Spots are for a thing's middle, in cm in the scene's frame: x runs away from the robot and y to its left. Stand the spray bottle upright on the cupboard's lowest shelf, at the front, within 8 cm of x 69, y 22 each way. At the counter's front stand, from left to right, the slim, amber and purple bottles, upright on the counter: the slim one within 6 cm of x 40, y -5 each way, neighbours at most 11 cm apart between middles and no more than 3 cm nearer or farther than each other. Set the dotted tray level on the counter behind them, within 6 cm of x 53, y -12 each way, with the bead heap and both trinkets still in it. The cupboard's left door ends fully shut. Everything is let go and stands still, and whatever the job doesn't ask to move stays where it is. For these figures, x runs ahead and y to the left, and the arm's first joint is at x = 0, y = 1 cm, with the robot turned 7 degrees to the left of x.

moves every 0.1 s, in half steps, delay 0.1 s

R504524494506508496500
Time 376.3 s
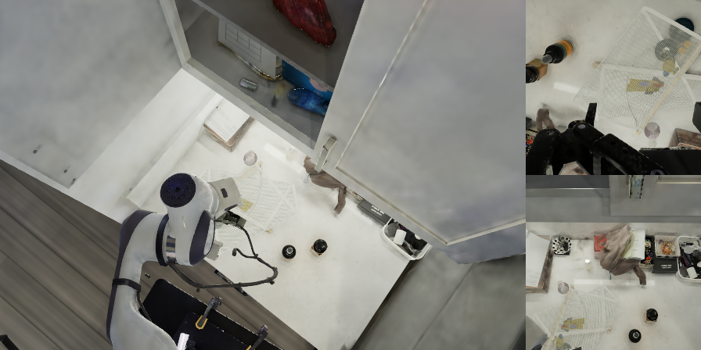C574 R475791302516599503410513542088e444720182

R508548490512518489500
R515582477521532481500
R522606463529542473500
R536608446532550466495
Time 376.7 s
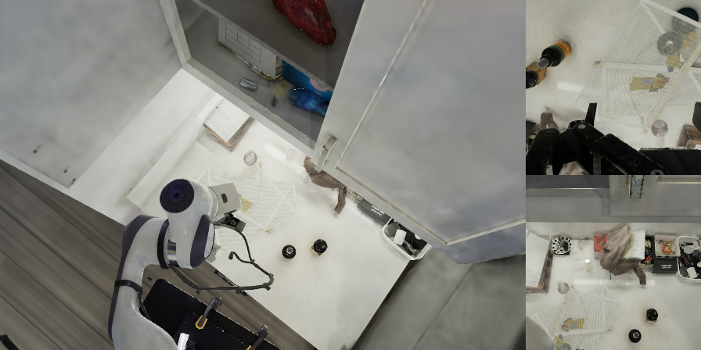C574 R475799303520598506415514551088e443720181

R547602434534554464495
R559588427536554462490
R567578427538554462495
R575572428538554462491
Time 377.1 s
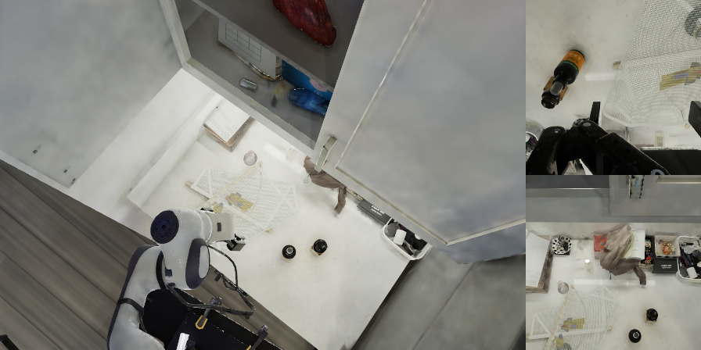C574 R481816296537592513434516574080e435722176

R579570428538554462495
R587570434538552464495
R593572438540550464500
R588560450535540470500
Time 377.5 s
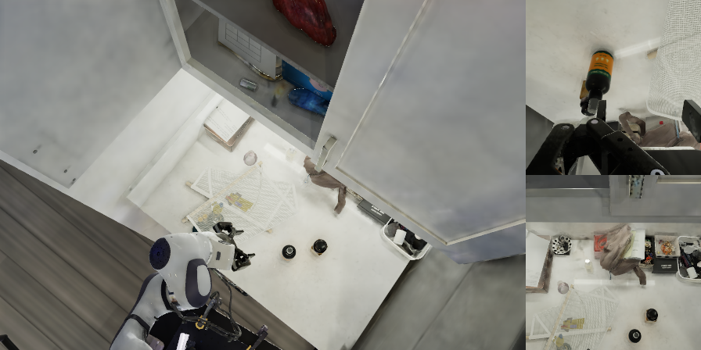C574 R491829288556581516460510591072e424726176

R578550458529532475500
R553524474519520483500
R531504487511510487500
R516492495508504492500
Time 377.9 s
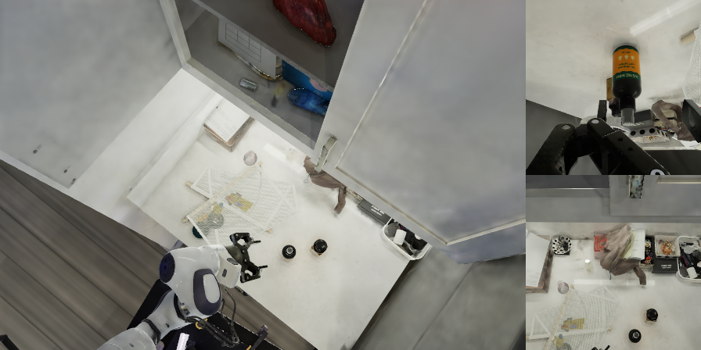C574 R501838282566573515475502597072e414729184

R508488500506502494500
R506490500504500494500
R506492498
R504496498
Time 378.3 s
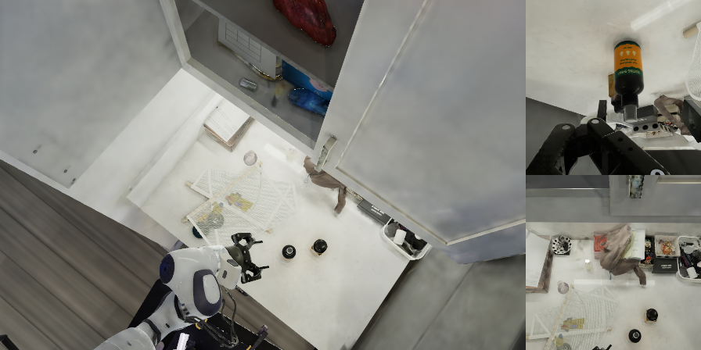C574 R502837282568572516477500597072e412730185

R504496498
hold
hold
hold
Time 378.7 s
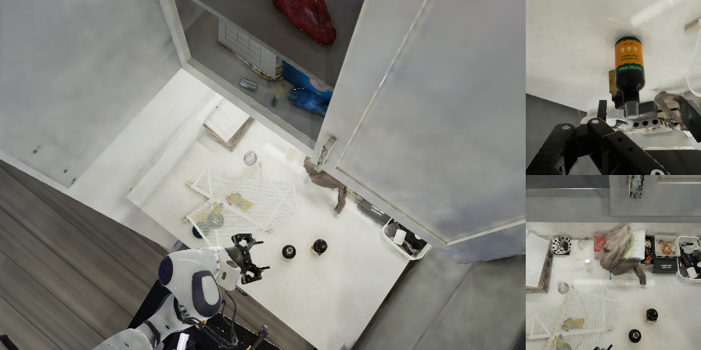C574 R502836281569570517476500597072e410731185

hold
hold
R514518503
R530534507
R546552508
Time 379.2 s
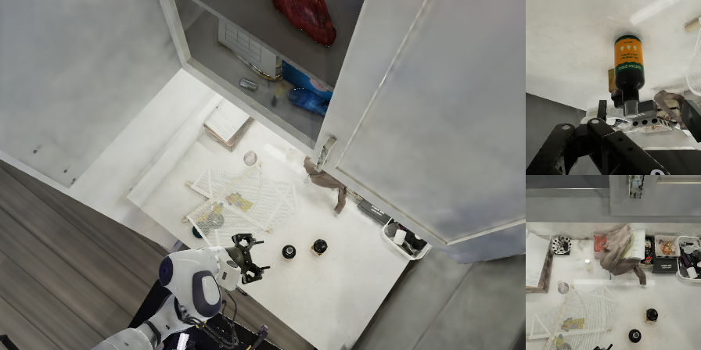C574 R503837282570570517476500597072e410732187

R557564511
R559568515498502506500
R559566523500502506500
R551556528
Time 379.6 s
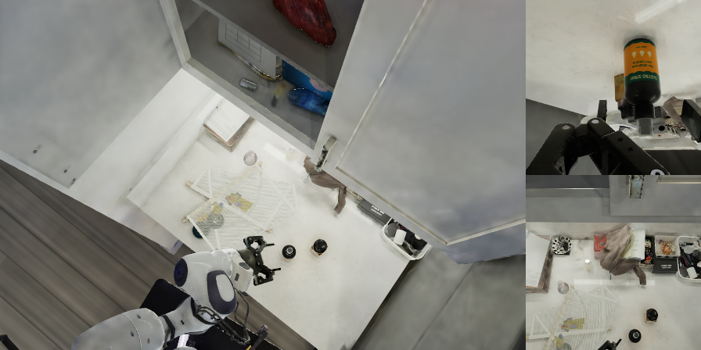C574 R513848281570570516476501597072e409735206

R545544530
R541532530
R537522528
R527510527
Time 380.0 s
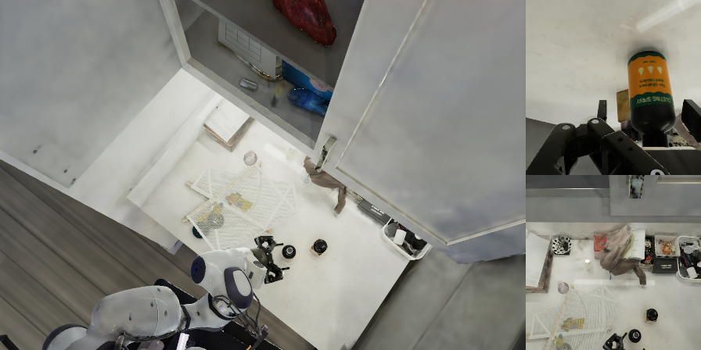C574 R519855282567572515477500597072e411738220

R517498523502498494500
R509490522
R503486522
R501488520504498496460
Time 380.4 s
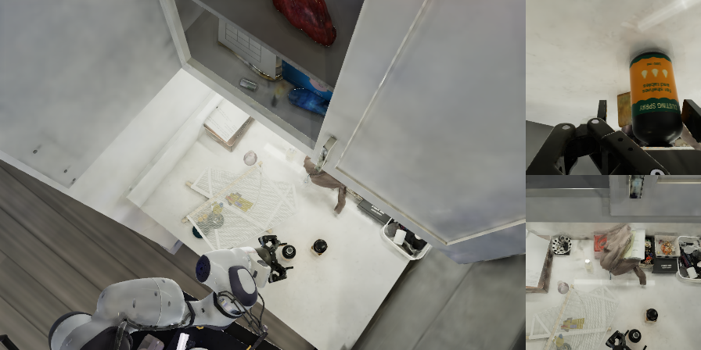C574 R521857283568572515477501597072e411741226

R501488520504500498460
R501490516502500498460e502498500
R500494510500500498460
R502496504500500498460
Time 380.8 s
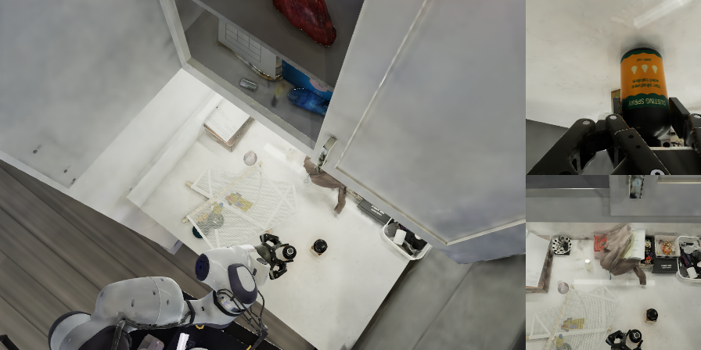C574 R521856285568571517476500597046e410742226

R504498498500502498460
R504496498500502498460
R504498498500502500460e506496498
R498478492
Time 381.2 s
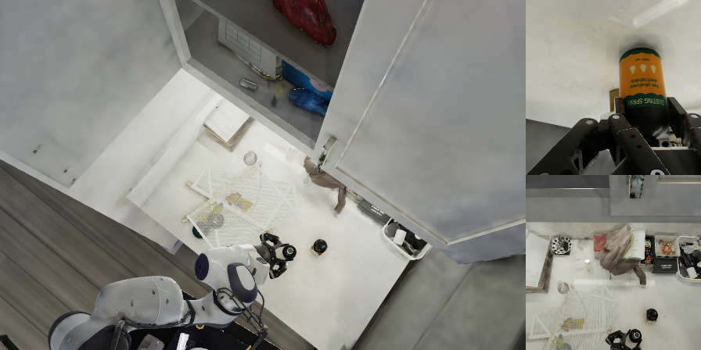C574 R521856285569571517476500597044e410742226

R493456488
R487442485
R475446479
R473476477496498510490
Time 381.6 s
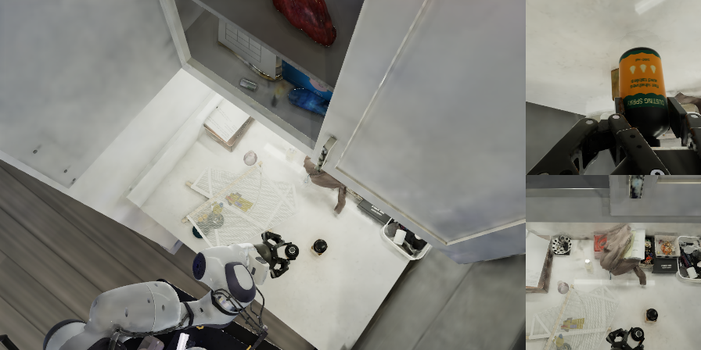C574 R523848285572567517478499598044e409739220

R475502477495496512490
R483518479492496510490
R489520482492496508490
R493516484492496508490
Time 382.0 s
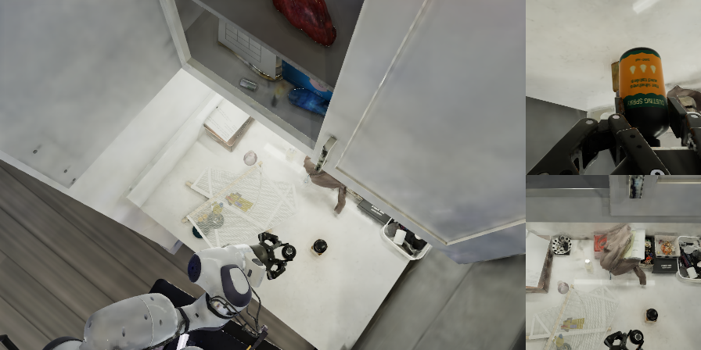C574 R520845284571568517478498598044e411735212

R493514488494496506490
R494512490494496506490
R494508494496498506490e520486491
R496504498
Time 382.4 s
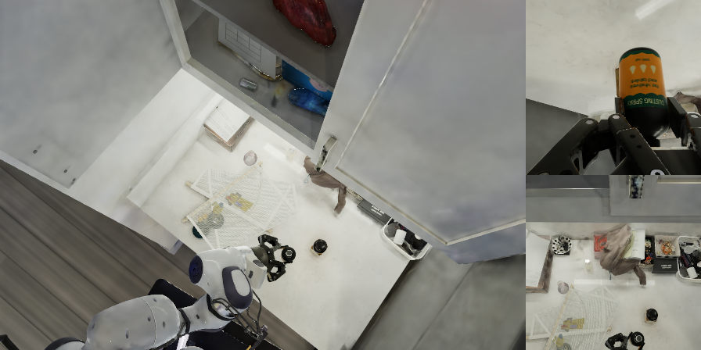C574 R520846282569570516477501597044e413734212

hold
hold
hold
R502496502
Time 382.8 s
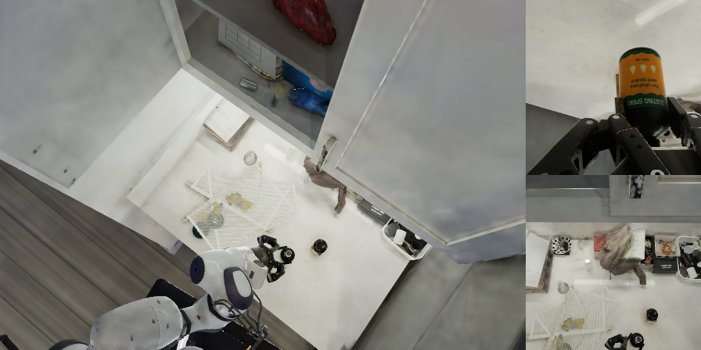C574 R519847282568572516476501597044e414732211

R502496502
R502496502
R502496502
R502496502
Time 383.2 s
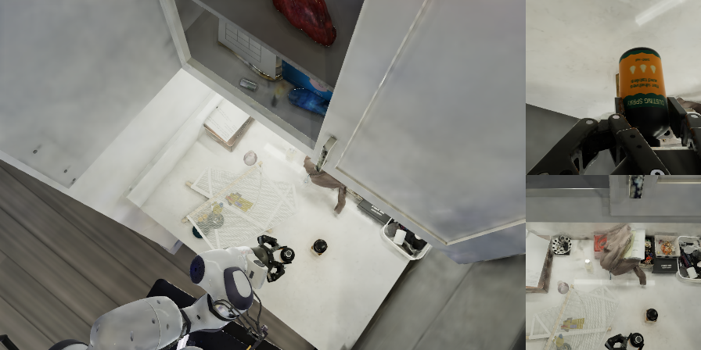C574 R519847282568572516477500597044e414732211

R502496502
R502496502
R500470506
R496444510500496498490
R484406535502492498490
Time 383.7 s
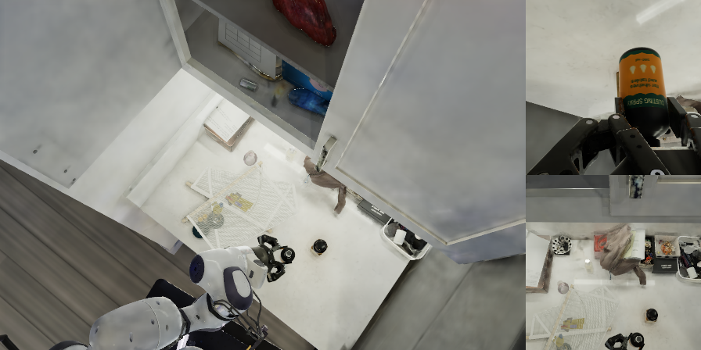C574 R519845283569571516477501597044e414732208

R470384553502486502490
R459374570500482504490
R456370578498480506490
R456370578496480506490
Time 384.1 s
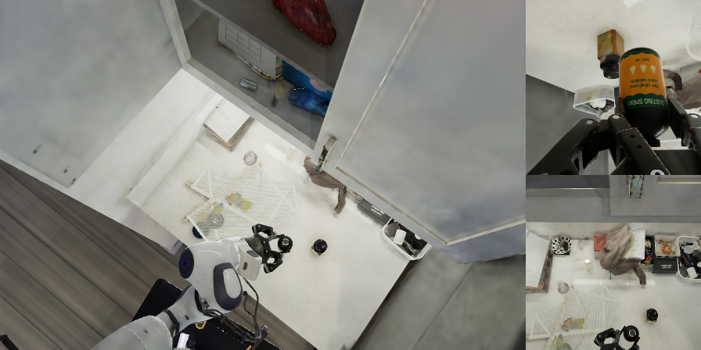C574 R516825290570568522471500596044e416728192

R458366578496480506490
R457364576496480506490
R459360574498480504490
R457356570498480504490
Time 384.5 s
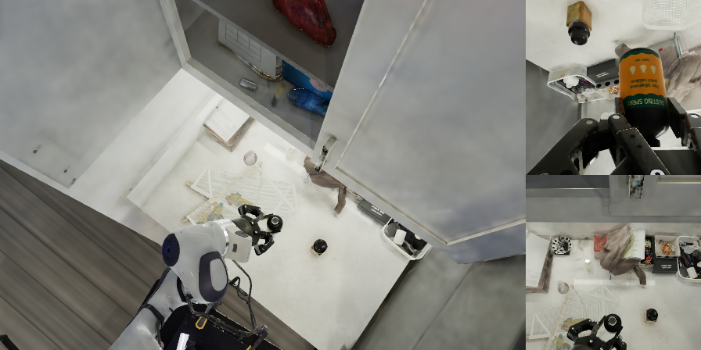C574 R508803302566570528461500592044e420726180

R457354568498480502490
R455350564498480502490
R455348564498480502490
R459346566498480502490
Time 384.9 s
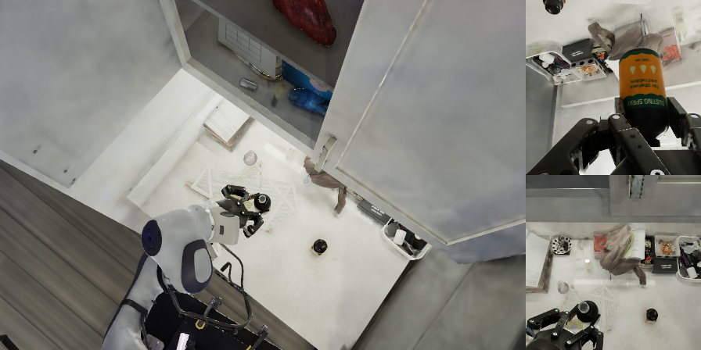C574 R499781311562570535451499587044e424726175

R463346570496480502490
R476348577496480502490
R484350585496480502490
R500352596498480504490
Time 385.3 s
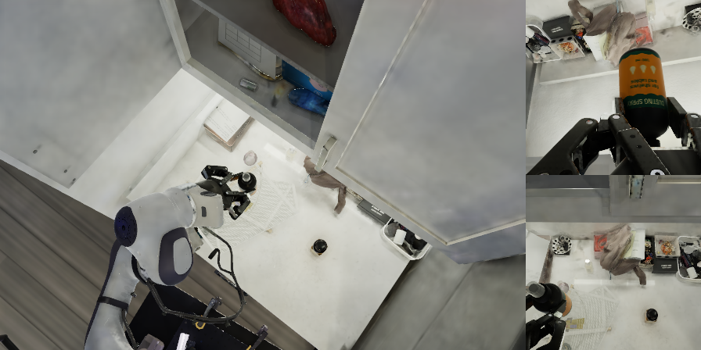C574 R490753320558569542441501581044e428724177

R513352606498480504490
R529358613498480504490
R542362618498482504490
R554374628498484504490
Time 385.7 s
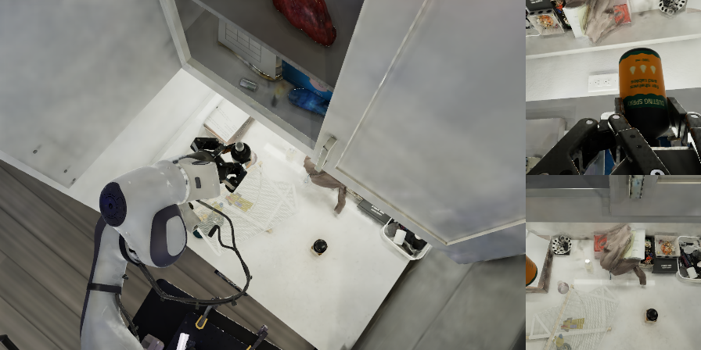C574 R489734330554570548433501575044e436721185

R566384635498486504490
R580412636500490502490
R590440634502494502490
R594470628
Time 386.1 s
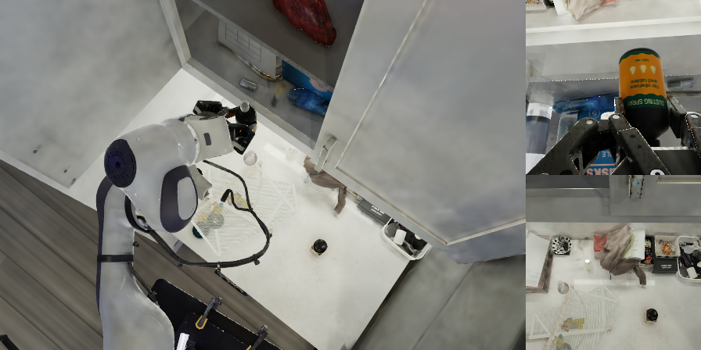C574 R493719345550570551427502569044e449720201

R594490620
R577504599
R562512579504504504490
R546520550504504504490
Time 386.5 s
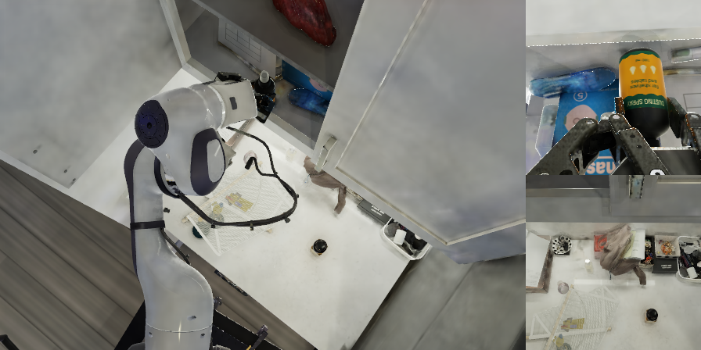C574 R503719360548571551426502567044e462725218

R533524528504506502490
R527512515504506500490
R524500509506506498490
R524496505506506498490
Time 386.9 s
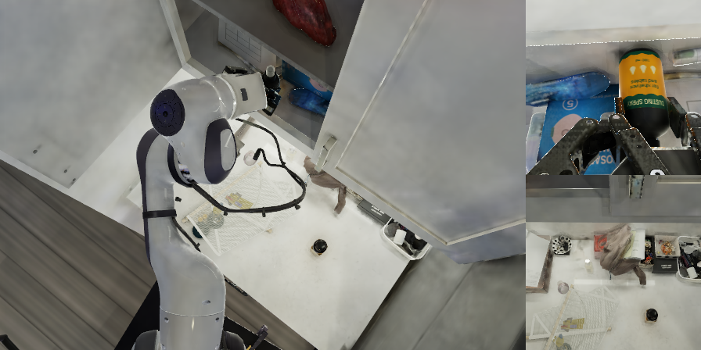C574 R505723364546573551425501566044e465727222

R526496505506508498490
R526496505506508498523
R528496505506508498523
R524496505506506498523
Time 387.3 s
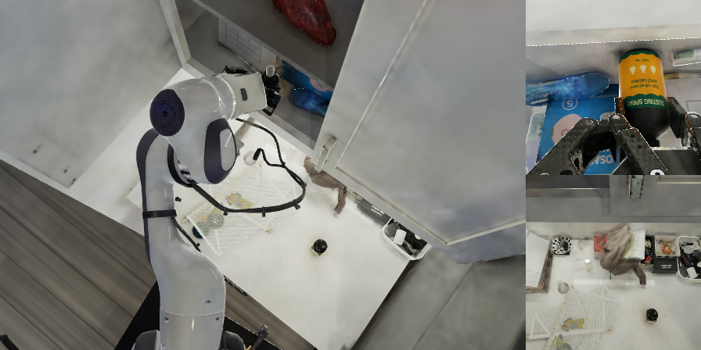C574 R505723364547573551426501567048e465727222

R518500507506504498515e498500500
R508504508504502500505
R502506504
R498506502
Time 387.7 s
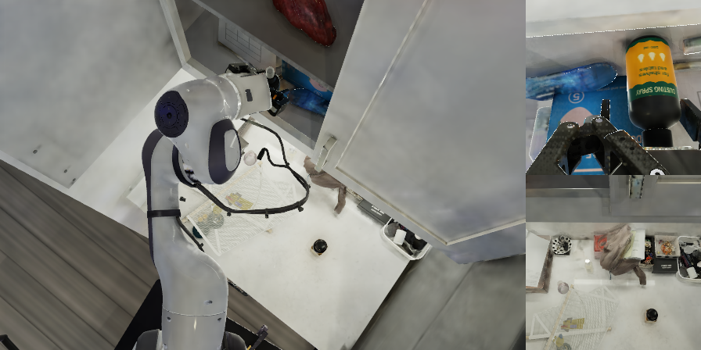C574 R508722365548571552427500568067e466727222

R496504500
R496502498
R498502496
R498500496
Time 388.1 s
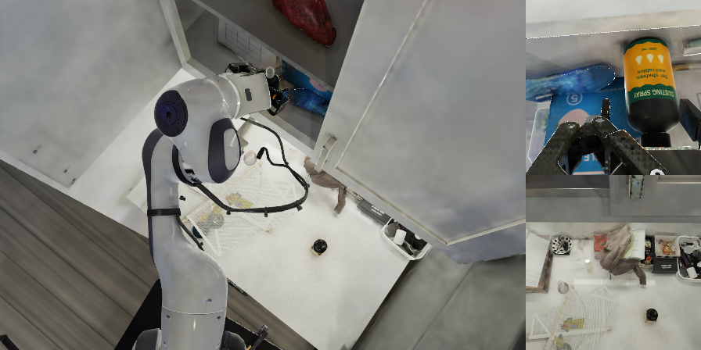C574 R508722365549570552427500568066e466727223

R498500494
R498498494
R498498494
R498498494
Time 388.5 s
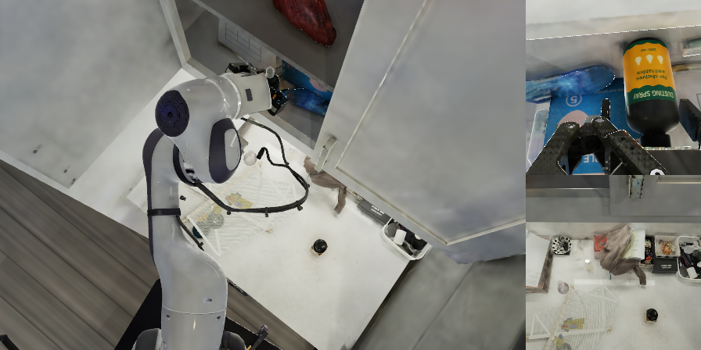C574 R508723365548571552427499568066e466727223

R500500496
hold
hold
hold
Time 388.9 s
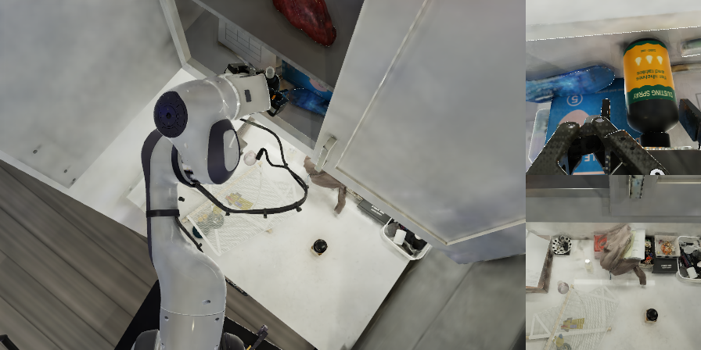C574 R508722365548571552427500569066e465727222

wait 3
R483484481
R466470462
R443456437
R428450417
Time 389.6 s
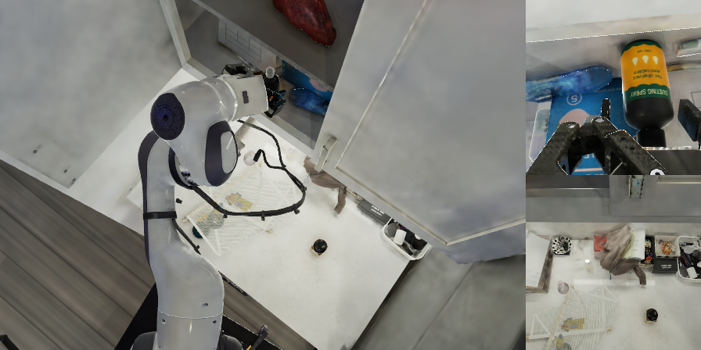C574 R505720363547571553427498568066e464726220

R403464400500502494500
R385482391500504492500
R369502386504504490500
R362516384507506488500
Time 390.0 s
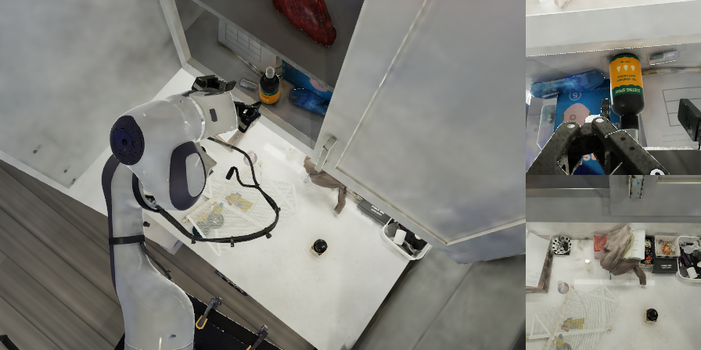C574 R490713352547570554426498567066e454722208

R362526384511506487493
R364530382511506487493
R362532384513502487484
R363532388515500485489
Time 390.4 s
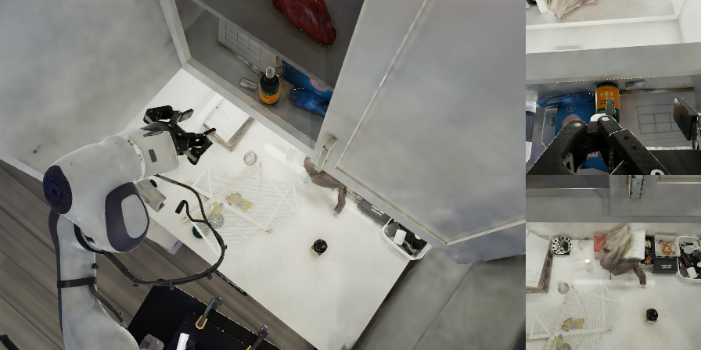C574 R467715336550565557425498567058e438721188

R361534390517496485477
R359536394517494487485
R355536399517492487472
R353536403517490487483
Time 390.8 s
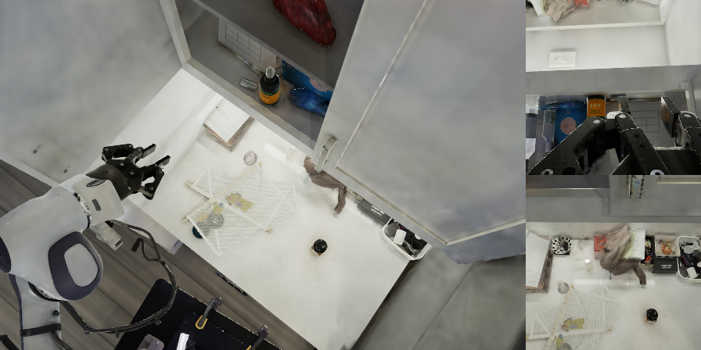C574 R446719321552557563424498564034e426726169

R346538413517488485473
R340540421517486485482
R335542434517484485486
R331542444517482487495
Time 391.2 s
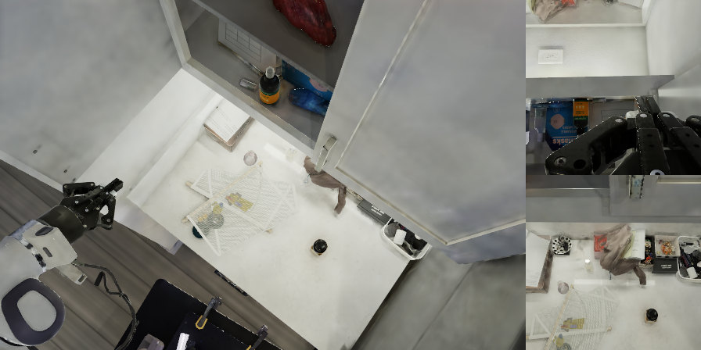C574 R423724307551549571419499559005e421735153

R330542458517480487500
R326540470517478487500
R336534498516478489500
R343528521516480489500
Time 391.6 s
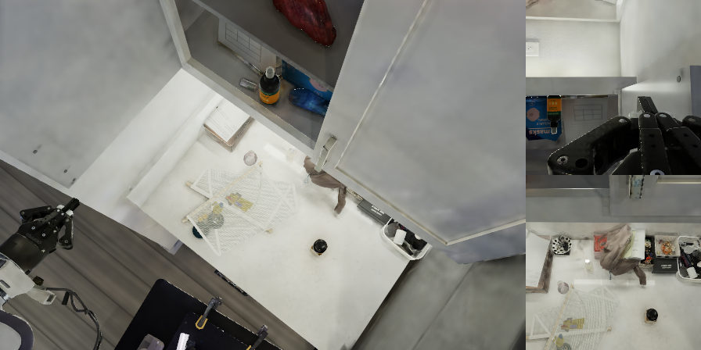C574 R399731300546539579414499551000e418742145

R374518544514482491500
R399506561512486491500
R430492551508490494500
R450486536504494496500
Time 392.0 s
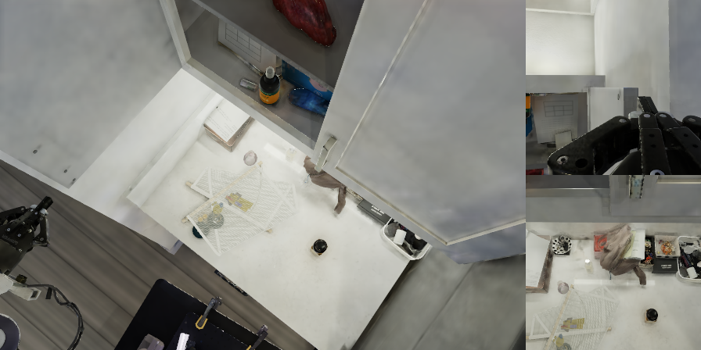C574 R384736305541532585410500544000e413744146

R457484520502494498500e493486528
R457486512502494500500e499486522
R456488510500494500500
R458490510
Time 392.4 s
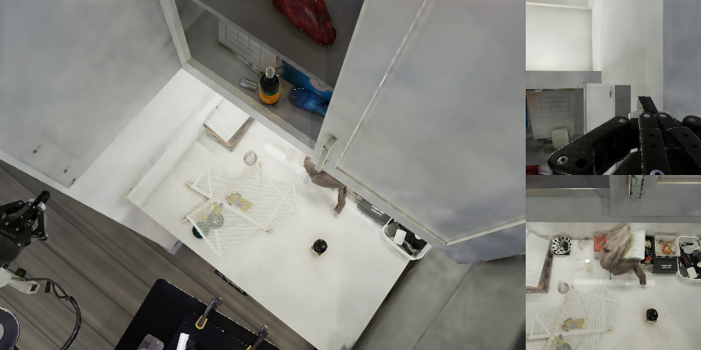C574 R383735306541531586410500544000e410744148

R466492510
R480496509
R492498506
hold
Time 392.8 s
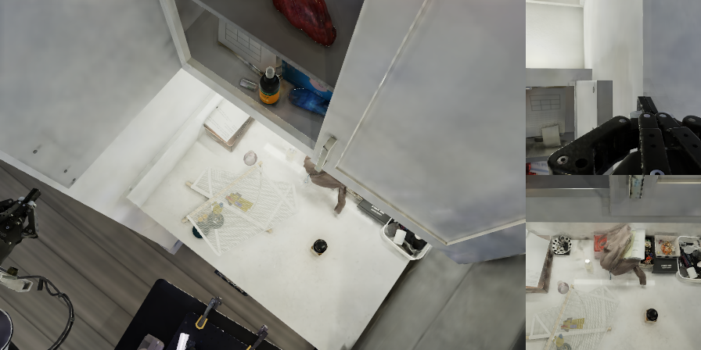C574 R378734307539530587409500541000e410743150

hold
R502502496
R502502494
R502502494
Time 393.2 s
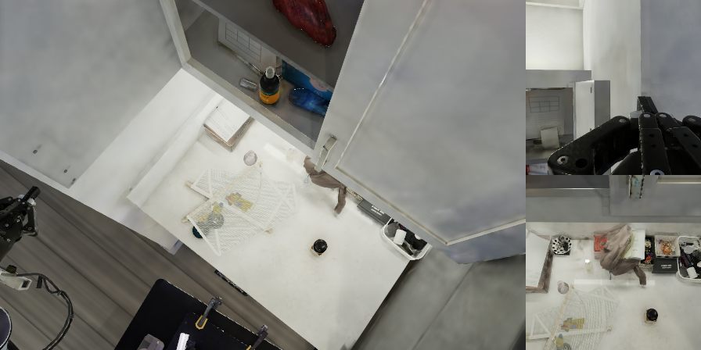C574 R378734308539532586409500541000e411742151

R502502494
R502500496
R502500496
R502500496
R502500496
R519504513
R535508530
R548512544
R555510558
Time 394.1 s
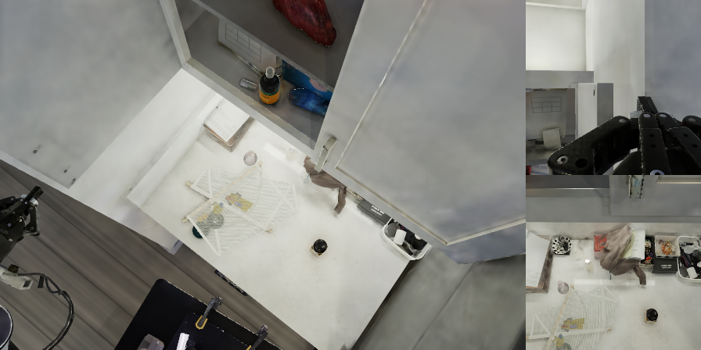C574 R380735309541531586409501543000e411742151

R551510554
R546510548
R541506526
R542504508
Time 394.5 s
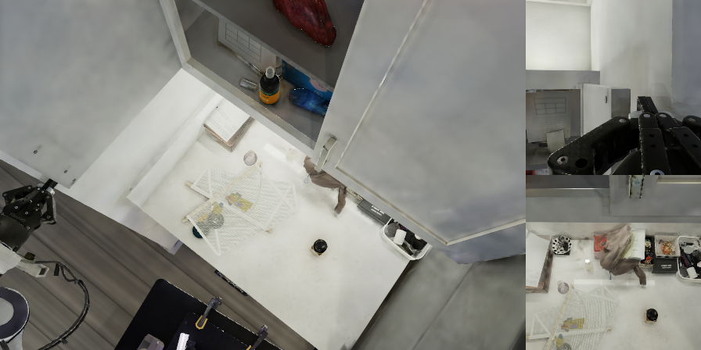C574 R387736315542531586410501544000e410741153

R552502490504502498500
R555502473506506496500
R572502455512516493500
R589498440516526491500
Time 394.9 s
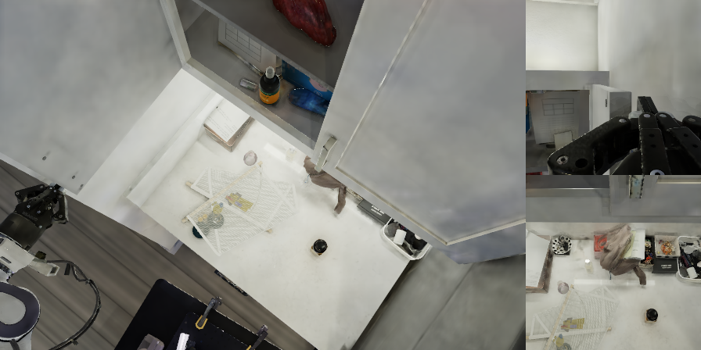C574 R394737314544530585411501546000e410742152

R613498431518534489500
R631496426519536487500
R645496429517534487500
R653496433518532489500
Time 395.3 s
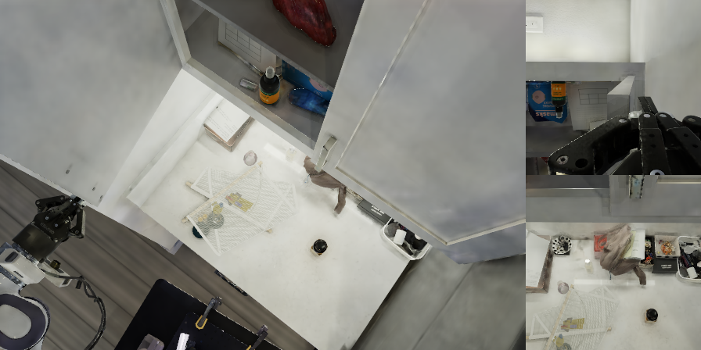C574 R410737306560521578421501561000e407750145

R658496447516526491500
R660496458512518491500
R657496479510508494500
R656498497508500494500
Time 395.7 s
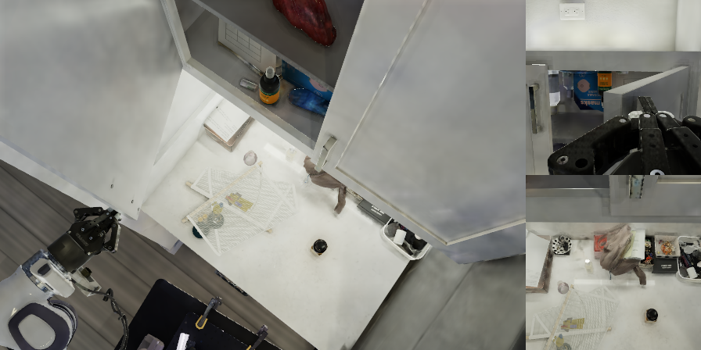C574 R432736299570514570429501570000e405756140

R651500519504494498500
R648504535500490498500
R637504556496484500500
R629506572490478502500
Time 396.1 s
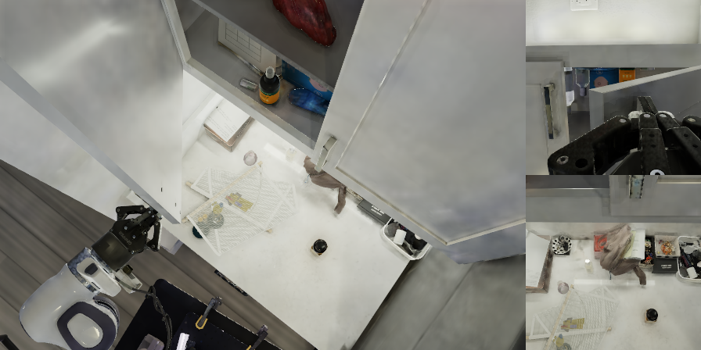C574 R452736301569512572428499569000e404755142

R620508590486474505500
R613508605484472507500
R604510617484472509500
R594504626484472509500
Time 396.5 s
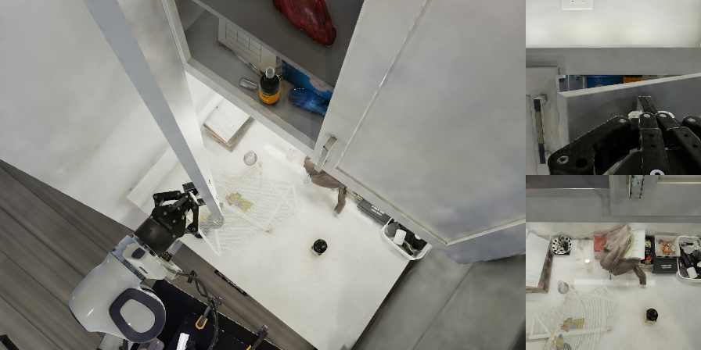C574 R470736311562515577422500563000e405745153

R582498628486472507500
R574494627488474507500
R566494619490474504500
R559492611492476504500
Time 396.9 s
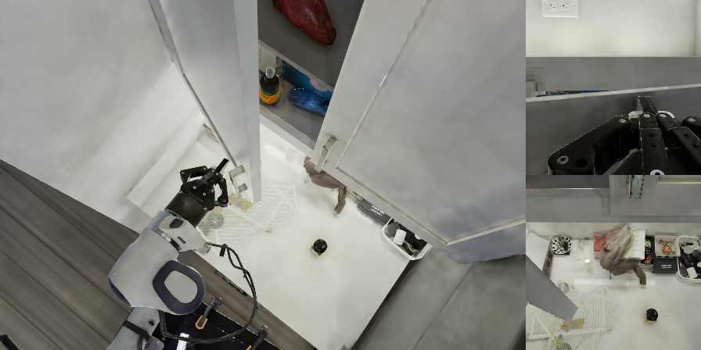C574 R482738326554523581416500555000e416731169

R551492600492478502500
R546490590494480500500
R538490580496480500500
R531490571496482500500
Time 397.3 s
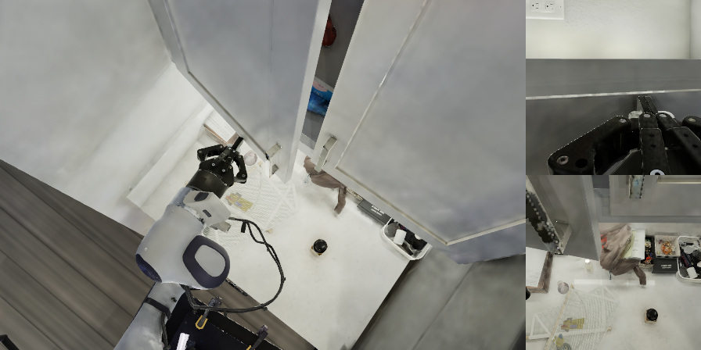C574 R489738339547527584413499549000e428723180

R525490559498484498500
R518492549498486498500
R512492537500488498500
R509492528500490498500
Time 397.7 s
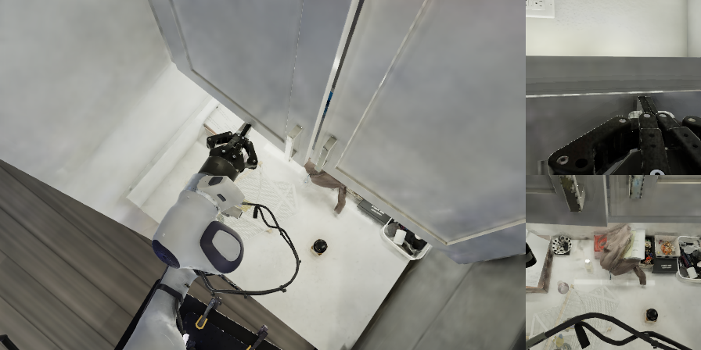C574 R493738346543530585411499545000e436721186

R507490522500492496500
R507490518500492496500
R509490518500492496500
R511492518500494496500
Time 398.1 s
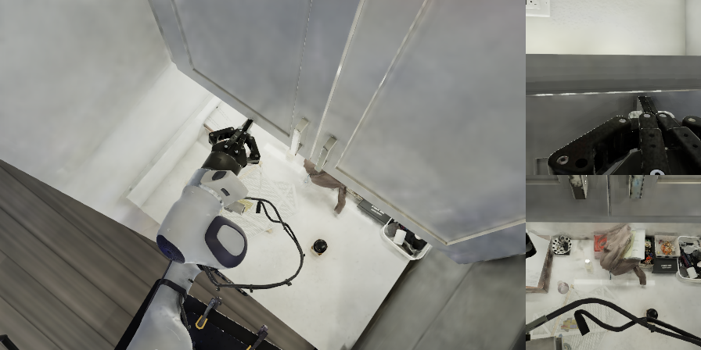C574 R494738348542530586410499544000e439720188

R509494516502494496500e511498516
R509494512502494496500
R498494498502494496500
R487494485502494496500
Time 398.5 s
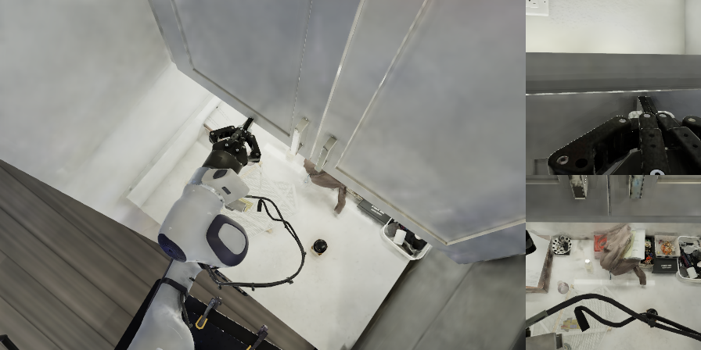C574 R494738349541530586410499544000e440720188

R481494473500496496500
R474496459
R482496461
R492498466
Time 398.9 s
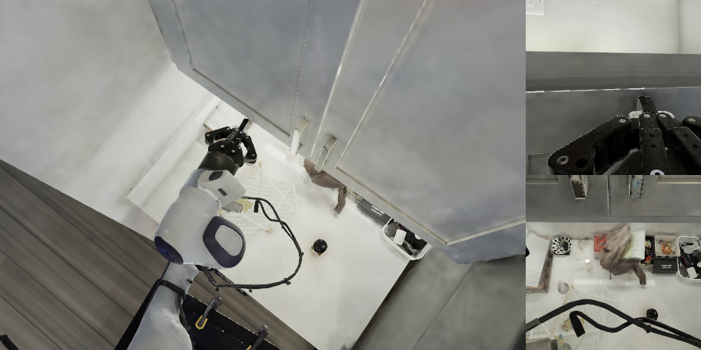C574 R491737348540529587409499542000e439720186

R501500474
R505502480
R505502484
R505502486
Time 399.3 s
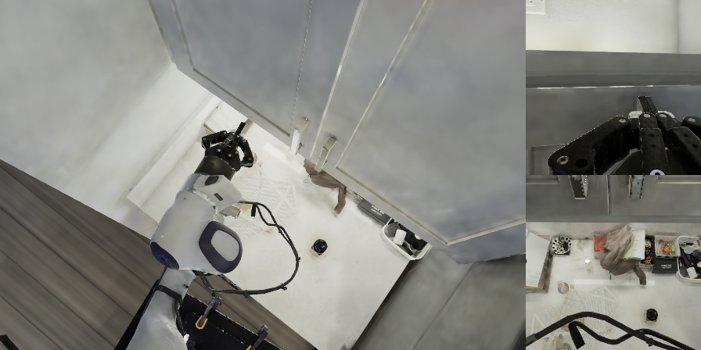C574 R490737346540529587409499542000e438720184

R501500486
R500500490
R498500494
hold
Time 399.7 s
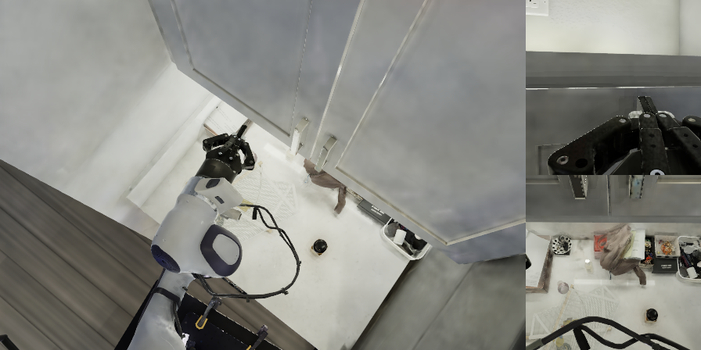C574 R491737344541529587409500542000e438721183

hold
hold
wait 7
R498530508492498502500
R494560510482500505500
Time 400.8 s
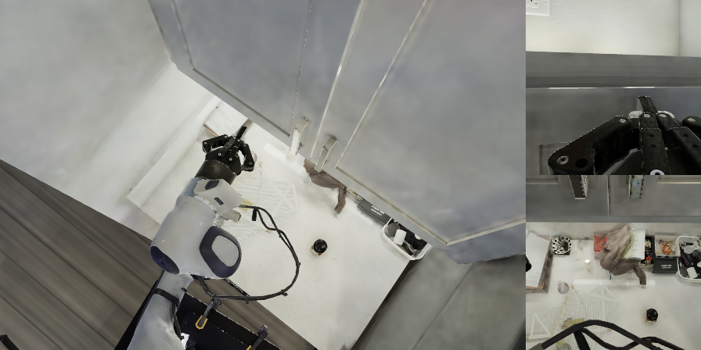C574 R490737344541530586409501542000e438721182

R493610518466498510500
R489646523455498512500
R489670531449494514514
R492680536449490514513
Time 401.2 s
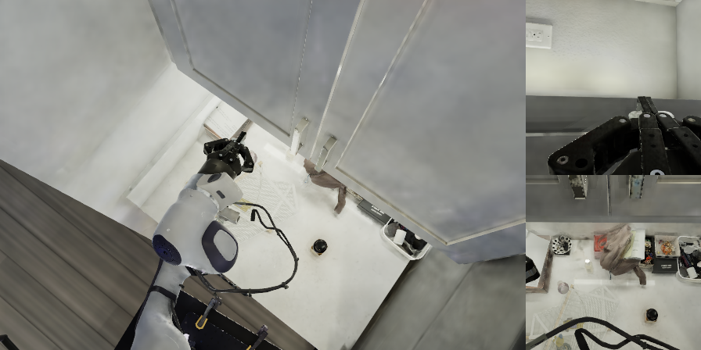C574 R489752345539545581409503542002e443720184

R496682542451484512523
R500680546451482512514
R502676550452480510527
R503670554454478510518
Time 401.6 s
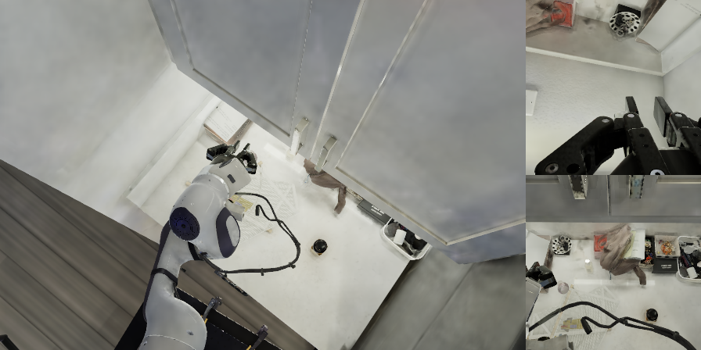C574 R488780349529567569406506534026e451719194

R503668558454478510525
R503668560454476510515
R503666562455474512525
R505666564457472512516
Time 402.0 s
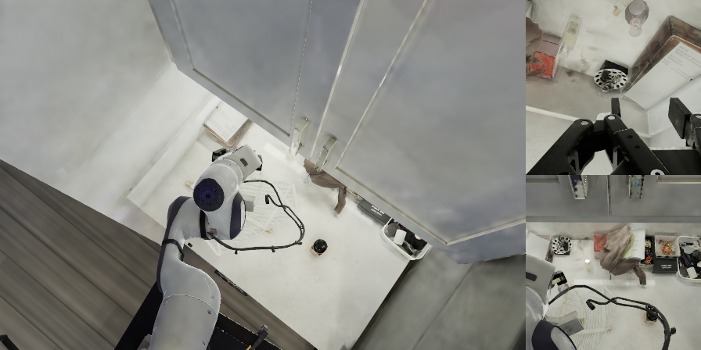C574 R488807353517583553402507521054e458722210

R505662564457470512512
R505658566459466512500
R507630560465470512500
R509602556472474511500
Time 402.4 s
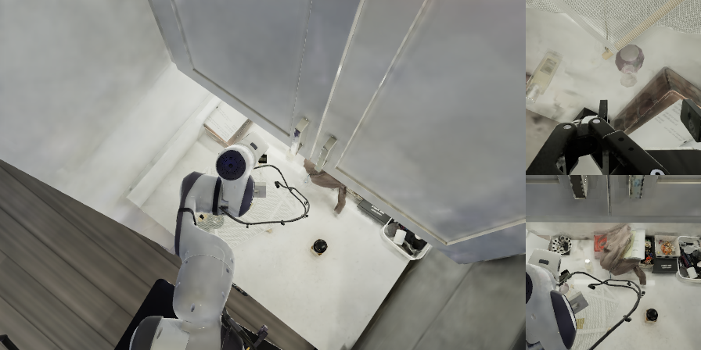C574 R488833359505594535400504504070e465730227

R508556544482484509500
R505522532490492506500
R503498520496496504500
R503488512
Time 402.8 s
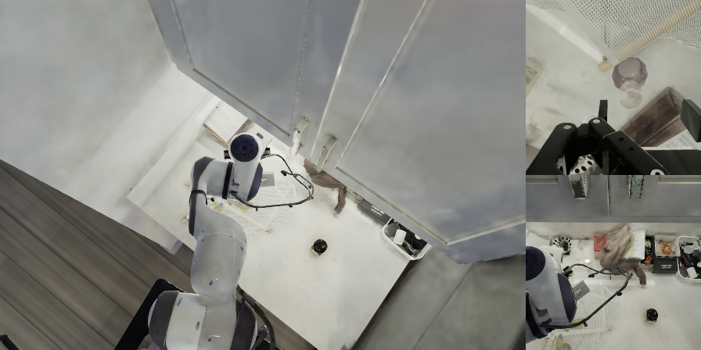C574 R489844364499596526400501494070e470738238

R502488506
R504492504
R504498502
hold
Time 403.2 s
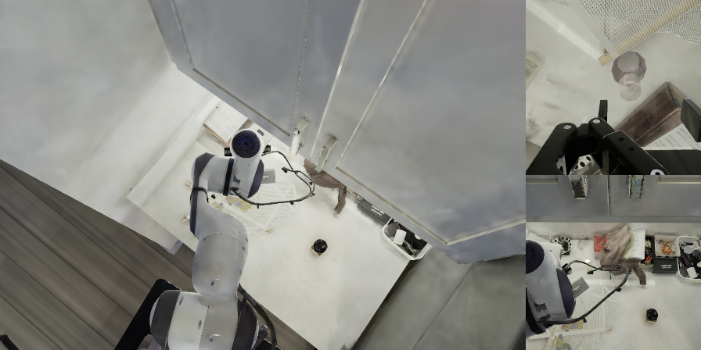C574 R489842365498597526400500494070e471738238

R500506500
R500504500
hold
hold
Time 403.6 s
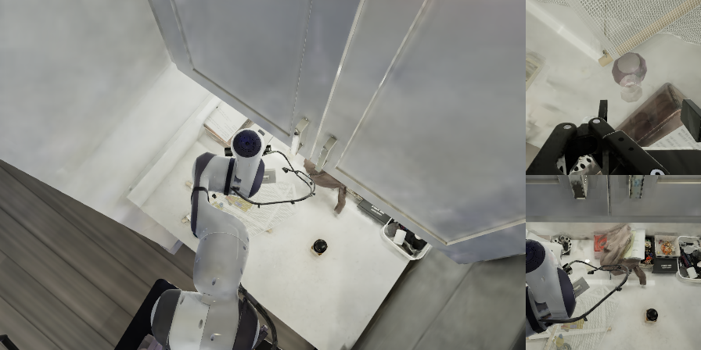C574 R489843365498597525400499494070e471738239

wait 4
R504520506500500498490
R507540512500500498490
R509554518500500498489
R511560522
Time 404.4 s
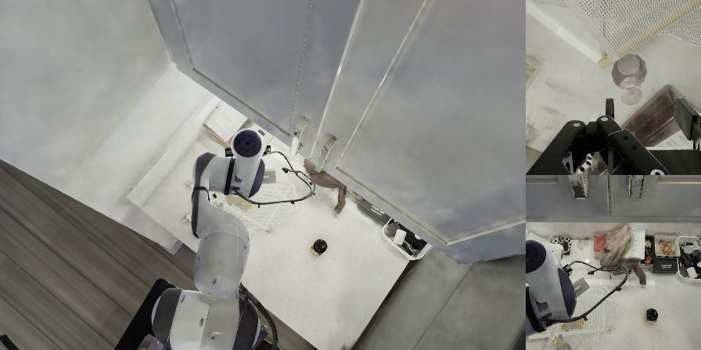C574 R489845365497597525400499494060e472739240

R511558524
R509552524
R509532520
R509516516
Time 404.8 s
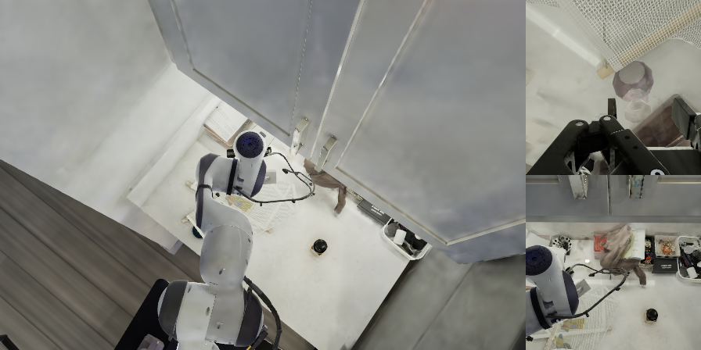C574 R489854366496597524400498494056e473743243

R507504512
R506500510
R506500508504500496460
R504502506502502496460
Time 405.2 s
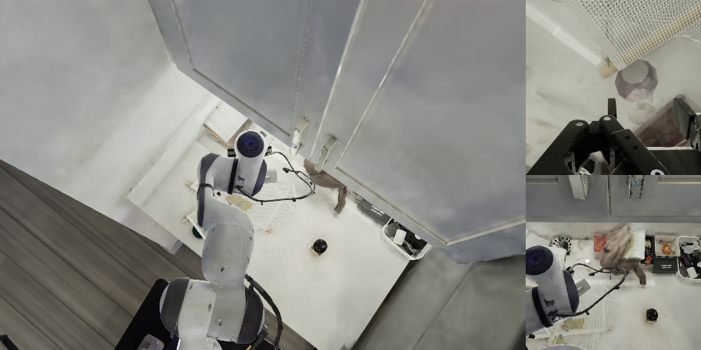C574 R490855368497597525400499493055e474745245

R502504502502502498460
R502504500500502498460
R502504500500504500468
R502502498500504500478
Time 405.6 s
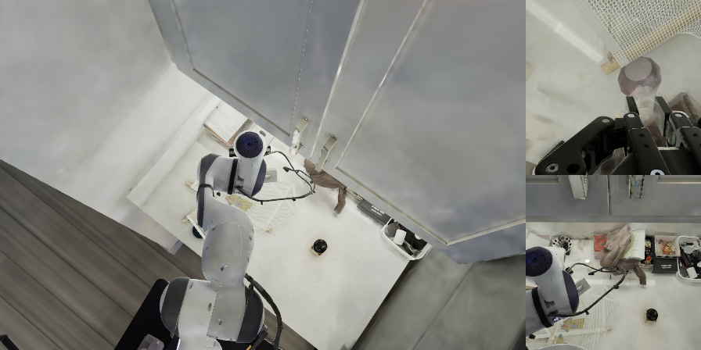C574 R490855368498597526400500493022e474745245

R500502498500502500479
R500502496500502500479
R494482500
R488462507
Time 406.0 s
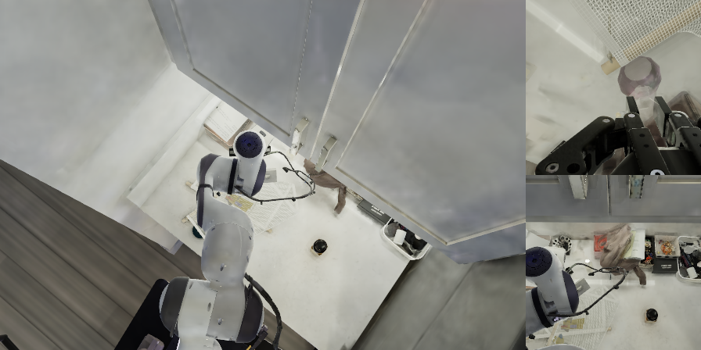C574 R490855369498597526400500494022e474745245

R482444509
R480430509
R484440501
R490454494
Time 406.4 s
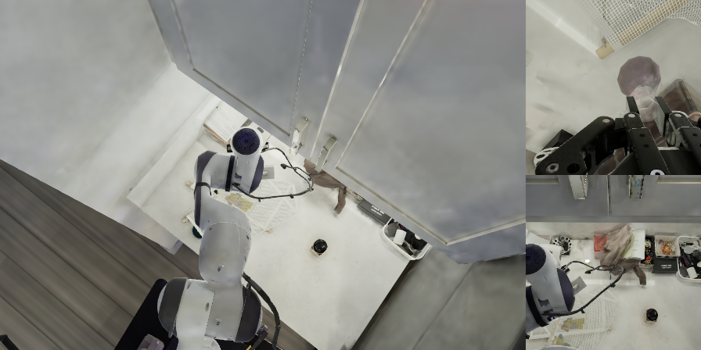C574 R488850371499596528400500495022e473744245

R494470490
R495480488
R495482488
R495482488
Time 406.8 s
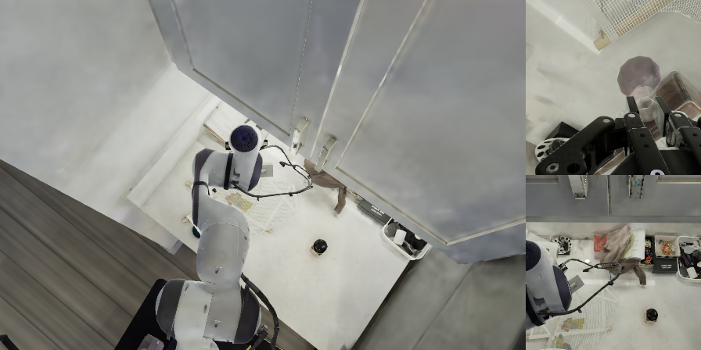C574 R488848372499596527400500495022e472743244

R496482490
R496484492
R498490494
R500496496
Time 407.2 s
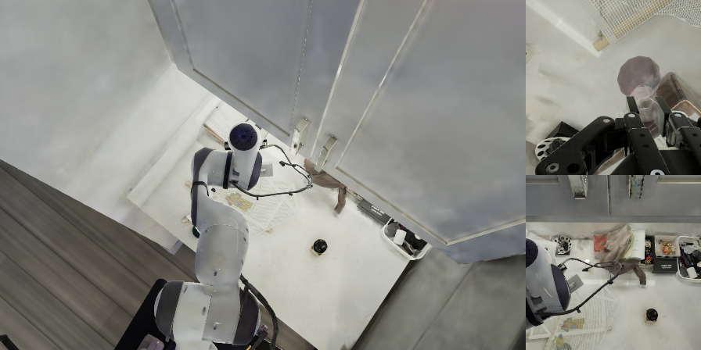C574 R487846371499597526400500494022e472743243

R502502498
R502506498
R500506498
R498506498
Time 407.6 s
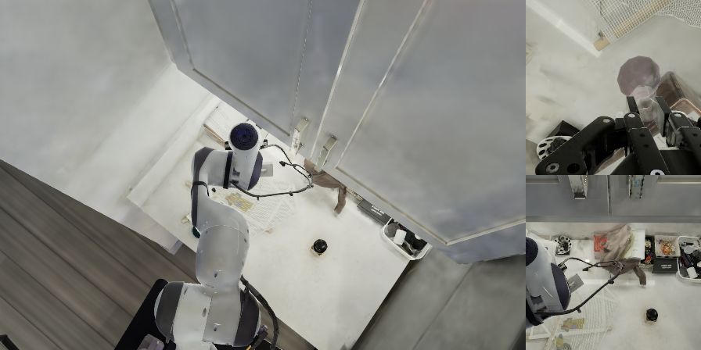C574 R488845370499597526400500495022e472742243

R498506500
hold
hold
hold
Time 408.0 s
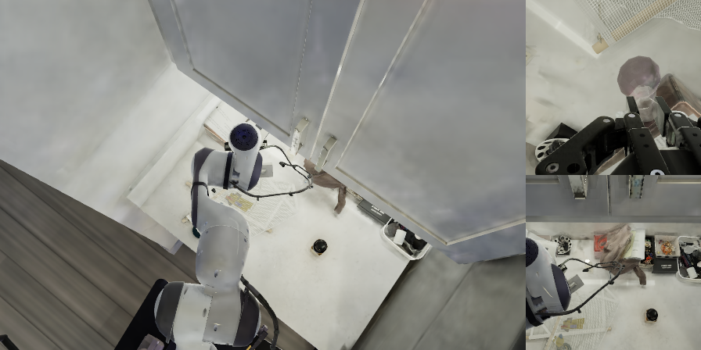C574 R487845370498597526400500494022e472742242

hold
R500482496
R497464486500504500490
R494434452500514500490
R488410416500522498490
R488398376498532498490
R491394348496538498490
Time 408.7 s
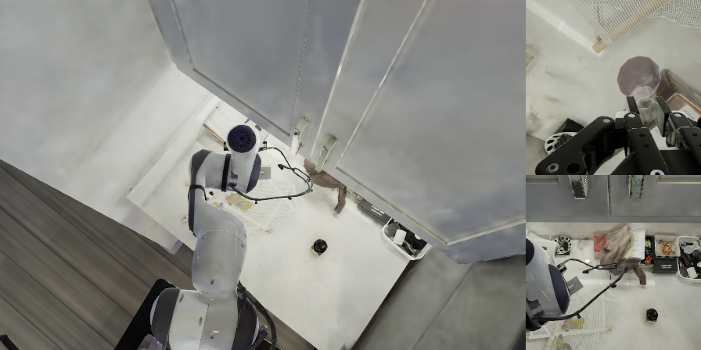C574 R487838367500596527400500501022e470737237

R516416323496544500490
R539440310496548500490
R563470305498550500490
R575488308498550502490
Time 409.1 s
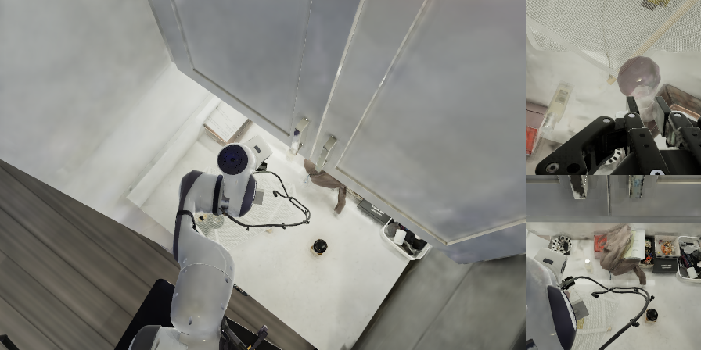C574 R490827346507597525402501521022e463726220

R582502320502550502490
R582508332504550502490
R585514342506548502490
R585516348506546502490
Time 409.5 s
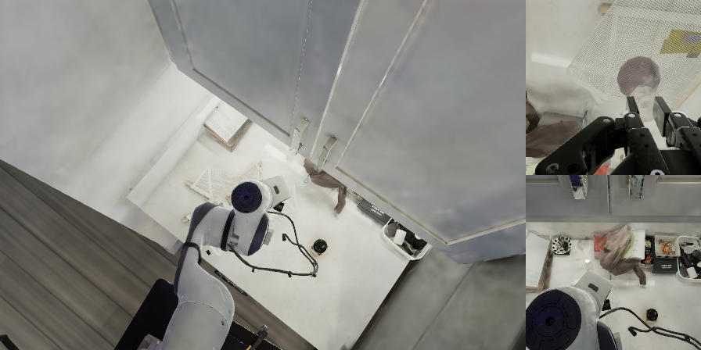C574 R504828319513597520410503544022e458720203

R587518352506546500490
R589518356506546500490
R592520360504544498490
R594520361504544498490
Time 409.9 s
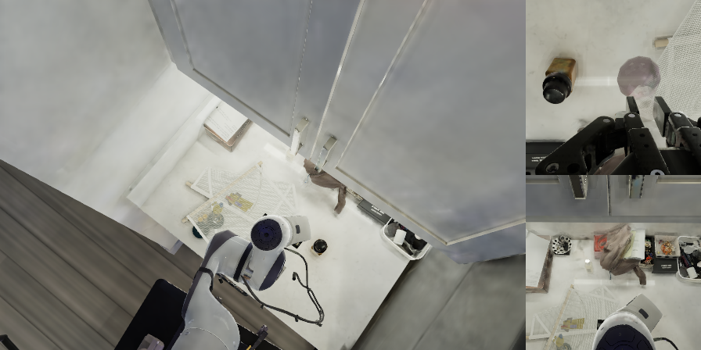C574 R518833297517597517423502564022e455719194

R594520363504544498490
R594522367504542498490
R586520380504538496490
R579518394504534496490
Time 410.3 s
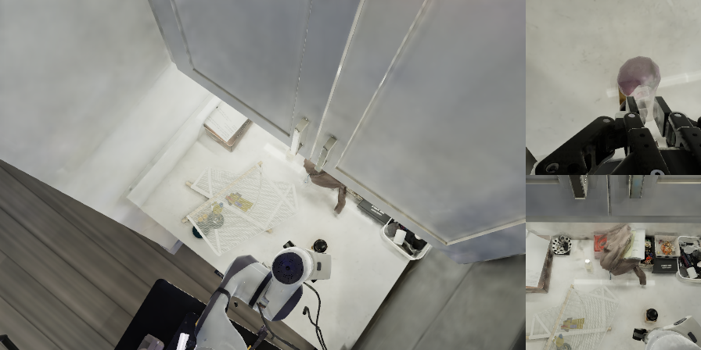C574 R533838275520597512439503579022e453719189

R574518404504532496490
R572518409504530498490
R572522411504530498490
R574528410504530498490
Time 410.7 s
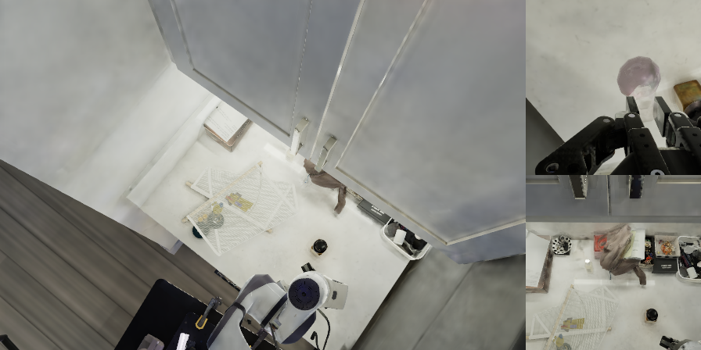C574 R544842259523597509453503588022e454719188

R574534416502528498490
R572540423502526498490
R560540445502520498490
R546542464502516498490
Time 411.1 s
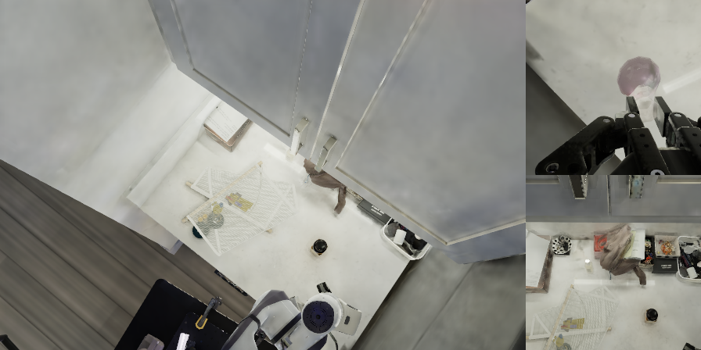C574 R553846245524597506465503594022e457719188

R531542485502510498490
R522544497502506498490
R518532501
R516520503
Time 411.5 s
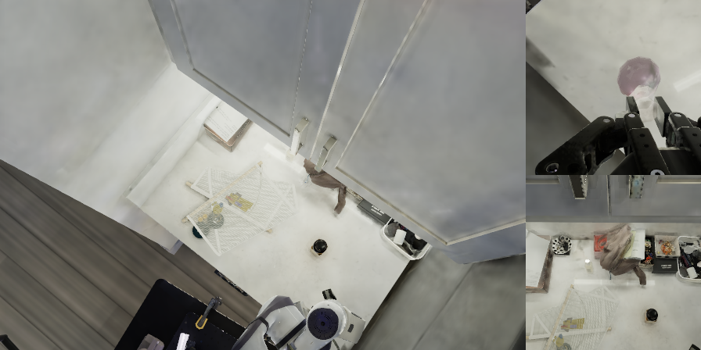C574 R556852241525597505470503595022e462719191

R516508501
R516500501
R518498501500502498530
R518498501500502498530
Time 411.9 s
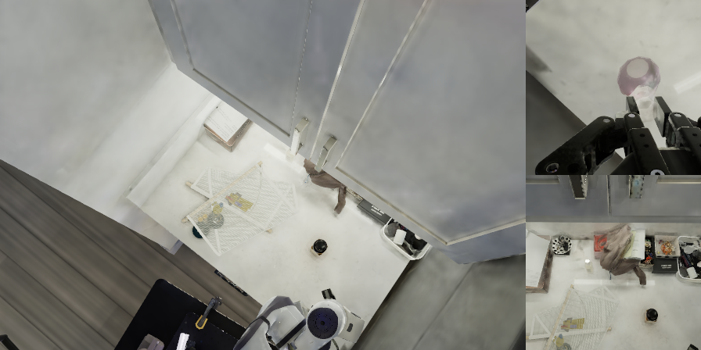C574 R556854242525597505470502595022e464720192

R516498501500502498530
R512500501500502500520
R508504502500500500510
R504504502
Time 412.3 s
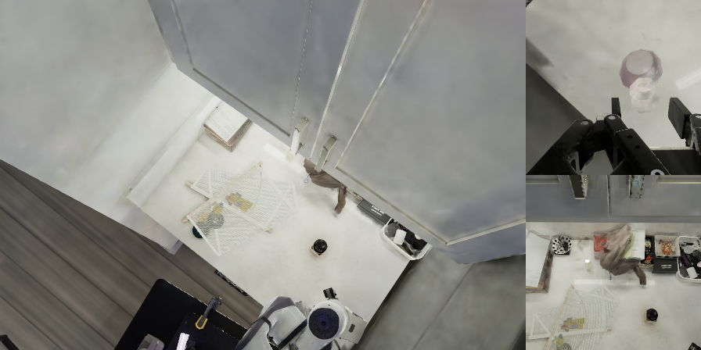C574 R558854241526596505471503596051e464720193

R500504502
hold
hold
hold
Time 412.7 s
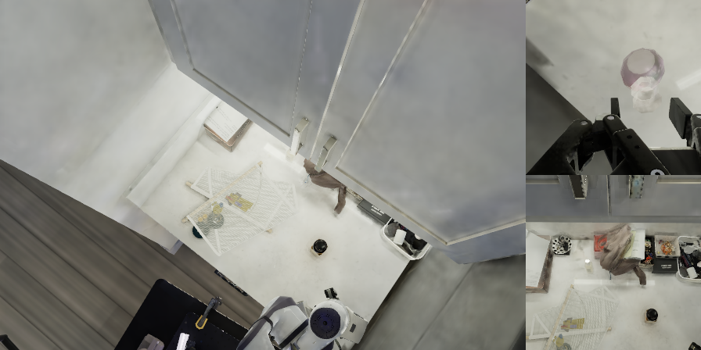C574 R559854241526597505471503596051e465720193

hold
hold
hold
hold
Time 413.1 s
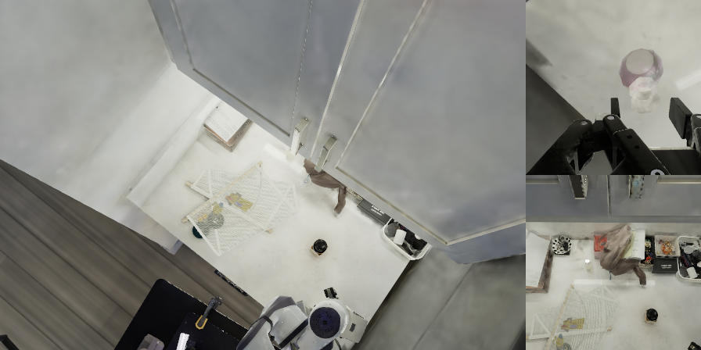C574 R558854242526597505471503596051e465720193

R492472498
R486446499
R477432519500492502500
R470424535500486504500
R458442578500472506506
R451464612500462506506
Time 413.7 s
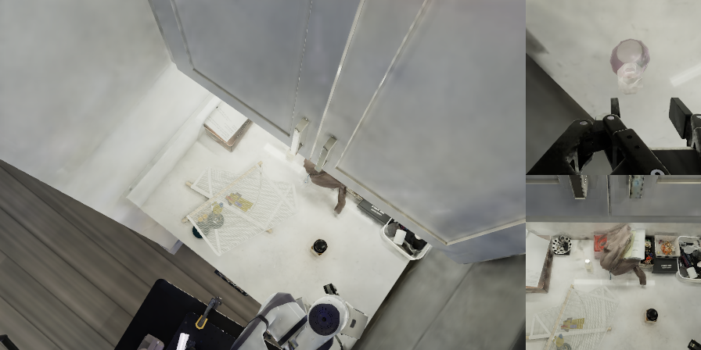C574 R557847246526596507467502594052e461719191

R444490639500456506514
R443508653500452506509
R447524653498452506512
R453536652498452504505
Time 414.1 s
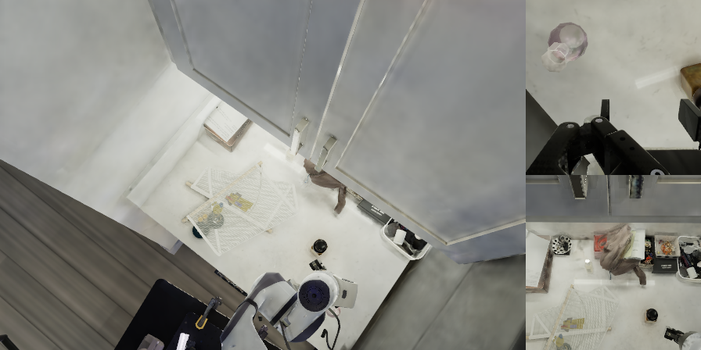C574 R549843266524596514447501585067e460719193

R466538628500460504500
R477538605500466504500
R491528564500478502500
R500518536500488502500
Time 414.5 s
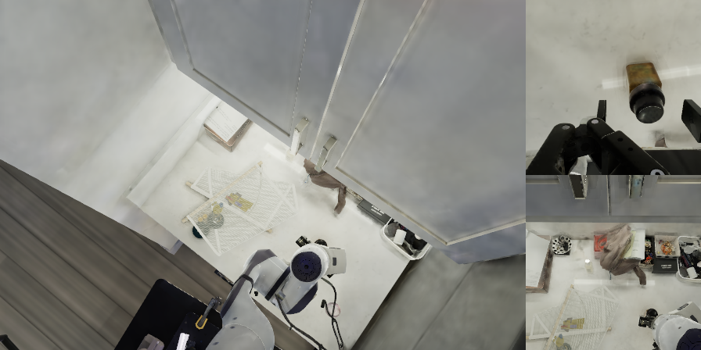C574 R543847284520596517432501573072e466721201

R503508516500494502500
R500502508
R498500506
R496500504
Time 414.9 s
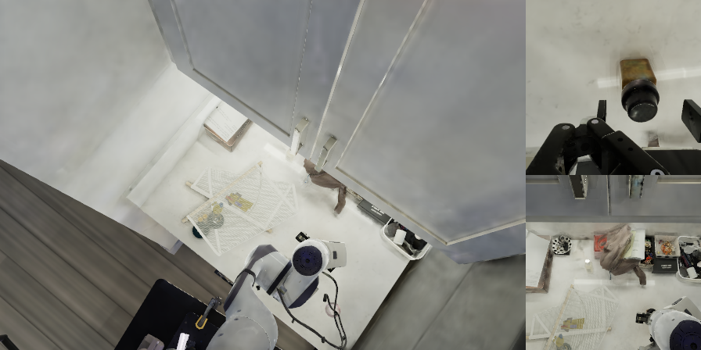C574 R543849287519597517430501571072e468722204

R496502504
hold
hold
hold
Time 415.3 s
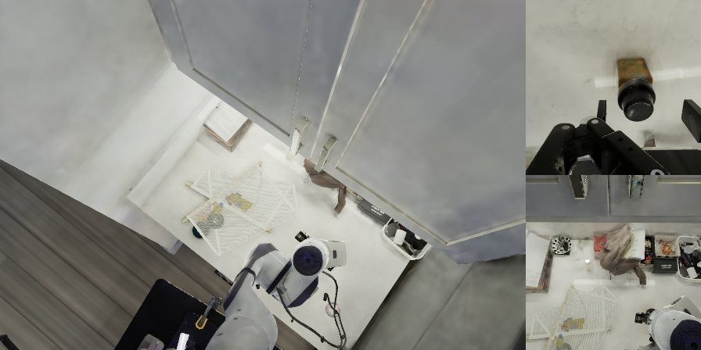C574 R543849288519597518429500570072e468722204

hold
hold
hold
hold
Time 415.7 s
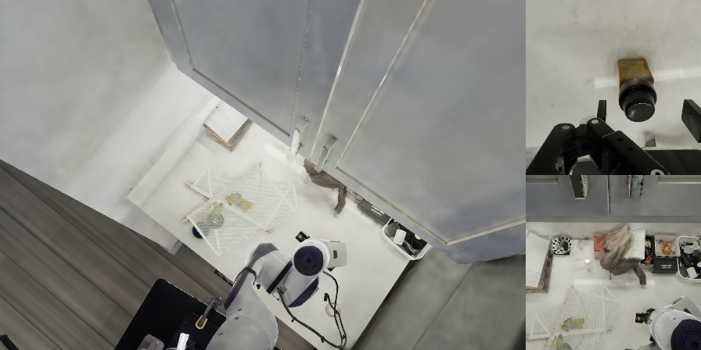C574 R543849288518597518429500570072e468722205

R504524504
R510548506
R514564509
R519572515
R519568517
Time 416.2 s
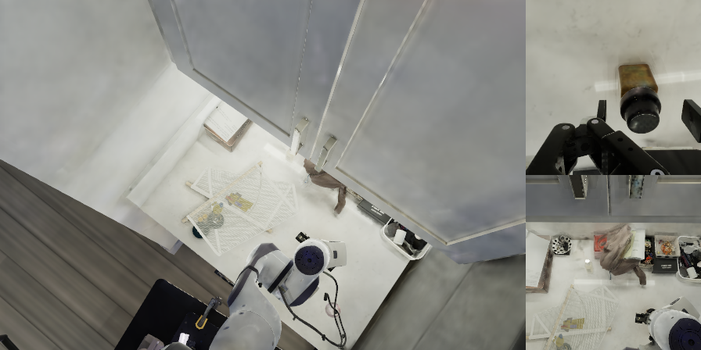C574 R544855288518597517429500570072e471723207

R517560517
R515540515
R511520512
R508506508
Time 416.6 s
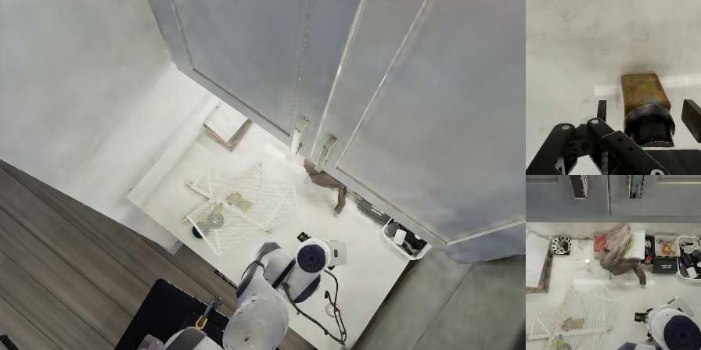C574 R545863289517597517429500571072e476726213

R506496506
R504496504504498496460
R502496504504498498460
R500498500502498498460
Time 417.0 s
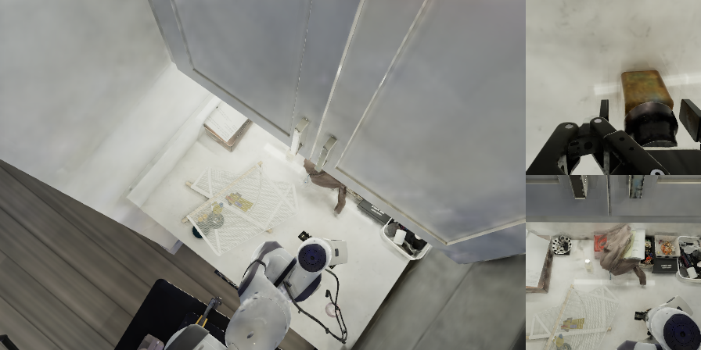C574 R546864290518597518429500570063e477727214

R498500498500500500460
R498502498500500500460
R496502496500500500460
R496502496500500500460
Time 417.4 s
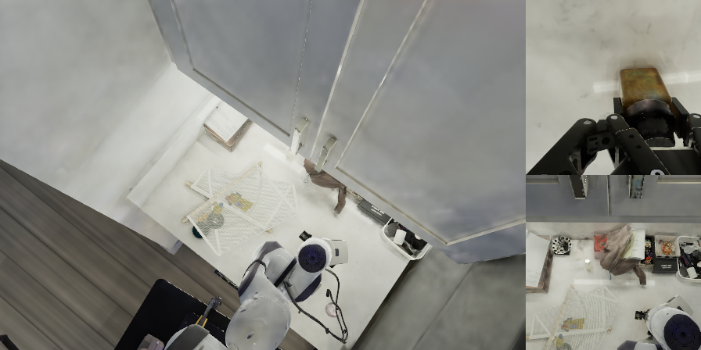C574 R547863290518597518429500570047e477727214

R496502496500500500460
R492482490
R487460485
R483444479
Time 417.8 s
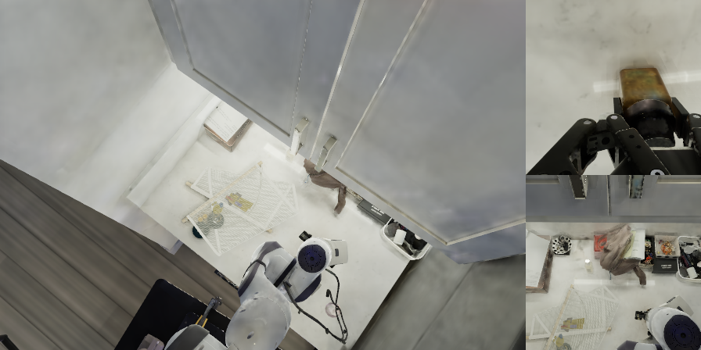C574 R546863290518597518429500570047e477727214

R481428475
R483436479
R485452483
R487468487
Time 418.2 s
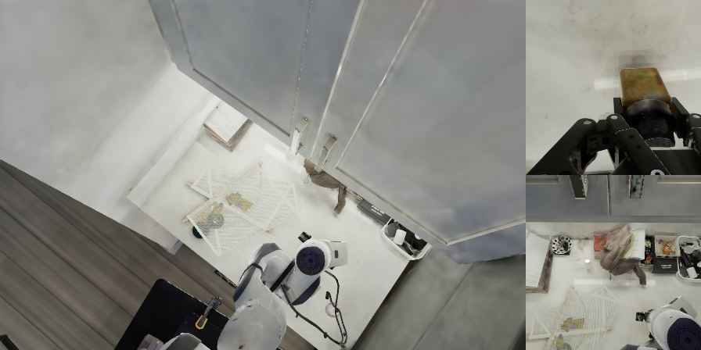C574 R545857289519596519429500570046e474724210

R489480488
R492486490
R494486492
R496484494
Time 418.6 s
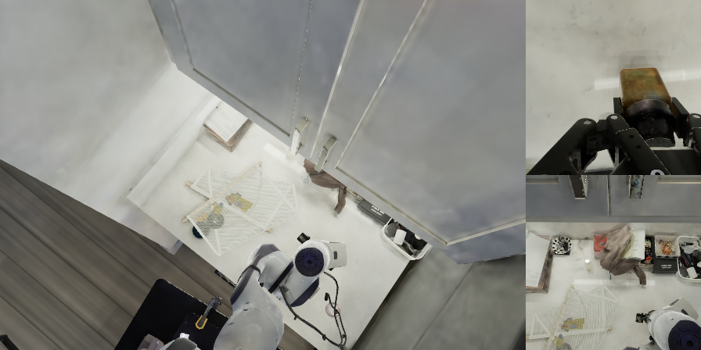C574 R544856288518597519429500570046e472724208

R498486496
R498492496
hold
hold
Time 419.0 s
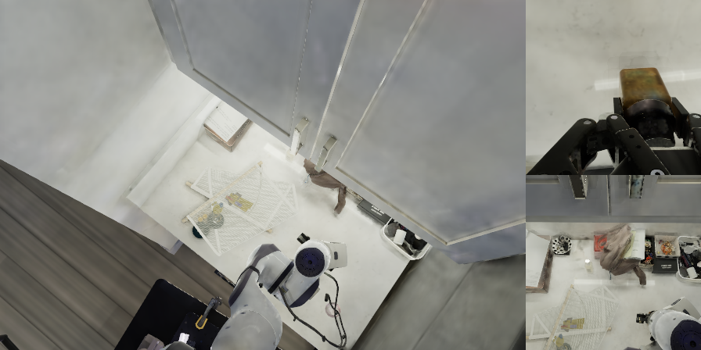C574 R544854287518597518429500570046e471723207

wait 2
R502502504
R502502504
R502502504
R502502504
R502502502
R504502502
R502492494
R499482486500504500490
R490488450500508500490
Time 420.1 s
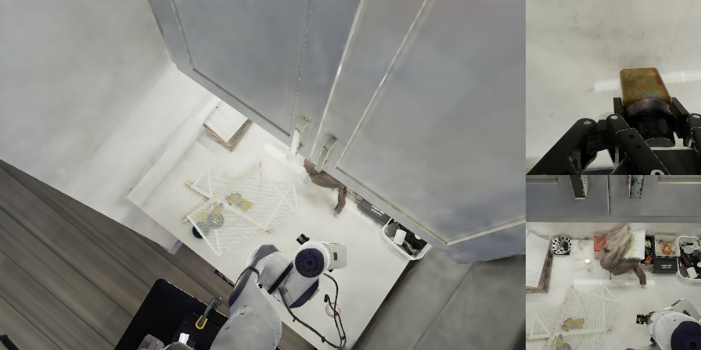C574 R544854287518597518429500570046e470723206

R480496415500514500490
R470506375500520500490
R469512349502524498490
R469512353502524496490
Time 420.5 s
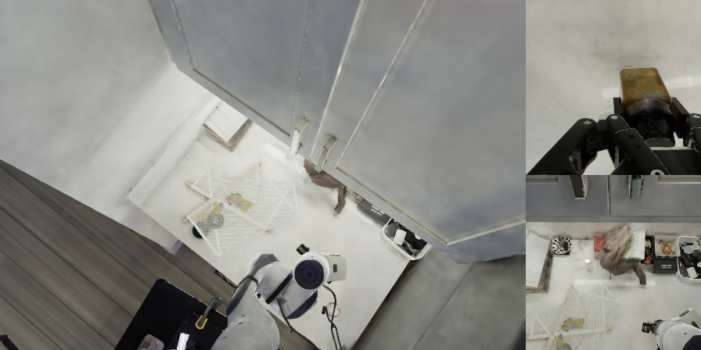C574 R543855276518597516433500574046e468721202

R468510365504522496490
R472512405504518496490
R477516437504512496490
R485522469502508496490
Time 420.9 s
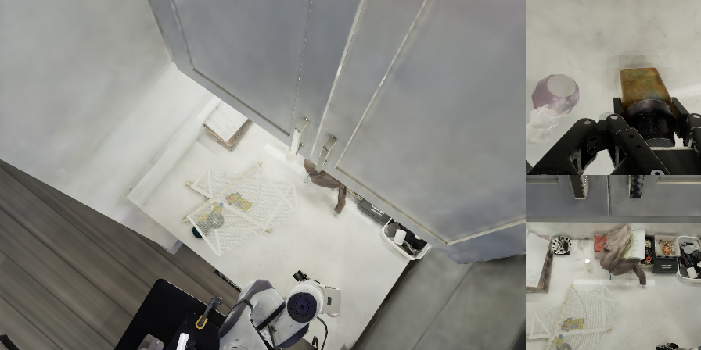C574 R539859256519597514440500580046e462720195

R491530486502506496490
R498522496502506496490
R502516500
R502510504
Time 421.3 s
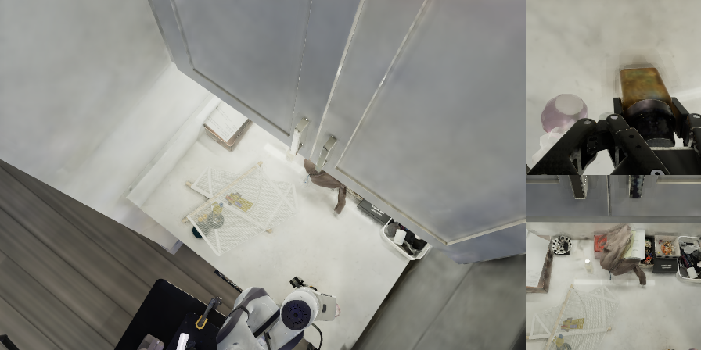C574 R537862254520597514441500581046e462720194

R502506506
R502506506502504498521
R502506506502502498521
R502506504502502500521
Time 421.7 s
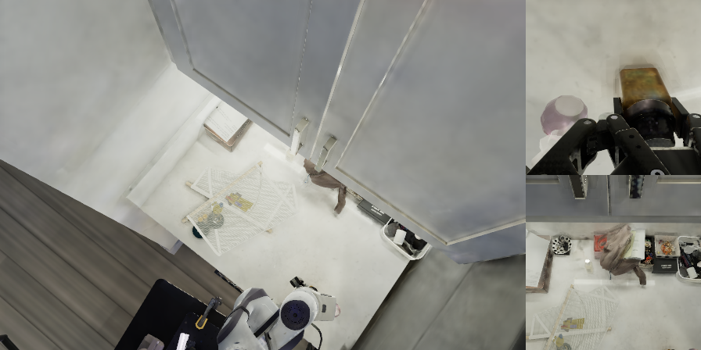C574 R538862254521597515441500581050e463720195

R500506502500502500513
R500504500
hold
hold
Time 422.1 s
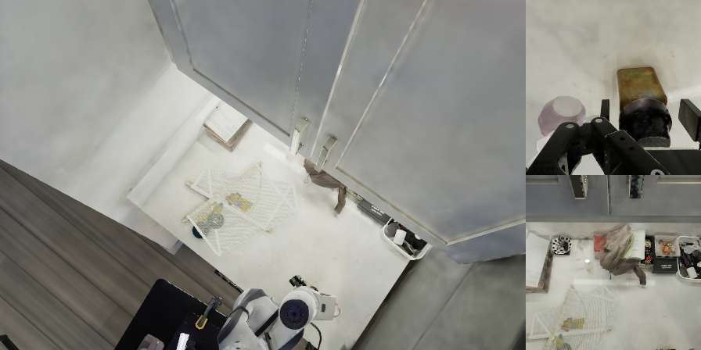C574 R538863254521597515442500582067e464720196

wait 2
R496472496
R490444492
R490416492500496500500
R492394492498494502500
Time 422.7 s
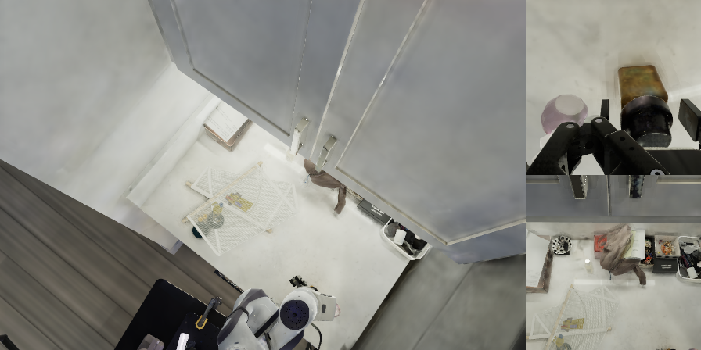C574 R538861254522597514443501582067e462720194

R510404504496488502500
R527424515494482502500
R550454538492478504500
R567478559490476504500
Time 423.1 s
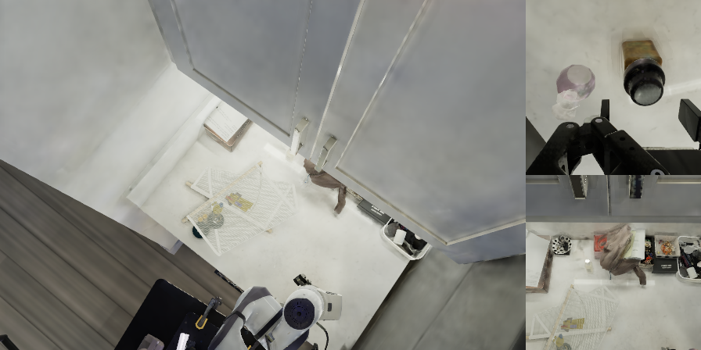C574 R541849255522597514440502580067e455719188

R586496594488478507489
R598510622488480507489
R603520641488484507483
R603526655490486504491
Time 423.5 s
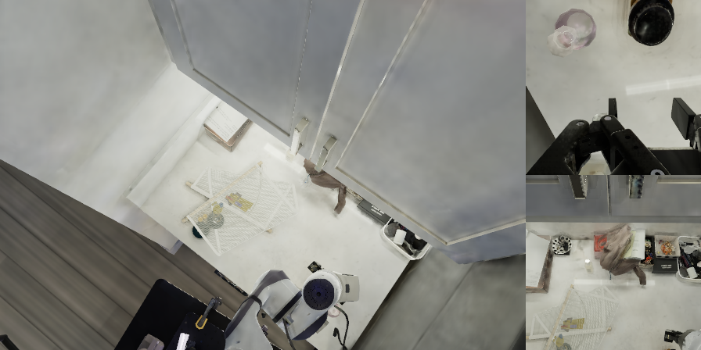C574 R553845266522597512434506575055e464720195

R600526662490488504483
R598524666492490504491
R596518666494492502485
R594514668494492500492
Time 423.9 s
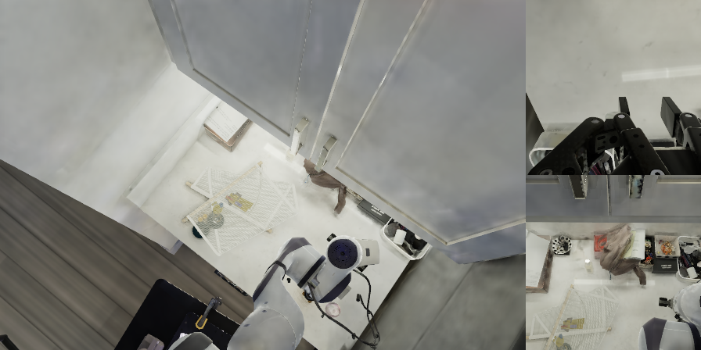C574 R568847287522597510430509570036e479727212

R590508668496492498488
R588504670498492496494
R582498672500492494493
R580492674502490492500
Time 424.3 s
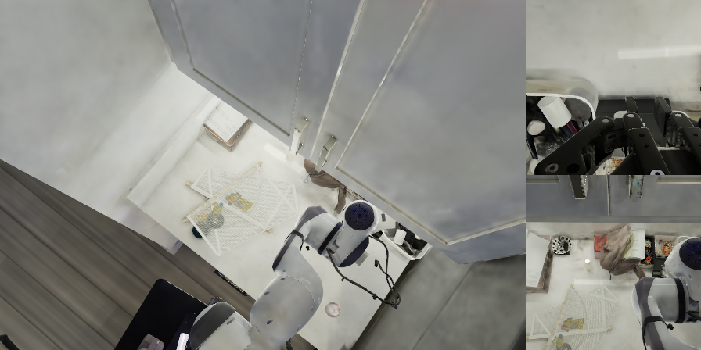C574 R581848310525596511427511567023e490738226

R572486671506490490500
R566482667507490488500
R552484638506492490500e531602573
R541486610504494492500
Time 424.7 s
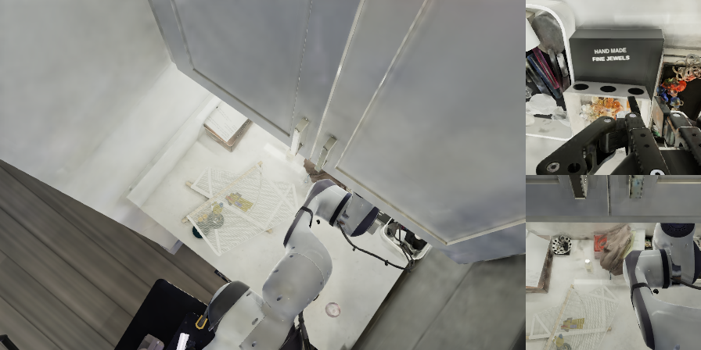C574 R591846333531594515424515563020e497751237

R525490571502496496500
R514490541
R505490522
R501490512
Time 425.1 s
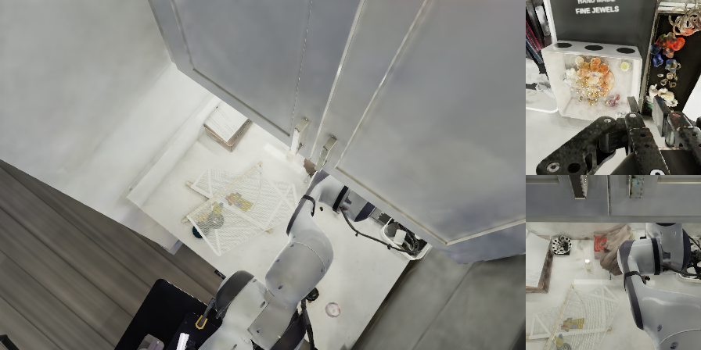C574 R596846343534592518424516562020e499759242

R496490508
R492490506
R492492506
R492496504
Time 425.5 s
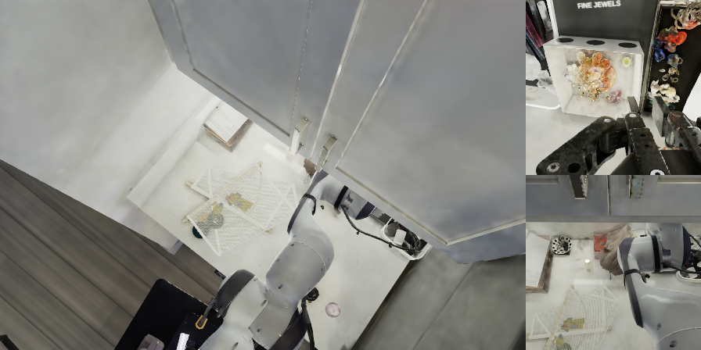C574 R596845344534592517424517563020e499761243

R496500502
hold
hold
hold
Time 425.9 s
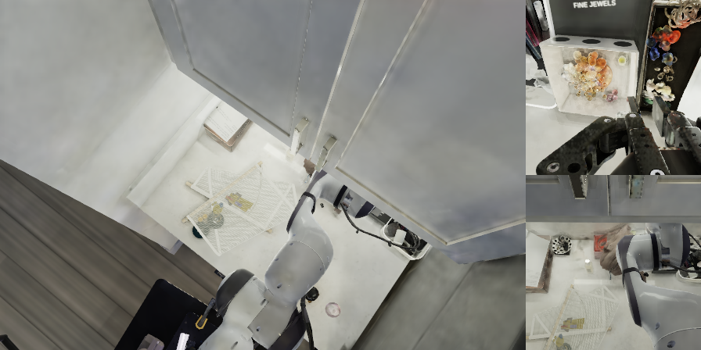C574 R596845344533593517423516562020e499761243

hold
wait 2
R510520502
R520540503
R526554507
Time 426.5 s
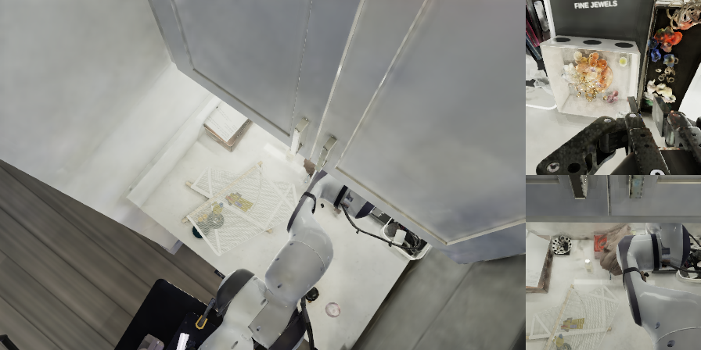C574 R596846344533593517423516562020e500762244

R532560508
R531556513
R531548515
R523530515
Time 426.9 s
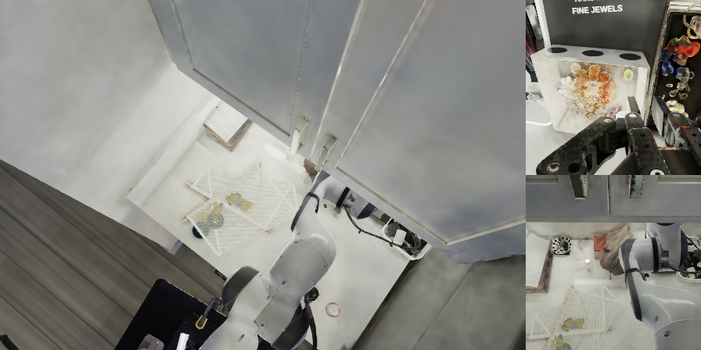C574 R599854344532594515423516562020e502767245

R519514513
R513502511
R510498508
R508498506
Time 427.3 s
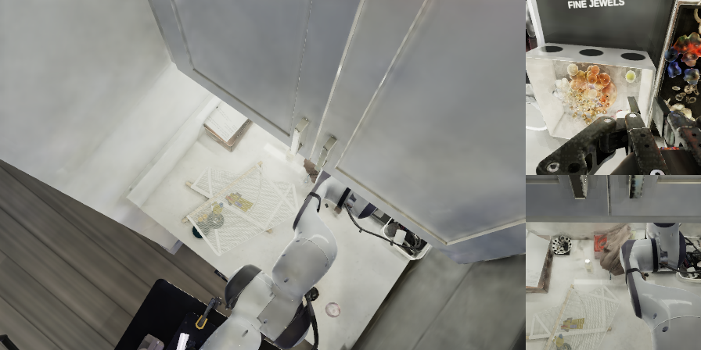C574 R600857345532593516423516562020e503771246

R508500504
R506502504502500500480
R504502502502500500480
R502502504502500500484
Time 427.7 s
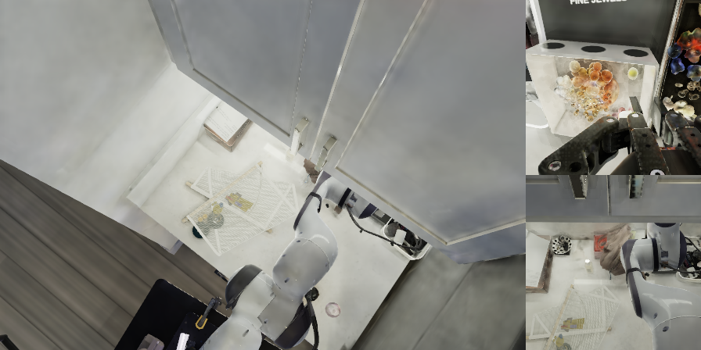C574 R601857345533593516423516562011e503772247

R500502502502500500494
R500502502502500500495
R500502500500500500495
R496490500
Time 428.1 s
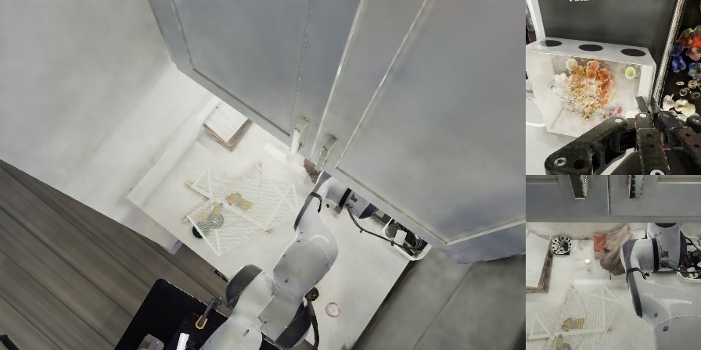C574 R601857345533593517423516562005e504772247

R494476500
R492464498
R490454496
R486446495
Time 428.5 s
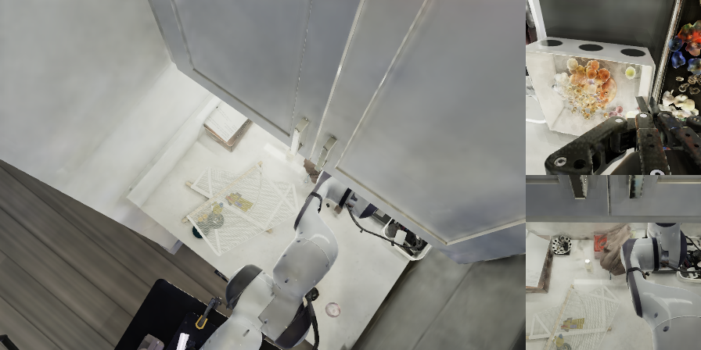C574 R602856346533593518423516562005e503772246

R484438491
R483446489
R483458485
R483470485
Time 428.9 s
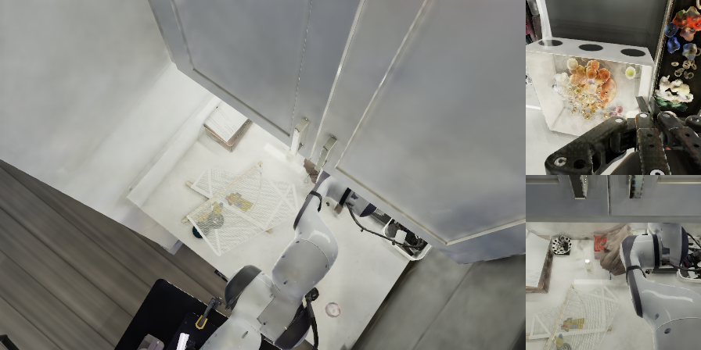C574 R602851347534592519423516562005e503770246

R483478483
R483480483
R483480485
R485480485
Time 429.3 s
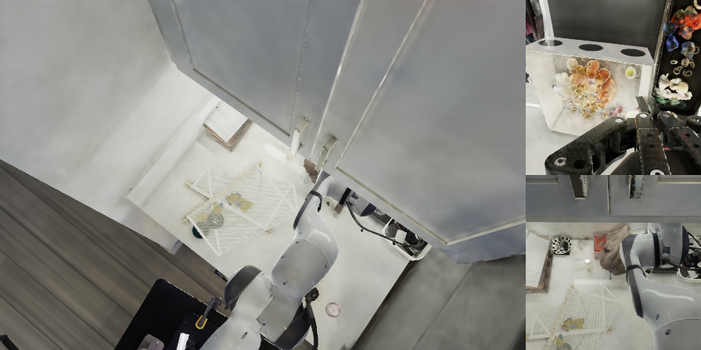C574 R601850347534592519423515562005e503769246

R487484489
R492492490
R494498494
R498504498
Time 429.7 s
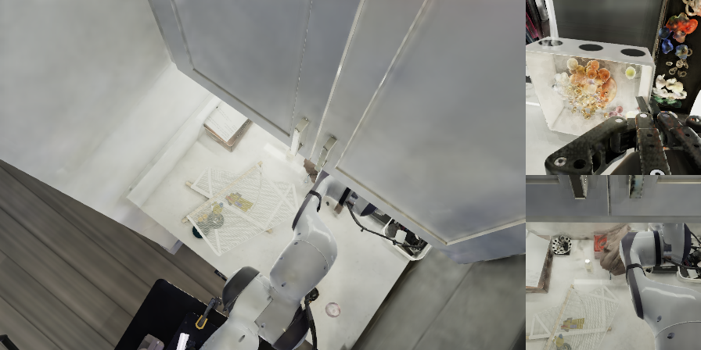C574 R600847345532593517423515562005e502767245

R502506500
R504504502
R506500502
R506498504
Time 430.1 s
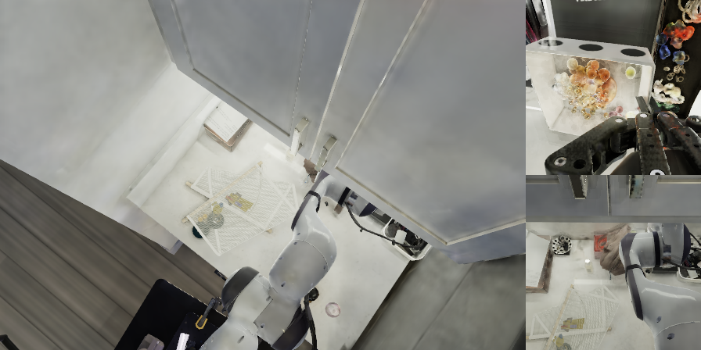C574 R599848345532593517423515562005e502766245

R508498504
R508498504
R506498504
R506498504
R500488498
R496478492
R473482473
R452488452
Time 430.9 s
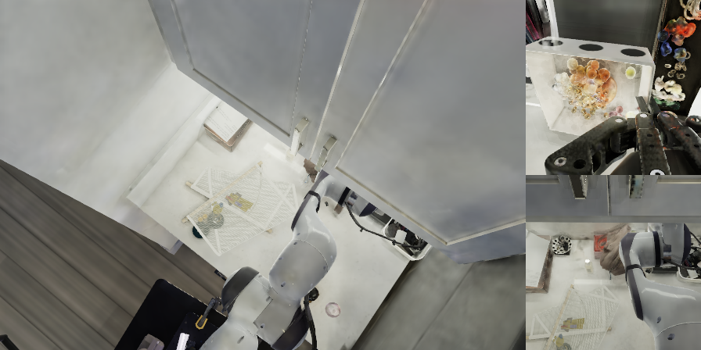C574 R599847345533593517423516562005e501765244

R420498422498500500496
R397504399
R378504380498502500496
R368502368
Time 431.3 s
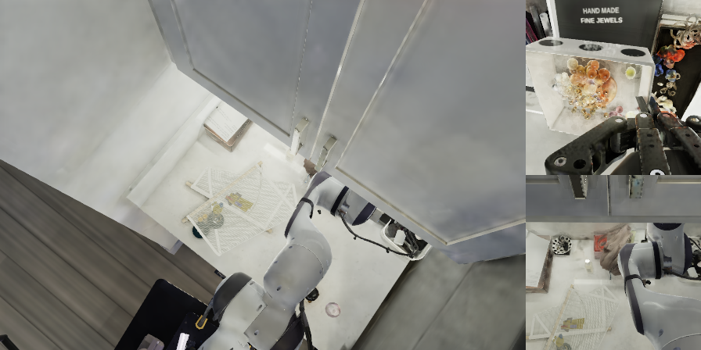C574 R593846338534592518422518560005e497754240

R361502360498502500496
R361502358
R369508362
R380514365
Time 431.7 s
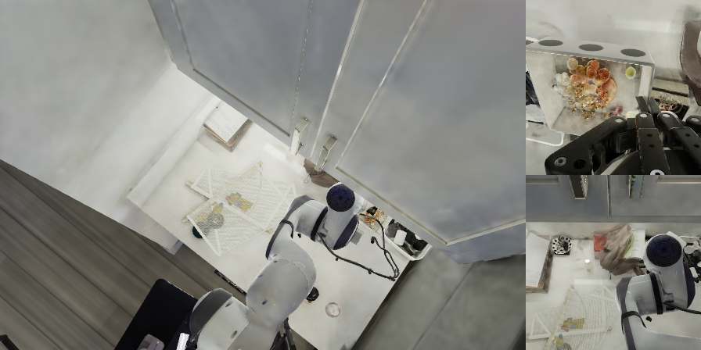C574 R577848322535592516421520558005e487739230

R392522373502502502496
R404528380
R413532386502502500496
R417534392
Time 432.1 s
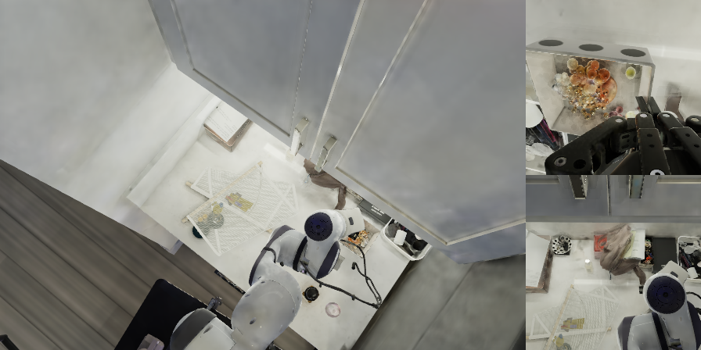C574 R564853304535592516421520558005e480730221

R426532407
R434530421
R451526444
R464524462504504500496
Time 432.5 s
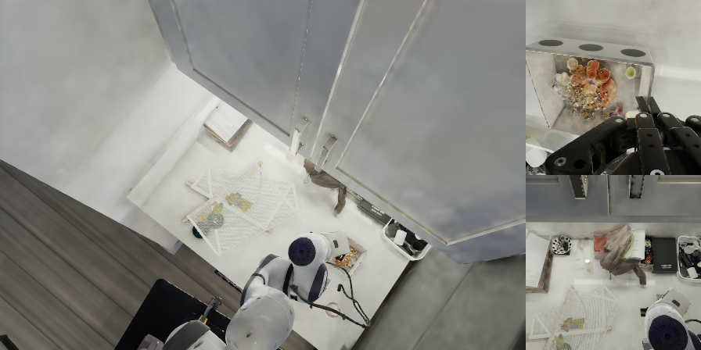C574 R555859290535592515421521557005e477727216

R477526481
R486528495
R494522502
R500516508
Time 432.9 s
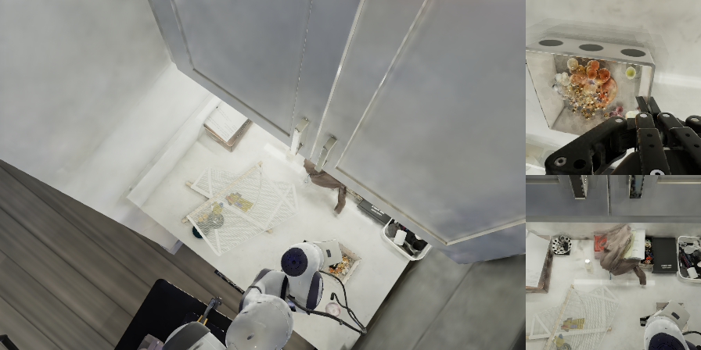C574 R551863286535592515421521557005e476727215

R502510508
R504506510
R504504510502504500517
R504504510502504500517
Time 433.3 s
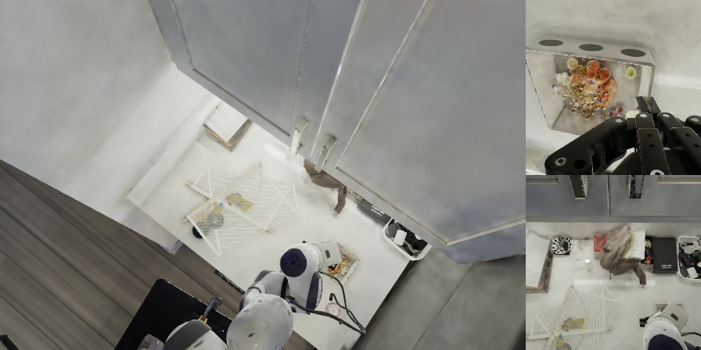C574 R550865285535592516421521557005e476727216

R504504508502502500515
R504506506500502500506
R504508502
R502508502
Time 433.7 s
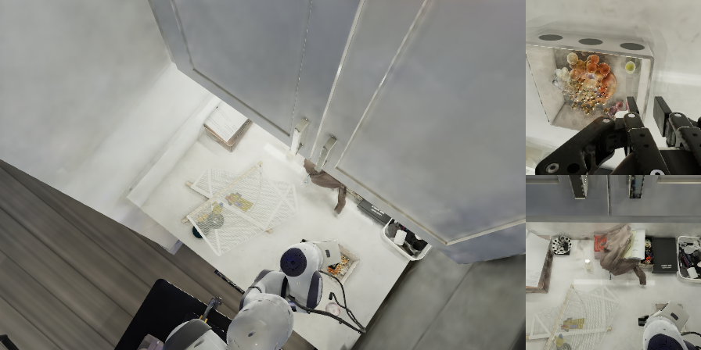C574 R551864286536592516421520559022e477727216

R502506500
hold
hold
hold
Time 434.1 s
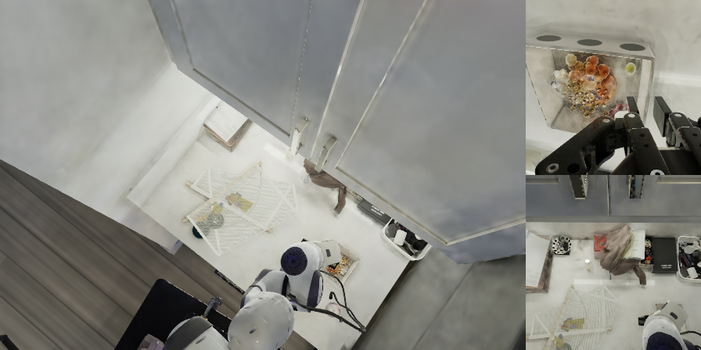C574 R551865287535592516422520559022e477728217

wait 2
R490472496
R480448493
R469422513504502500500
R455402530506504500500
R443396565508510502500
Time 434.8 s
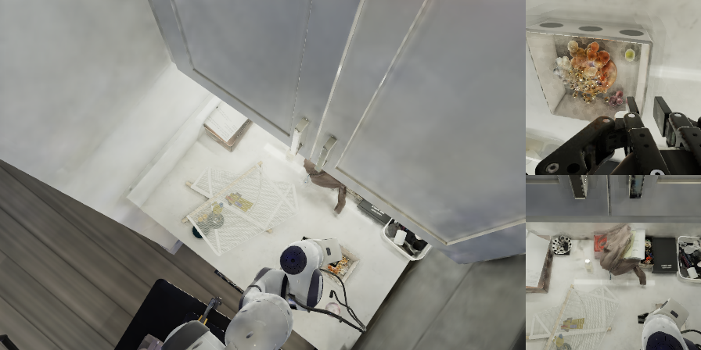C574 R551860289537591517422520559022e475726215

R436398591510512504500
R435412615510514506512
R438428631510512506512
R440450639508510508524
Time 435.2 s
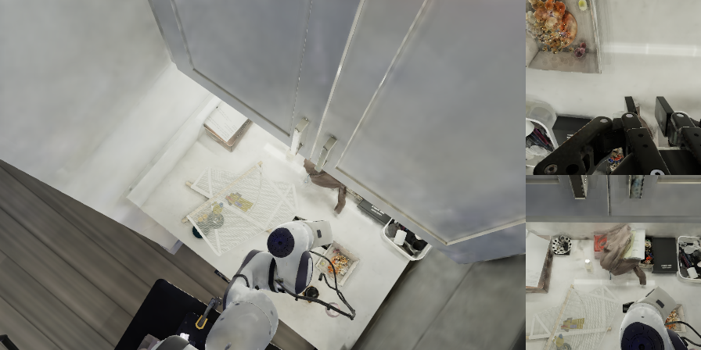C574 R542844307538590523425515564034e469724211

R443466645506508510515
R445484651505506512528
R447496657505506512518
R445506661505506512521
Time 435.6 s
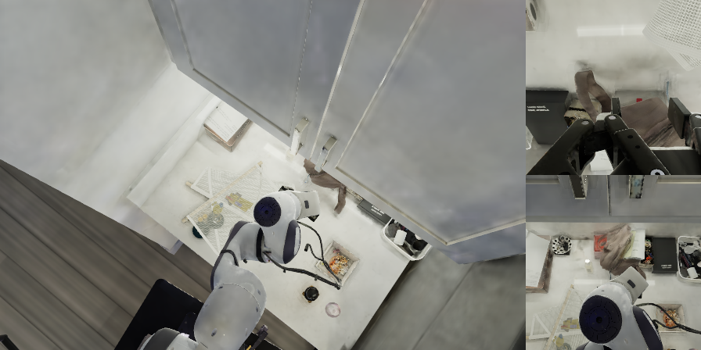C574 R534838326536590527426509566052e468725217

R446512663505506512515
R445516659503506512506
R445520653503508512500
R456518626502508510500
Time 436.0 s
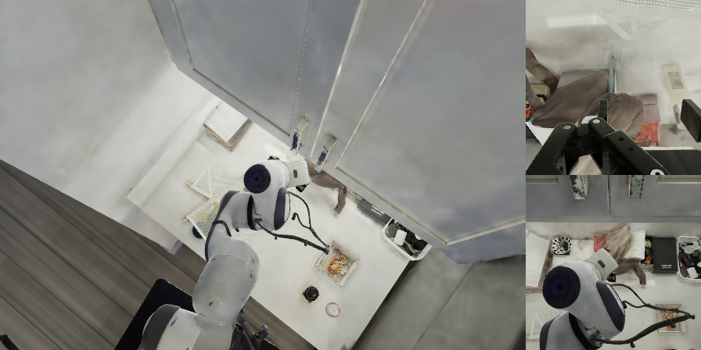C574 R525838349532590530427504568071e469731229

R465516602500506508500
R481512561498506508500
R492508532498504506500
R497504512498504506500
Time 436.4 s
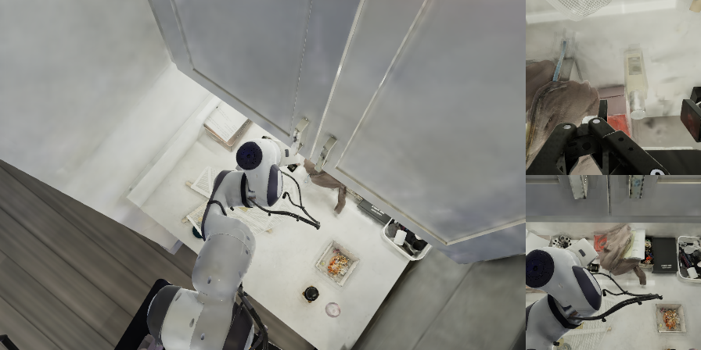C574 R520840363532590531428501569071e469738239

R494502502496504506500
R494500498496502506500
R492502496496502506500
R492502498
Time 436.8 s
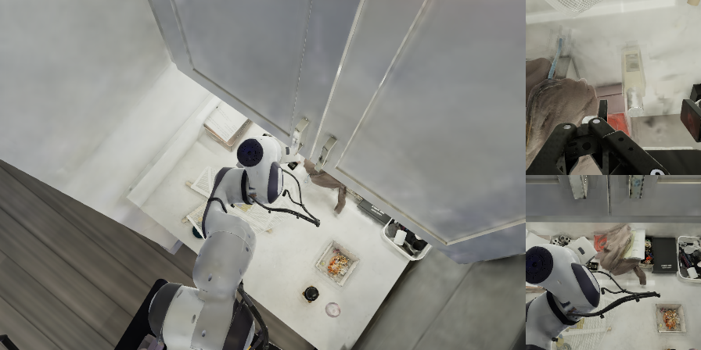C574 R520840365531590531429501570071e469739240

R494502498
hold
hold
hold
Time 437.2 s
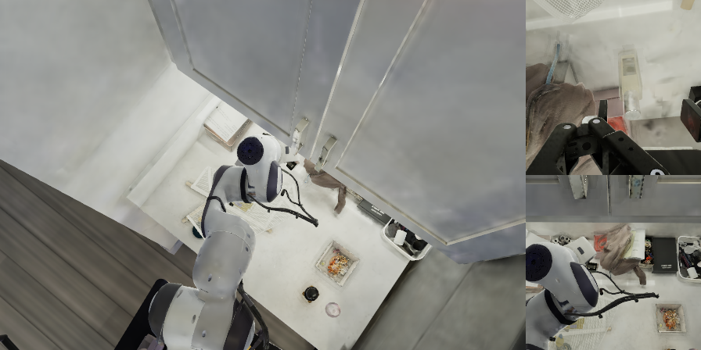C574 R519840364530591530430500571071e469739240

hold
hold
hold
hold
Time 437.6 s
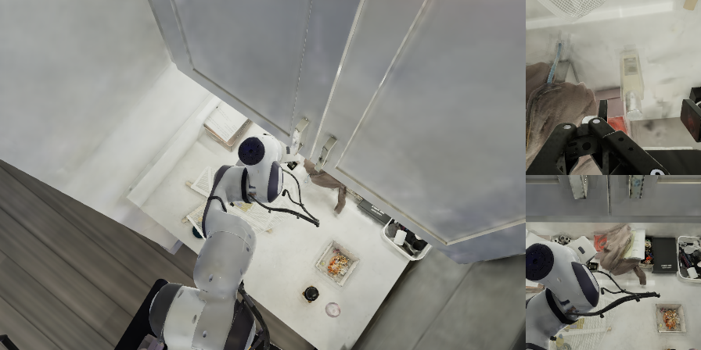C574 R519840364529591530429500570071e470739240

hold
R510524506500500500485
R523548511500500500485
R529564517502500500479
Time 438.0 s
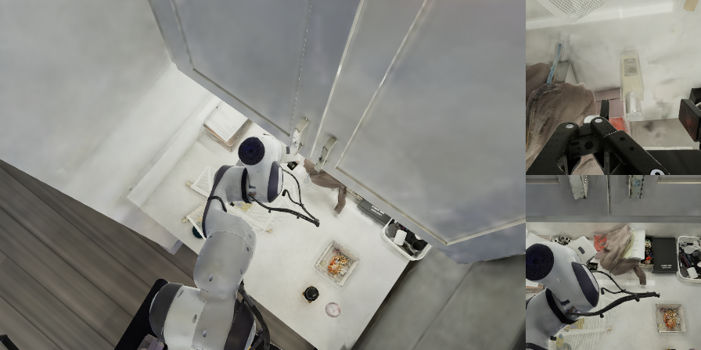C574 R520841364529591529429501570063e470740241

R533570524502500500489
R529564529504500498490
R525556531
R517534525
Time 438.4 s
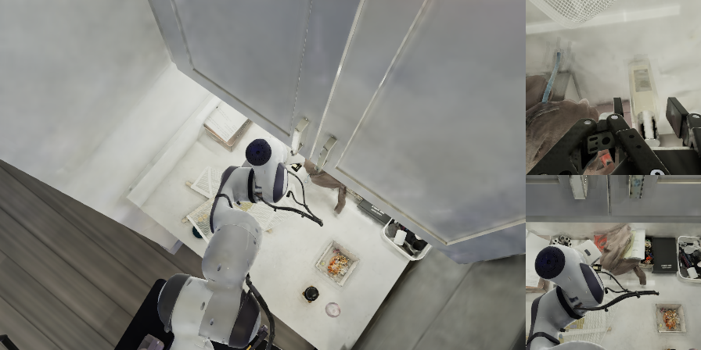C574 R523851365529592528429501570046e472745245

R513514519
R511500514
R508494510
R506494506504500498460
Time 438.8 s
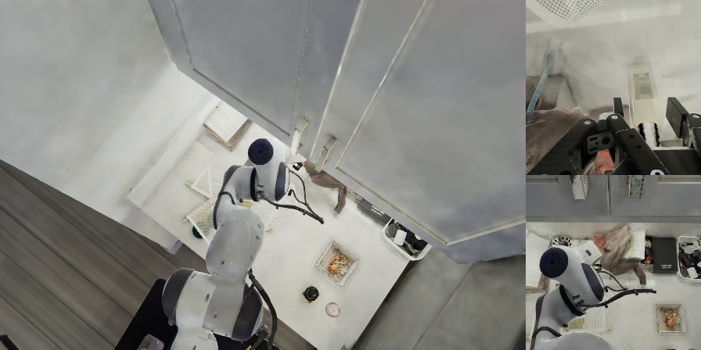C574 R524855368529592528429501570046e474748248

R506496504504500498460
R506498504504500498460
R504500502502500498467
R500500500502500498467
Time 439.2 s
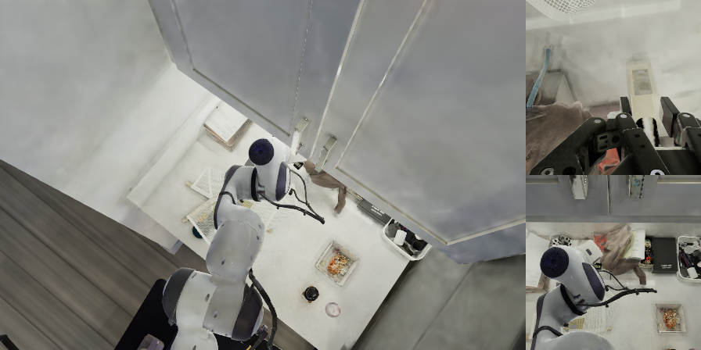C574 R525855368529591530429500570033e474748248

R498500498500500500467
R490480496
R482458495
R476442493
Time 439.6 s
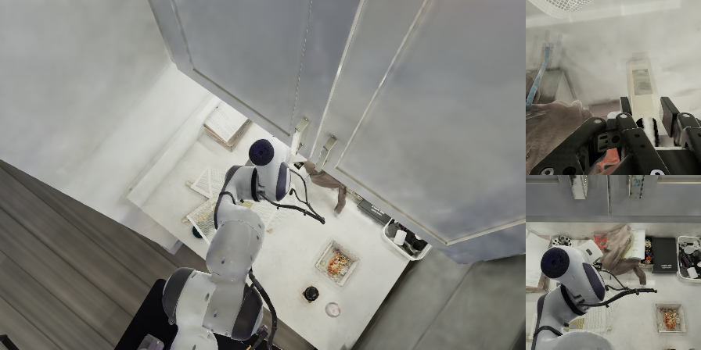C574 R525854369530591530429500570033e473748248

R474428491
R479442485
R485460481
R489478478
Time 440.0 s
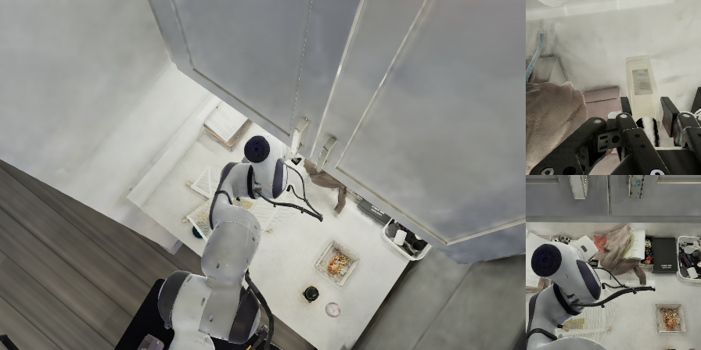C574 R523847371530590532428499569033e472746246

R491490478
R491492478
R491490480
R491490486
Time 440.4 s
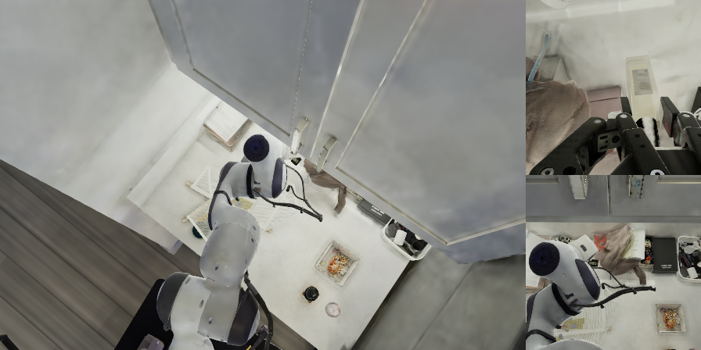C574 R523846369530590530429500570033e472745245

R492492490
R494496496
hold
R500504502
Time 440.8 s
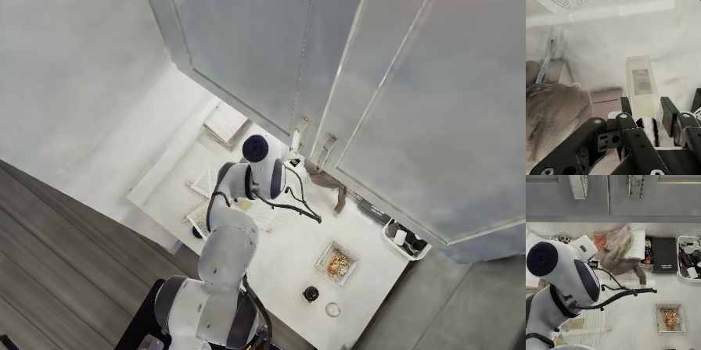C574 R522845367529591530429500570033e471743244

R502504504
R504502504
R504502504
R504502504
R504502506
R502502506
R502502506
R500502506
R502484496
R501468486
R504446448502504498490
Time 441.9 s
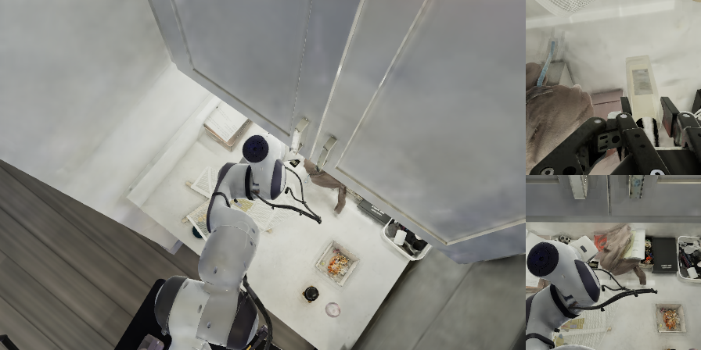C574 R522845367529591529429500570033e471742243

R504426408500508500490
R502414362498512500490
R500410328498516500490
R495422304498516498490
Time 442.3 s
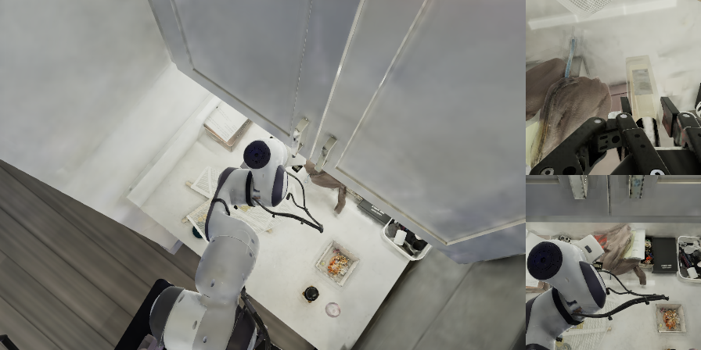C574 R524836359530591530431499573033e470736235

R490438290498516498490
R484464283498516498490
R482482283498516498490
R480502287500516498490
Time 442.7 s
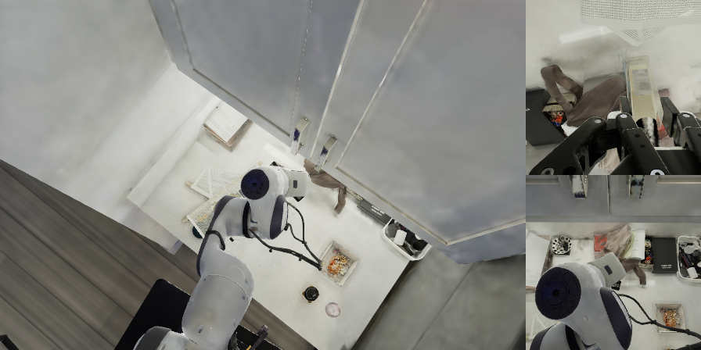C574 R524827333533591526438500578033e465724215

R480514295502516498490
R479526309504514500490
R480532321506512500490
R481538341506512500490
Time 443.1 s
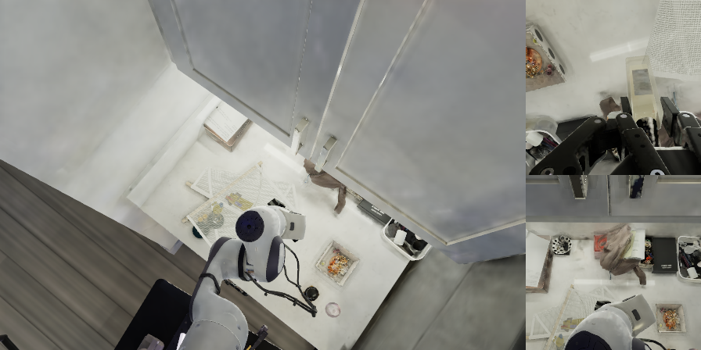C574 R523831302535592520445502584033e459719194

R481540359508510498490
R482548375508510498490
R483554383506510498490
R485558395506510498490
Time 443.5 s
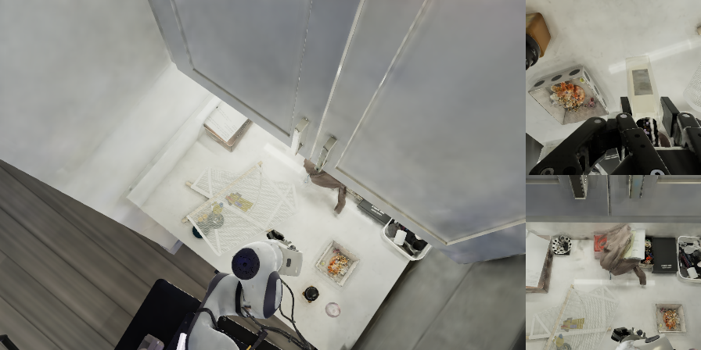C574 R522838284536591519450502587033e455719184

R486558405506508498490
R487548431506506498490
R488542453506504500490
R491536478506502500490
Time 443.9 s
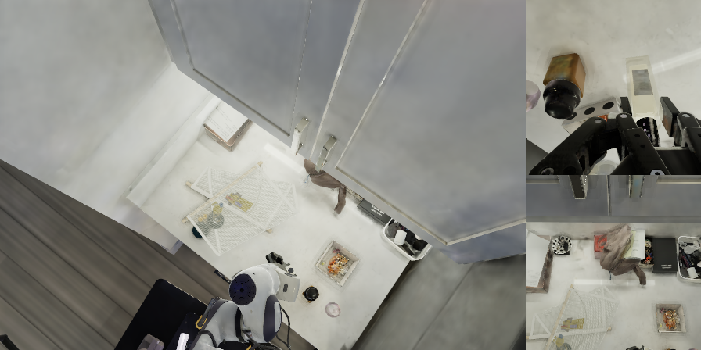C574 R521848269537591517454502589033e452719182

R494536494
R494528502
R496522506
R496512508
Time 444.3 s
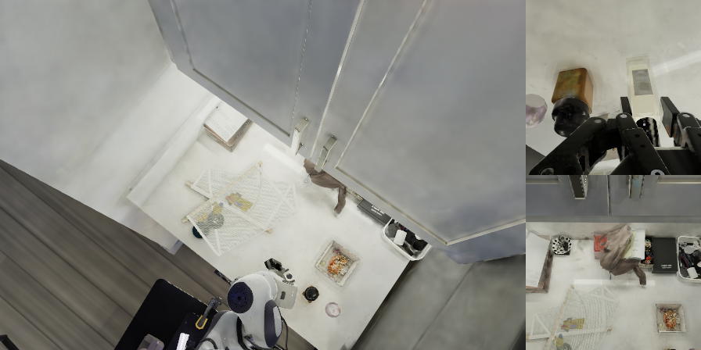C574 R520852266538591518455501589033e452719184

R498506510
R501502512504498500516
R500502510504498500516
R502502508502498500516
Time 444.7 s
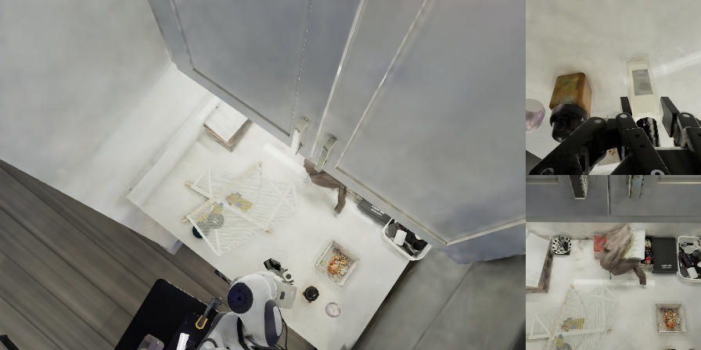C574 R520853267537591519455500589037e453719185

R502502506500500500509
R500504504
R500504502
hold
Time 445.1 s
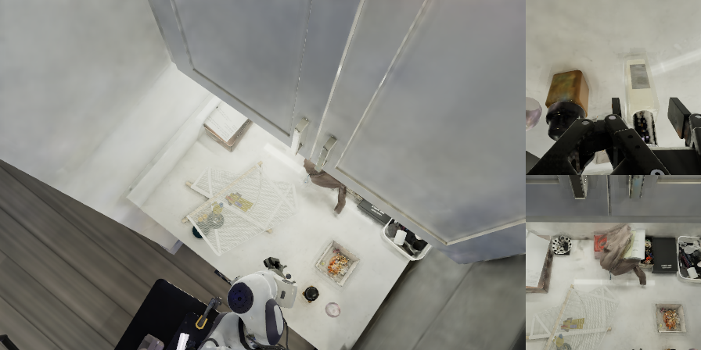C574 R520853268538591519455500589049e453719186

hold
hold
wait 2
R490474494
R479450489
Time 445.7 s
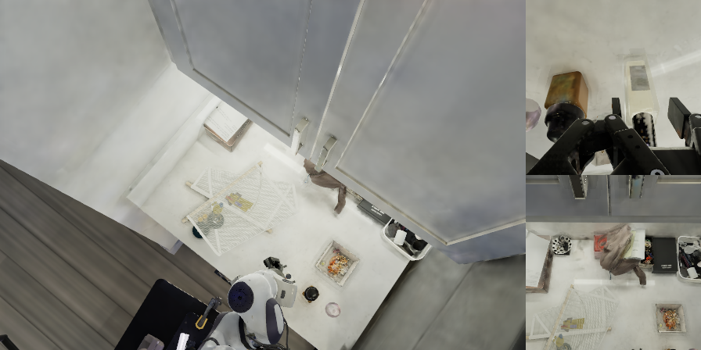C574 R520854268537591519455500589049e453719186

R473420483498498500500
R465396472496496502500
R481390473493492512500
R499394478491488520500
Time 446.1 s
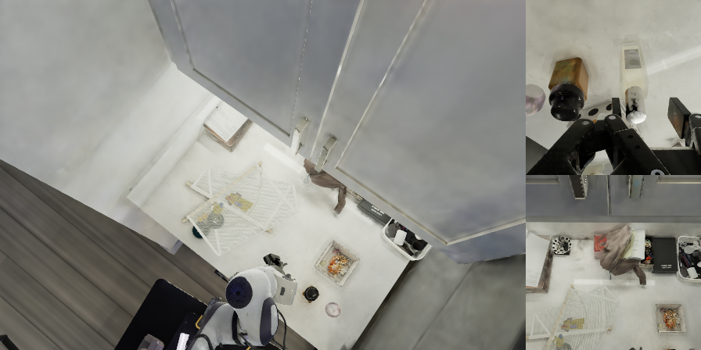C574 R520842268537591516456502590049e449720175

R531394483489482527524
R559392487487476527524
R578394488487468525536
R584400492489462523526
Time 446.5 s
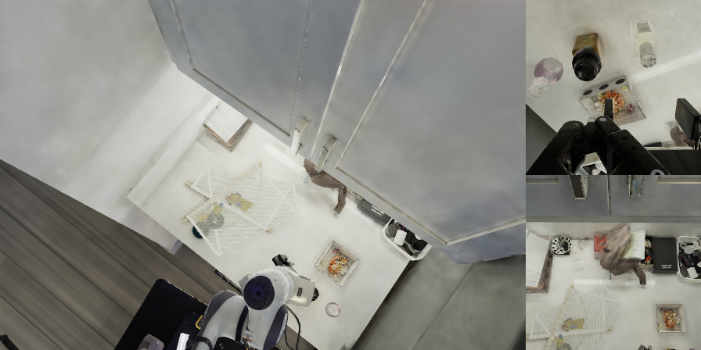C574 R527827266529595514451502587067e450723163

R568422497491462520517
R554444503491464518507
R526474509493472516500
R505494512495480512500
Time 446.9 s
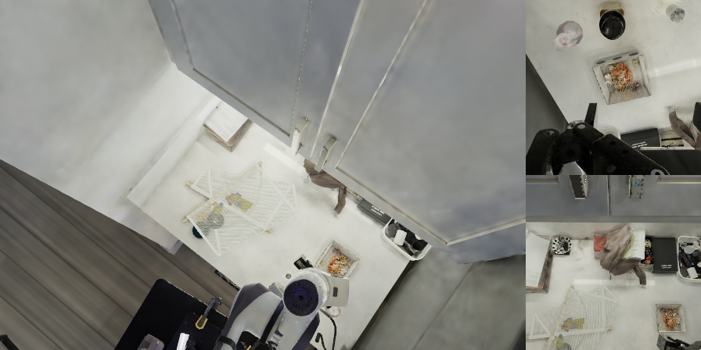C574 R540813264522597515439502580089e454724162

R490506510494486510500
R484510507496490510500
R484508505498492510500
R484504503498492510500
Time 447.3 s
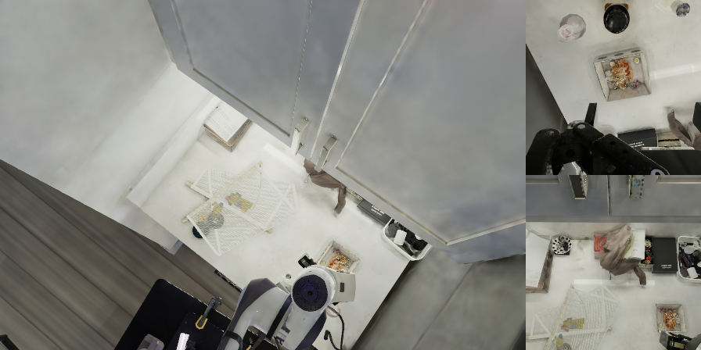C574 R541813265520597513436502577089e457723164

R488502501500492508500
R492500500500494506500
R496500500
hold
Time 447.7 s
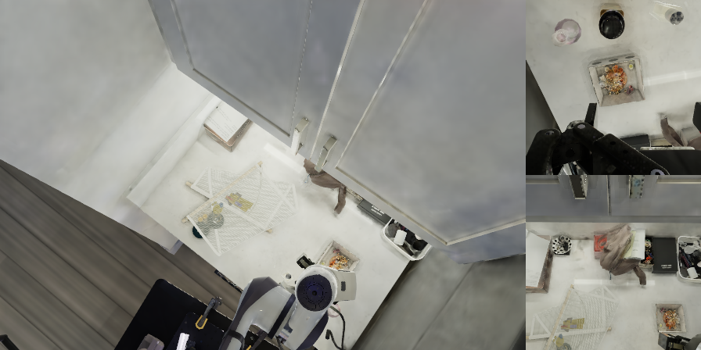C574 R540813265516598514434500575089e457723164

hold
hold
hold
hold
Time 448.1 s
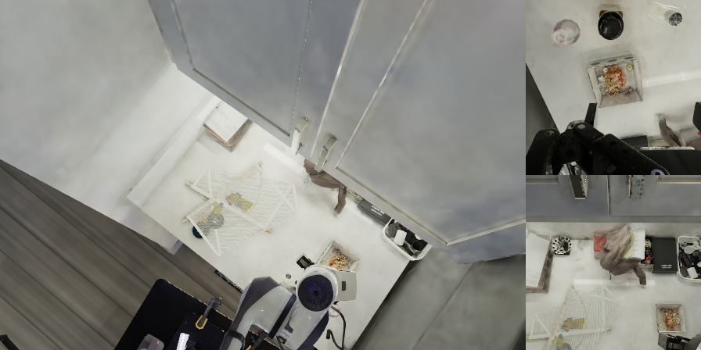C574 R540813265515598514433500575089e458723164

hold
hold
hold
hold
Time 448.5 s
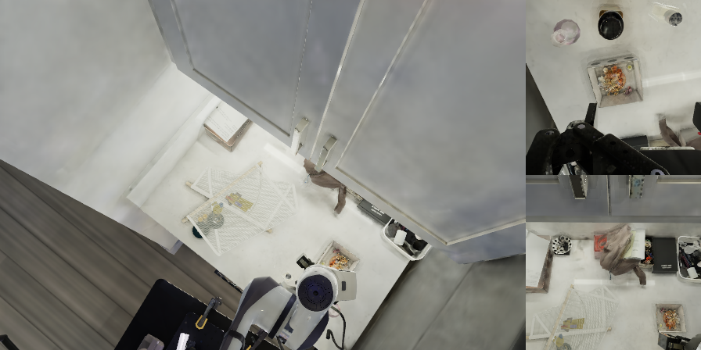C574 R540813265515598514433500575089e458723164

hold
hold
hold
hold
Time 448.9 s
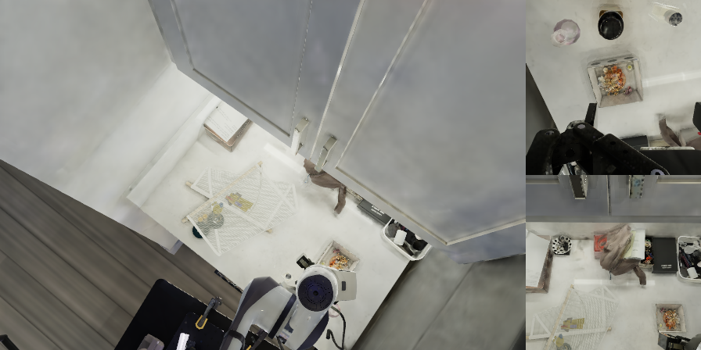C574 R540813265515598514433500575089e458723164

hold
hold
hold
hold
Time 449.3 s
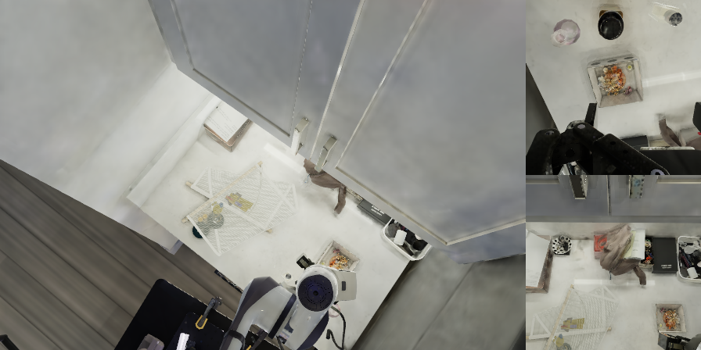C574 R540813265515598514433500575089e458723164

done
